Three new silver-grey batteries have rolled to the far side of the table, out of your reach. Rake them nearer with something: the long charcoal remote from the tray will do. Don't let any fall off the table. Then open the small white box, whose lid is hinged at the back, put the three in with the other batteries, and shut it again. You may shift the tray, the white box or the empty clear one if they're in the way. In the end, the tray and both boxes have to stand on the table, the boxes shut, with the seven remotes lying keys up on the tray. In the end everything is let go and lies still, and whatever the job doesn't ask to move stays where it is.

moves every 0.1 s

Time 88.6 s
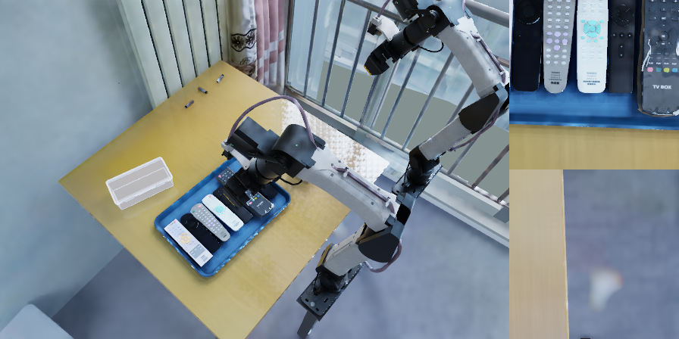C557 R590693468464587533568500573094 L496696367468590530567499574094

R491507490501500501500
R482513480503500503500
R486510481502501503500
R489507479503504504500
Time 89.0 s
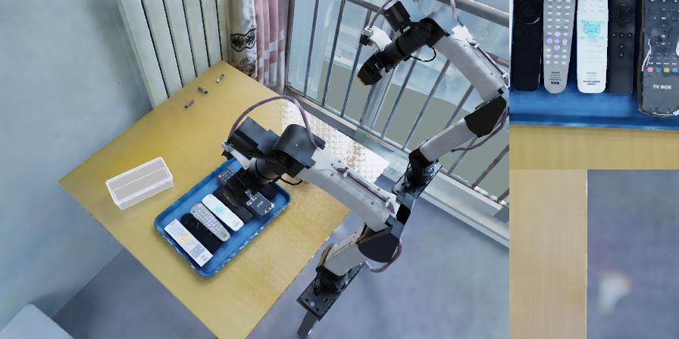C557 R584697463461586532565501576094 L496696367468590530567499574094

R485509479505506504500
R483513475504505504500
R484514476504507504500
R484514476504508505500
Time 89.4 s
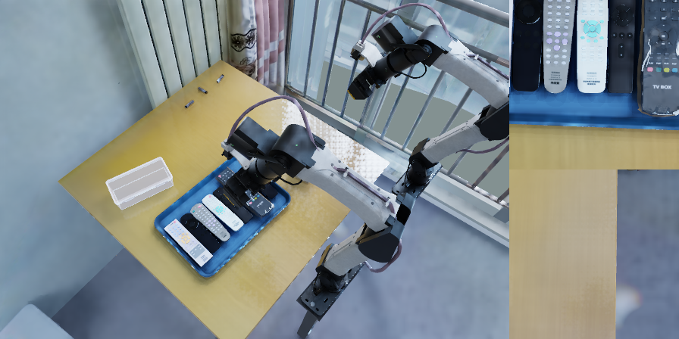C557 R576702453457584535563500578094 L496696367468590530567499574094

R486512479504508505500
R486512480504509505500
R483512480505509505500
R483512480505508505500
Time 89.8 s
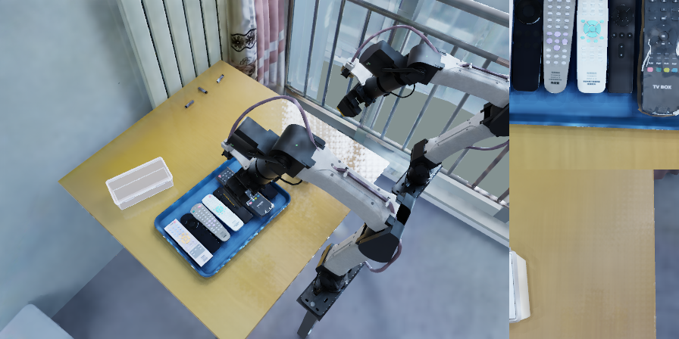C557 R568708443455581537563499578094 L496696367468590530567499574094

R484513481505509506500
R482514481506509506500
R481515479506509506500
R487511489505508504500
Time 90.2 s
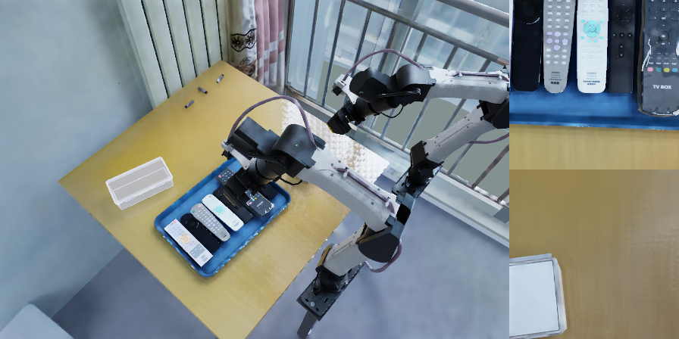C557 R561714434451577541563499577094 L496696367468590530567499574094

R487512489505509504500
R483512486505508506500
R478516479505506506500
R485512487505507504500
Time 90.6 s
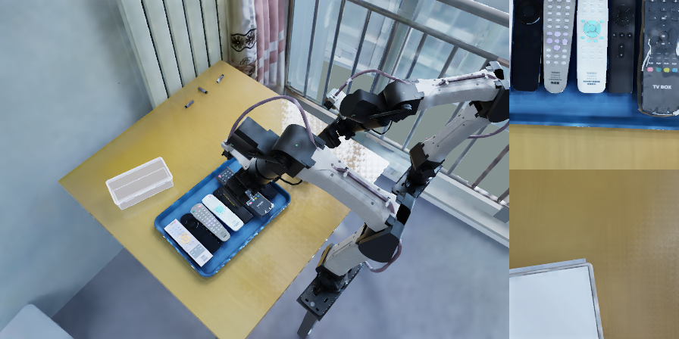C557 R554719427449574544565499576094 L496696367468590530567499574094

R485511487505507505495
R481511484506507506495
R478516479506505506500
R485513486505505504500
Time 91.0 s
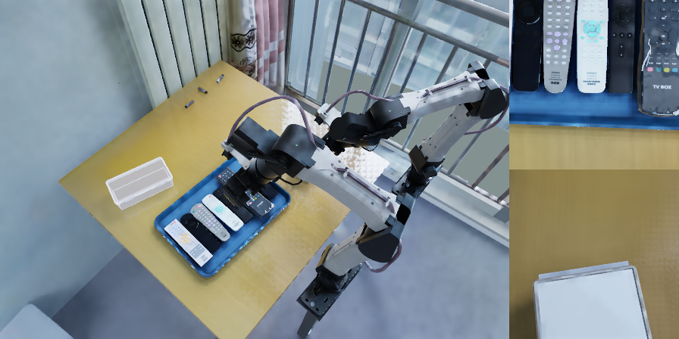C557 R547724419447571547565498576090 L496696367468590530567499574094

R485511487505506505500
R481511483506506507500
R476514477506505507500
R482508485505505506500
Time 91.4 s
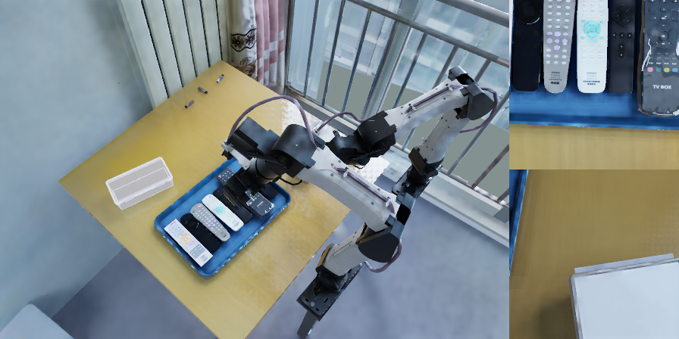C557 R542732411447568550566496575090 L496696367468590530567499574094

R480503485505505508500
R474500481505505511500
R469503474505504511500
R477499481504504509500
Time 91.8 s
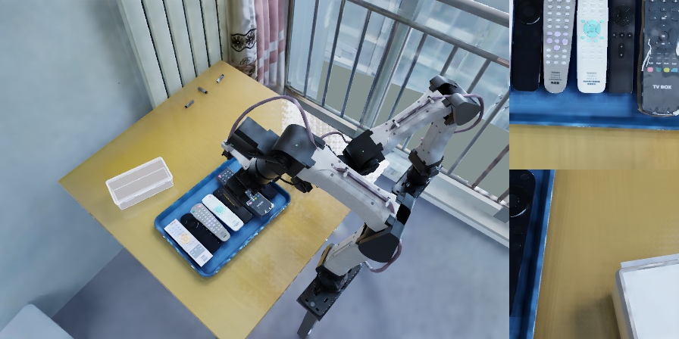C557 R536738404445565553567495574090 L496696367468590530567499574094

R476498481504504510500
R472497478504504511500
R468502473505504511500
R476501480504504509500
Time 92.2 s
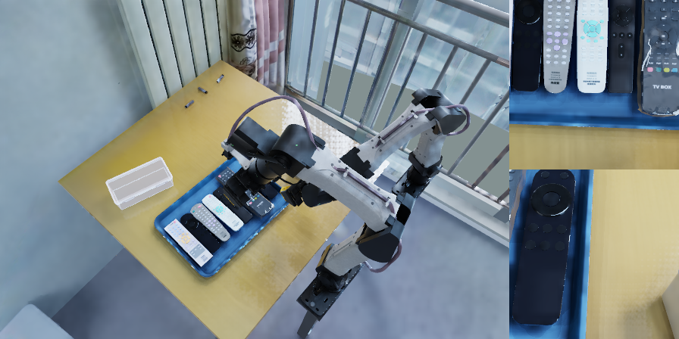C557 R528743397443560556567495574090 L496696367468590530567499574094

R476500480504504510500
R474498479504504511500
R473500476504503511500
R477501479504503509500
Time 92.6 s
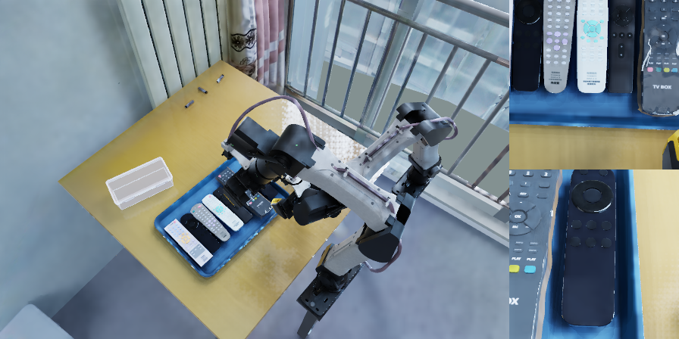C557 R522747390441556558568495573090 L496696367468590530567499574094

R483496487503503508500
R484493489502503508495
R485492490502503508495
R486494488502502508500
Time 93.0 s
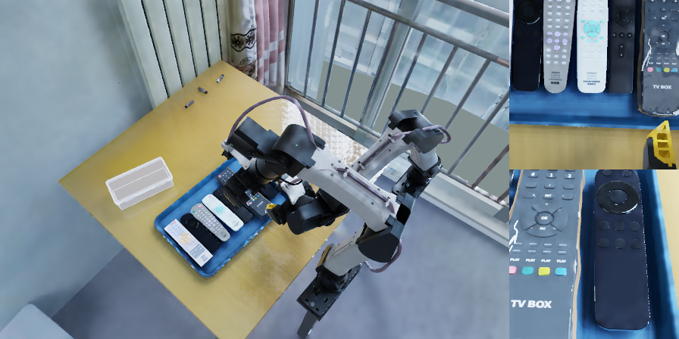C557 R518749386440554559569496573086 L496696367468590530567499574094

R488495489503502507500
R489495491503502506500
R489494491502502507500
R490494492502502506500
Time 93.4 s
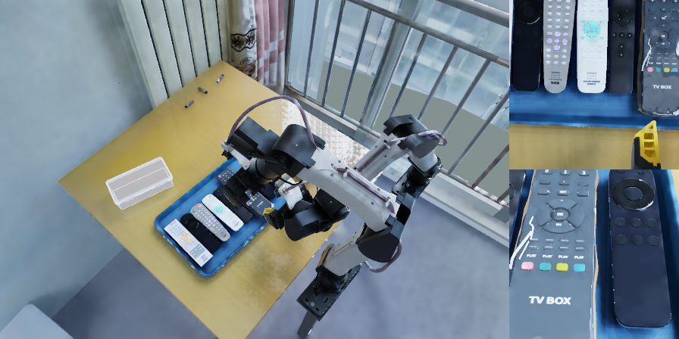C557 R516751384440552560569496573086 L496696367468590530567499574094

R489494491502502506500
R490493493502502506500
R493492495502502506500
R495491497502502505500
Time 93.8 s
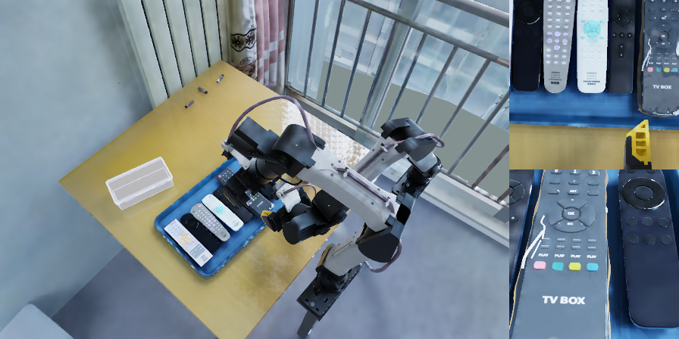C557 R515751383439551560569496573086 L496696367468590530567499574094

R495491497501502505500
R495491497501502505500
R496492497502502505500
R497493498502501504500
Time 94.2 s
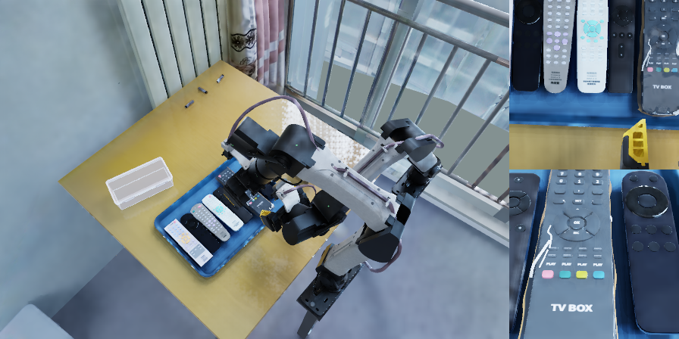C557 R514750382438549561570498572086 L496696367468590530567499574094

R499496499
R499498500
hold
hold
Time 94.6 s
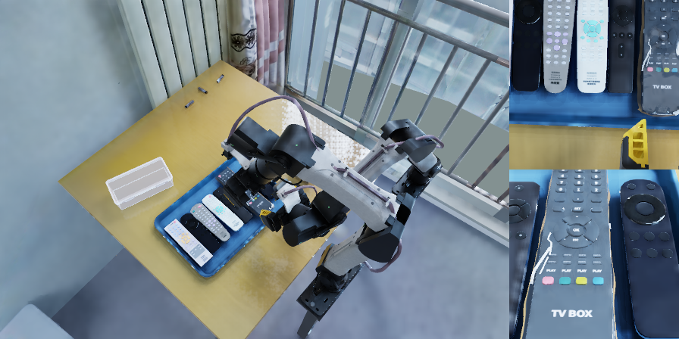C557 R514749382438547562570498571086 L496696367468590530567499574094

hold
R496510500
R492521501
R491532504
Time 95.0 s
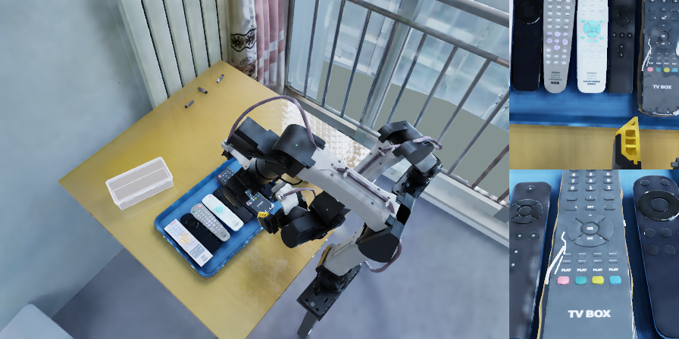C557 R512752381436546561570502571086 L496696367468590530567499574094

R492538508502501496500
R495535509502500495500
R495530512501500496500
R495522513501500497500
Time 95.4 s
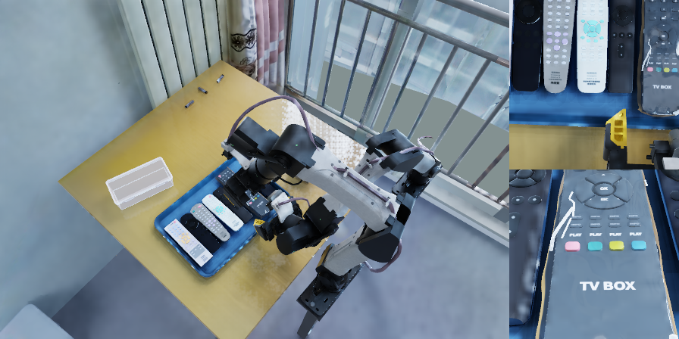C557 R509761380436546561570503571086 L496696367468590530567499574094

R498522514501500496500
R502521513502500494500
R505517512502500493500
R505513511502500494500
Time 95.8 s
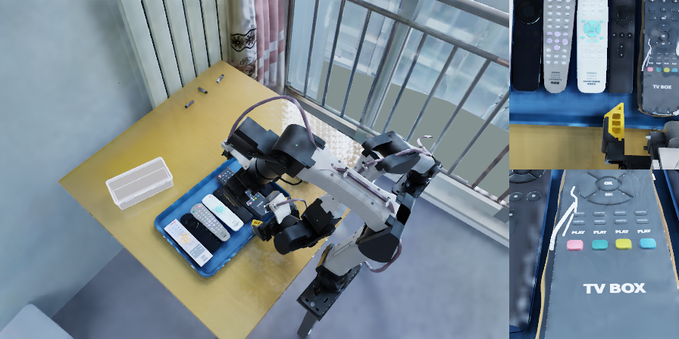C557 R508764381435545561570503571086 L496696367468590530567499574094

R505512511501500494500
R505512511501500494460
R505511511501500494460
R505511509501500495460
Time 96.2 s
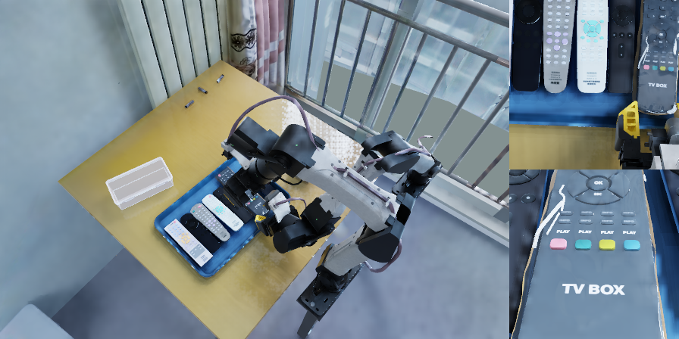C557 R507764382436546562570502571052 L496696367468590530567499574094

R506511507501500495460
R505510507501500496460
R505510506500500496460
R505510505500500496490
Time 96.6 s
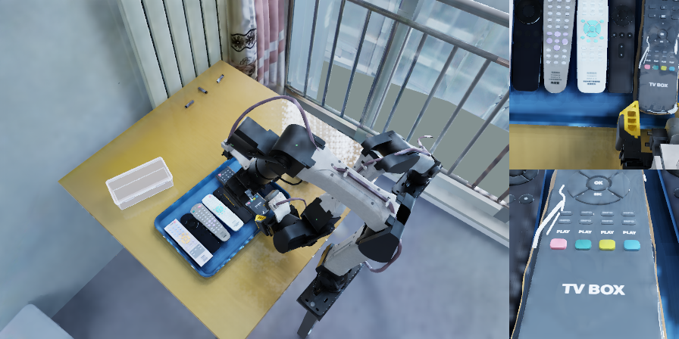C557 R508764382436545562570502571052 L496696367468590530567499574094

R504510505500499496490
R503497506501499497490
R501485508502500498490
R499471509503500500490
R496457508504500503490
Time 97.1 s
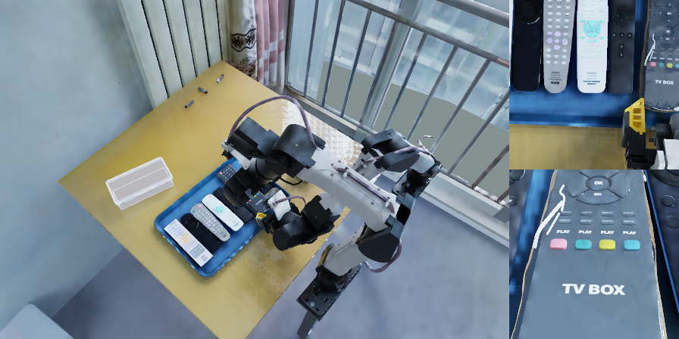C557 R508764385438546564570496571052 L496696367468590530567499574094

R492443507504499506490
R489429506504499510490
R488426516503499512490
R487429526502500513490
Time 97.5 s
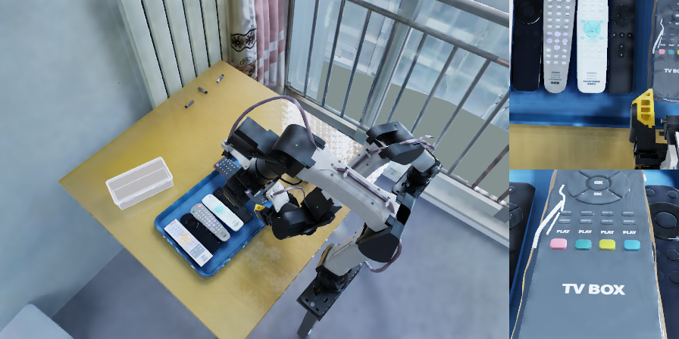C557 R506755389436543564569495572052 L496696367468590530567499574094

R491440531503500510490
R492452535502499507490
R493460535501498505490
R492462536500497505490
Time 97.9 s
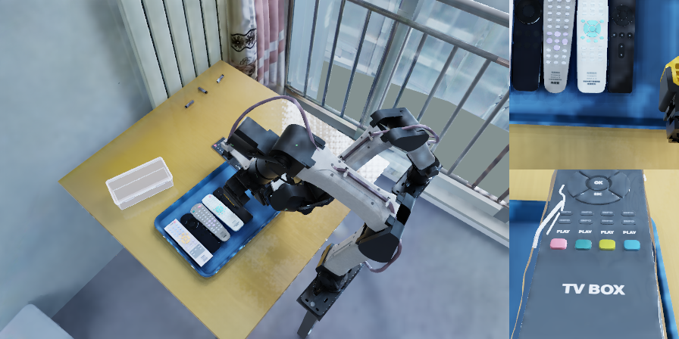C557 R505750403436542565569495572052 L496696367468590530567499574094

R493463524500497506490
R492462523500497506490
R491462525500496507490
R490460533499497507490
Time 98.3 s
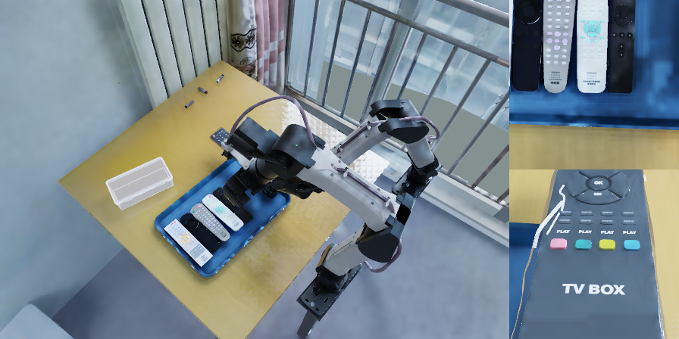C557 R504750414436543563568494573052 L496696367468590530567499574094

R492460526500498507490
R490460524499497508490
R489460525499496509490
R488460532499496508490
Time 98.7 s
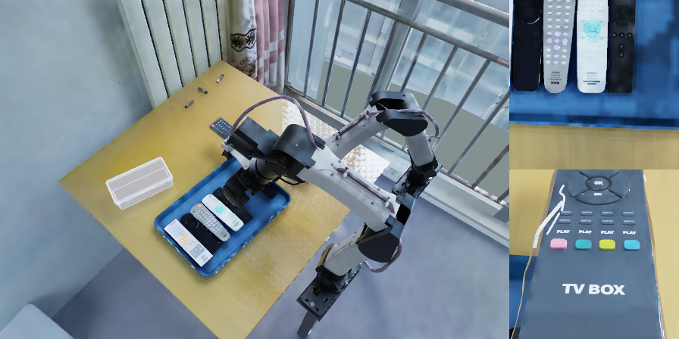C557 R502750426436544562567493574052 L496696367468590530567499574094

R490460525500497508490
R489459524500497509490
R488459524499496510490
R487458531499495510490
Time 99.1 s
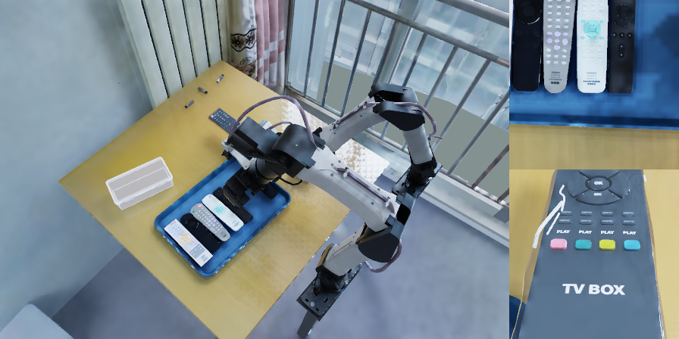C557 R501749437435546561566494575052 L496696367468590530567499574094

R489458525500497510490
R489457524501496510490
R486456525501495510490
R485455531500495510490
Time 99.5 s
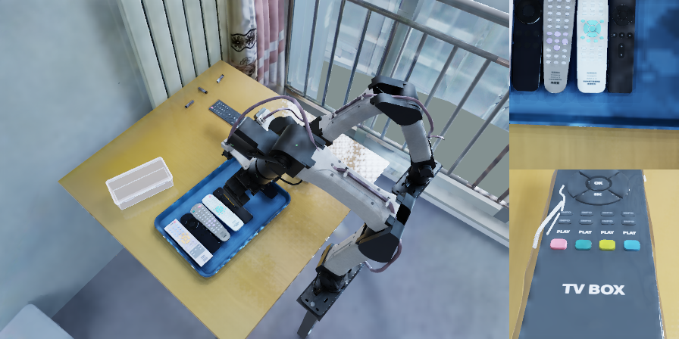C557 R501750448435548559565494576052 L496696367468590530567499574094

R485455525501497510490
R482452525501496511490
R477450526502495512490
R476450534501495512490
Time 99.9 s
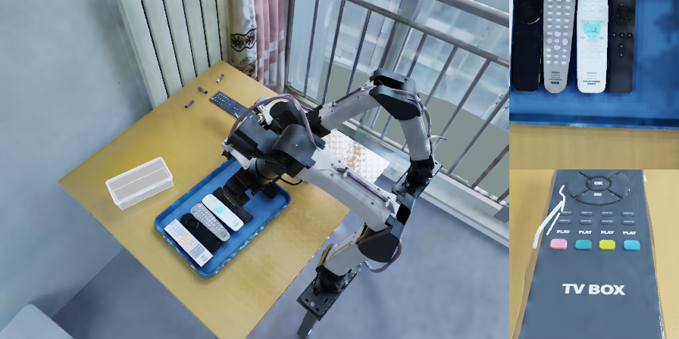C557 R501748459434548558564495577052 L496696367468590530567499574094

R479455527502496510490
R479461526502496509490
R478468527502495507490
R477468534502494507490
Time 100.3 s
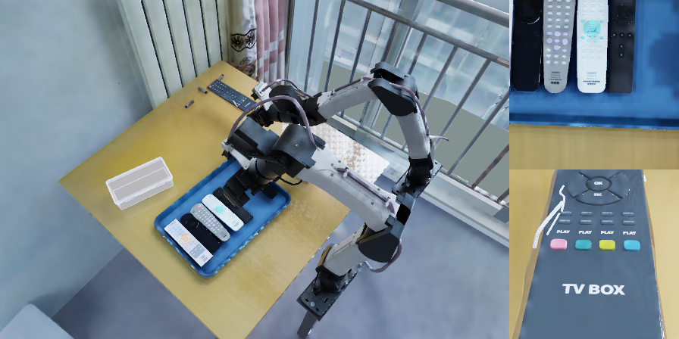C557 R499745471433548556563497578052 L496696367468590530567499574094

R481467527502496508490
R478468527502496508490
R474470527502495507490
R472472529501495507490
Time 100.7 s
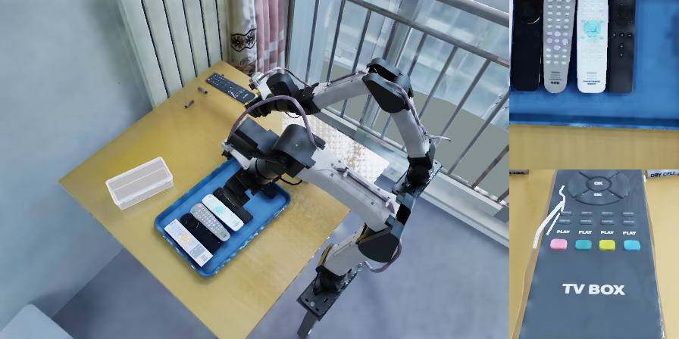C557 R497746481433550554562498579052 L496696367468590530567499574094

R473478528501496506490
R472481522501496506490
R471481514501496506490
R474479508501496506490
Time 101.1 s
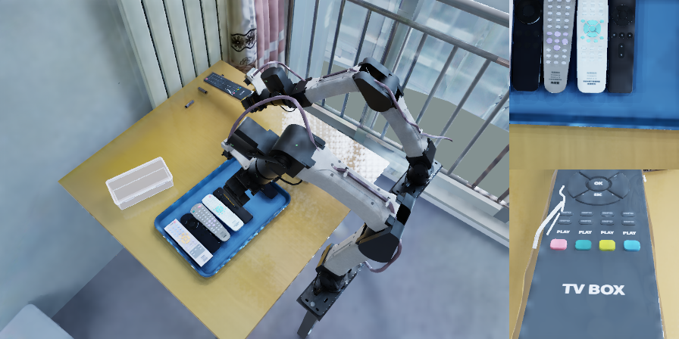C557 R494752489434554552561498579052 L496696367468590530567499574094

R475475506502497506490
R476472506503498507490
R477471507503499508490
R479472506503499507490
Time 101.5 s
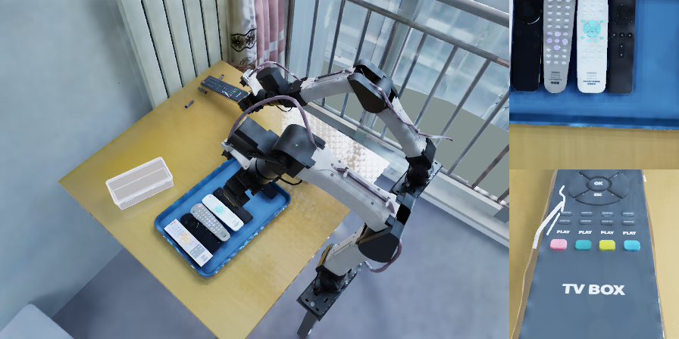C557 R491755491435557550560498580052 L496696367468590530567499574094

R480473506503499507490
R480473506503499507490
R480472506503499507490
R481470505503499508490
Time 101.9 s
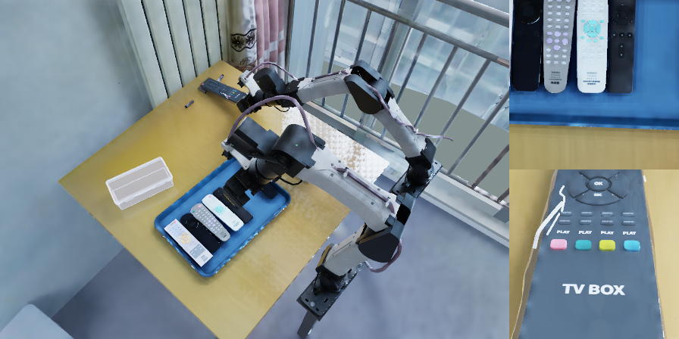C557 R489757492436558550560498580052 L496696367468590530567499574094

R483468504503499508490
R484466503503499508490
R484465503504499509490
R484466502504499509490
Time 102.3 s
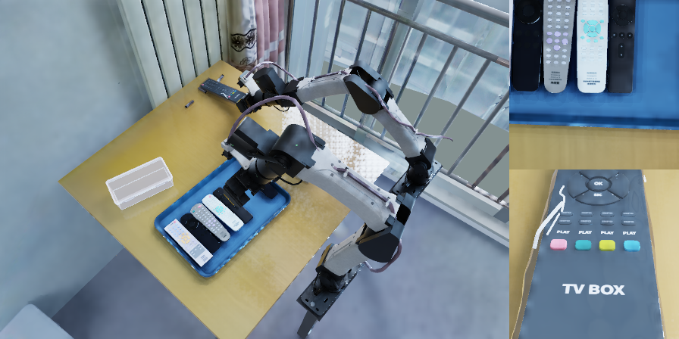C557 R489757492436558549560498580052 L496696367468590530567499574094

R484466502504499509490
R486469501503499508490
R490477500502499505490
R494487498501499503490
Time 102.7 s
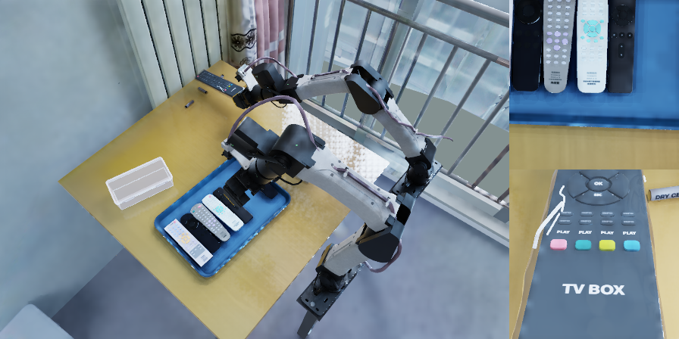C557 R486751494432553551560500580052 L496696367468590530567499574094

R497492497
R498495497
R499495498
R500495499
R500496499
R500496499
R500496500
R500496500
R500496499
R500496499
R500496499
R500496500
R500496500
R499490504504494500490
R498484508508488501490
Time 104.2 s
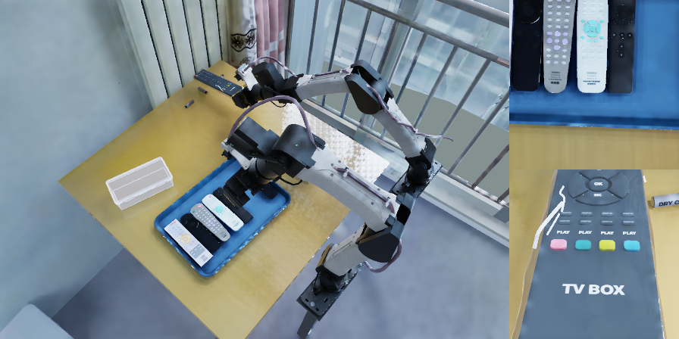C557 R485750493430552550558500582052 L496696367468590530567499574094

R496481511511483500490
R499481516513480498490
R500484520513479497490
R497485520514478497490
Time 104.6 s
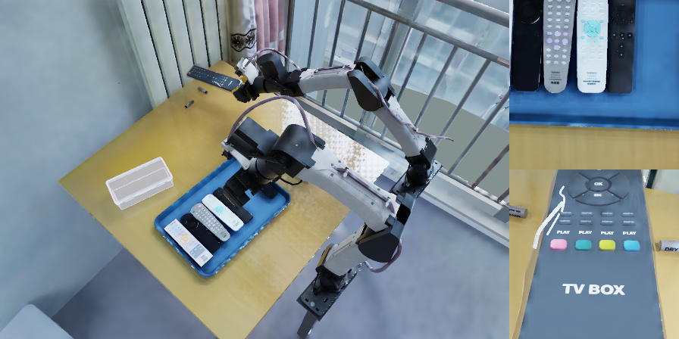C557 R484744497422547541542491590052 L496696367468590530567499574094

R495493517513477496490
R495508514512476493490
R495525513511475491490
R495541513509475489490
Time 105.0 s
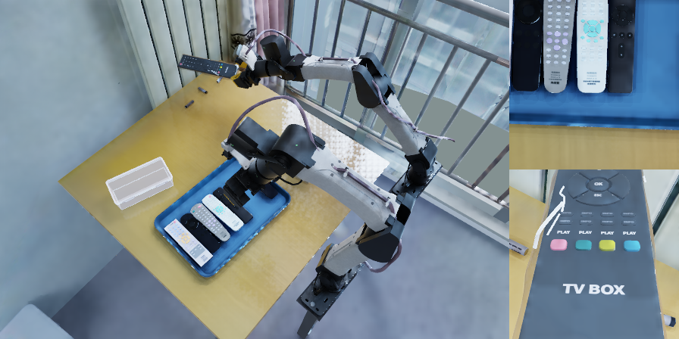C557 R482735503415543530522477595052 L496696367468590530567499574094

R495553511506480488490
R495552508504485491490
R494546504502489493490
R496539502501492495490
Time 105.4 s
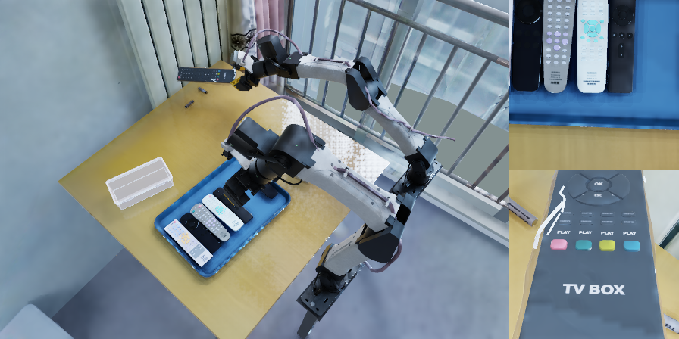C557 R480742505414547521507471595052 L496696367468590530567499574094

R498536504500494496490
R499537504498496496490
R499540505497497495490
R500543505497498495490
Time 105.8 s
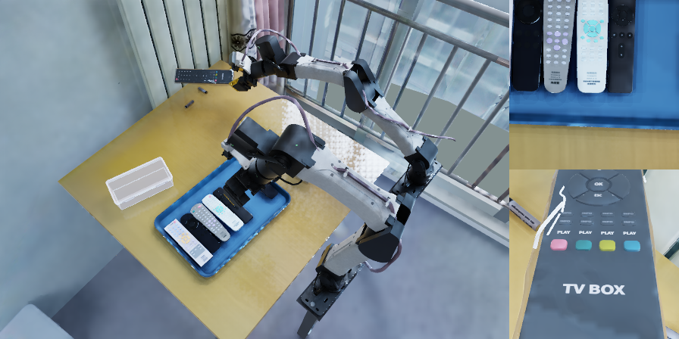C557 R478743505413546518504469595052 L496696367468590530567499574094

R501544505497499495490
R502542505497499495490
R502536505497499496490
R502532504497499496490
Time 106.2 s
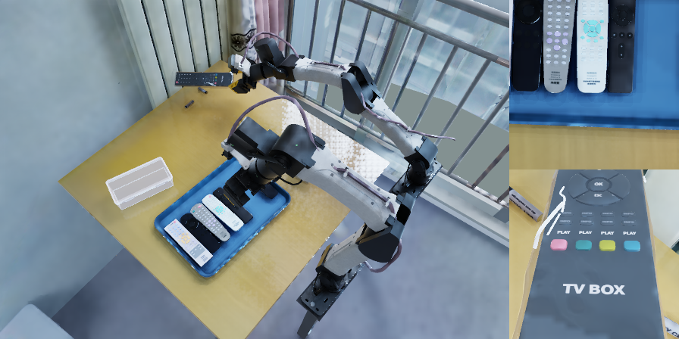C557 R477746505414547518503469595052 L496696367468590530567499574094

R503532504497499496490
R504533503497499496490
R504535503497499495490
R504533503497499495490
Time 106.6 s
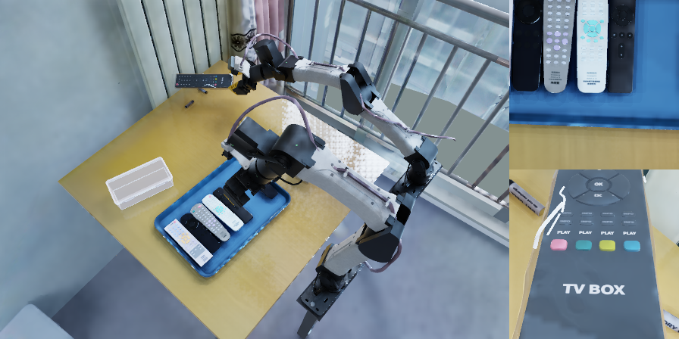C557 R478750505414549517502471596052 L496696367468590530567499574094

R504523503498500497490
R502508502
R500495501
R499495499
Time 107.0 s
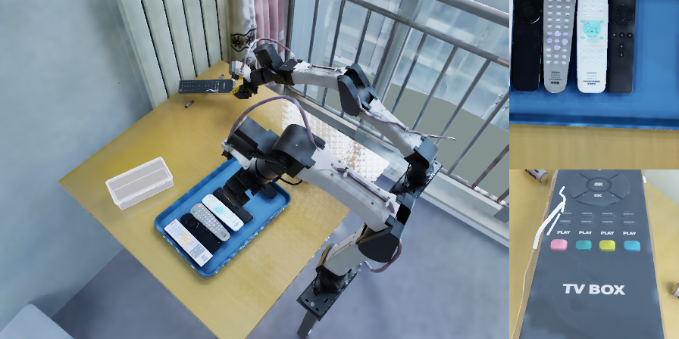C557 R479755506415551516502472596052 L496696367468590530567499574094

R500496498
R500496499
R500496499
R500498498
R500498498
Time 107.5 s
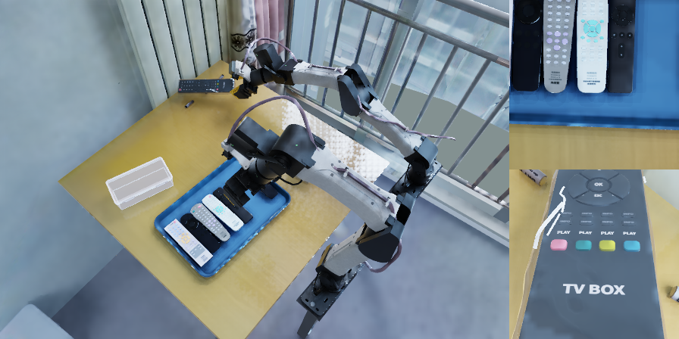C557 R478755506415550516502472596052 L496696367468590530567499574094

R500498498
R500497499
R500495499
R499494499
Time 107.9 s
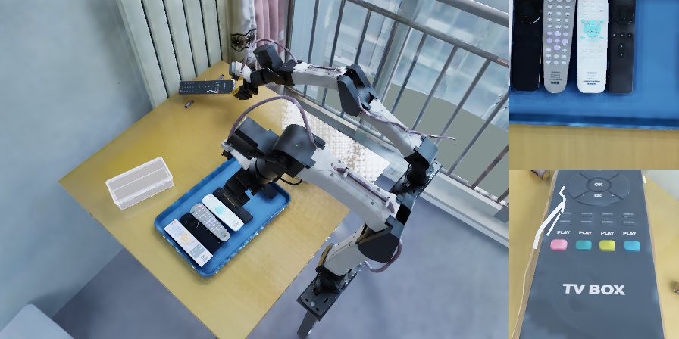C557 R479756506416551516502472596052 L496696367468590530567499574094

R499493499
R499492500
R499492500
R500494499500500500490
R502498498499500498490
R503501497498500497490
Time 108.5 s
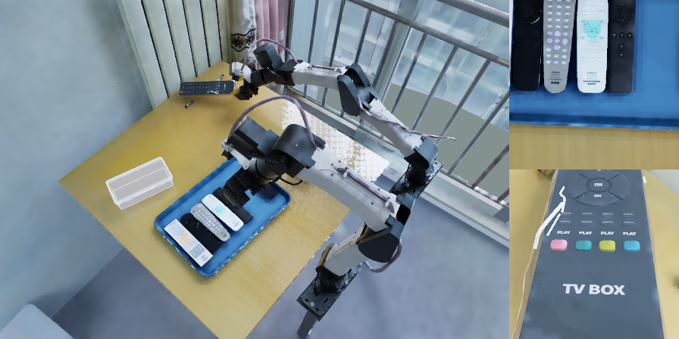C557 R479757506416553516501473596052 L496696367468590530567499574094

R504504497497500497490
R502501498
hold
R498499494
R496499490498499499490
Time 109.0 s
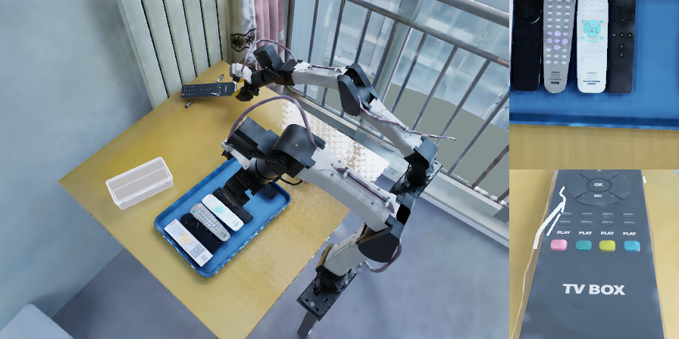C557 R480758505417554515501475597052 L496696367468590530567499574094

R495500487498498499490
R493500483498496499490
R490499476495495500490
R490500471492494500490
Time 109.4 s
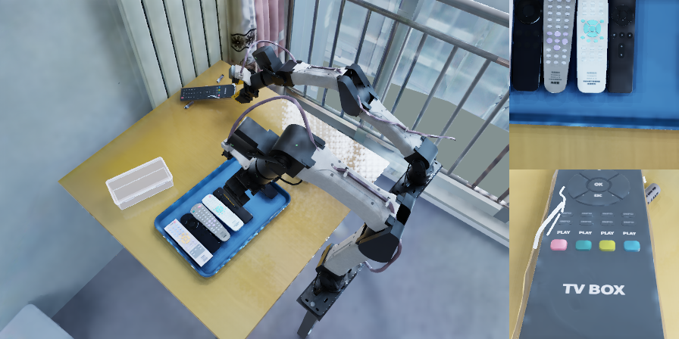C557 R479758502418556512498477597052 L496696367468590530567499574094

R490501465489492500490
R491502462486491500490
R492502459484490500490
R494502458483489500490
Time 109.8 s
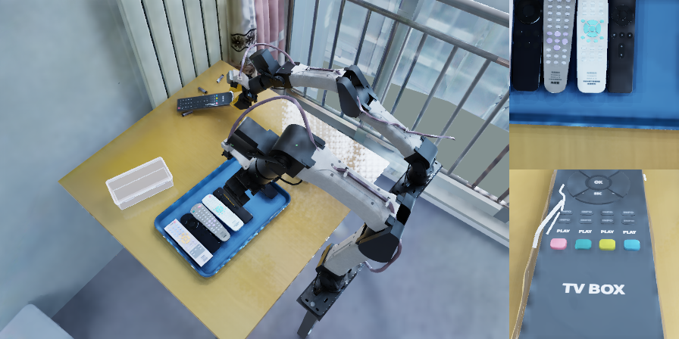C557 R478759493418557499491489599052 L496696367468590530567499574094

R495502458485488500490
R497501459487486500490
R499501460491484500490
R500501461494482501490
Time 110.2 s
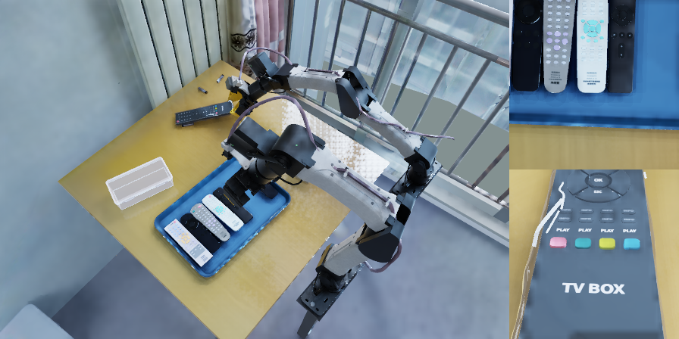C557 R478760483420557482479501598052 L496696367468590530567499574094

R501500464497482502490
R501499464499481503490
R502499468500483503490
R503499472500484503490
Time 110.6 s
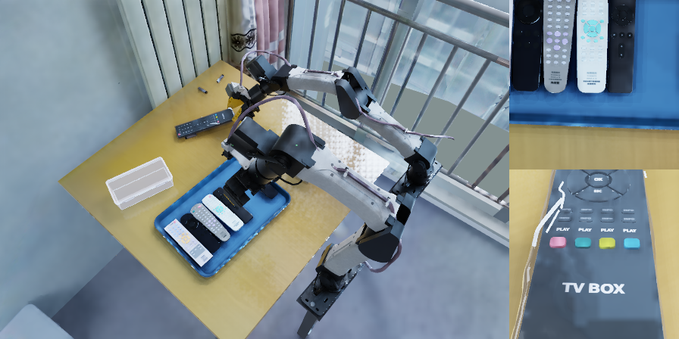C557 R479760475422555470465502594052 L496696367468590530567499574094

R503499476499487502490
R503500479499489502490
R498495484499492504490
R496493486498494504490
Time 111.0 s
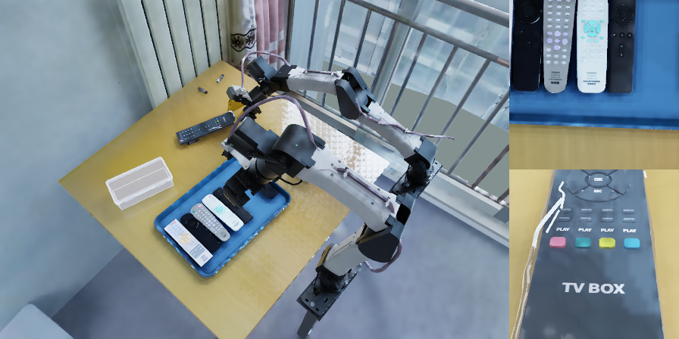C557 R480760472424554464458502591052 L496696367468590530567499574094

R494490488497495505490
R492488489496496506490
R491485490495496507490
R490484490494497507490
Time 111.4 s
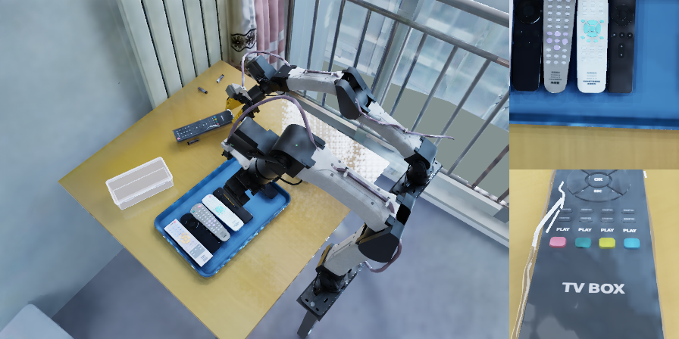C557 R478757471421549462456500590052 L496696367468590530567499574094

R493488490494497505490
R495492490495498503490
R497496491496498501490
R498498491497498500490
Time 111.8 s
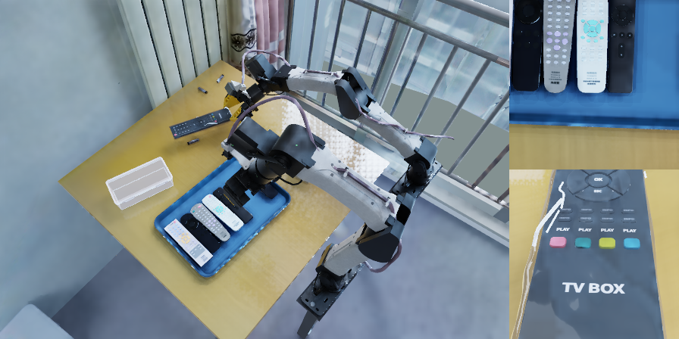C557 R476755471420545461456500590052 L496696367468590530567499574094

R499499491497498500490
R499499491497498500490
R499500492497498499490
R500500494
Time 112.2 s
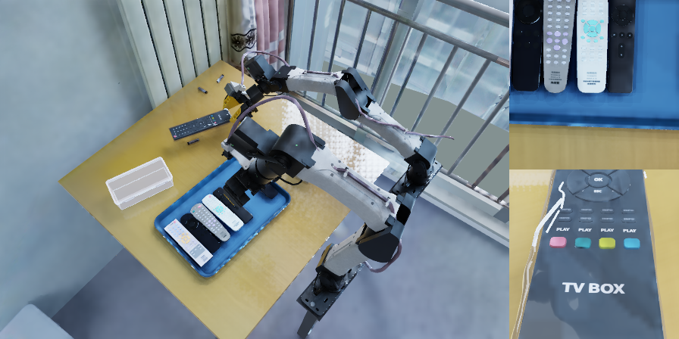C557 R476754469421545459455502589052 L496696367468590530567499574094

R500500498
hold
R499499502
R499499502
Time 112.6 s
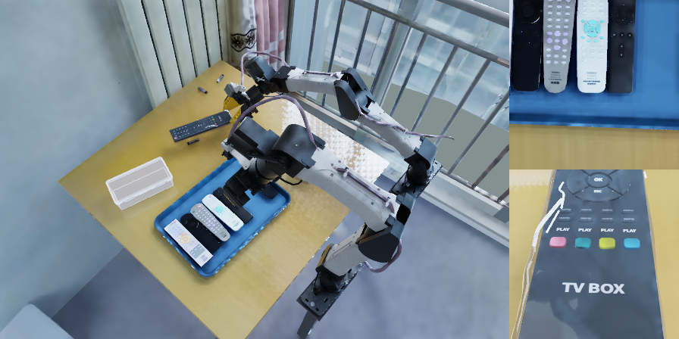C557 R476754468421545458455503589052 L496696367468590530567499574094

R499499502
R499500502
R500502501
R500502501
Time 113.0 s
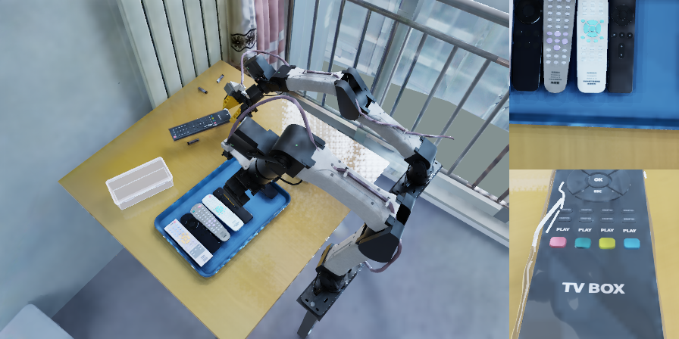C557 R476753469421544458455502589052 L496696367468590530567499574094

R500504501
R500504501
R499491502502500502490
R498480502503500504490
R497465505505501507490
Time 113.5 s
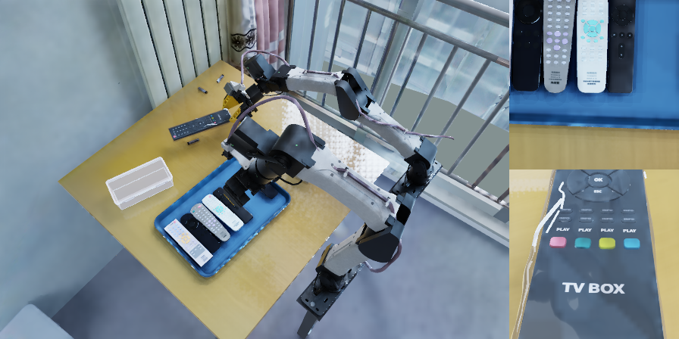C557 R476753469421544458454502589052 L496696367468590530567499574094

R496450508507501510490
R499439523511505511490
R502434537514509512490
R505442546516512511490
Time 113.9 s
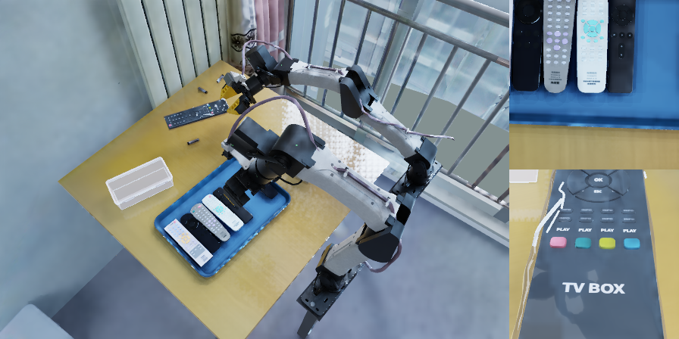C557 R474740472416540463457492590052 L496696367468590530567499574094

R509453555516515509490
R511465556515516506490
R512474555515516504490
R513475554515516503490
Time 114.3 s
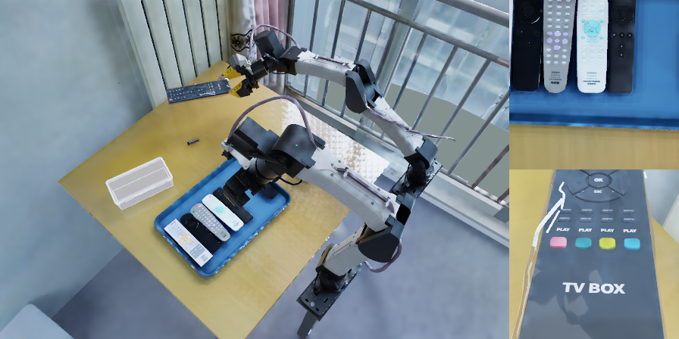C557 R477734486410539478469481593052 L496696367468590530567499574094

R513473553515515503490
R517477554514516502490
R520487555513516500490
R522499554511517498490
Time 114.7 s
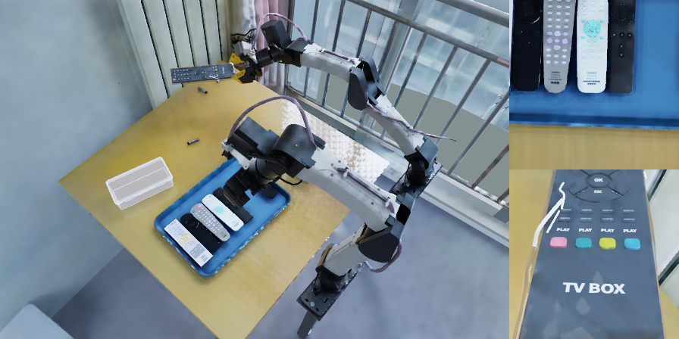C557 R481729500408538494481470594052 L496696367468590530567499574094

R524504553510517497490
R525508552509517496490
R526515549507516494490
R526520548506516493490
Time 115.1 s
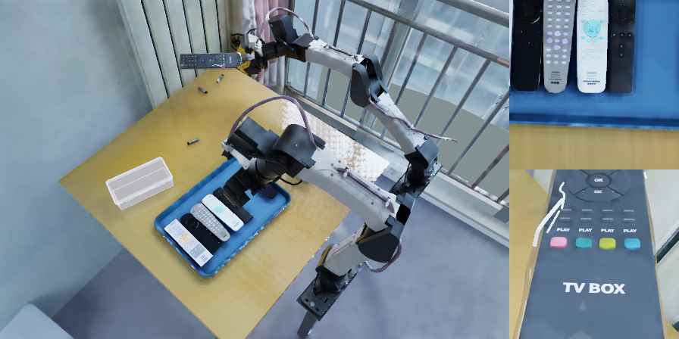C557 R486730513409540509493464593052 L496696367468590530567499574094

R526526547506516492490
R524530543505514492490
R517541532502511491490
R511550523499508491490
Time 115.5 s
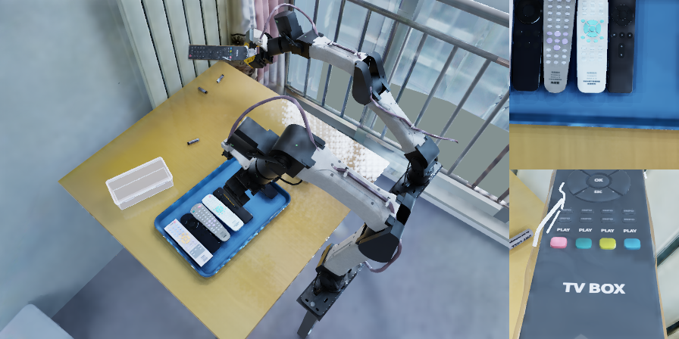C557 R491731522411542519501460592052 L496696367468590530567499574094

R507553516498506492490
R505553512497504492490
R505548511498504493490
R505544510498503493490
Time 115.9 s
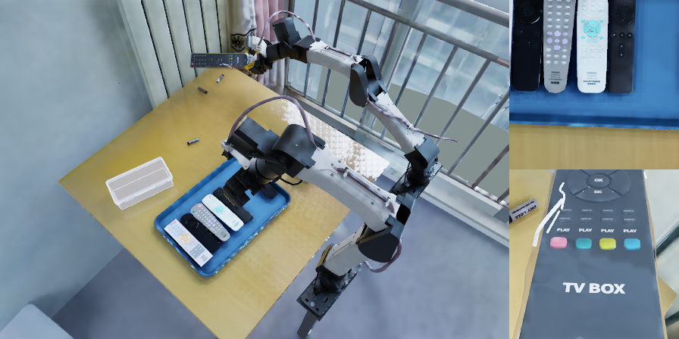C557 R492740523414547519500463593052 L496696367468590530567499574094

R505539509499503494490
R505535509500503495490
R505532509500503495490
R505535508499503495490
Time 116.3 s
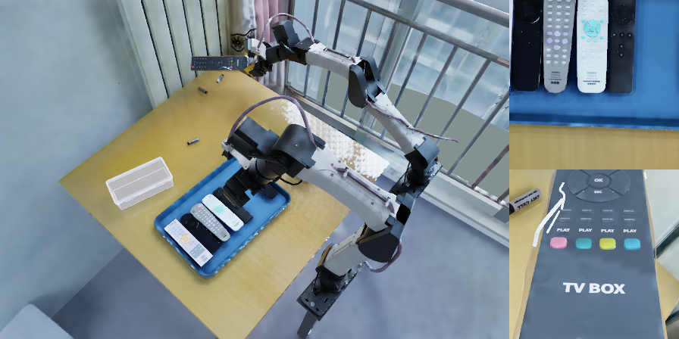C557 R491743523414548518500464593052 L496696367468590530567499574094

R505538508499503494490
R504539507499503494490
R504535508499503495490
R504530507500503495490
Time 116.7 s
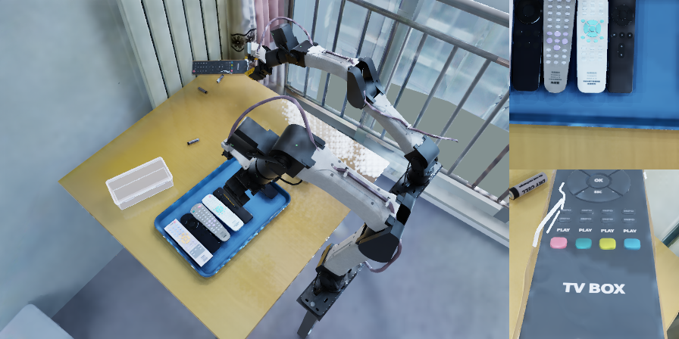C557 R491747523415549518499465594052 L496696367468590530567499574094

R504525507500503496490
R504523507500503496490
R504523507500503496490
R504523507500503496490
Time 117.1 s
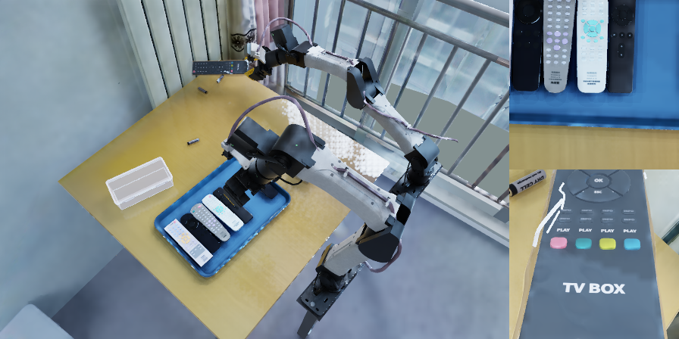C557 R491749523415550518500465594052 L496696367468590530567499574094

R505522506500503496490
R504516505500502497490
R503508503
R502504502
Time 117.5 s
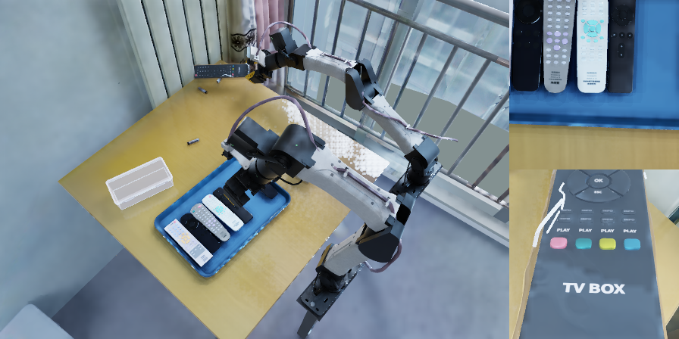C557 R492753524417552520500465594052 L496696367468590530567499574094

R502502501
R502502501
R502502501
R501502501
R501502501
hold
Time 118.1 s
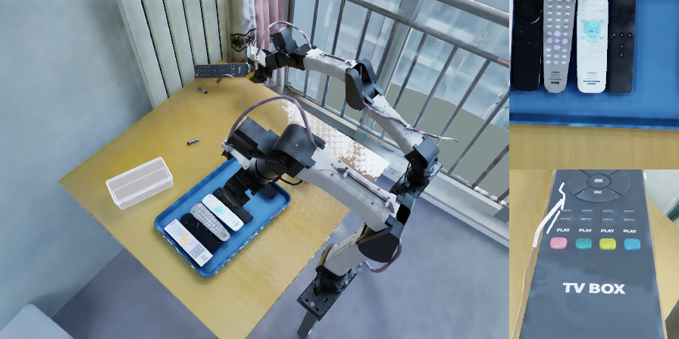C557 R493753525417552520501465594052 L496696367468590530567499574094

hold
hold
hold
hold
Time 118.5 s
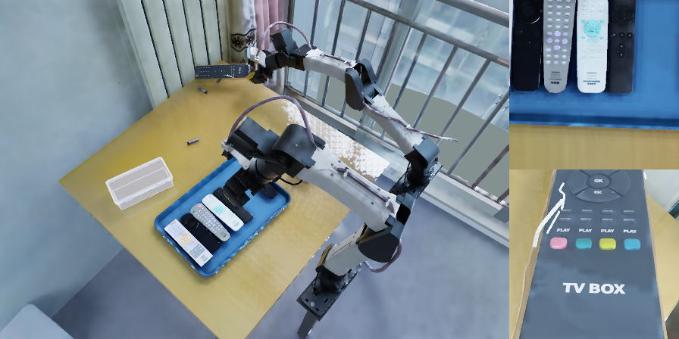C557 R493754525417553520501465594052 L496696367468590530567499574094

R500498499
R500498499
R500497499
R500501497499499499490
R501503495498499498490
R501505493497499497490
R500504492497499498490
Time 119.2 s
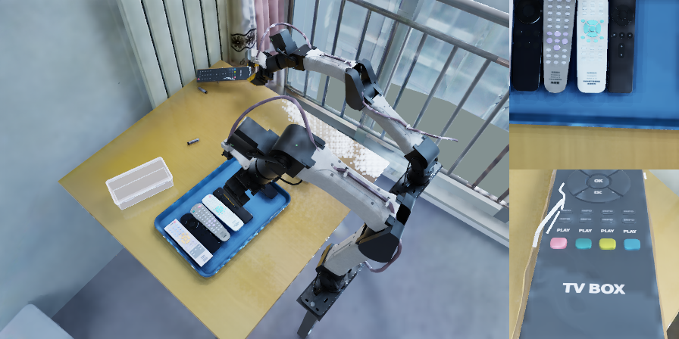C557 R494756524419556518499468595052 L496696367468590530567499574094

R499501494
R498499495
R495500491499498500490
R493500486499497499490
R491501481498496499490
R490502479497495499490
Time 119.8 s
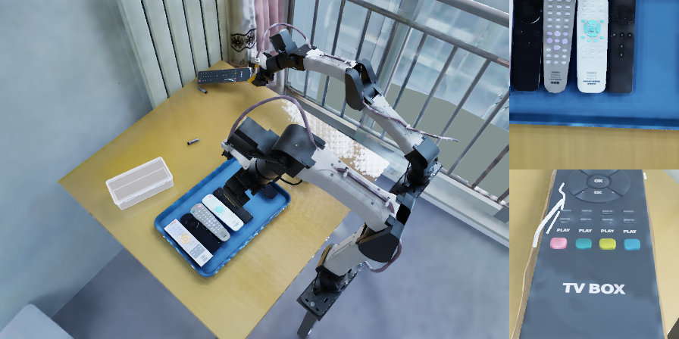C557 R494757523420557518499469595052 L496696367468590530567499574094

R488503471493493500490
R486503463489492500490
R486503457485491501490
R487503453481490501490
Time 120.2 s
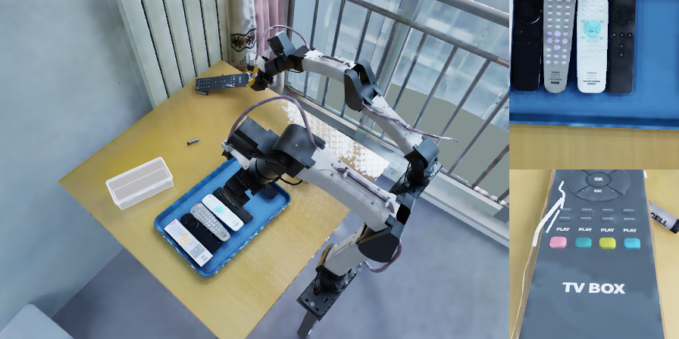C557 R493758516420559508494478597052 L496696367468590530567499574094

R490503450479489501490
R492502449477489500490
R494501450482486500490
R495499453487484501490
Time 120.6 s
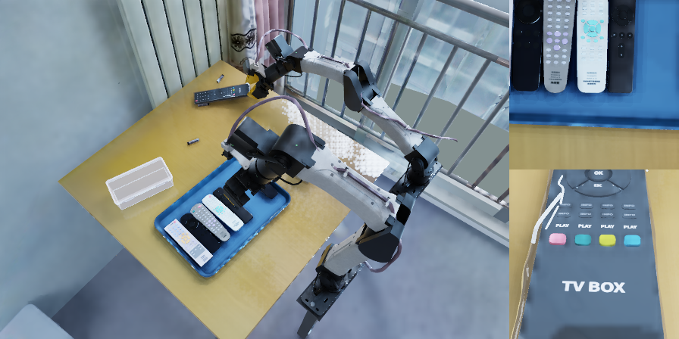C557 R493760505421560489485498599052 L496696367468590530567499574094

R495498455493482503490
R495497456497480504490
R498498455498478504490
R501497454498478504490
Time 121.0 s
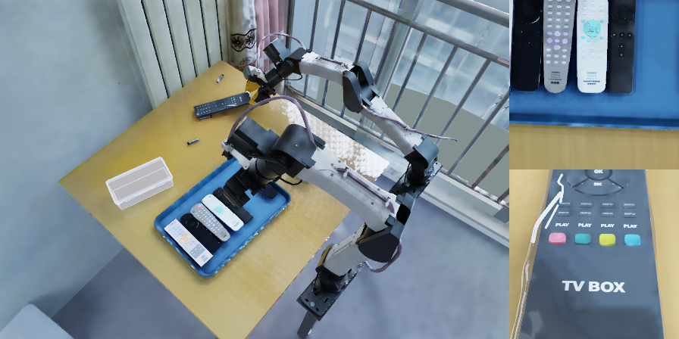C557 R494761496424559474470503595052 L496696367468590530567499574094

R501496457499478505490
R502496458500479505490
R502495462500481506490
R501494466500483506490
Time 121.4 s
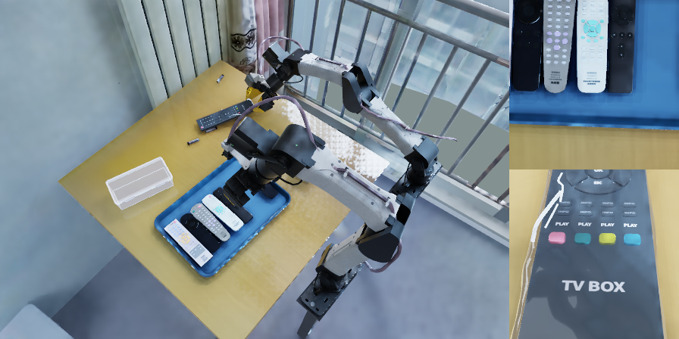C557 R496762488428558461455503589052 L496696367468590530567499574094

R502494469499486504490
R500493473499488505490
R498492478499491504490
R498492481498493503490
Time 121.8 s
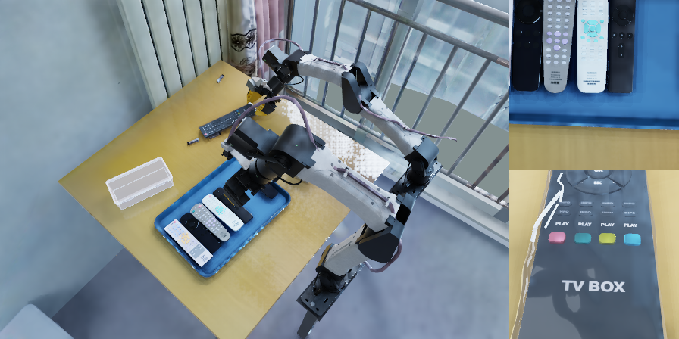C557 R498763484430557456448502585052 L496696367468590530567499574094

R495489482497494504490
R492486484496495506490
R490482484495495508490
R488479484494496509490
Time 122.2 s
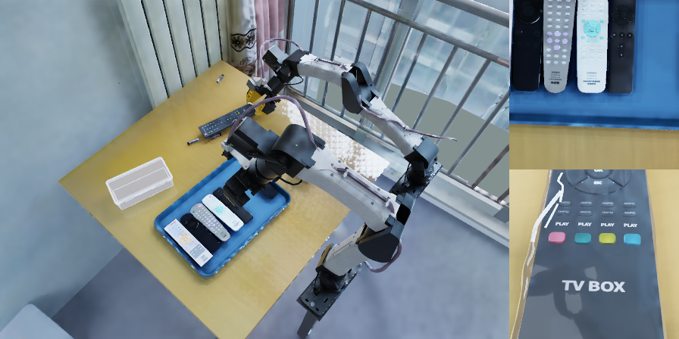C557 R497761484429554455447500585052 L496696367468590530567499574094

R489468485496496509490
R492459485497496508490
R494446495500500508490
R495431506504505510490
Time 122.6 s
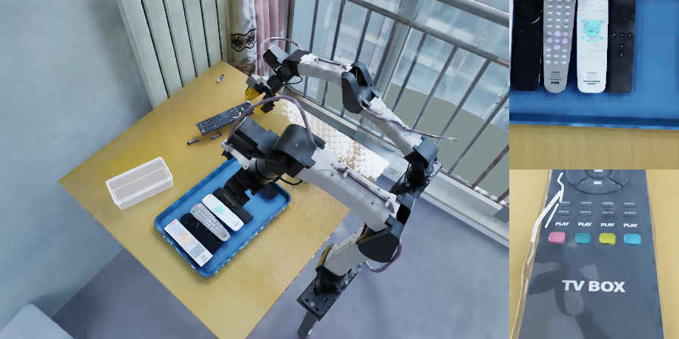C557 R495758484426550455447498585052 L496696367468590530567499574094

R497425519506510510490
R500429526505513507490
R505444530503515504490
R508459536502518501490
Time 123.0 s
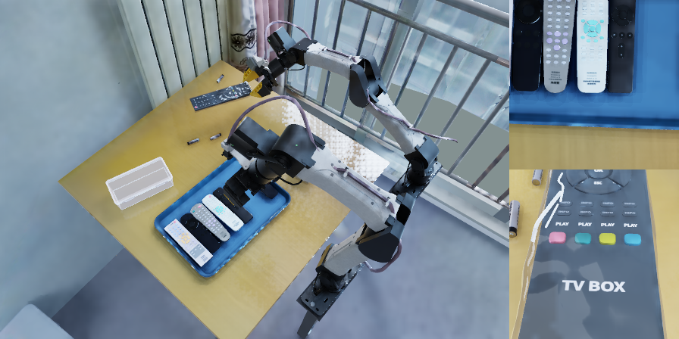C557 R494743493418547467458488590052 L496696367468590530567499574094

R509463538502519500490
R508463534502518500490
R508460536503519502490
R509456539504520503490
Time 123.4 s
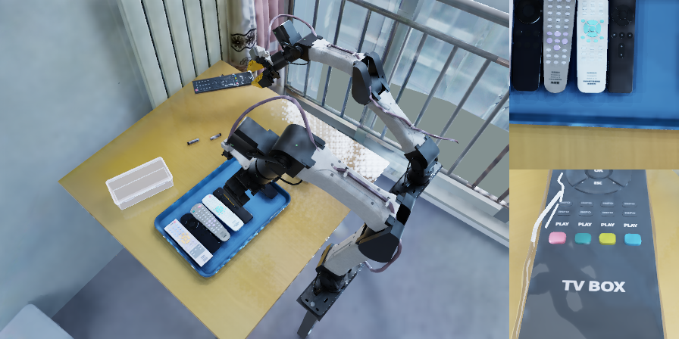C557 R496742505415549484474488596052 L496696367468590530567499574094

R510456534503518503490
R514461536501519503490
R515465539500521503490
R513468532500518503490
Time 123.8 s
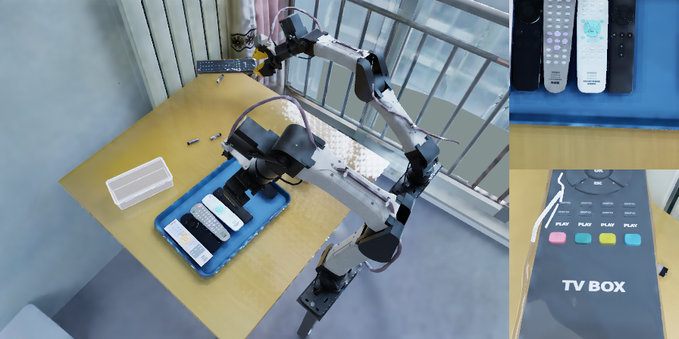C557 R499739517413549500493487599052 L496696367468590530567499574094

R516473533499519502490
R517475535498520502490
R516477531498518502490
R516484533498519502490
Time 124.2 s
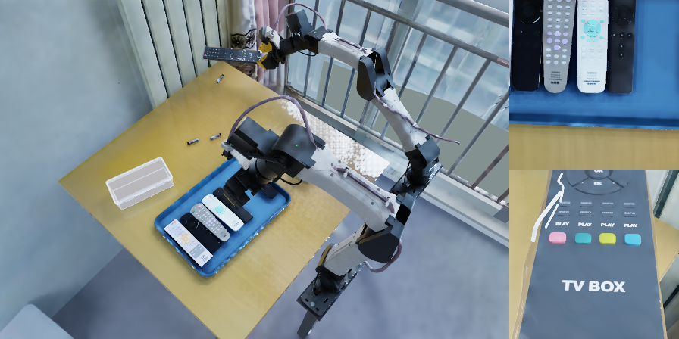C557 R504739528414549514510489599052 L496696367468590530567499574094

R515490536498520502490
R512494530497517501490
R508509521496513499490
R503521513496508498490
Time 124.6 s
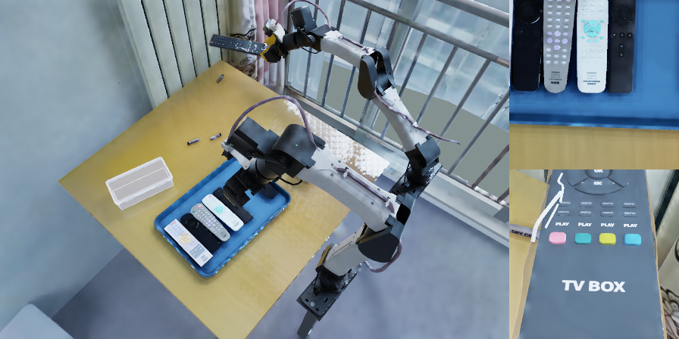C557 R508739536417550525524491597052 L496696367468590530567499574094

R500526507495505498490
R498526504496503498490
R498519502497503499490
R497511502499502499490
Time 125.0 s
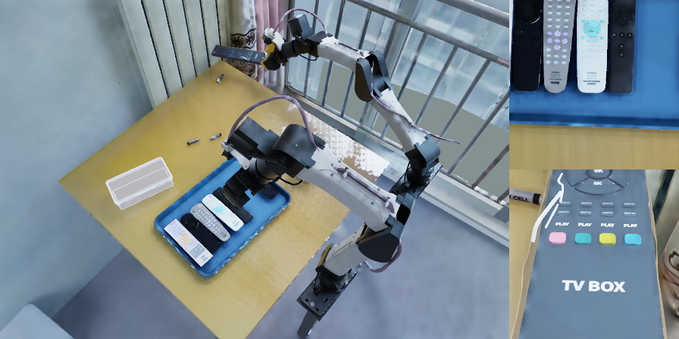C557 R508749536419554524526496596052 L496696367468590530567499574094

R497506502
R497508501499501500490
R497508500
R496507500499501500490
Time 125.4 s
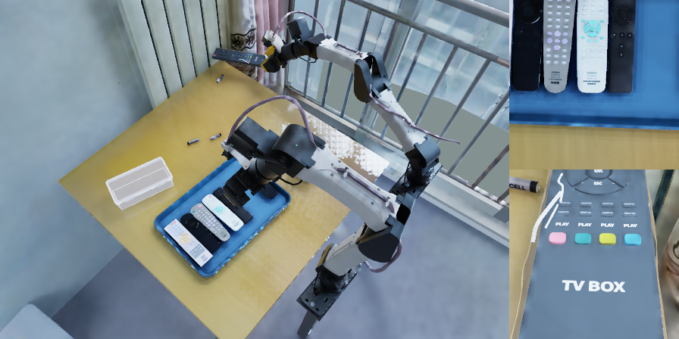C557 R508752537420555524526497596052 L496696367468590530567499574094

R496505500
R496506500
R496505500500501500490
R496504499
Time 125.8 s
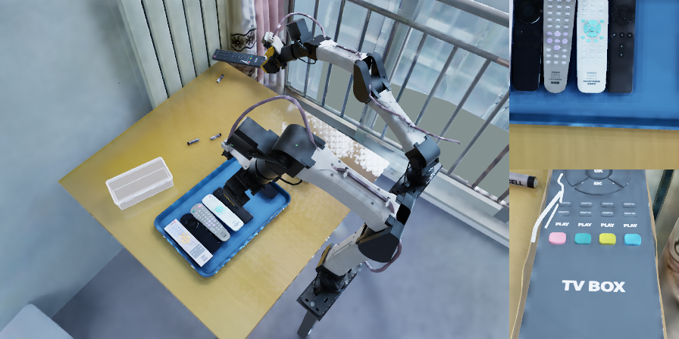C557 R508754537420555523526497596052 L496696367468590530567499574094

R496504499
R496501499
R496498499
R496496499
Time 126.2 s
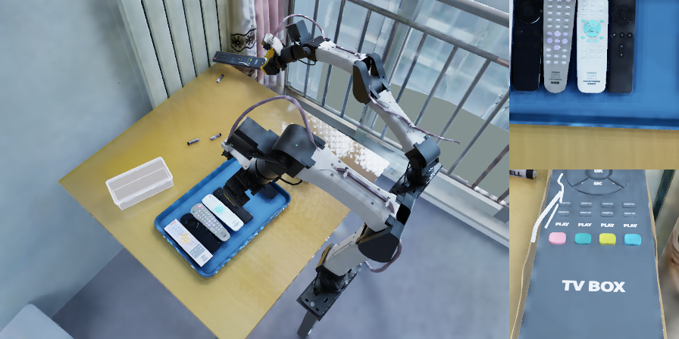C557 R508756537420556523526497596052 L496696367468590530567499574094

R496496499
R496496500
R497496500
R498498499
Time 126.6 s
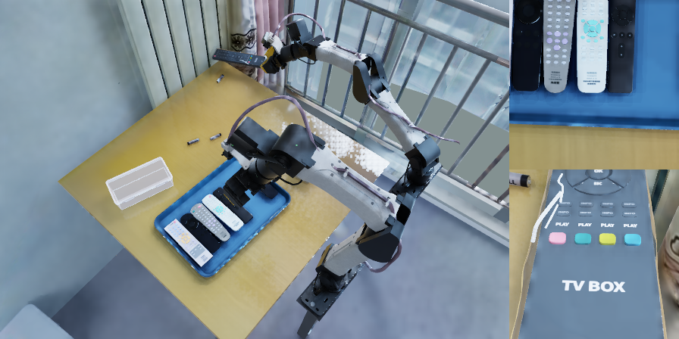C557 R508754538420555525528497596052 L496696367468590530567499574094

R499502498
R499502498
R499502498
R499501498
R499502498
R499501498
R499502498
R499502498
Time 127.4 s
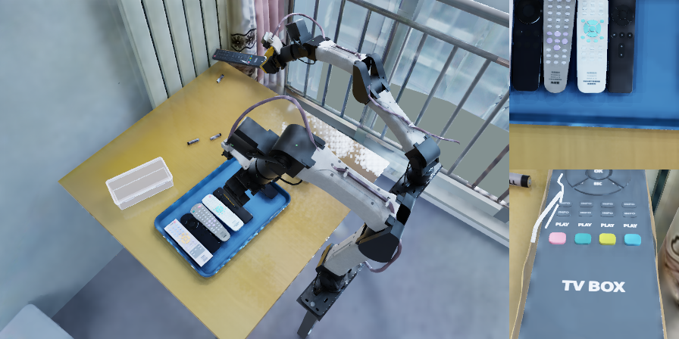C557 R508754537420555525528497596052 L496696367468590530567499574094

hold
hold
hold
hold
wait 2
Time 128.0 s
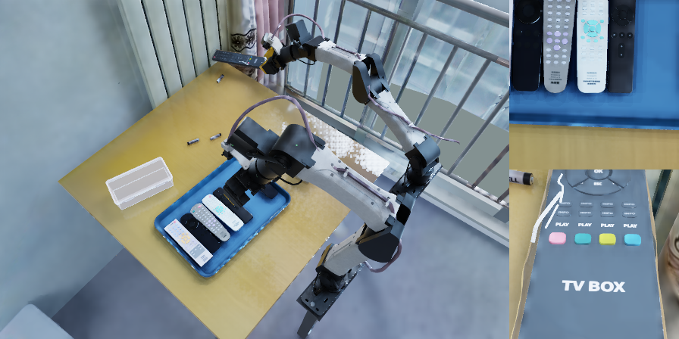C557 R508755537421556524527497596052 L496696367468590530567499574094

hold
hold
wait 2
R502502498498500498490
R504506495496500497490
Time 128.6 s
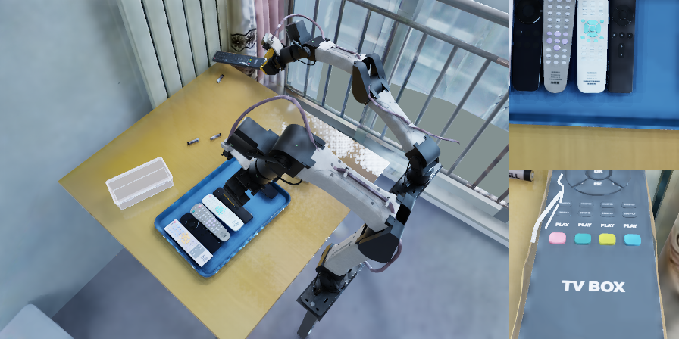C557 R508756536421557523527498596052 L496696367468590530567499574094

R506509493494500496490
R506508494495500496490
R505506495496500497490
R502501498
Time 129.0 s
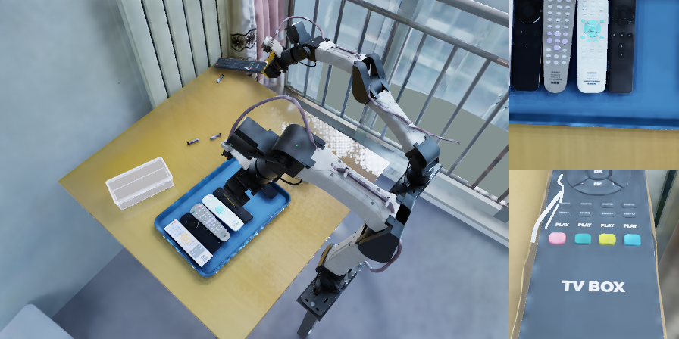C557 R509759535423561521527502596052 L496696367468590530567499574094

R498500496499499499490
R495501492500498499490
R490500489500497499490
R487500485501496499490
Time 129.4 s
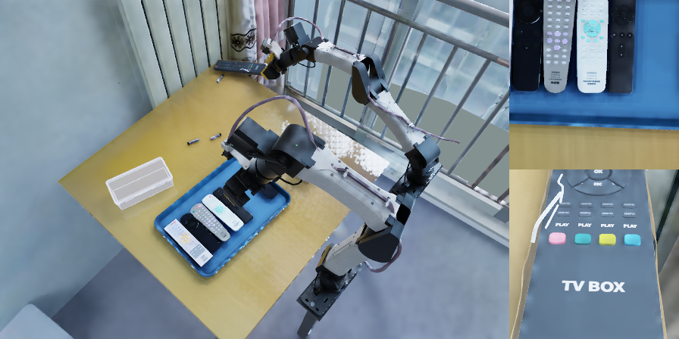C557 R508759532424562519526502597052 L496696367468590530567499574094

R485499482501496499490
R484500481501495498490
R488500479501492498490
R491499477501488499490
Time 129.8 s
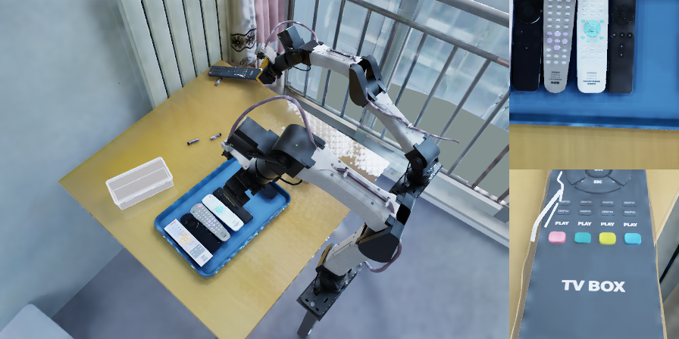C557 R503760527424563515521502598052 L496696367468590530567499574094

R493498475501484500490
R494498472500481501490
R494497469501480502490
R493496468501479503490
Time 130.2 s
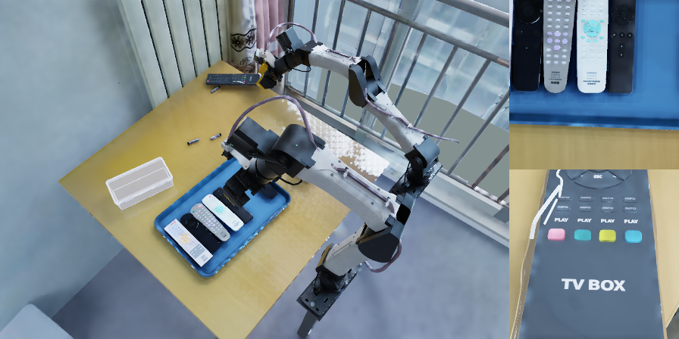C557 R503761520423564504507503600052 L496696367468590530567499574094

R494496466501478503490
R496495466501478503490
R496494467501479504490
R496493468502479505490
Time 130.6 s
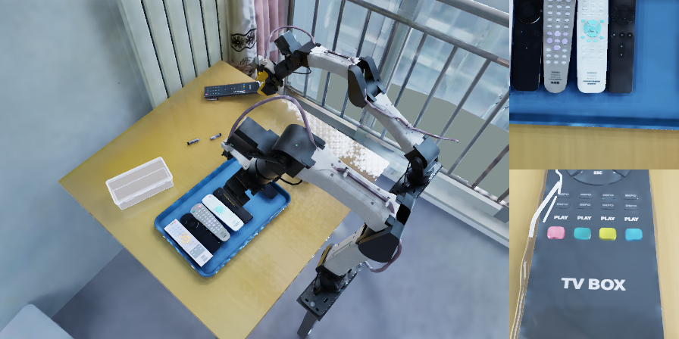C557 R503763511424564489489504599052 L496696367468590530567499574094

R498493467501479505490
R499493467501479505490
R501492469501480506490
R501491471501481506490
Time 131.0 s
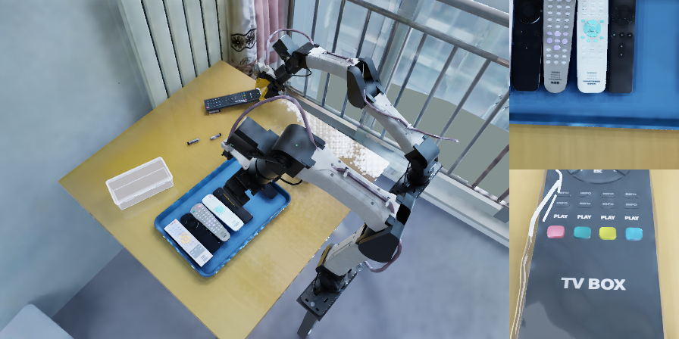C557 R503764502426563476473505596052 L496696367468590530567499574094

R501491474501483506490
R501490477500485506490
R500490482501487506490
R500489484500489506490
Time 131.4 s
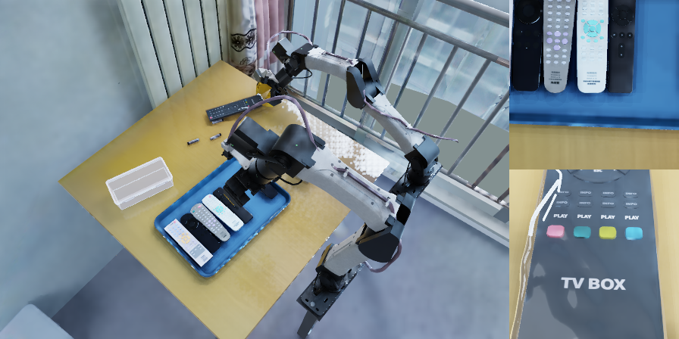C557 R505764497429562467462505592052 L496696367468590530567499574094

R498489490501492506490
R497489493500494506490
R495486494499495507490
R493484494497496508490
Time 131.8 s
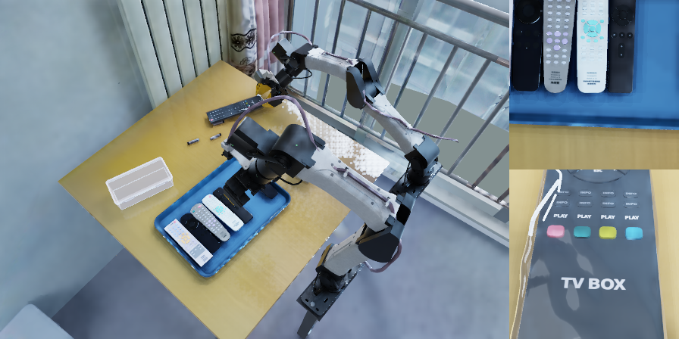C557 R505764496429562466459503591052 L496696367468590530567499574094

R491481494496497510490
R489478495496497511490
R494468490494497509490
R497456488493497508490
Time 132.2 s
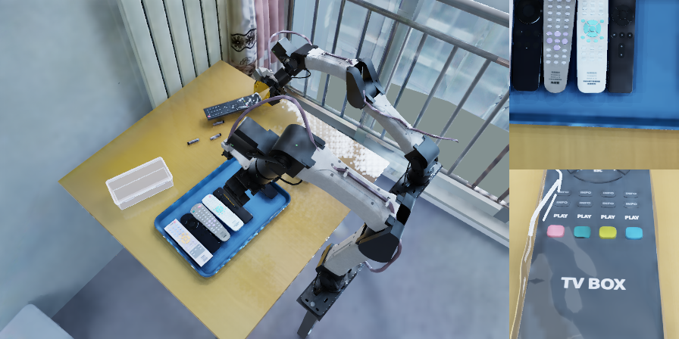C557 R503762496426557464458502591052 L496696367468590530567499574094

R498439486494498509490
R499421484495498511490
R498425487497498511490
R498429482499500511490
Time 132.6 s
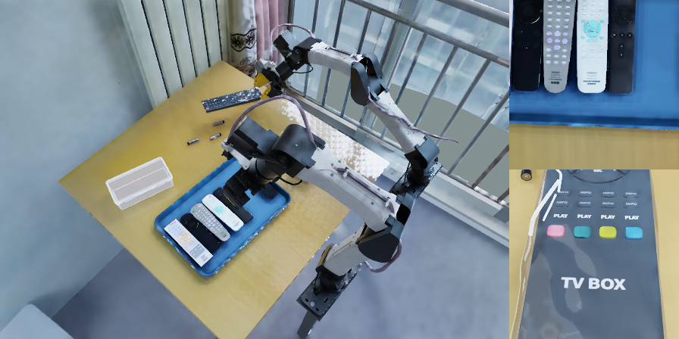C557 R503750493423552463458502591052 L496696367468590530567499574094

R500442475498503509490
R503456465496506506490
R504462461495509504490
R505468458495512501490
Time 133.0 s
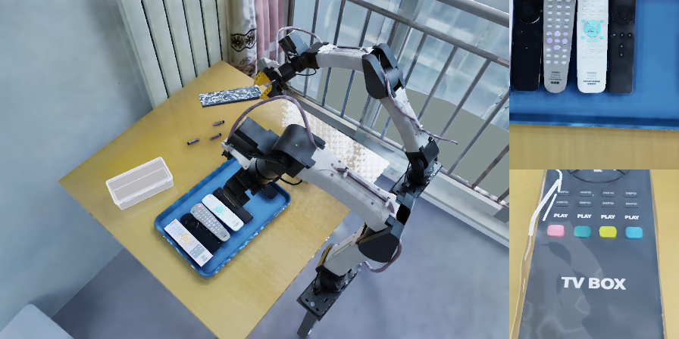C557 R503741484417546469464498593052 L496696367468590530567499574094

R507472457495515500490
R507475457495517500490
R507476459495519500490
R506478464496519499490
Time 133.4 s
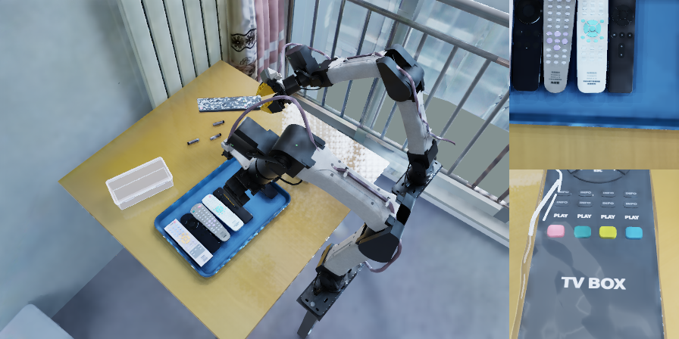C557 R504738468413545480477499597052 L496696367468590530567499574094

R506480466496520499490
R506481467498520500490
R506482467498521501490
R505483467499522501490
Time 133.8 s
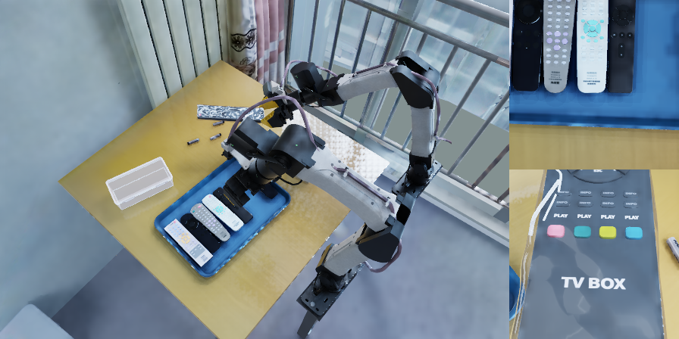C557 R505736452411546492492501600052 L496696367468590530567499574094

R505485469499522501490
R505486475500521501490
R505487477500522501490
R505488476500523501490
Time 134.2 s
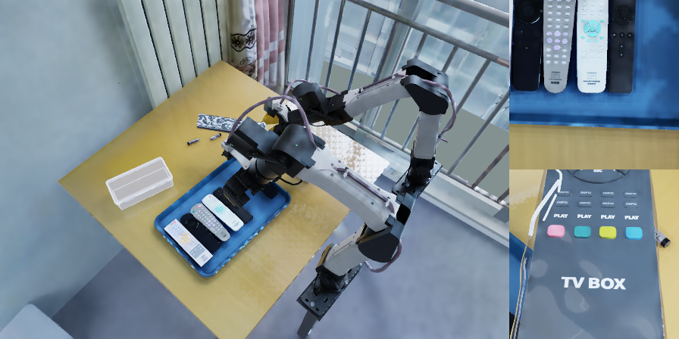C557 R506737438413549505507502600052 L496696367468590530567499574094

R505488480501521502490
R504489480501521503490
R504490480501522503490
R504490480501522503490
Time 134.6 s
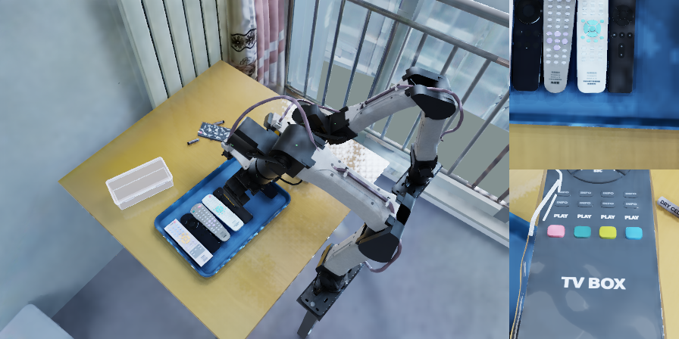C557 R507739425415550517521501598052 L496696367468590530567499574094

R505492478501522502490
R505496479501523501490
R503497478501523502490
R499496477501523503490
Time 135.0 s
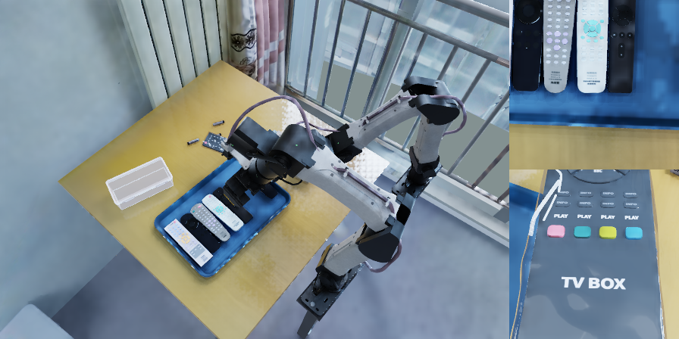C557 R509742412420553529534499594052 L496696367468590530567499574094

R496496476501524503490
R496494475500524504490
R494489487500520507490
R495490487500519508490
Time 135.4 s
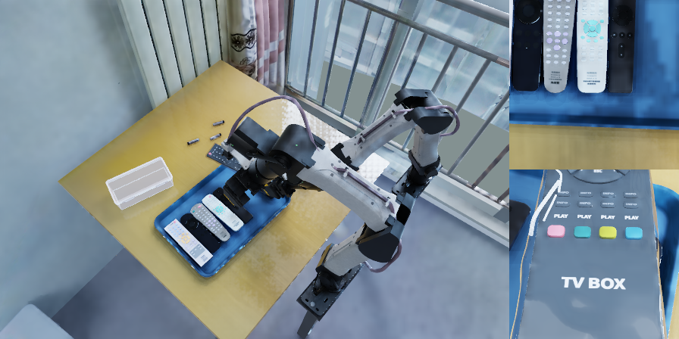C557 R510746401427556540547497588052 L496696367468590530567499574094

R496494483501520506490
R496497480501518505490
R496499477500516506490
R495496483500515507490
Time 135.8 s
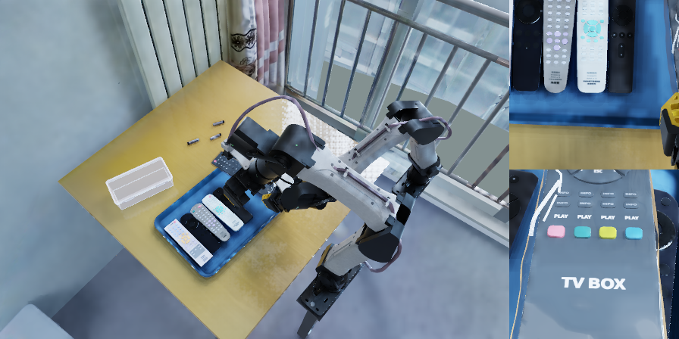C557 R511750392434558548556495582052 L496696367468590530567499574094

R494495486500514507490
R494493490500512507490
R495493493501510507490
R495492495502509507490
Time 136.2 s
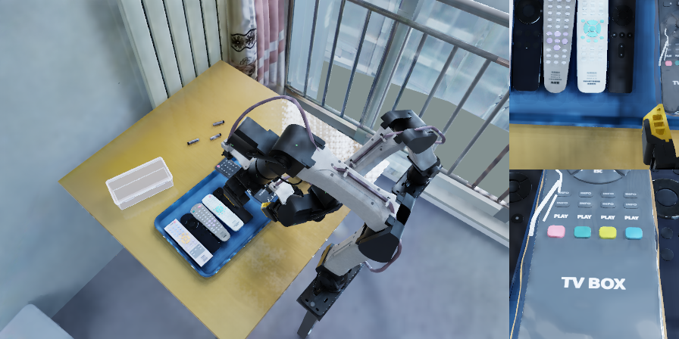C557 R511753386438559552562497578052 L496696367468590530567499574094

R495493496503508506490
R495493496503507505490
R495492497503506505490
R494492498503506505490
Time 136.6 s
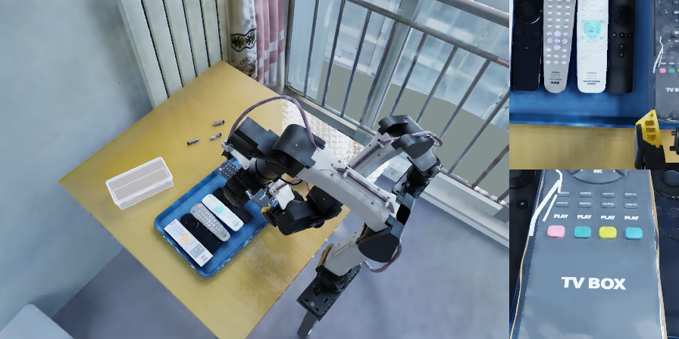C557 R512754383440559553565498576052 L496696367468590530567499574094

R494492497503506505490
R495492499504505505490
R495490501504505505490
R495489503504504505490
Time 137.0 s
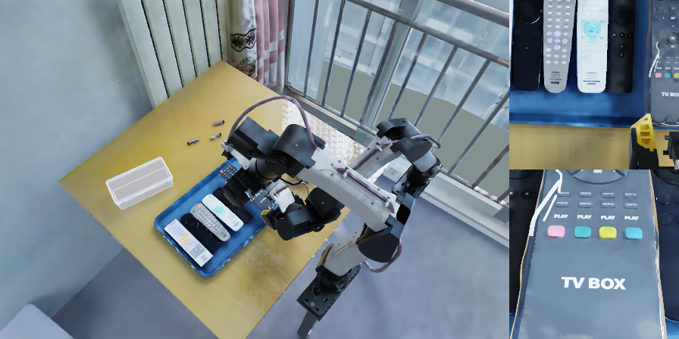C557 R512755382441560554566499575052 L496696367468590530567499574094

R494488504505504505490
R494488505505503504490
R494488504505503504490
R496490504504503503490
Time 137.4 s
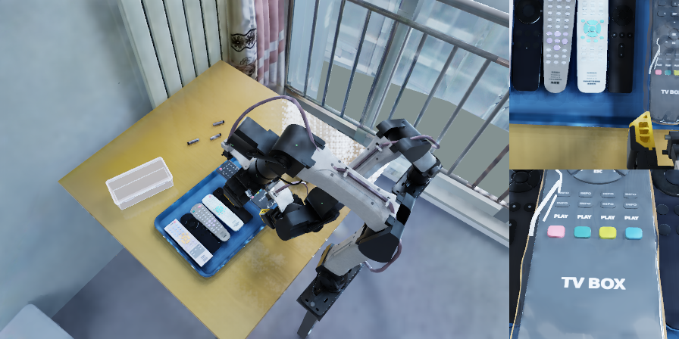C557 R511754382440558556568499574052 L496696367468590530567499574094

R498493504503502502490
R499497502
hold
hold
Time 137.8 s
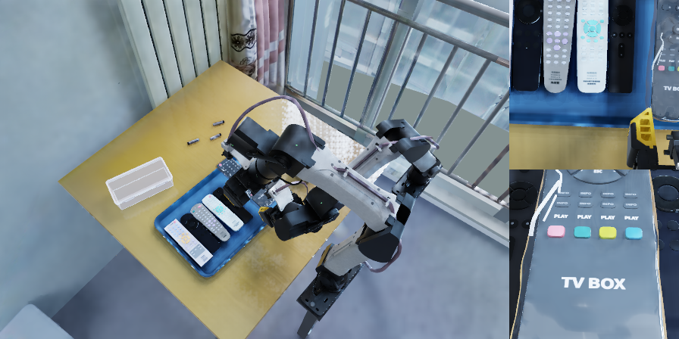C557 R510752383440555558569499573052 L496696367468590530567499574094

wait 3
R499511501499499498490
R497521501497499496490
R497529502496498495490
R497534502495497493490
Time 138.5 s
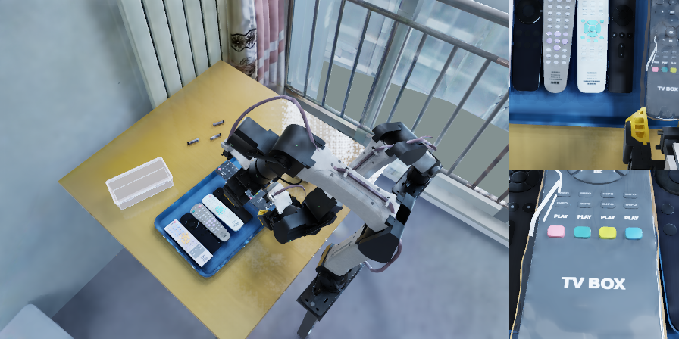C557 R509757382440557556568499573052 L496696367468590530567499574094

R499529503496498494490
R501527506497499494490
R502520507498499495490
R502514507498499496490
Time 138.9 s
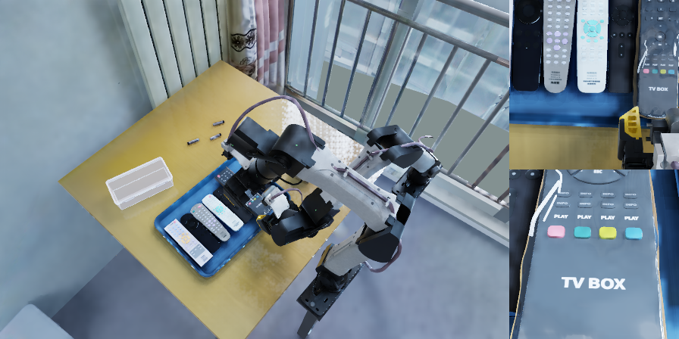C557 R509762381441560554567500574052 L496696367468590530567499574094

R503510508499500496490
R504510509500500496490
R504510509500500496520
R504509509500500496520
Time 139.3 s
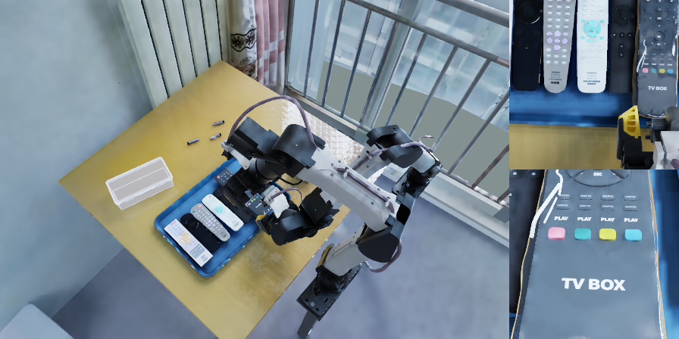C557 R508762381441560554567500574062 L496696367468590530567499574094

R504509508500500496517
R504508504500499497500
R504493499
R504478496
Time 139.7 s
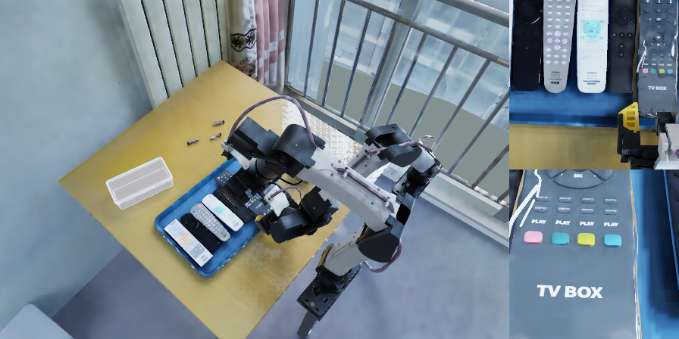C557 R510764384444561555567496574070 L496696367468590530567499574094

R509461498
R511444498497498504500
R517445505495497506485
R526455513496496506485
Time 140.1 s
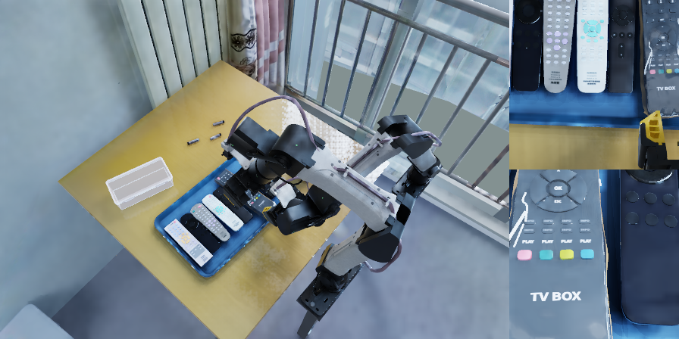C557 R516754386444562555567495574060 L496696367468590530567499574094

R531471517497495504492
R533483521498495501487
R533485523498495501487
R532484524498495501493
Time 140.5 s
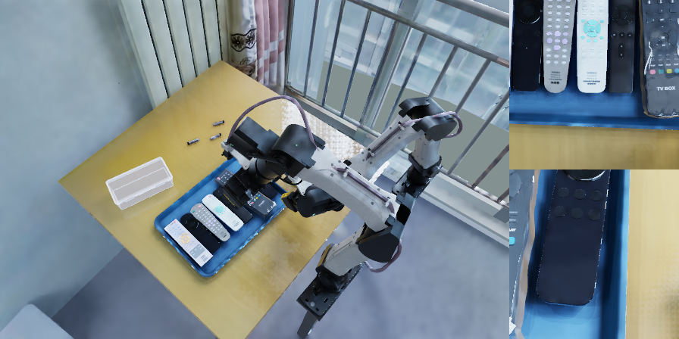C557 R527751394441562551563496577044 L496696367468590530567499574094

R521484515498496502500
R520486514498496502487
R524488516498496502487
R532488522498495501493
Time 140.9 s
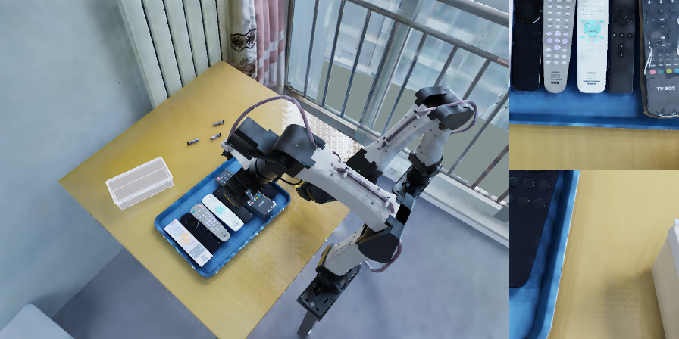C557 R536750401440563549561496579031 L496696367468590530567499574094

R520486515498496502500
R520487514498496502488
R524490516498495502488
R531491521498495502494
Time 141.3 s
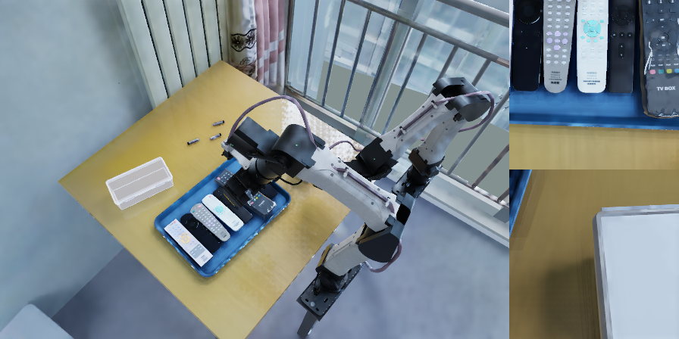C557 R545749408438563547558496581020 L496696367468590530567499574094

R529489520498495502490
R525490517498495502490
R521492514498495501495
R517494510498495501500
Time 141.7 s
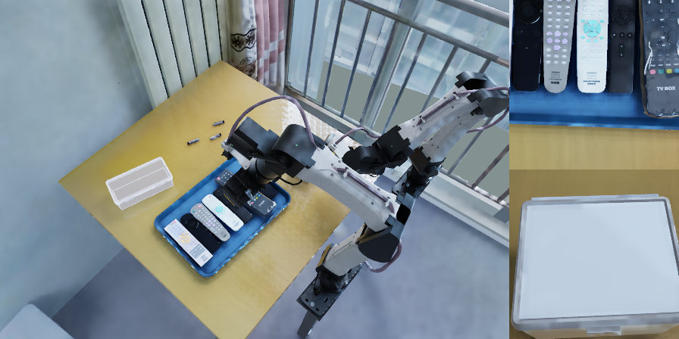C557 R554747415436563545556498583008 L496696367468590530567499574094

R514494507499495501492
R512496506499496501492
R509496505499496501500
R508496503498497501500
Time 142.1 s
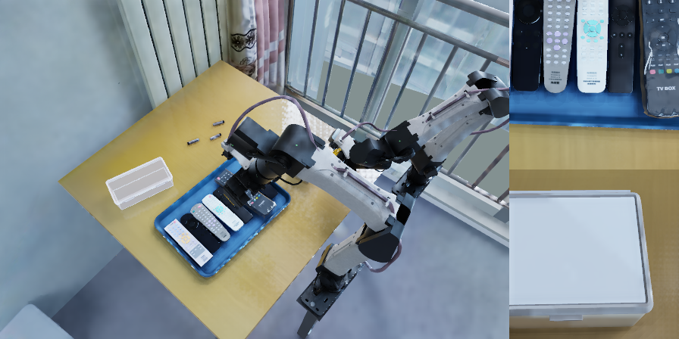C557 R558746418435562543554498584000 L496696367468590530567499574094

R507496502498497501500
R507496502498497501500
R508498503
R507498502
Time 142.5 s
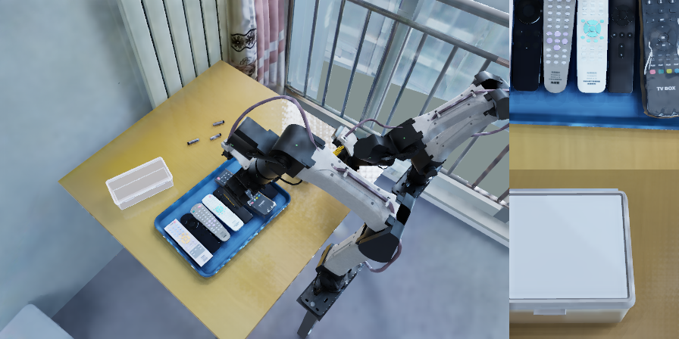C557 R560746420434562542553499585000 L496696367468590530567499574094

R504498500
R502498499
R502498498
R501498498
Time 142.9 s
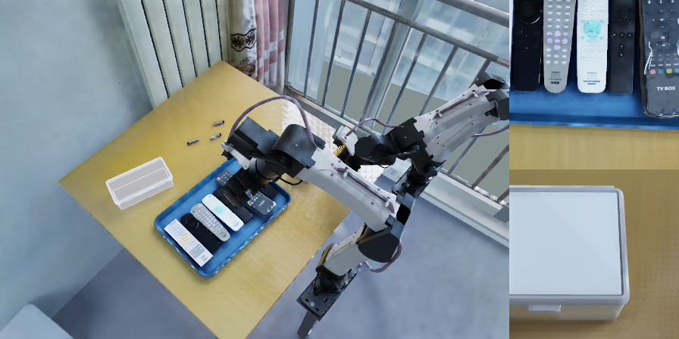C557 R561746420434563542553498585000 L496696367468590530567499574094

R501497498
R501498498
R501498499
hold
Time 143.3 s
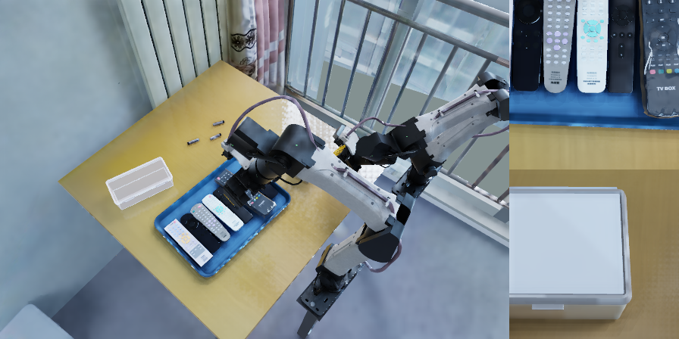C557 R561745420433562541552500585000 L496696367468590530567499574094

hold
hold
hold
R495509496501500501500
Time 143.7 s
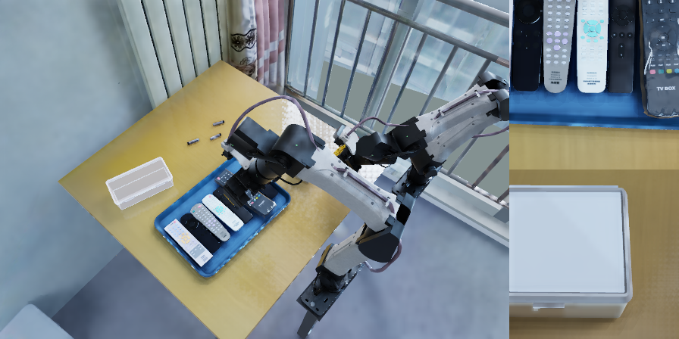C557 R561745420433562540552500586000 L496696367468590530567499574094

R490517491502501503500
R487527489504501503500
R489531490505502503500
R494521495504503502500
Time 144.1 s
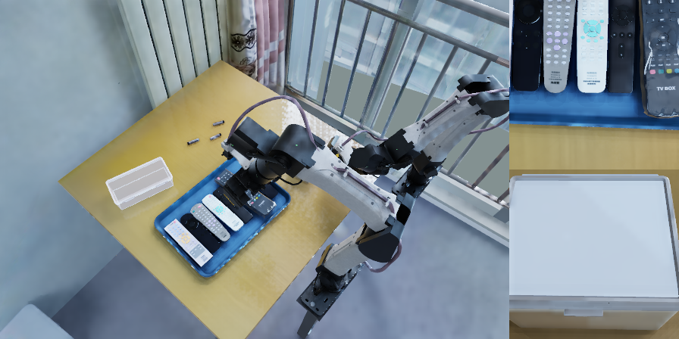C557 R556753416430559541551501586000 L496696367468590530567499574094

R499519500505503503500
R499516503504503505500
R502517503504502503500
R504516505505502500500
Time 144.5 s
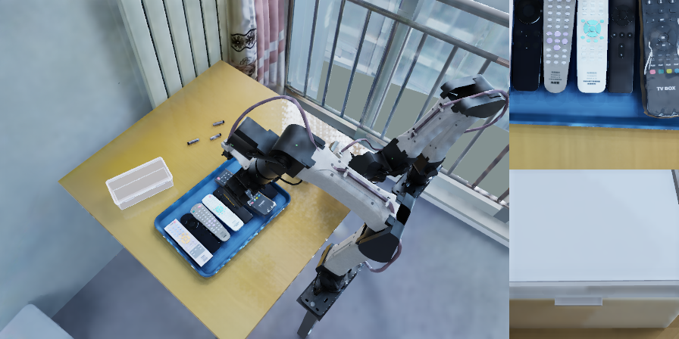C557 R556759417428555543552502585000 L496696367468590530567499574094

R501512505505501501500
R500511505504501501500
R501511505504501500500
R499508505504501500500
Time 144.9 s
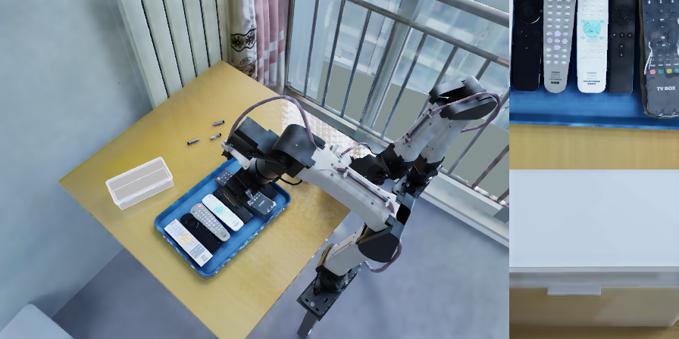C557 R555762417426552543552502586000 L496696367468590530567499574094

R497505507503501500500
R495504508503502499500
R495504507503501499500
R495503503
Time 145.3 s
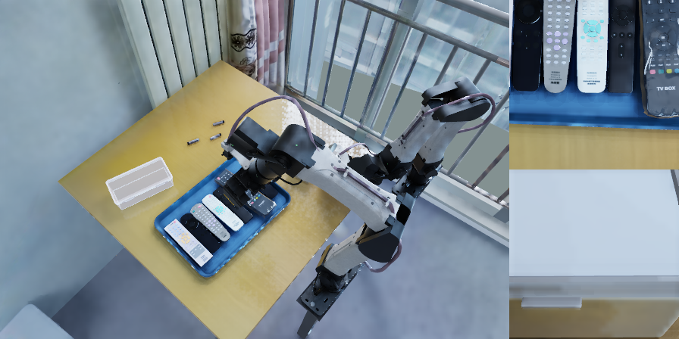C557 R555763420427551545553500585000 L496696367468590530567499574094

R496501501
R496501499
R497500499
R497500499
R496500499
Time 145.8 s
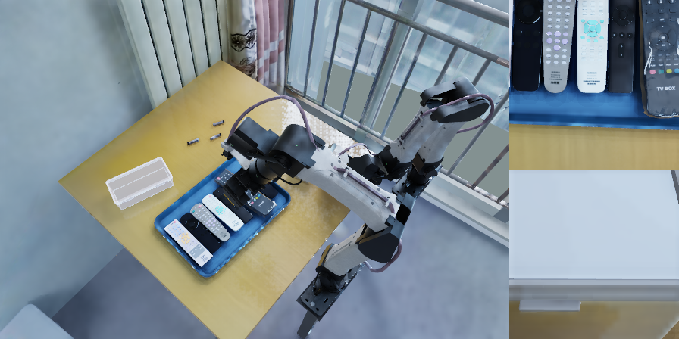C557 R555763420427551546552499585000 L496696367468590530567499574094

R496500499
R497499499
R497497499
R496497499
R496496499
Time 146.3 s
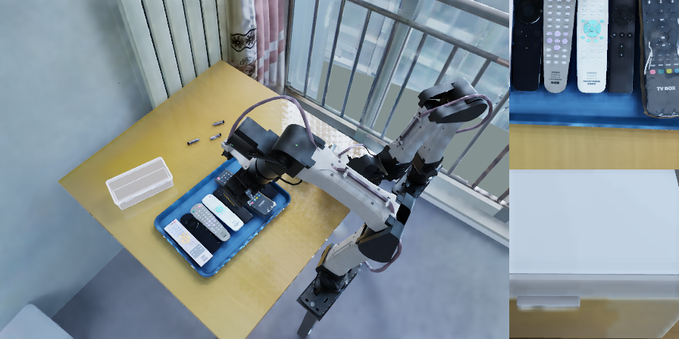C557 R554764420427552546552499585000 L496696367468590530567499574094

R497497499
R498498500
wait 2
R497496499499500502500
R495494499499500504500
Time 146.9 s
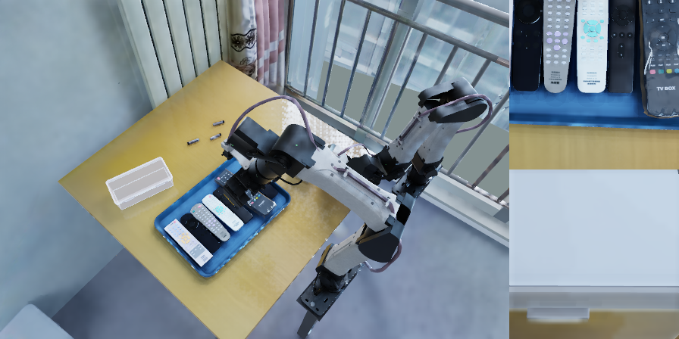C557 R553763419427550545552500585000 L496696367468590530567499574094

R493491498498500506500
R493490498498500506500
R494490498498500506500
R493489498498500507500
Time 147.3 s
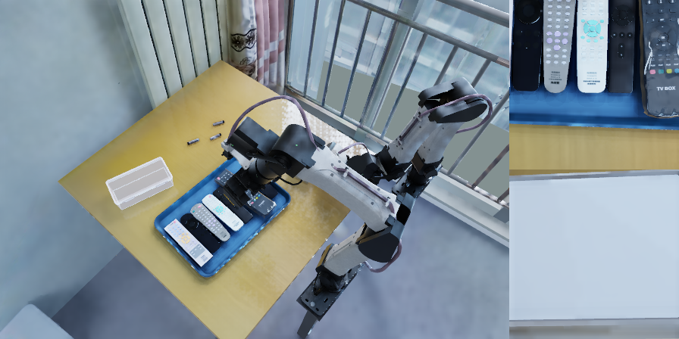C557 R551760419423546544552505585000 L496696367468590530567499574094

R492487498497500508500
R492487498497500508500
R490482504501500503500
R488478510506501497500
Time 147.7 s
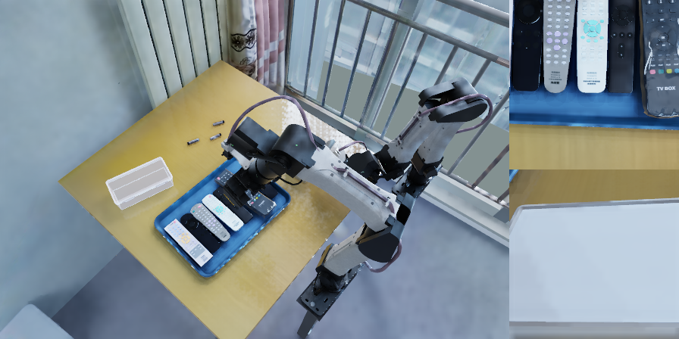C557 R548756419422543545553508585000 L496696367468590530567499574094

R484471514506500494500
R480465514505499494500
R479467512500498493500
R478471510495498492500
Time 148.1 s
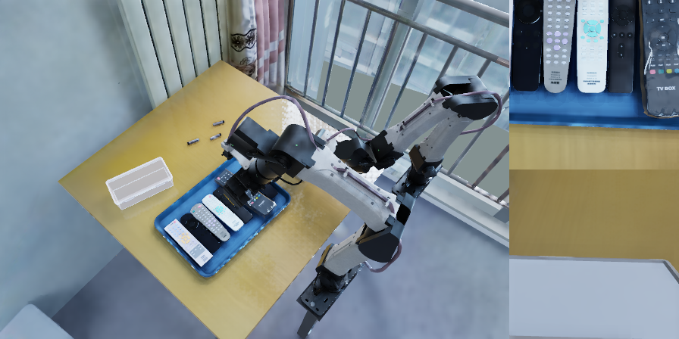C557 R543749425429550549555496584000 L496696367468590530567499574094

R475476510490498490500
R470478511487497490500
R466485511486497489500
R466496511485497486500
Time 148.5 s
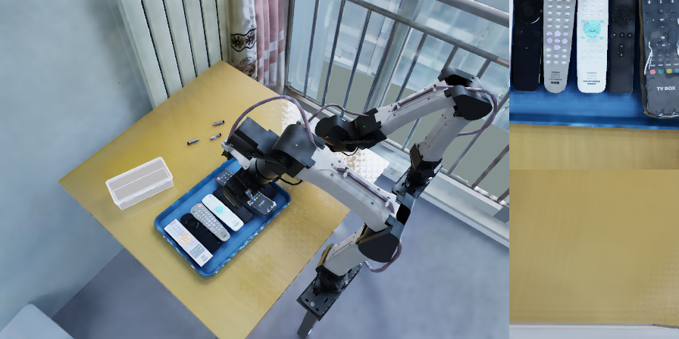C557 R534742431439565544556496583000 L496696367468590530567499574094

R468507510485496485500
R469510510485497486500
R479508503489497491500
R489505497492497496500
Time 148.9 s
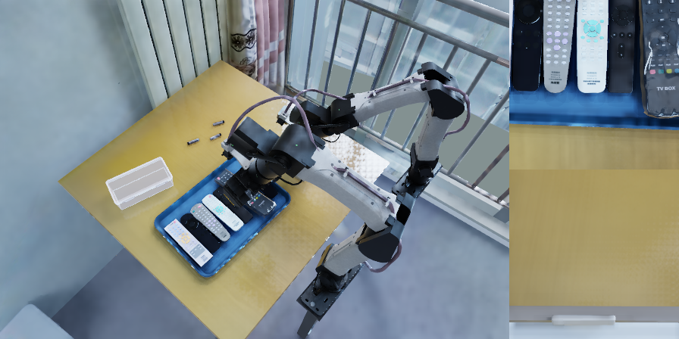C557 R526744435449578536555497584000 L496696367468590530567499574094

R501490492496497500514
R508476491499498502507
R506458493501498505509
R501439495503499510500
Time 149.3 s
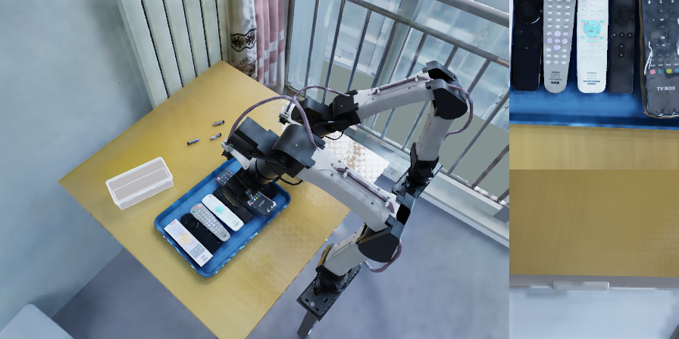C557 R528740434450580534554497584010 L496696367468590530567499574094

R484446504503499512516
R473464512504499510512
R468483518504499505506
R466499523503498502510
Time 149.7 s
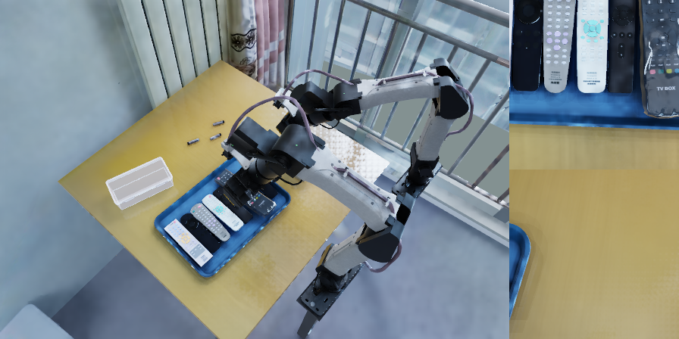C557 R519727438441571537554501584026 L496696367468590530567499574094

R466506526503497502510
R466507525502495502505
R477505514501495501500
R478508514500491502505
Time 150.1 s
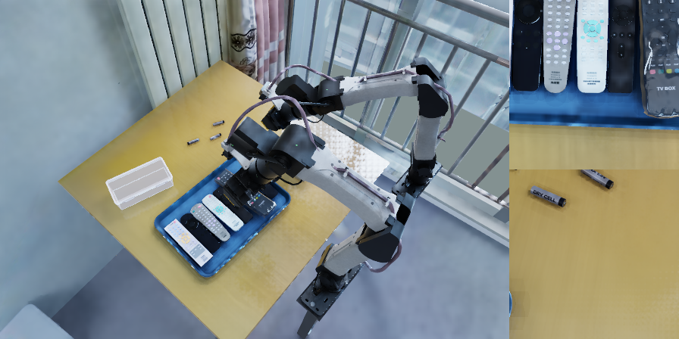C557 R509728446438568538552500585034 L496696367468590530567499574094

R474511517500487504505
R470515523500485504500
R473523523500481502500
R474526519500477502500
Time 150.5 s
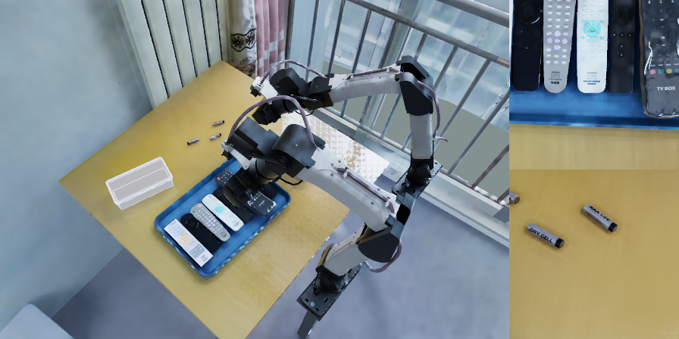C557 R500733456430564533543501590037 L496696367468590530567499574094

R480521511499479502500
R481521510499477503500
R478521511499474505500
R483517507499479504500
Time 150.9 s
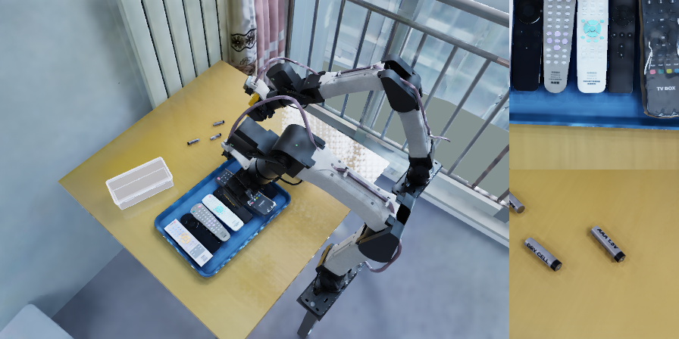C557 R494739464423560520526501597037 L496696367468590530567499574094

R484522508499478503500
R481521508499475505500
R483515506499479505500
R487518507499480504500
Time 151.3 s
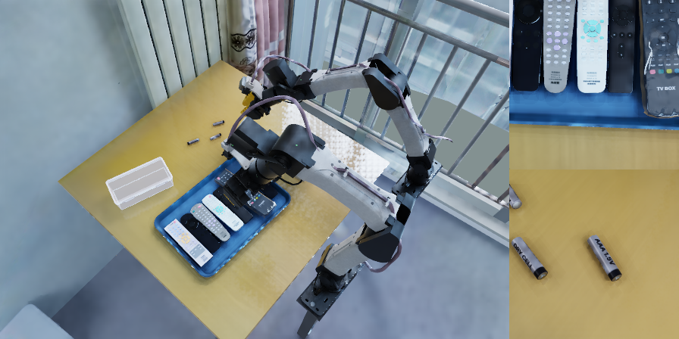C557 R489746470419558506509502600037 L496696367468590530567499574094

R486515504499480504500
R485514504499480505500
R492514502498484503500
R494514500498486502500
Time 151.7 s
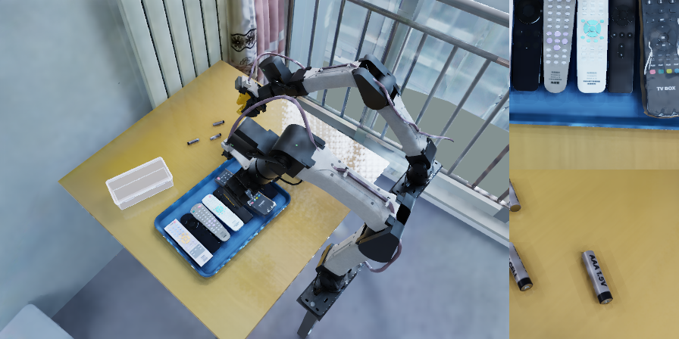C557 R485749474416555495495500600037 L496696367468590530567499574094

R494511499498487502500
R494510499498488502500
R497511499497490502500
R498511499497491501500
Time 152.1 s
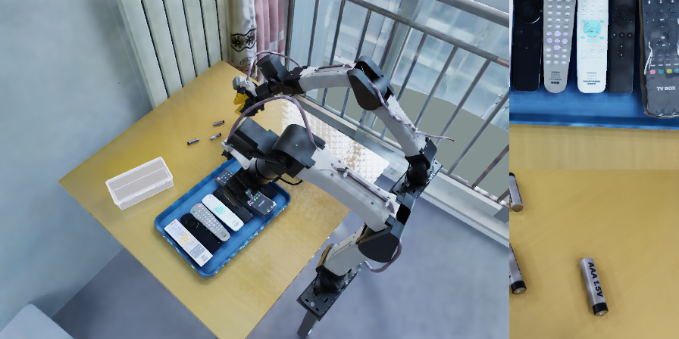C557 R483751475416553489487500599037 L496696367468590530567499574094

R498511499497491501500
R497511500497491501500
R498510499497492501500
R500509497497494501500
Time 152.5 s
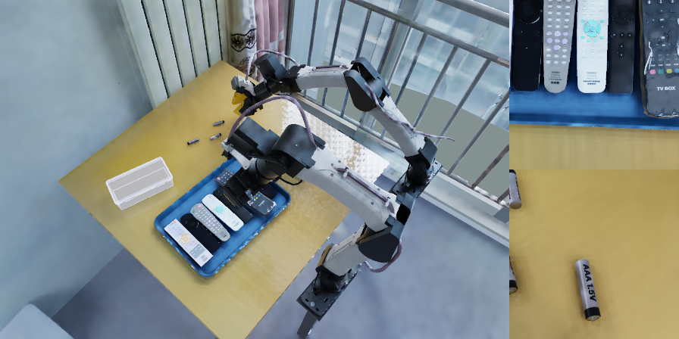C557 R482753477416552485482499598037 L496696367468590530567499574094

R502507495497495500500
R502506495497496500500
R501506495497497500500
R501506496497497500500
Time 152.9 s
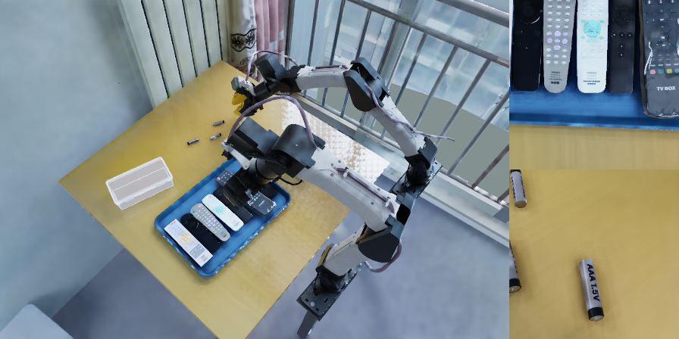C557 R482753476416551483480500598037 L496696367468590530567499574094

R501505497497498500500
R502504498
R501502499
hold
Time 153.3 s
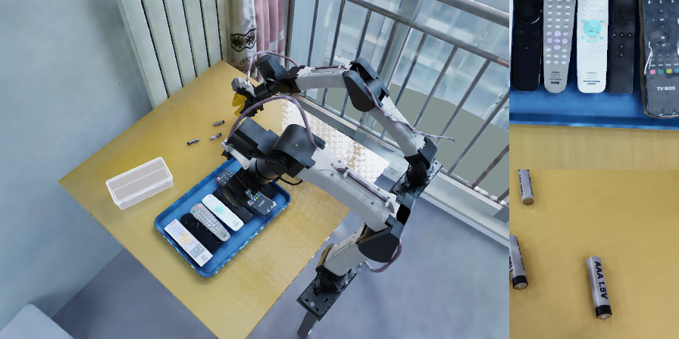C557 R482754476416551480478501598037 L496696367468590530567499574094

hold
hold
R492508498
R484514497
R475521494
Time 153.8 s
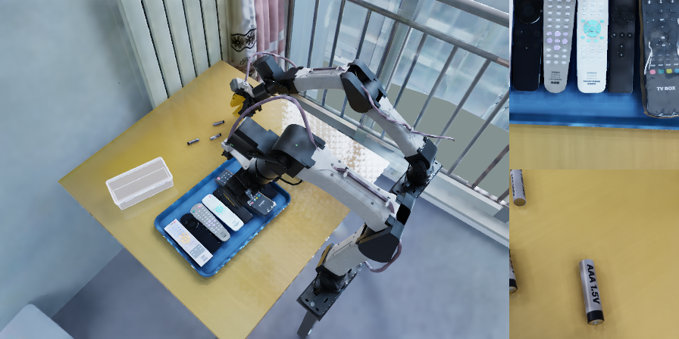C557 R480756477416550481478501598037 L496696367468590530567499574094

R471524492
R469523487
R468522485500502499500
R474519488
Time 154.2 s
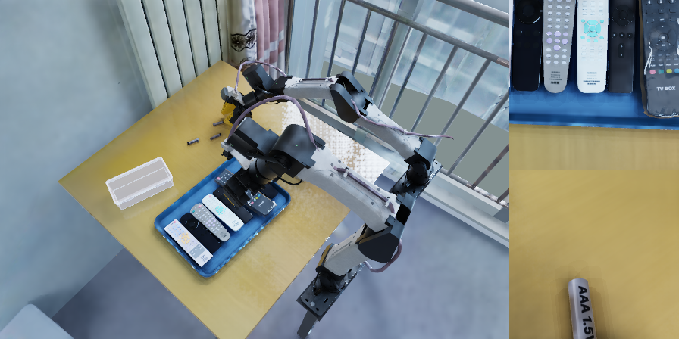C557 R471765475416550480477502597037 L496696367468590530567499574094

R480519492500503499500
R486518495500503498500
R489518496500503499500
R492512495
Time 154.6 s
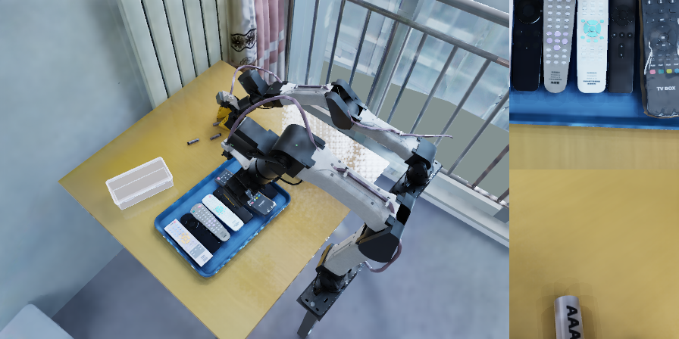C557 R467769475415549480478501598037 L496696367468590530567499574094

R494512493500502498500
R496512492500502497500
R497512492500502497500
R497512492500502497500
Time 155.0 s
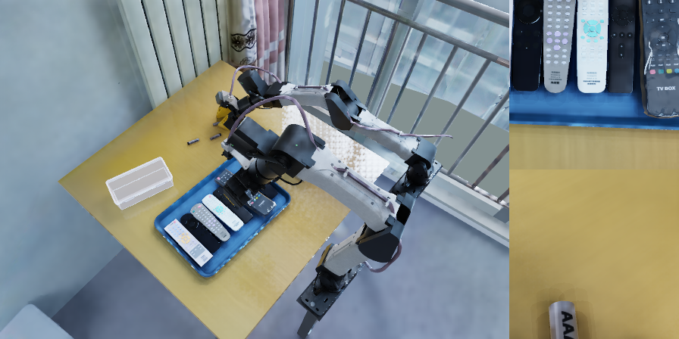C557 R467769475415549481478501598037 L496696367468590530567499574094

R497512492500502497500
R498512492499502497463
R499511493499501497463
R501511496499500497486
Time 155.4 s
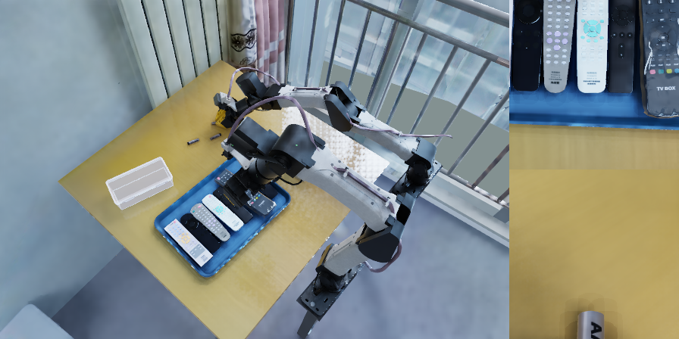C557 R465769474415549482480500598009 L496696367468590530567499574094

R503511499499500497493
R503511499499500497493
R503511499499500497493
R503510499
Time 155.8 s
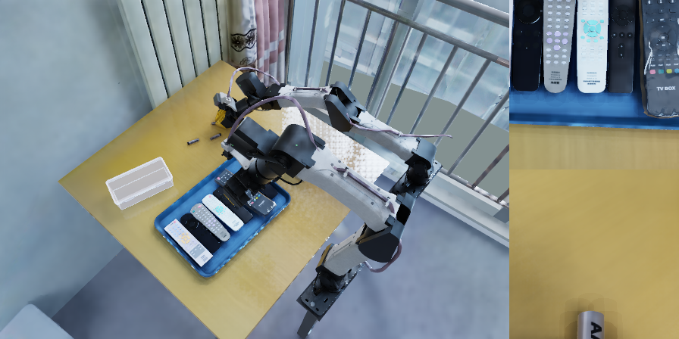C557 R465769473415550482480500598009 L496696367468590530567499574094

R502509499
R506496500
R510482500
R515464501500500497493
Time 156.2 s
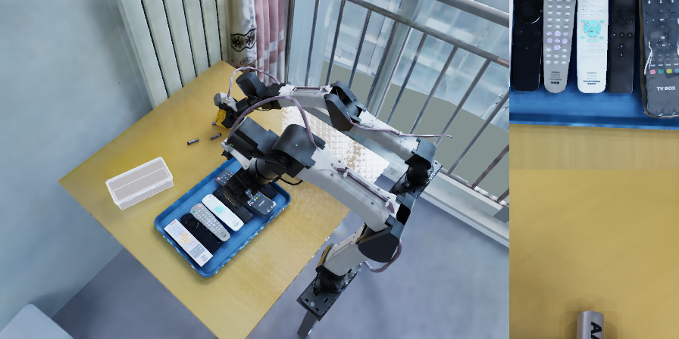C557 R466769473416552482480502598009 L496696367468590530567499574094

R518447504
R517430508502500500493
R515414511505500503493
R507415514507500508493
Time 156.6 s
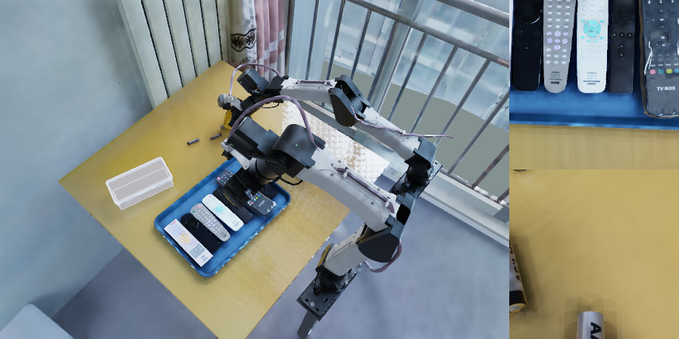C557 R474767469425563477480512597009 L496696367468590530567499574094

R499417518509500513493
R495421519509500515493
R496426518508500514493
R496426518508501514493
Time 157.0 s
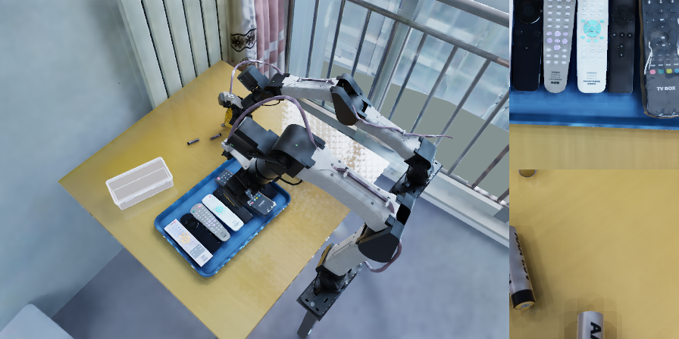C557 R474765470425563478480511597009 L496696367468590530567499574094

R495426518508501514493
R495429515507500514492
R503421508506501510492
R512420499504502506492
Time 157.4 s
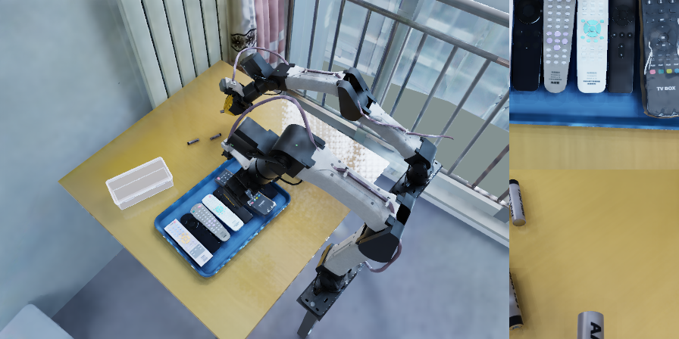C557 R474750474420558482481504598009 L496696367468590530567499574094

R523429487502506501492
R532447480500510496492
R535474474498514492492
R533491472497516491492
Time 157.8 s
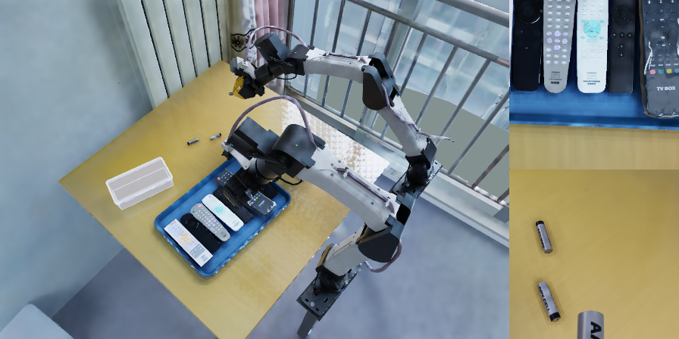C557 R485729471419558491490501599009 L496696367468590530567499574094

R528502468496516491492
R528502467496516491492
R530499469496518491492
R531495471497519492492
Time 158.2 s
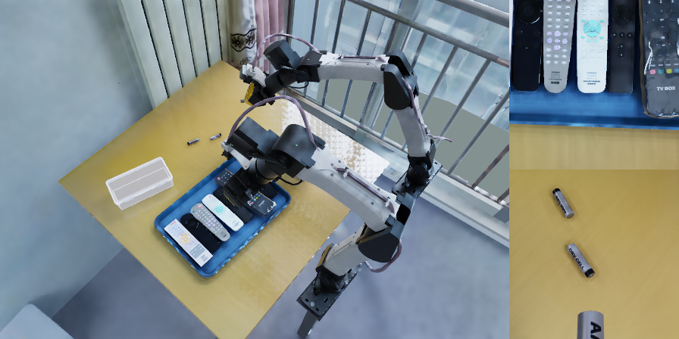C557 R494727461423564501504503600009 L496696367468590530567499574094

R532493471497519492492
R534495471497519491492
R535498472497519491492
R535500472498520491492
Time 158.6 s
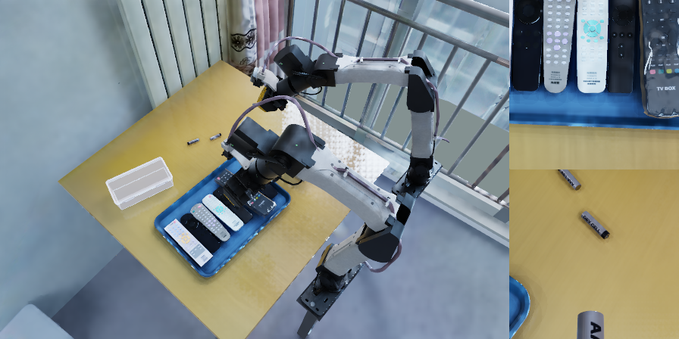C557 R504721451429570511519503598009 L496696367468590530567499574094

R536500472498521491492
R536500473498520492492
R537502475498520492492
R538505475498520492492
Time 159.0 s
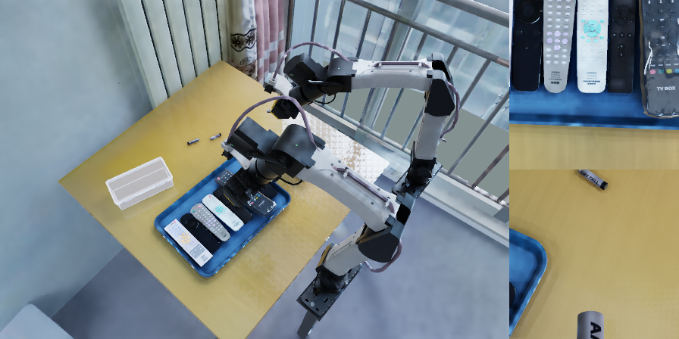C557 R515718442438575521534503594009 L496696367468590530567499574094

R538508474498520492492
R537517476499517493492
R536525478499515493492
R537532480499514493492
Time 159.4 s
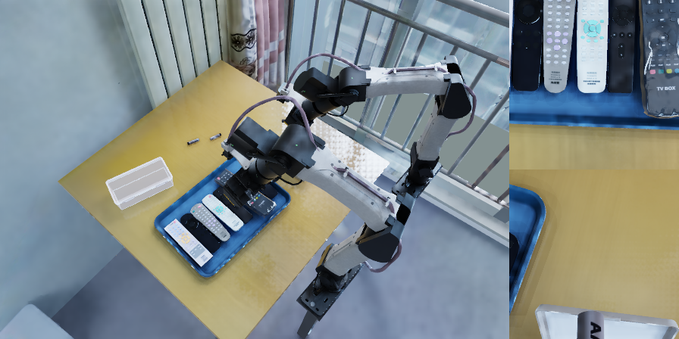C557 R526721433446580527546502589009 L496696367468590530567499574094

R526526487499510494492
R524529489499508495492
R523531490499506496492
R524534487499504496492
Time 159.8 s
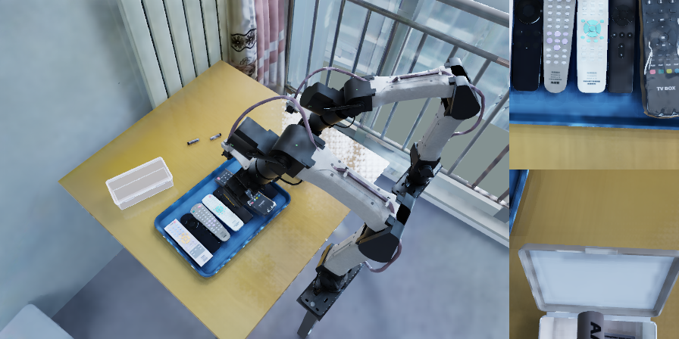C557 R533728430451582528551501586009 L496696367468590530567499574094

R520531488500503496492
R515523491500503497492
R513520493501502497492
R512518494501502497492
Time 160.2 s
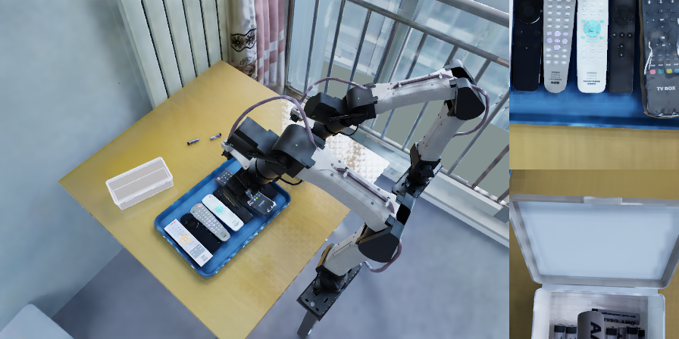C557 R536734427452583527552501586009 L496696367468590530567499574094

R513518493501502497492
R512517494501502497492
R511516494501502498492
R510516495501502498492
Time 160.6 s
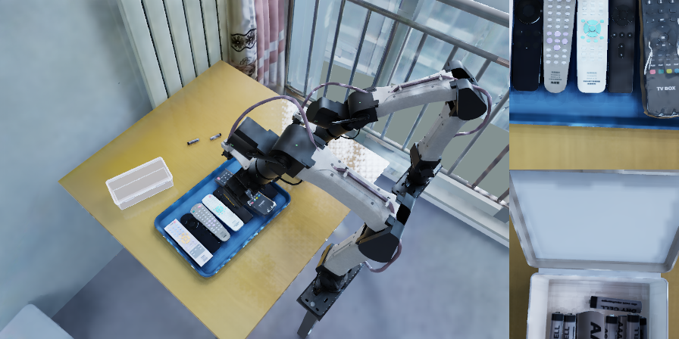C557 R538736426453584527552501585009 L496696367468590530567499574094

R511516495501502498492
R511516495501502497492
R510513496501502497492
R508511497
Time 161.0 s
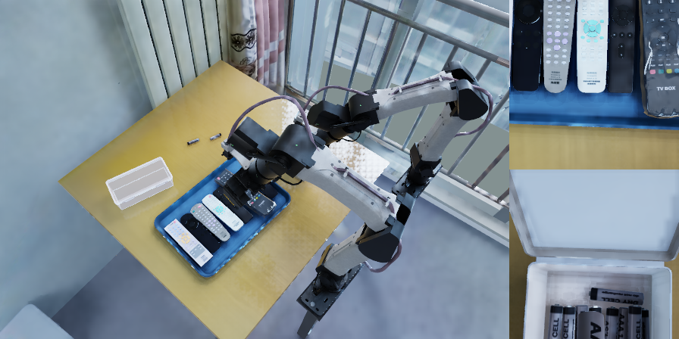C557 R539738425454584527552502585009 L496696367468590530567499574094

R507510497
R507510497
R507509497
R507509498
R506507499
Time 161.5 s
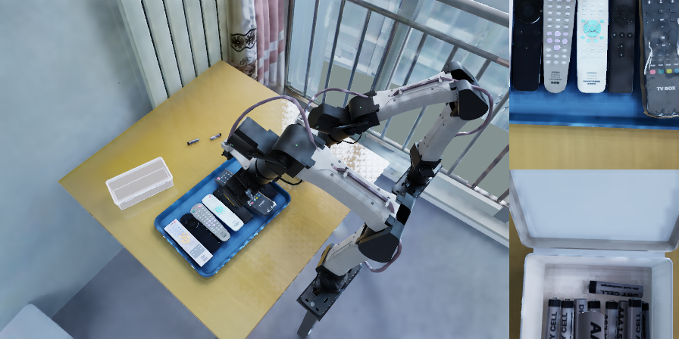C557 R541740425455585528553500585009 L496696367468590530567499574094

R503504500
R501502500
hold
hold
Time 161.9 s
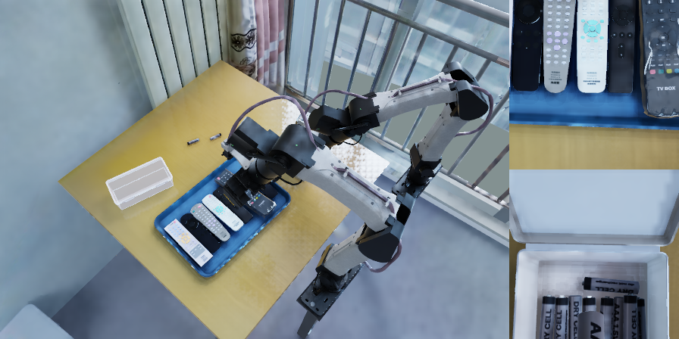C557 R541740425456585529554499584009 L496696367468590530567499574094

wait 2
R498511501
R496521503499501499492
R496532505499502497492
R495540507498503494492
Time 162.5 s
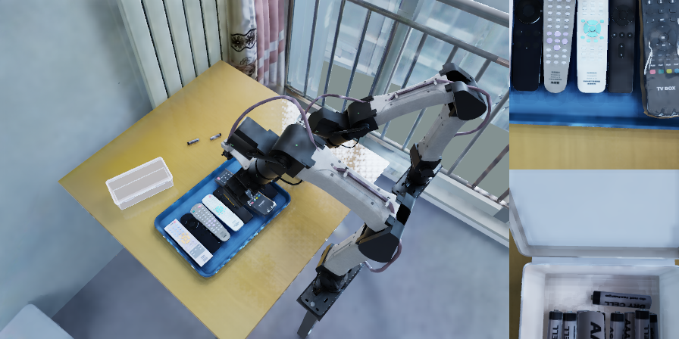C557 R539744425453583529554501584009 L496696367468590530567499574094

R497543507498503493492
R498540508497503493492
R499534508497502494492
R500531507497502494492
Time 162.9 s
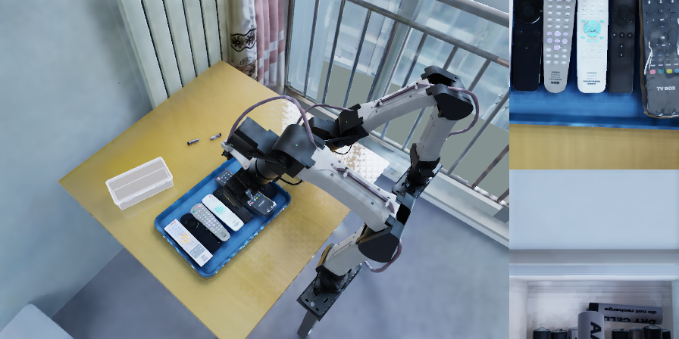C557 R537754426457585529556500583009 L496696367468590530567499574094

R501530505496501495492
R501529505496500495492
R502523504496500495492
R503518503497500495492
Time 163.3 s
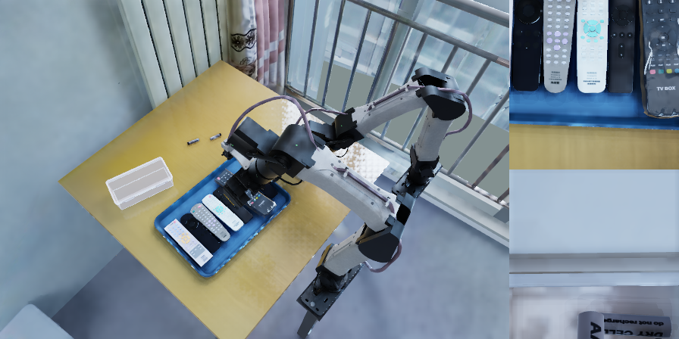C557 R537759427458586528556500583009 L496696367468590530567499574094

R502513502498500496514
R502511503498500496510
R502511503498500496507
R502511503498500497500
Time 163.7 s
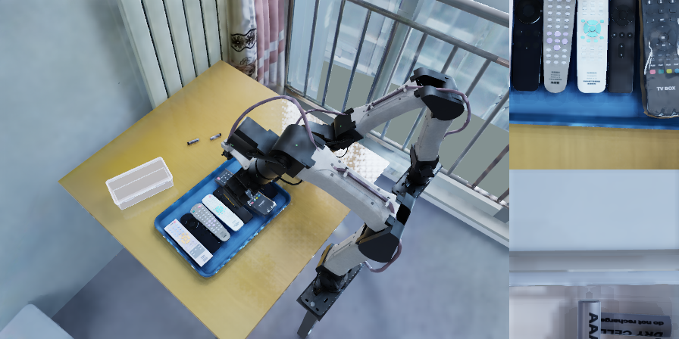C557 R537761427460587528557499582019 L496696367468590530567499574094

R502495500500500500500
R502478498503499504500
R503461496505499508500
R502446496507500512500
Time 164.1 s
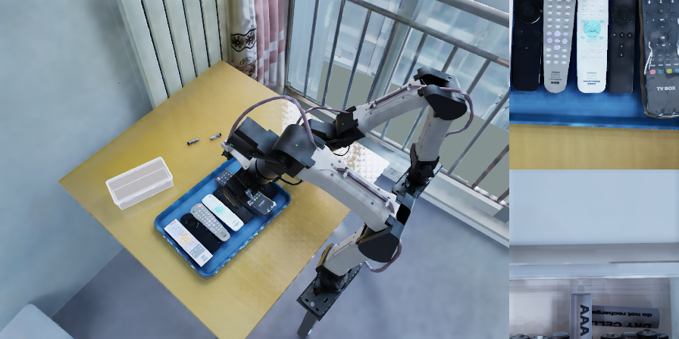C557 R538756427458586529557500582019 L496696367468590530567499574094

R499439496509500513500
R497439499509500512500
R484435509508501510500
R470426516507501510500
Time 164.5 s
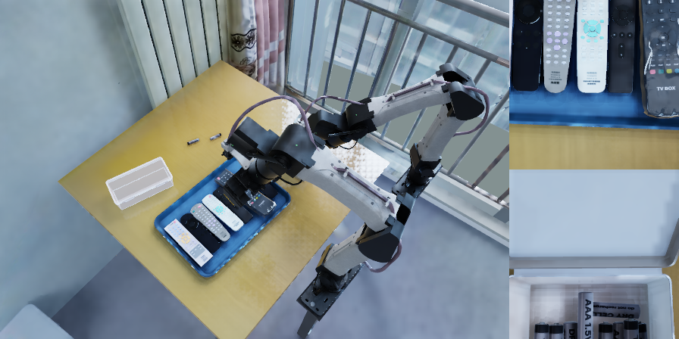C557 R537741427452581533556499583019 L496696367468590530567499574094

R456427525506500511500
R451440533506500510500
R455465534506500505500
R461481528505499502500
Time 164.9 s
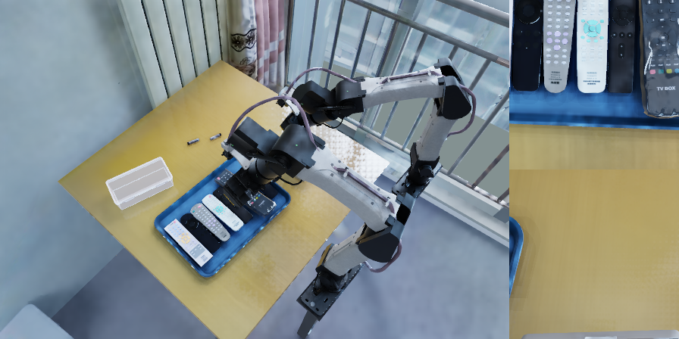C557 R522725437445574538558501582019 L496696367468590530567499574094

R463486524504498503500
R473487517503497503500
R471488517503495504500
R465488519503492506500
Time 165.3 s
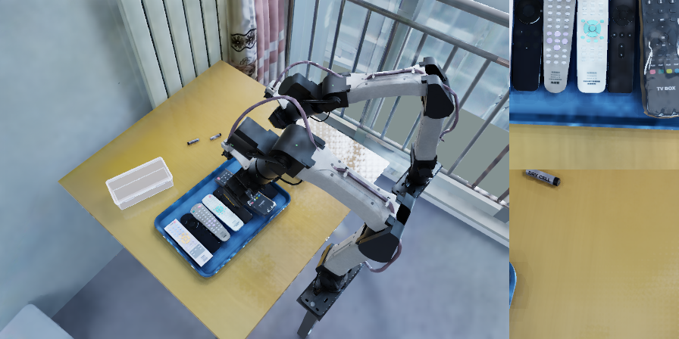C557 R513724443443572539556500583019 L496696367468590530567499574094

R459491523503491507500
R471494516502492504500
R472500513502487504504
R468503513502482507500
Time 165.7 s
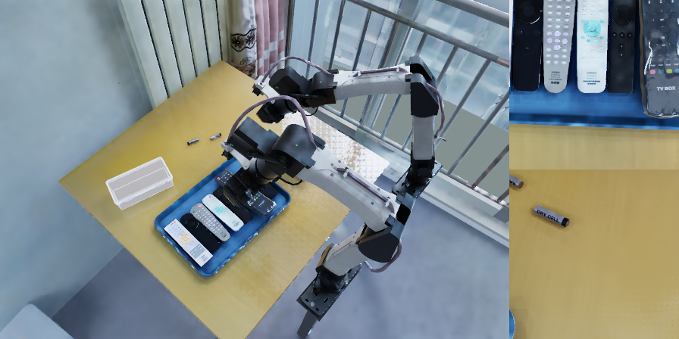C557 R503726450436568536550501587021 L496696367468590530567499574094

R472502512502483506500
R476511509501480504500
R474513506501476505500
R474517505501472506506
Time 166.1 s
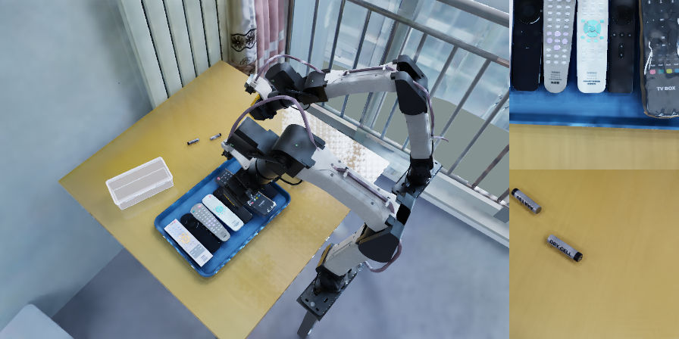C557 R496731456427564525535503594023 L496696367468590530567499574094

R477523504501470505506
R477523502501469505506
R477521500501468506500
R475517500501468508505
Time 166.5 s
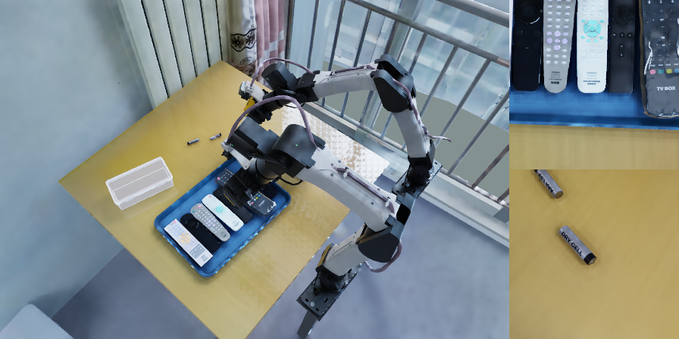C557 R491743460422563504509505599031 L496696367468590530567499574094

R474513500502468510500
R480503497502476509500
R482501496502478509500
R483498497501479509500
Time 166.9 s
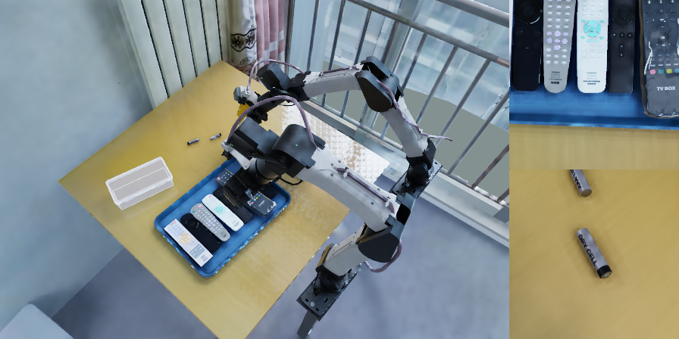C557 R485749461420558487487505599033 L496696367468590530567499574094

R483500500501480508500
R490502500501485506500
R491502499501487505505
R490499498500488505505
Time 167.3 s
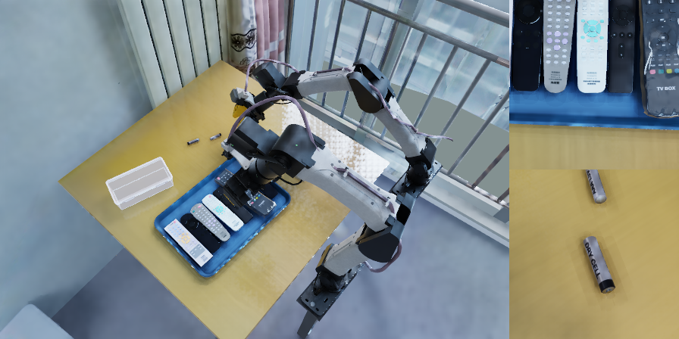C557 R483753462420556477474504597037 L496696367468590530567499574094

R489497500501488506500
R492499501500489505500
R493500501500490505500
R493500501500490505500
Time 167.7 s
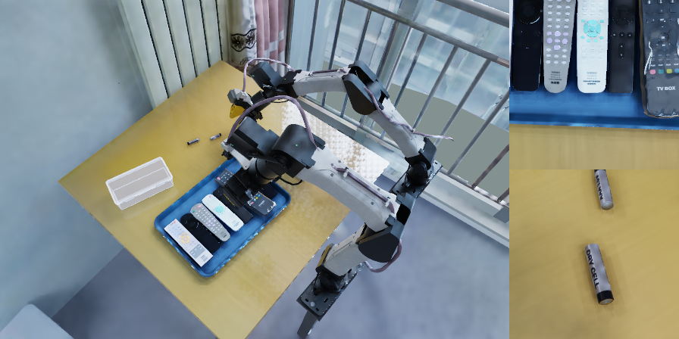C557 R481754462421554470467504594038 L496696367468590530567499574094

R493499500500491504500
R495497499500493504500
R496495499501495504500
R497493499500496504500
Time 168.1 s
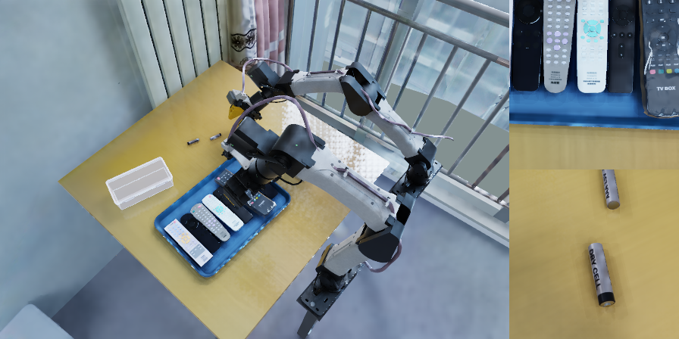C557 R480756462422553467462503593038 L496696367468590530567499574094

R496493500500497503500
R496494500500497503500
R497494500500497503500
R499496500
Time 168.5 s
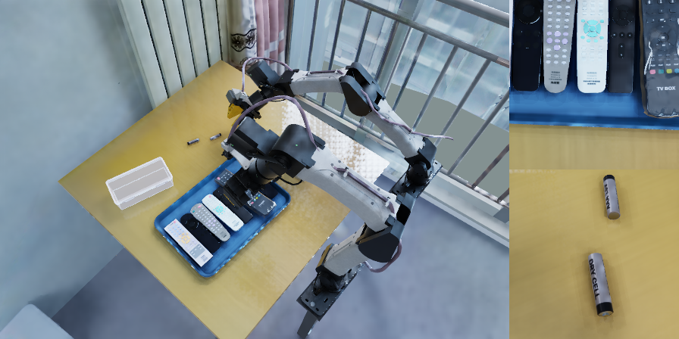C557 R479754462422552465461502592038 L496696367468590530567499574094

hold
hold
hold
hold
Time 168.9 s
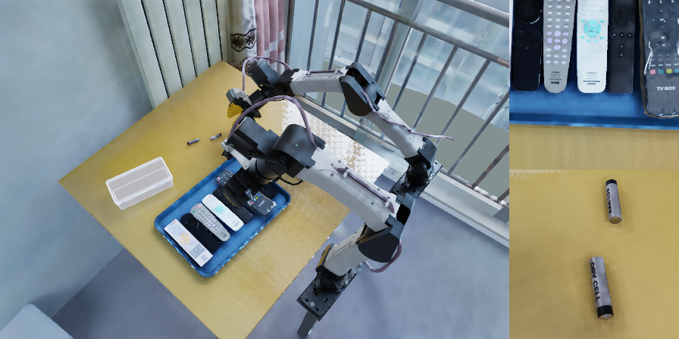C557 R479754463422551464459502591038 L496696367468590530567499574094

hold
R492507497
R484513494500501500500
R477521489
R473525486499503499500
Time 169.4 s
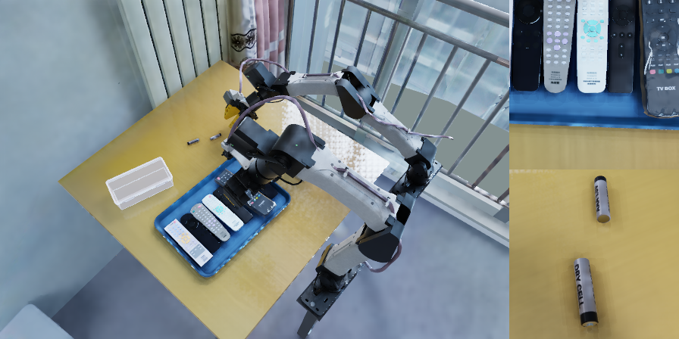C557 R475758463421550464460501591038 L496696367468590530567499574094

R470525481500503499500
R469523480500503498500
R475520485500503499500
R482520490500504498500
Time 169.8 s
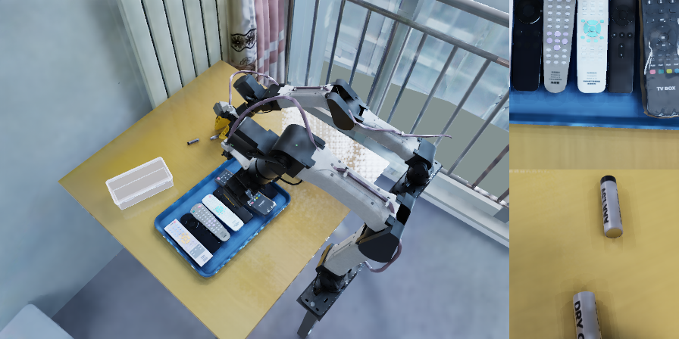C557 R467766459421550464460501591038 L496696367468590530567499574094

R488519494500504498500
R490518495500504499500
R492512494500503499500
R495512493500502498500
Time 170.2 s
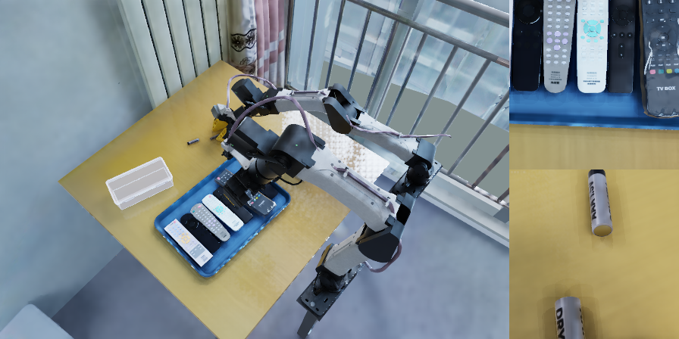C557 R465769459420549466461500592038 L496696367468590530567499574094

R497512493500502497500
R498512492500502497500
R498512492500502496500
R498512492500502496500
R498511493500502497463
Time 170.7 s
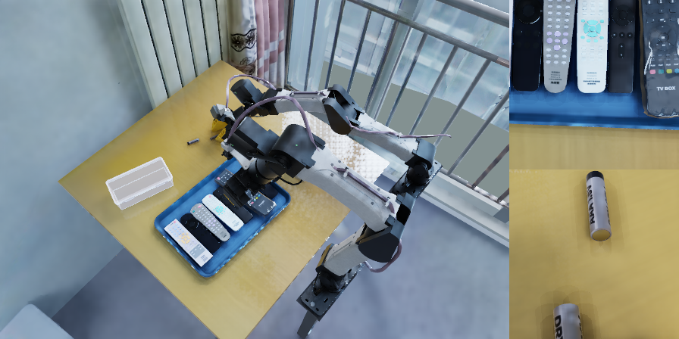C557 R464769458420549466462500592027 L496696367468590530567499574094

R499511494499501497463
R501511497499501497486
R503510501499501497492
R503510501499501497492
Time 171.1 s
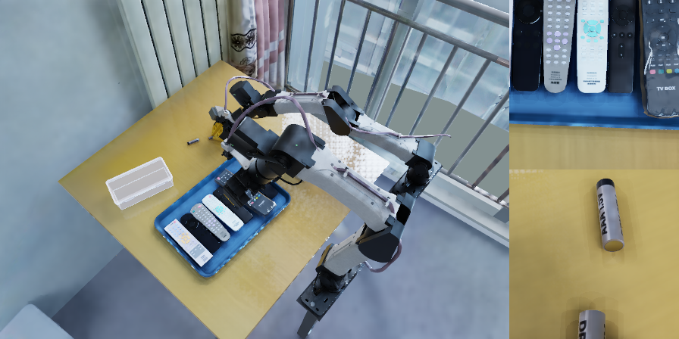C557 R463769457420549466462501592009 L496696367468590530567499574094

R503510501499501498492
R503509501
R503510500
R507497502500501497492
R511484504500500497492
R514468506501500497492
R516455508
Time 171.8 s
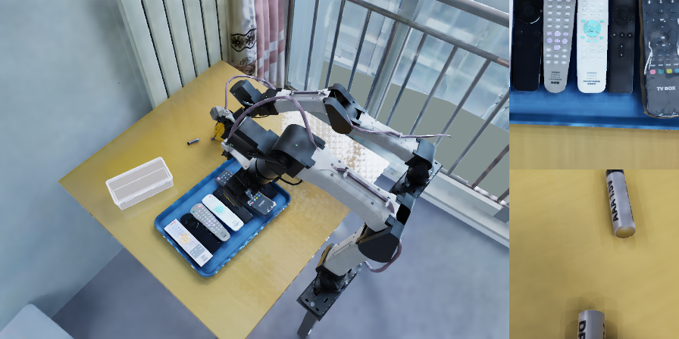C557 R466769456423553465462505592009 L496696367468590530567499574094

R512448508503500501492
R510435512504500504492
R509422515505500506492
R505423516506499509492
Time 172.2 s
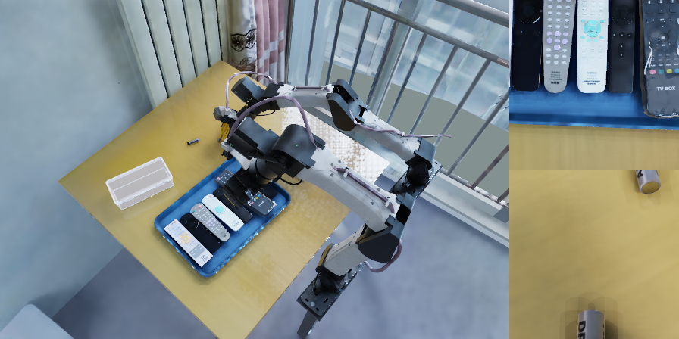C557 R472768455430562465464512593009 L496696367468590530567499574094

R498424516507499514492
R493425515507498516492
R492425512506498516492
R492425511506498516492
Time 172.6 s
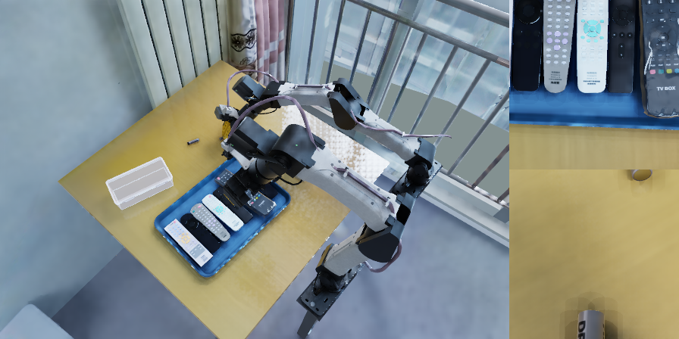C557 R473768456430563466465512593009 L496696367468590530567499574094

R492425511506498516492
R492428510505498515492
R496431507504498512492
R503434503503499508492
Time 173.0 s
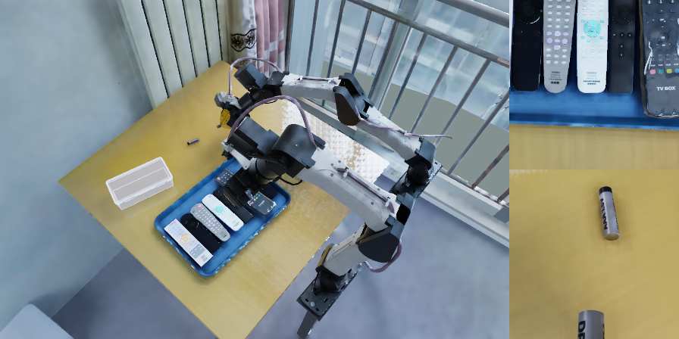C557 R472753460425557468464505593009 L496696367468590530567499574094

R511440499502501504492
R513449498501502502492
R522460494500507498492
R528472491499511494492
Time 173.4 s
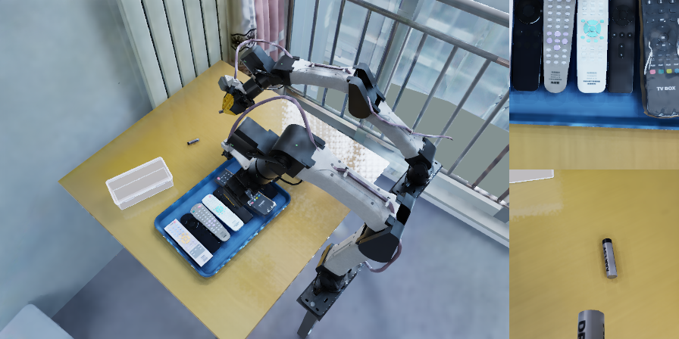C557 R476736459422555471465501594009 L496696367468590530567499574094

R525485493498512492492
R525487489498516492492
R529491485498520491492
R524497485498518491492
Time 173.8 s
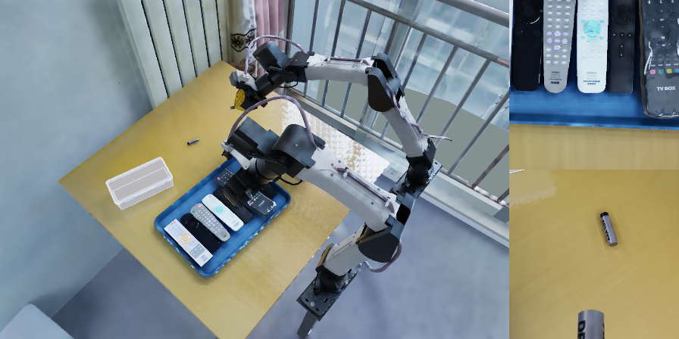C557 R486730457422560482479503598009 L496696367468590530567499574094

R524494481498519492492
R528495480498521492492
R525501484498518492492
R525496485499520493492
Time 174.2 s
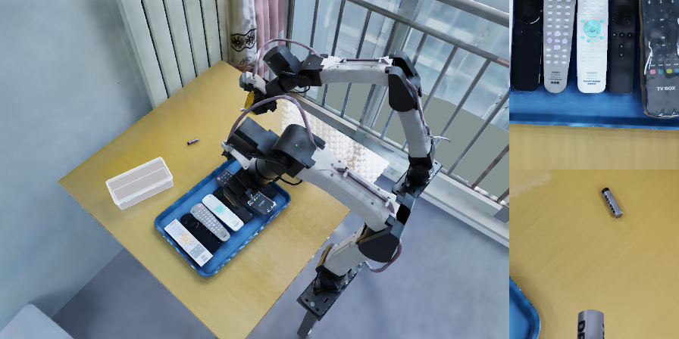C557 R494726452424564493495504600009 L496696367468590530567499574094

R530496484499523492492
R525500486498519492492
R527497485498520492492 L495508511501497502500
R532498485499523491492 L490515523502494504500
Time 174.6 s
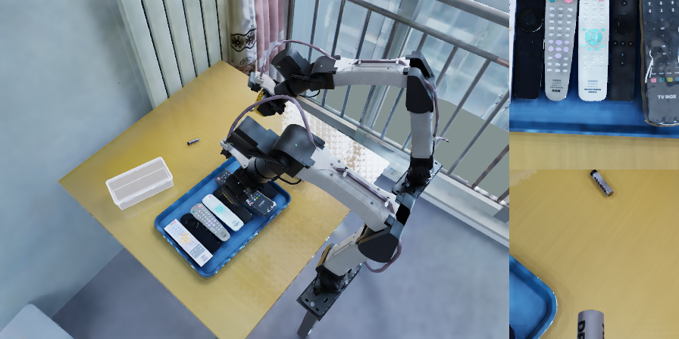C557 R502722447428569505511505599009 L494697370466588532567500574094

R528503488499520492492 L493517519500494502500
R524500489500519494492 L494520518500491502492
R525502492500519494492 L488522522500488504492
R529504489499519492492 L488527527500487504495
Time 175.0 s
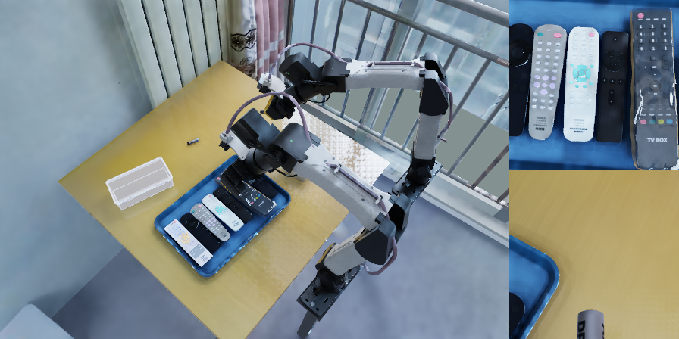C557 R510719442433573515527505596009 L492702379459585533564501577086

R522503490500516494492 L490522517499488502500
R523503490500516495492 L488525517499487502495
R527507488500517493492 L485526521499487504495
R532509485500518492493 L485530527499487505500
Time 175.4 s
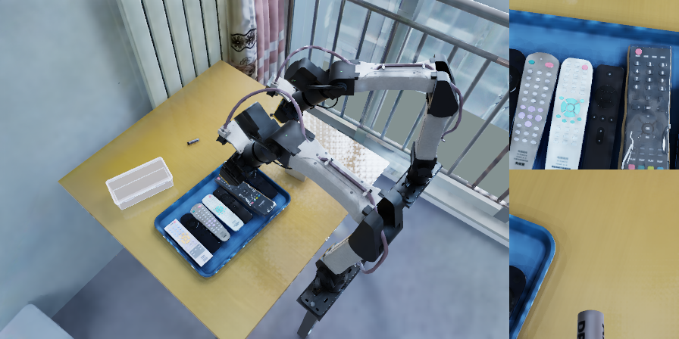C557 R517718438440577522539504592009 L488708389452582532557502582081

R524507489500516495492 L489527518498488502500
R526513490501515495493 L488526517498488503495
R530522488500514494492 L486525521500487505495
R536529483500513492493 L485529527500487506500
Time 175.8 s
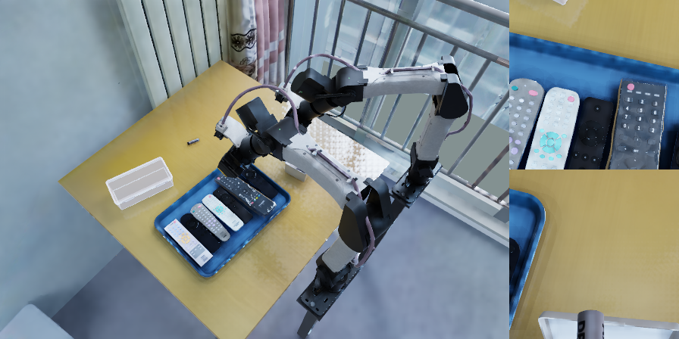C557 R525721433447580527549503587009 L484714398445578529550502587077

R528523487500511494492 L489528517498488503500
R524526490501509496493 L488526516498488504494
R524531490501507496492 L486525520499487506494
R526538487501505495492 L485529526499487506500
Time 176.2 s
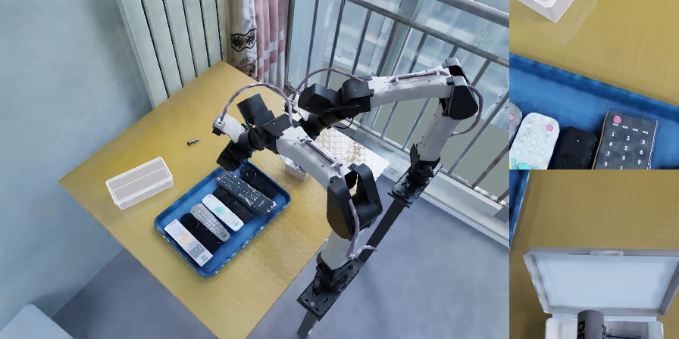C557 R532729429452583529553502585009 L480721407439575525542504591071

R520530490501504496492 L489525518498489504500
R517525492501504497492 L486520519500489506495
R516523493501504498492 L483514525503488509495
R518525491501503497492 L482517531502487509500
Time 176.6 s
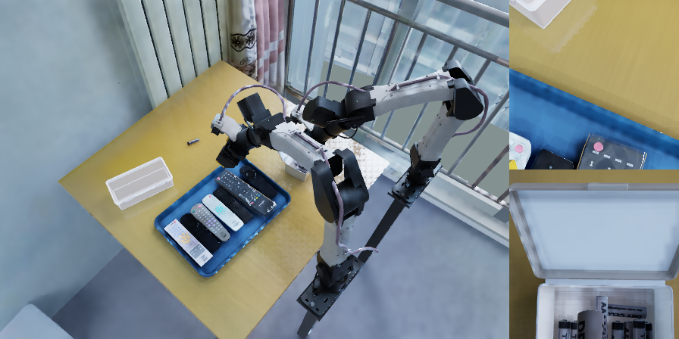C557 R537736426454584527554502584009 L476730415434573519534506594067

R515521493502503497492 L486514523501489507500
R510514497502503498492 L485510524502489508494
R507508499503503499492 L482508527504488510494
R506506500503503499492 L481512534504488511500
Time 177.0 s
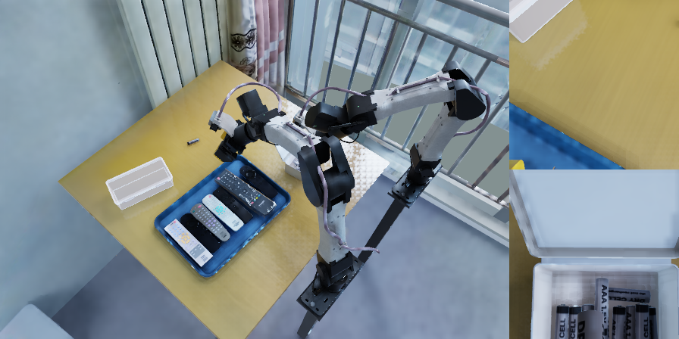C557 R539739424455585527555502584009 L472737424429568514525506597061

R506506500503503499492 L486512524502490508500
R506507500503503498492 L486513523502489508495
R506507500503502498492 L483510528504488509495
R504506501502502498492 L482513534504488510500
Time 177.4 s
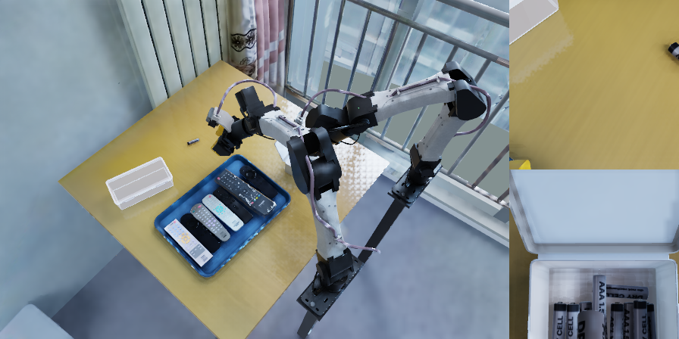C557 R540739424456585529556501583009 L468743433424564509517505598057

R503504501 L488512524503490508500
R501502501 L489513522502490508495
R501503500 L487509522503490509495
R501503500 L487510523502490509500
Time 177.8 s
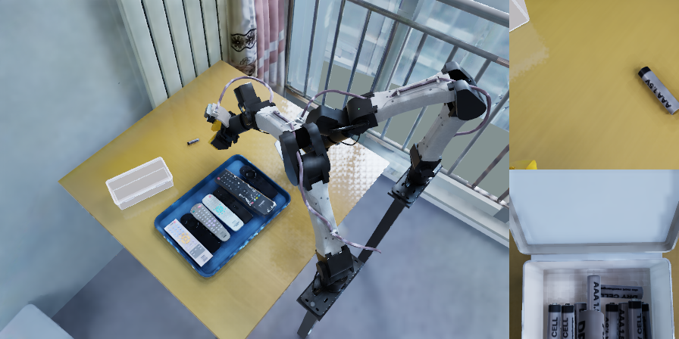C557 R540740425456585530557500582009 L464748442420559505509503600052

R501503500 L491513518501491507500
R501502499 L494508511500493506500
R501502499 L494505509501494506500
R501502499 L494503509501494506500
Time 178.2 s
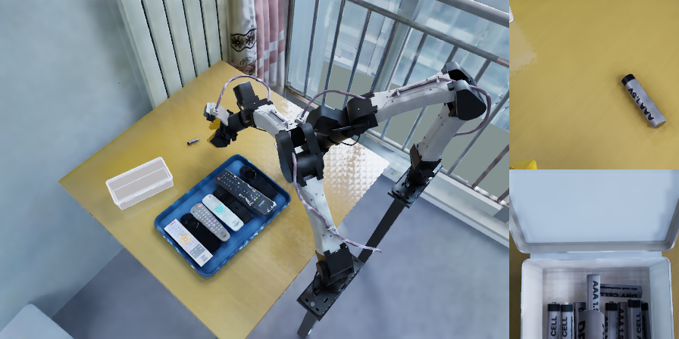C557 R540740425456585530557500582009 L462751446417556502504502600052

L495505509500494505500
L497508508500495504500
L498507508500496504500
L498506507500496504500
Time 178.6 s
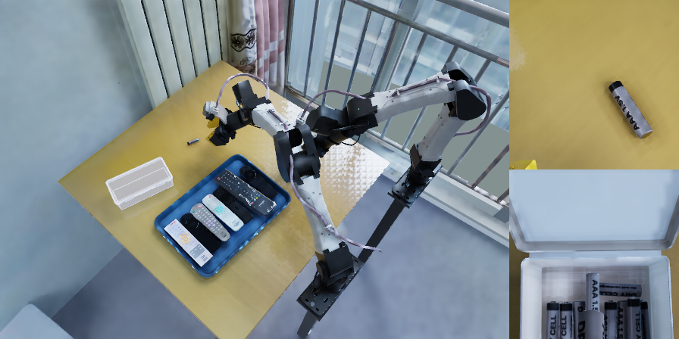C557 R540740425456585530557500582009 L460753449416555500501502600052

L497505507500496505500
L497506506500496504500
L499505504499497504500
L500504502499497503500
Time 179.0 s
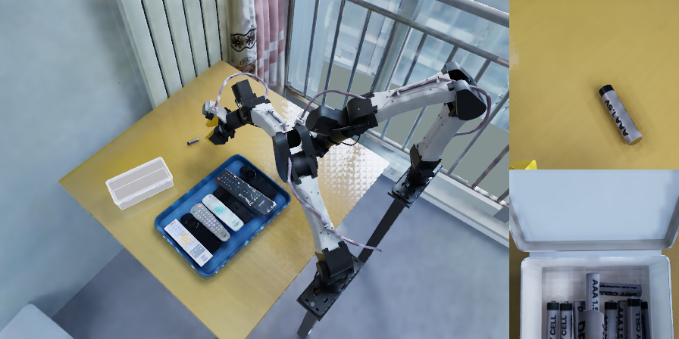C557 R540740425456585530557500582009 L459754450415553498499501600052

L501502501499497503500
L501501501499498503500
L501502501499498503500
L501503500499498503500
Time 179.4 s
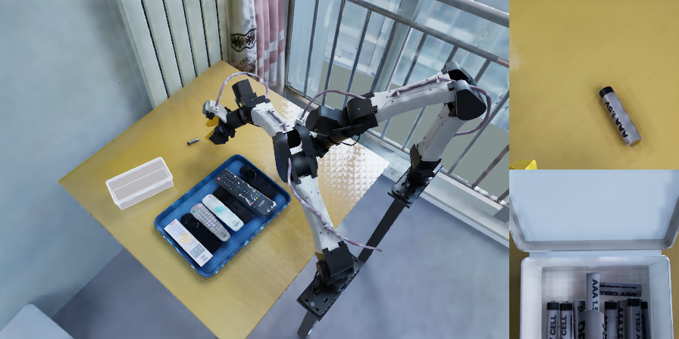C557 R540740425456585530557500582009 L459754450415552497498501600052

L500503501
hold
hold
hold
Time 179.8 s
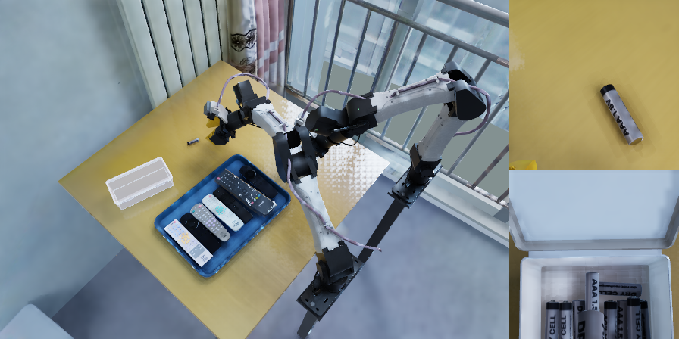C557 R540740425457585530557500582009 L459754451414551496497502600052

hold
hold
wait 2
R498511502 L490508500
R497521504 L480517501500501499500
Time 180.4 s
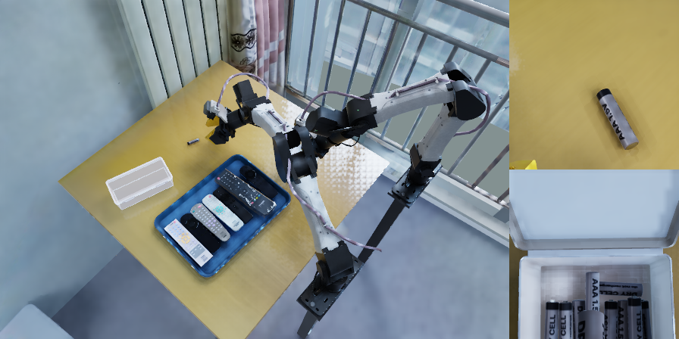C557 R540742424457585530557500582009 L459754452413550497497500600052

R496530506499500498492 L471527501
R497532508 L464534497497502498500
R497521508 L472526495496502498500
R497519510499500499492 L478524497496503497500
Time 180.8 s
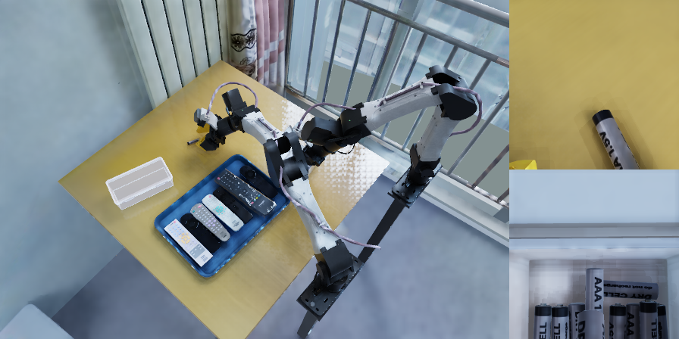C557 R539752424459587529556499583009 L449764451413550495495501600052

R495519510 L482521501498504498500
R495520510499500499492 L485522503499504498500
R498521509499500497492 L490527501497504497500
R496517508 L491521498497503497500
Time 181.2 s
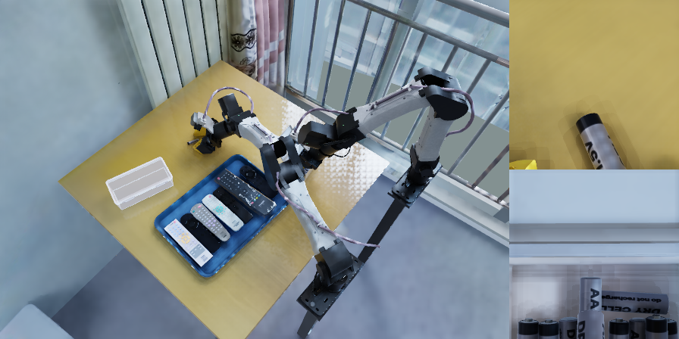C557 R538759426461588527556499583009 L446769452413549497497500600052

R495515508499501499492 L493512498498502498500
R497510508 L495512497497502497500
R498505507 L496512497497502497500
R499505507499500499514 L496512496497502497500
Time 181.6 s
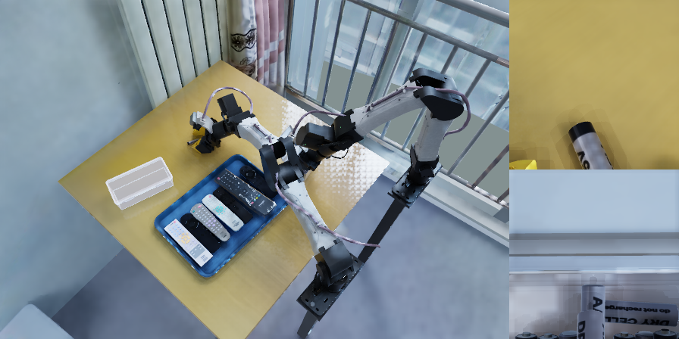C557 R538761426460588527556500583010 L446769453413549498497499600052

R499504506499500499510 L497512495497502497500
R499504506499501499507 L497512496498502497460
R498499506 L498512495497501497460
R498485504502501504500 L501512496497501497468
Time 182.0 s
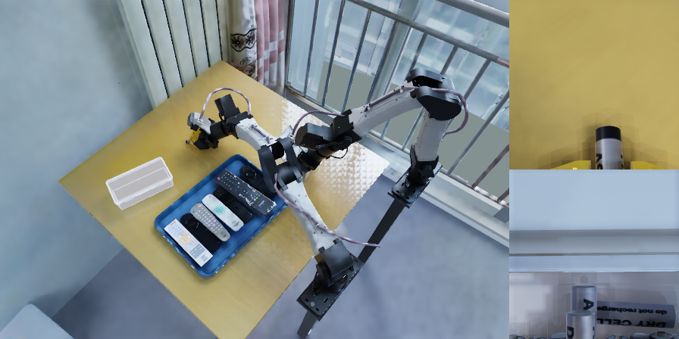C557 R538763427462589526556500583019 L444769452413549498497500600011

R499472501504500507500 L504511498498501497487
R500457498506500510500 L504511499498501497491
R501445497509500512500 L504511498498501498491
R504443501509500512500 L503510499498501498491
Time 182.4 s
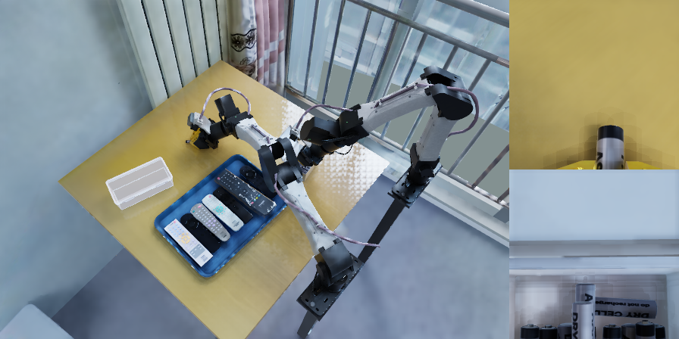C557 R539753426456585529556501583019 L444769452413549498497500600009

R506446506508501511500 L504510498498501498491
R505458508507501508500 L503510498498501498491
R508467519504501504500 L508502498498501497491
R512474530501501500500 L513494498498501497491
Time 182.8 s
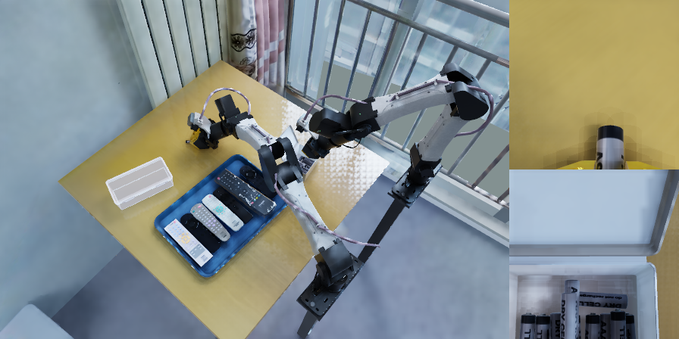C557 R543745430455583532556499583019 L444769452413549498498500600009

R513472538499500500500 L517486499499501497491
R510467537498498501500 L521475501500500497491
R507465535497497502500 L524465503
R506466534497496502500 L526454508505500499491
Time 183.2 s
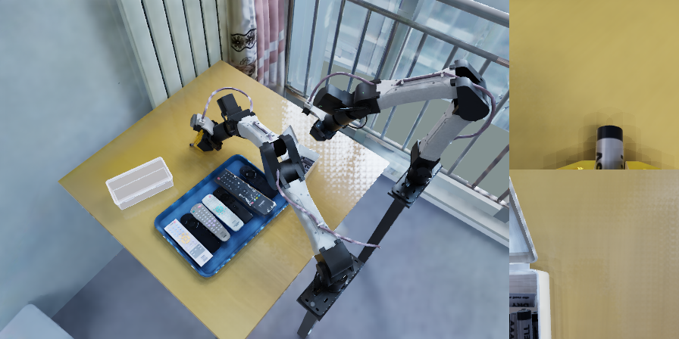C557 R550742444463587531560497580019 L449769448416554494498509600009

R507467534497495502500 L527445511507501501491
R507468534497495501500 L525435513509500502491
R507469534498495501500 L522425513511499504491
R501475522499495502500 L512425514514498507491
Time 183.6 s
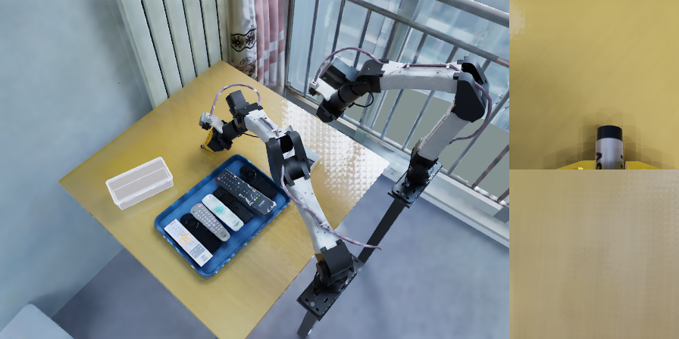C557 R555736456466590527560499580019 L458768447421561491502517599009

R496484509500495503500 L503427517517497509491
R493489500500495503500 L498430515517497510491
R499486513499497501500 L503425510515499509491
R500486514 L504427510515499509491
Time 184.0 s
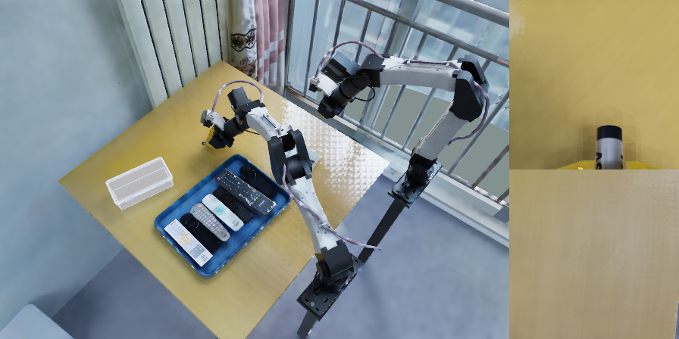C557 R556735458466591524558500582019 L459764448421561492501514599009

R497485512 L503430510514499509491
R500483517500498501500 L508429508513500508491
R506480528498498499500 L515429502511502506491
R510478538498499499500 L520425493511506504491
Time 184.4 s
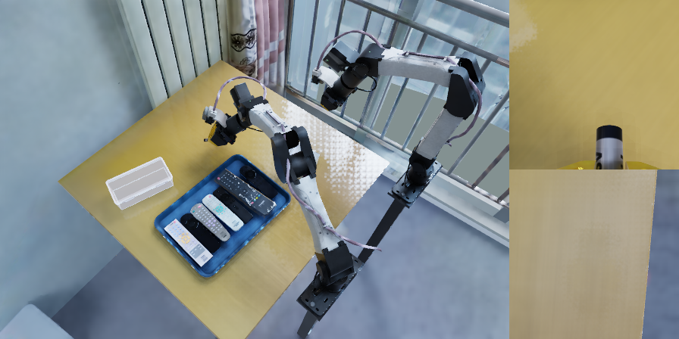C557 R560733465471593522559500581019 L462758446421562495503512599009

R503481525 L514427498512505506491
R502482523500496501500 L514427492510508505491
R499485513500496501500 L514436484509512504491
R497487511501497502500 L518443473506516501491
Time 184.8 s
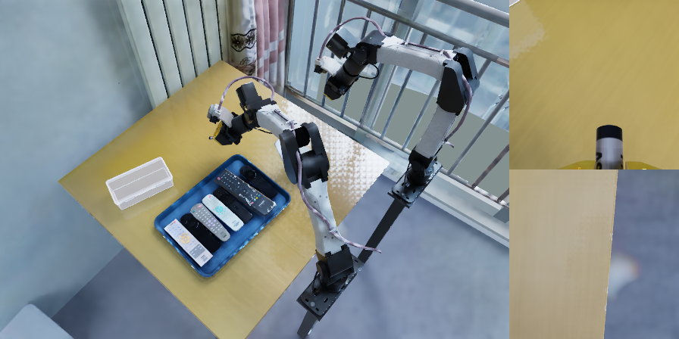C557 R563731472473594520558500581019 L468750440423564505513508599009

R495489504501497503500 L512445481506513502491
R495489502501498503500 L509445480506513502491
R495489502501499503500 L509449475507515502491
R495489503501499503500 L510453474506514502491
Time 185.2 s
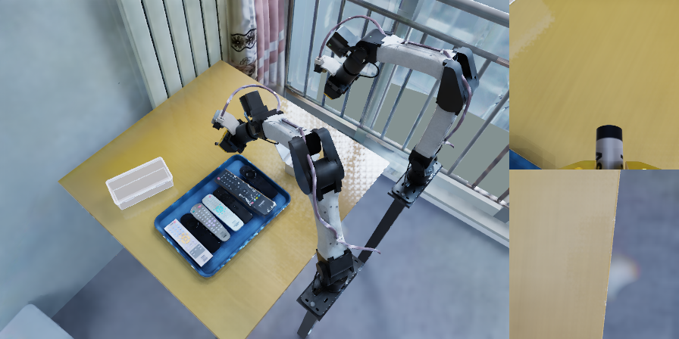C557 R562730472472594519557500582019 L473745431428568516528507596009

R496491503 L511449475506515502491
R498495501 L513450475507517502491
R499498500 L514453475506516502491
L518455476506515501491
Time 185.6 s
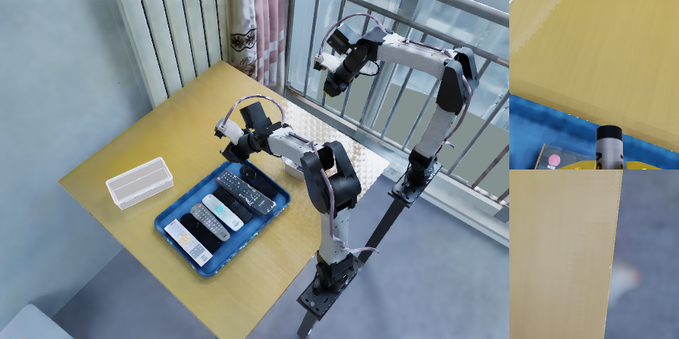C557 R561728473470593519556501583019 L478741420436572526543505590009

L524458478506514501491
L529462476505513500491
L519464485506509502491
L520467488506505502491
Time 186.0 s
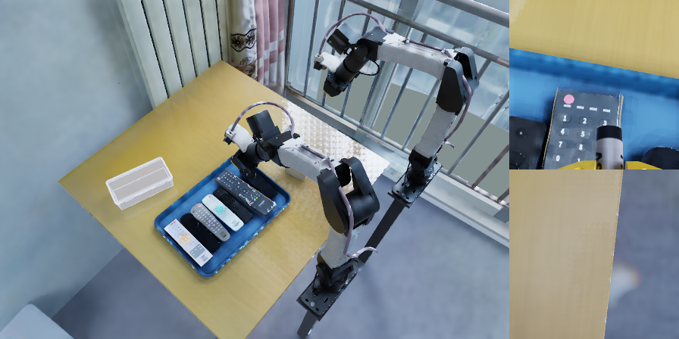C557 R561728473470593520556501583019 L487738412444576533554503584009

L526472487504503501491
L534474482503502500491
L524469493507501502491
L525470495508499502491
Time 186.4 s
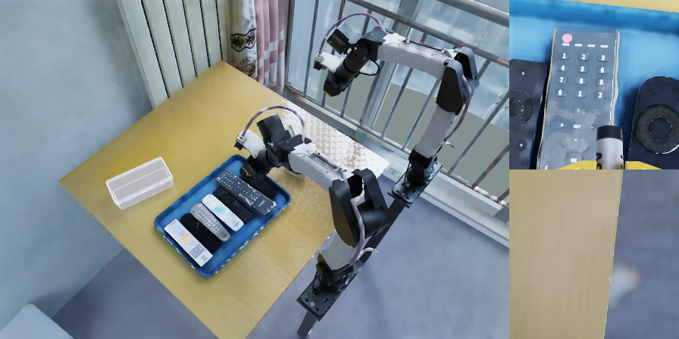C557 R561728473470593520556501583019 L496738406450580531558505581009

L530475494506498501491
L538479490505497500491
L523475495508495502491
L521475500508494503491
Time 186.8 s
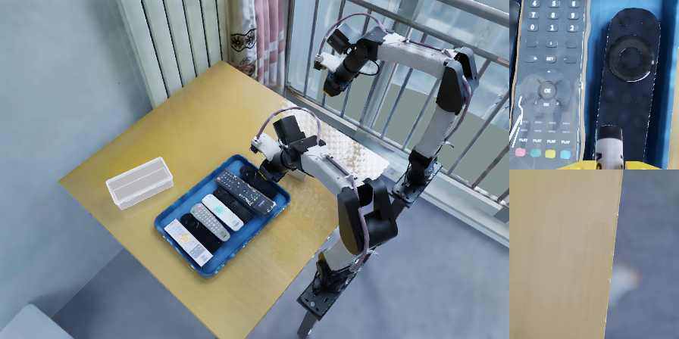C557 R561728473470593519556501583019 L508739403455585529560504580009

L526478504507494503491
L535481507506495502491
L521478507508493504491
L516478515509492504491
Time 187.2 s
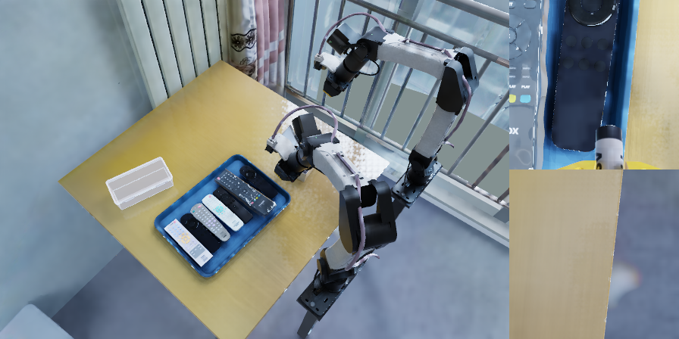C557 R561728473470593519556501583019 L520741403459587527561505579009

L517480523509492505491
L524482531508494504491
L514477528510493505491
L512475531512493505491
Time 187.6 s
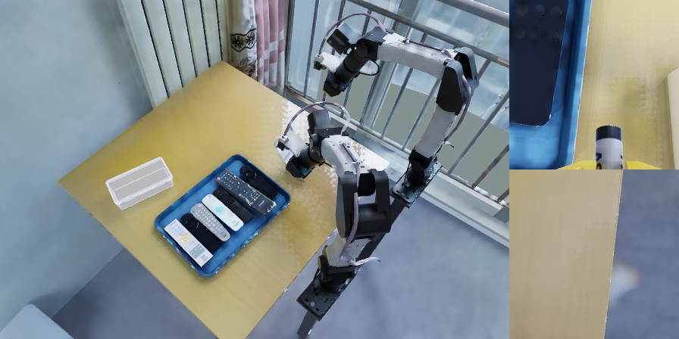C557 R561728473470593519556501583019 L528744408459588523561507579009

L513475533512493505491
L516477535511494504491
L514477532511494504491
L507474526511494504491
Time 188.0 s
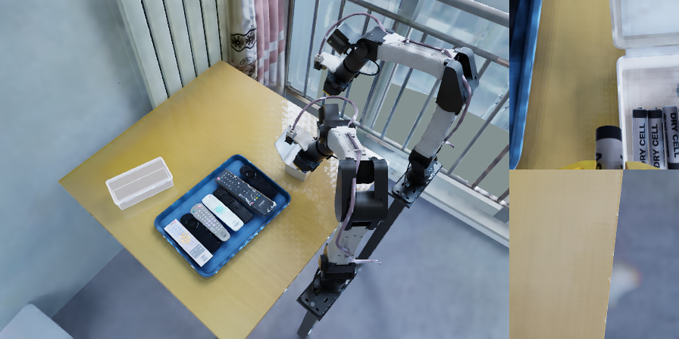C557 R561728473470593519556501583019 L534746414459589522560507580009

L505473524511495504491
L504473523511495504491
L505474524511496505491
L504474522511496505491
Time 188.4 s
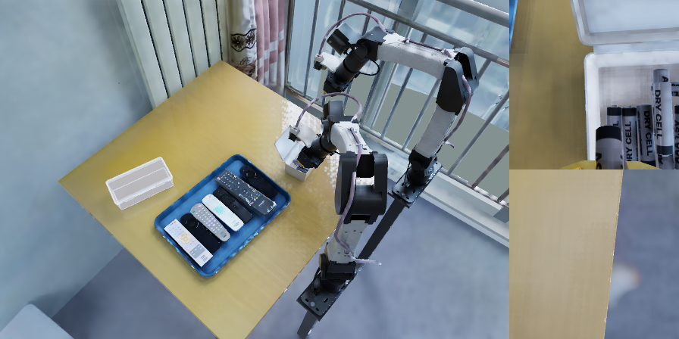C557 R561728473470593519556501583019 L537747417459589522559507581009

L503474521511496505491
L502473520511496504491
L503473521511497504491
L503474520511497504491
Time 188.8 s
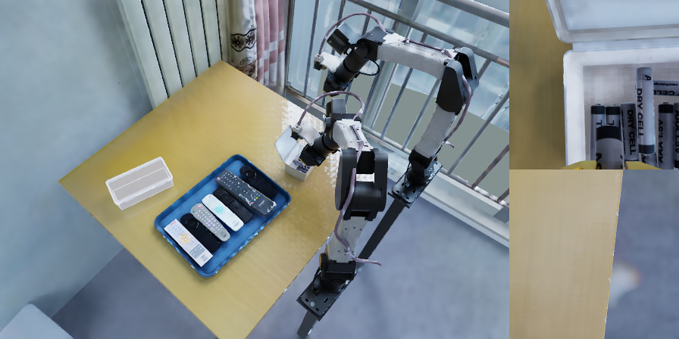C557 R561728473470593519556501583019 L539747419459589522558507581009

L502473519510497504491
L499473517510497504491
L498472516511497504491
L498472515511497504491
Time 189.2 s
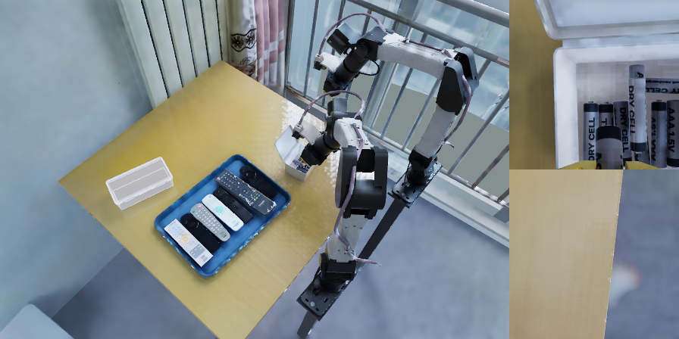C557 R561728473470593519556501583019 L540748420459589521558507581009

L498472515511497504491
L498472515511497505491
L498476512510498504491
L498482507507498503491
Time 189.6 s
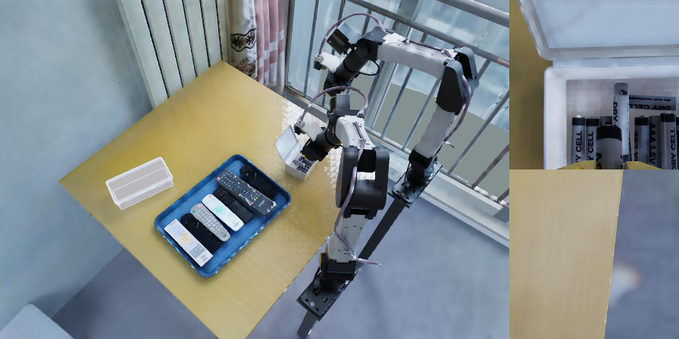C557 R561728473470593519556501583019 L539744423456586525557505582009

L498485504505499501491
L499488503504500501491
L500492502
L501498500
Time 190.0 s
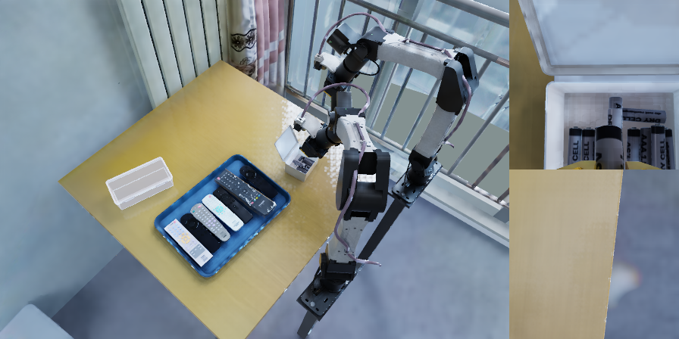C557 R561728473470593519556501583019 L539741424454584528556502583009

L501501500
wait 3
L498511500499500499491
L496521500
L493534498497500497491
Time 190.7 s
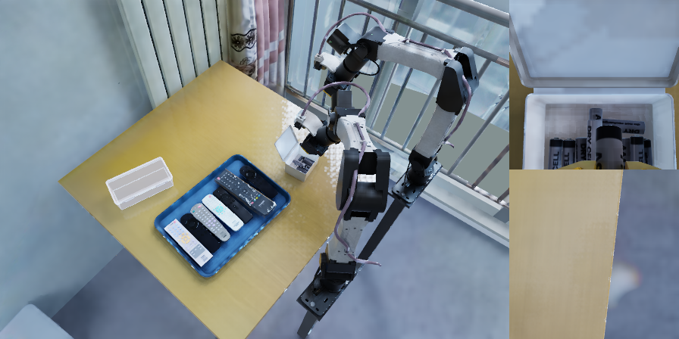C557 R561728473470593519556501583019 L539740427455583533556497583009

L492546491492500497491
L491550489490500497491
L493552489489501497491
L495549489489501496491
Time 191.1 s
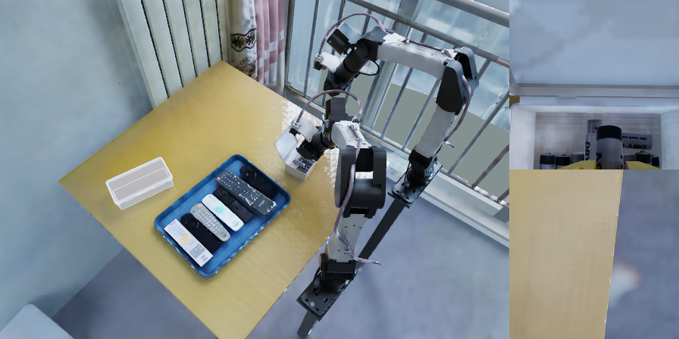C557 R561728473470593519556501583019 L537748428456584533555496583009

L495545489489501496491
L496542489490501496491
L496542489490501496491
L497537487490501497491
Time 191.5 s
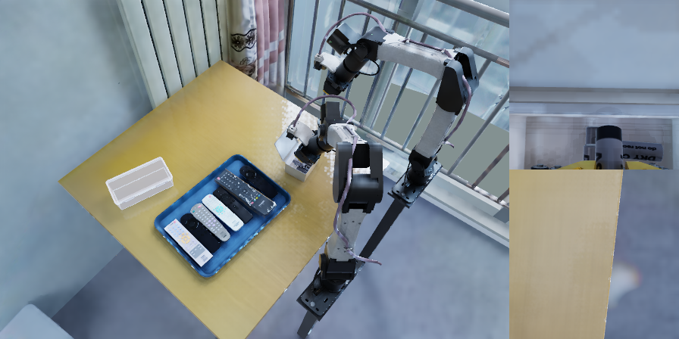C557 R561728473470593519556501583019 L536755428458585532555496584009

L498531486490501498491
L499525487491501498514
L499524487492501498509
L499524487492501498506
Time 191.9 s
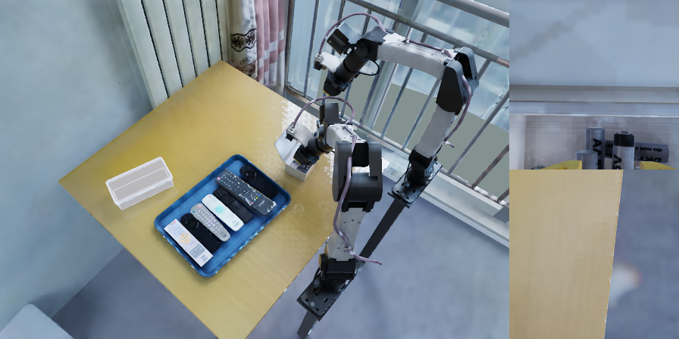C557 R561728473470593519556501583019 L536756428458586530555497584019

L499524487492501498500
L501507490495501501500
L503486496499501505500
L505467500504500508500
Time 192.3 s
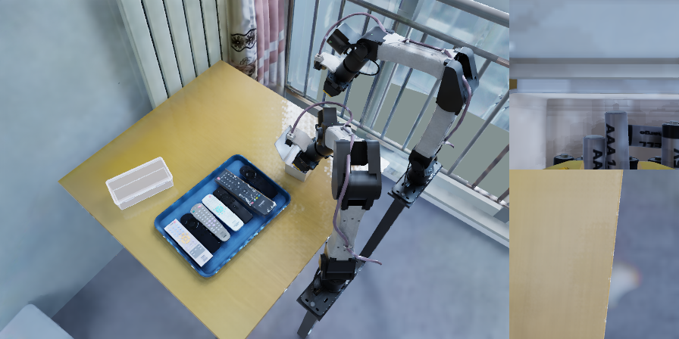C557 R561728473470593519556501583019 L536760424458588524555504583018

L506451506508500511500
L504451510511500509500
R490501493 L498445508515498507507
R480502486500500499500 L494443500516498505507
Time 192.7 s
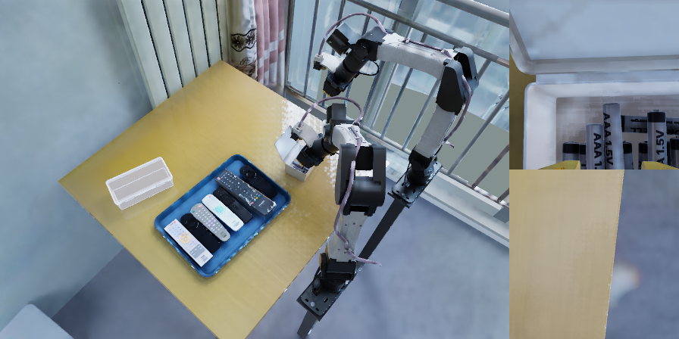C557 R560728472470593519556501583019 L537751424453583529557503582022

R480502487 L495450498514498503500
R475502484499502499500 L491461487513498499516
R472502483500503499500 L486475476511499494516
R466503479500503498500 L483480470511500491508
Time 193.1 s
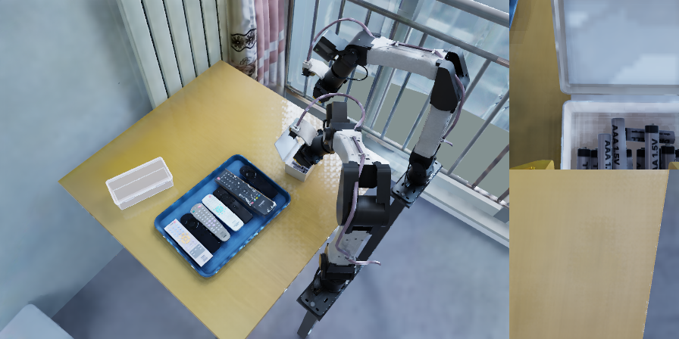C557 R551729466471594517553501585019 L534740420454580539555491583040

R465504477499503498492 L484478471512502489516
R465504478499504498492 L488479472512503488516
R466504479500505499500 L490482473512504487508
R466504478500505499500 L491482474512505487516
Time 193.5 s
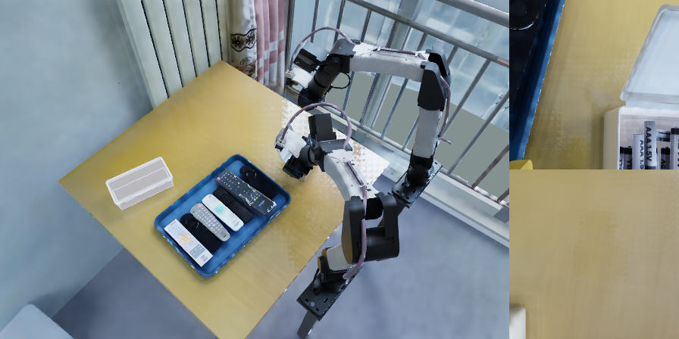C557 R539731458473595516553501585012 L526735409462580548551475582059

R466504478500504499500 L492483475512506487516
R465504479500504499500 L494483476512507487507
R466504479500504498495 L496485477511507488513
R468504480500504498495 L500487480510508489513
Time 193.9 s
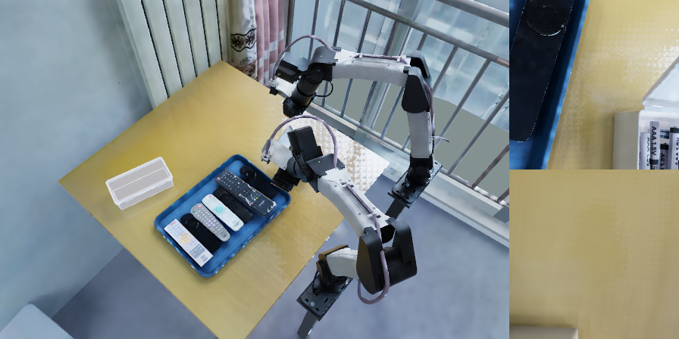C557 R527733450475596514553501585006 L520730400471577557546460579080

R472503483501504499500 L502489484509508490506
R477502486501504500500 L504491488508508491500
R485501491501504500500 L507492492506507494500
R488502493501503500496 L507493493505506495510
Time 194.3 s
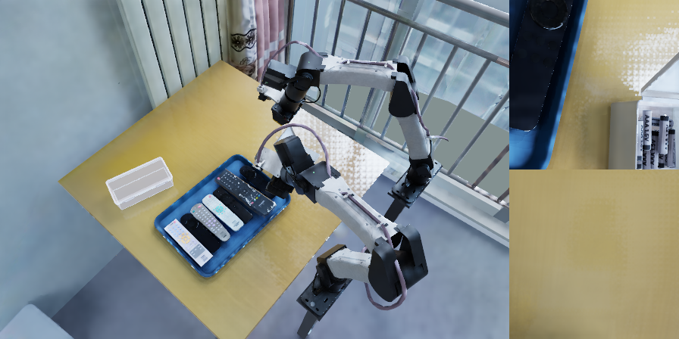C557 R520733446476596514554501584002 L518728396479576562545451575085

R489502494 L505492492505505495510
R489503493 L502492492505504496506
R490503492 L503492494505504496500
R492503493 L504491495505505497500
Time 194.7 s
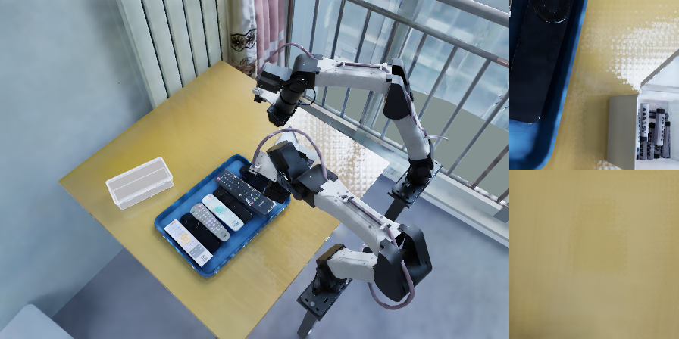C557 R516734444476596514555501584000 L517727393483575564543447573093

R492502494 L504491494505504497500
R492502494501502499500 L503489495506504498500
R493502495 L504489496506504498500
R495503496 L505491498505504499500
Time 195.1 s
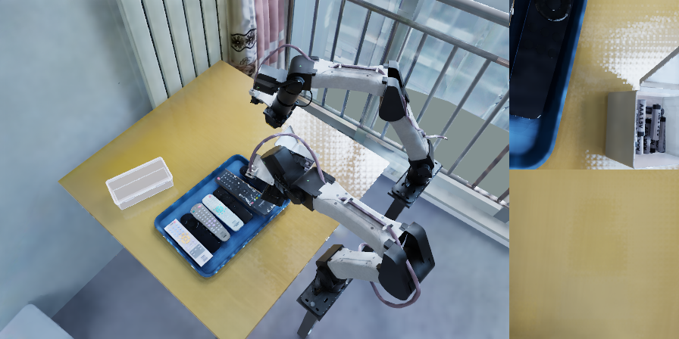C557 R514734443476596514555501583000 L516727391486574566542444571093

R498503497 L506492500504503499500
R499502498 L506493500503503500500
R499502498 L505493500503502500500
R499502498 L505493500502502500500
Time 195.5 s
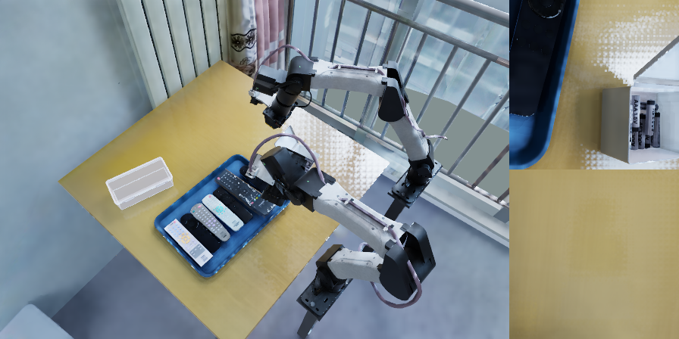C557 R514734442476596515556501583000 L517726391487573568543443570093

R499502498 L504494500
L502496500
L500496501
L500497501
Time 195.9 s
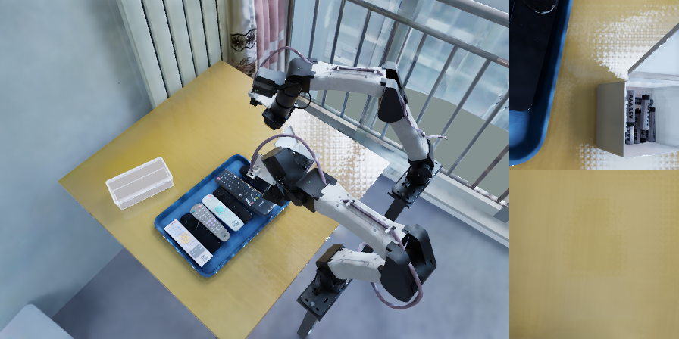C557 R514734442477596516556500583000 L518725391489572568543442569093

L499497501
L499498500
L499497501
L499497501
L499497501
L499497501
L499497501
L499498501
hold
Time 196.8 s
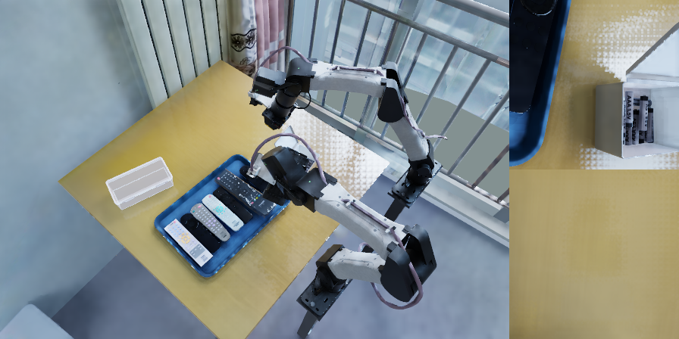C557 R514734442477596516556500583000 L518725391488572569544442569093

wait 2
R500513500498499497500
R501526500496499494500
R507535495493499490500
R514536491490499487500
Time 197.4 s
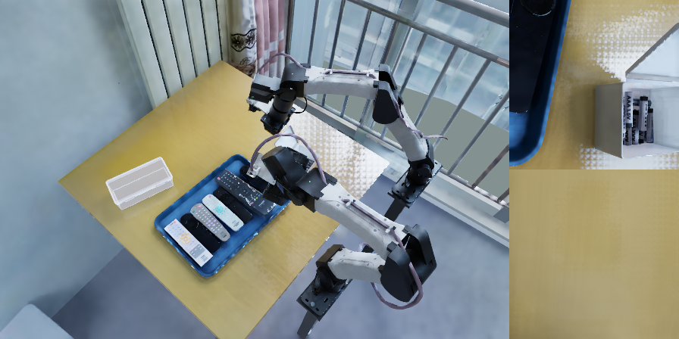C557 R515742441485598513556498583000 L518725391488572569544442569093

R520517487490500489500
R521499485491500492500
R523485483493500495500
R525477480493501497500
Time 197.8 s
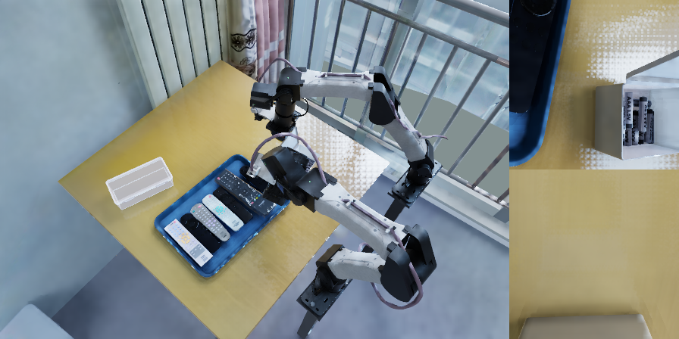C557 R522745438499600506555496583000 L518725391488572569544442569093

R528476476496501502500
R533477472497501505500
R536485472500501509500
R536496473502501510500
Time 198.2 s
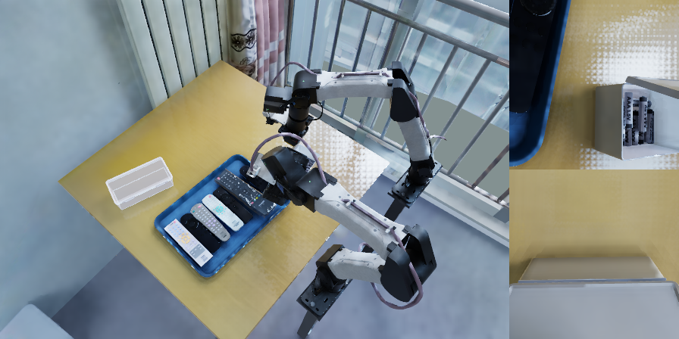C557 R531742430494600506555498583000 L518725391488572569544442569093

R537508476503501509500
R535516480504501508500
R530522487505502507500
R527524491505503506500
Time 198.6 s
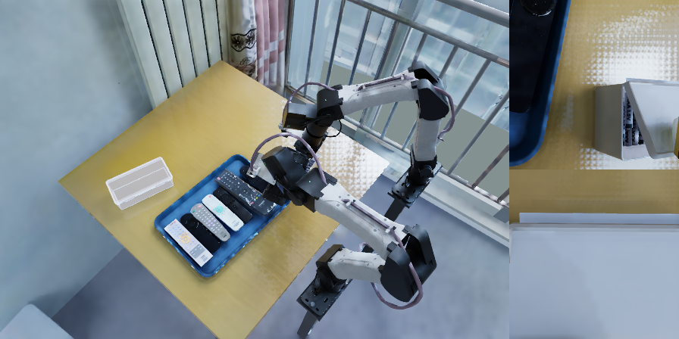C557 R540749423484598509554501584000 L518725391488572569544442569093

R520521496505503505500
R516517499504502504500
R511512502503502503500
R510509502502502502500
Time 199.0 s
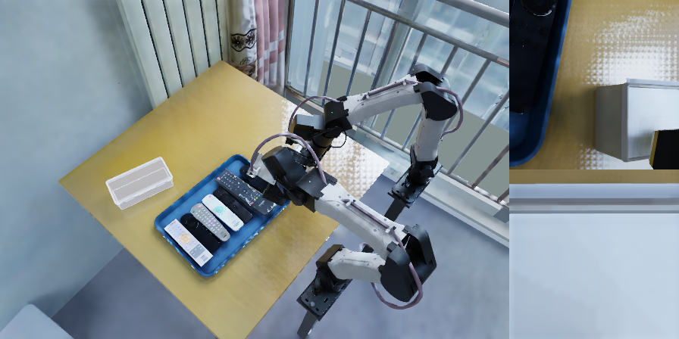C557 R542755421480597513555500583000 L518725391488572568544442569093

R510508502
R511508502
R511508502
R511507501
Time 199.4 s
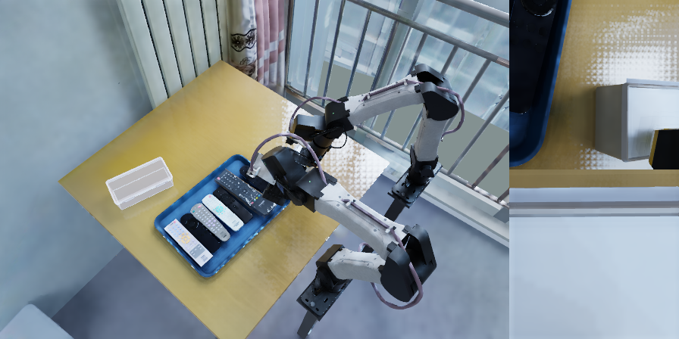C557 R542755422479597513555501583000 L518725391488572568544442569093

R513494503504501504514
R516480505507501509508
R520467505511501513527
R517455504513501519521
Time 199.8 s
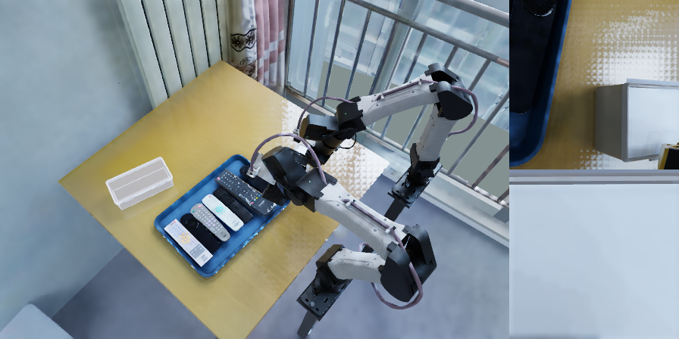C557 R546750422471594519555500584024 L518725391488572568544442569093

R519452502514501521540
R523456502515502521535
R524462502515502519540
R523465503514503518533
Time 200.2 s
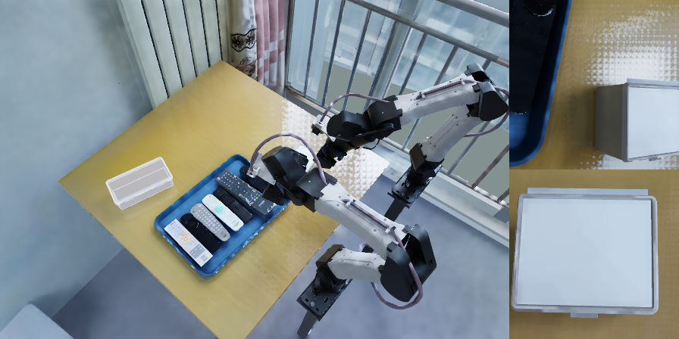C557 R552736420450581530553501585082 L518725391488572568544442569093

R515477505510504512520
R509488507506504507505
R505497507504503503500
R505500505502502502500
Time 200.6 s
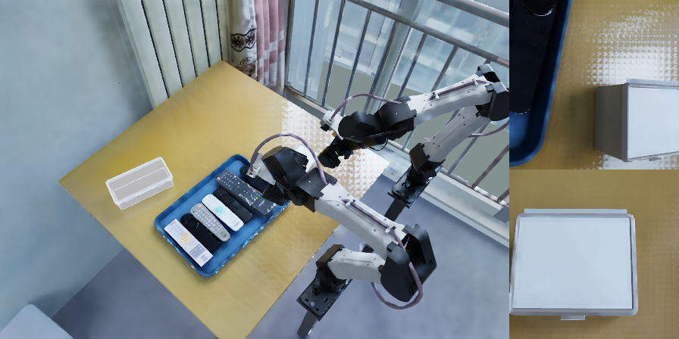C557 R554733420445575536555499584093 L518725391488572568544442569093

R504498504
R503498503
R502497502
R501499501
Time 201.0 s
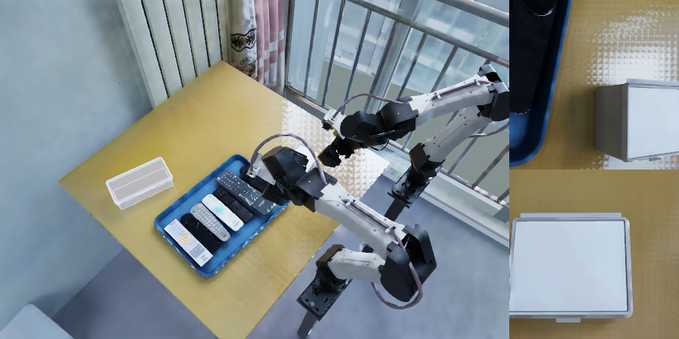C557 R555732421444574538555499583093 L518725391488572568544442569093

hold
hold
hold
hold
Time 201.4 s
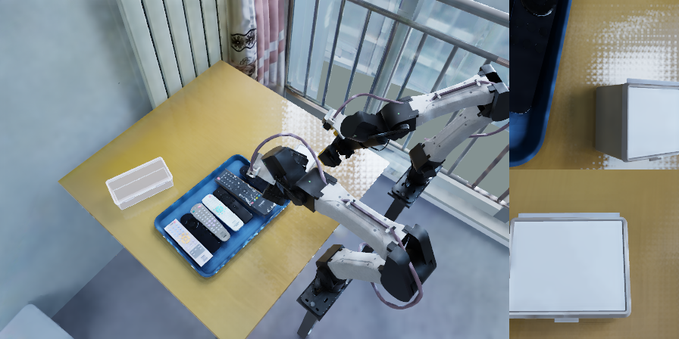C557 R555732421444574538556499583093 L518725391488572568544442569093

hold
hold
hold
hold
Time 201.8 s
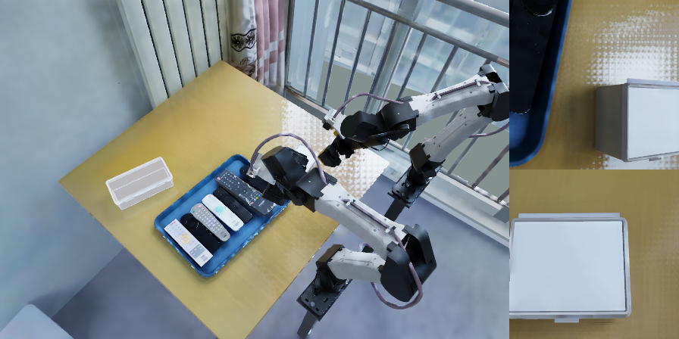C557 R555732421444574538556500583093 L518725391488572568544442569093

hold
hold
hold
hold
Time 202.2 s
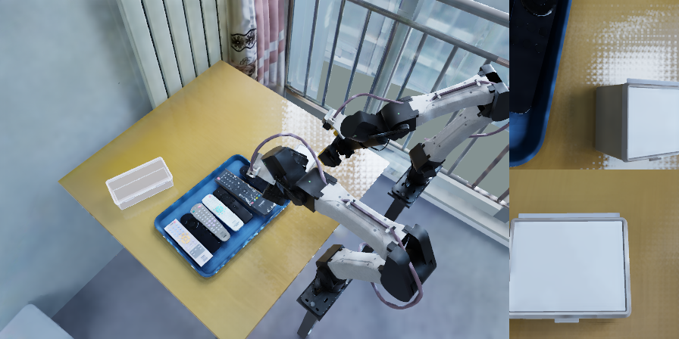C557 R555732421444574538556500583093 L518725391488572568544442569093

hold
hold
hold
hold
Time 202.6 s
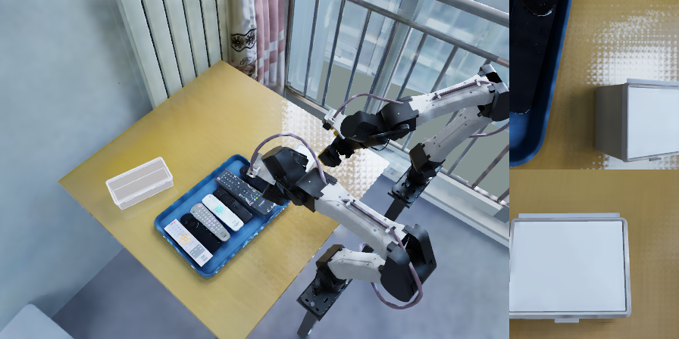C557 R555732421444574538556500583093 L518725391488572568544442569093

done
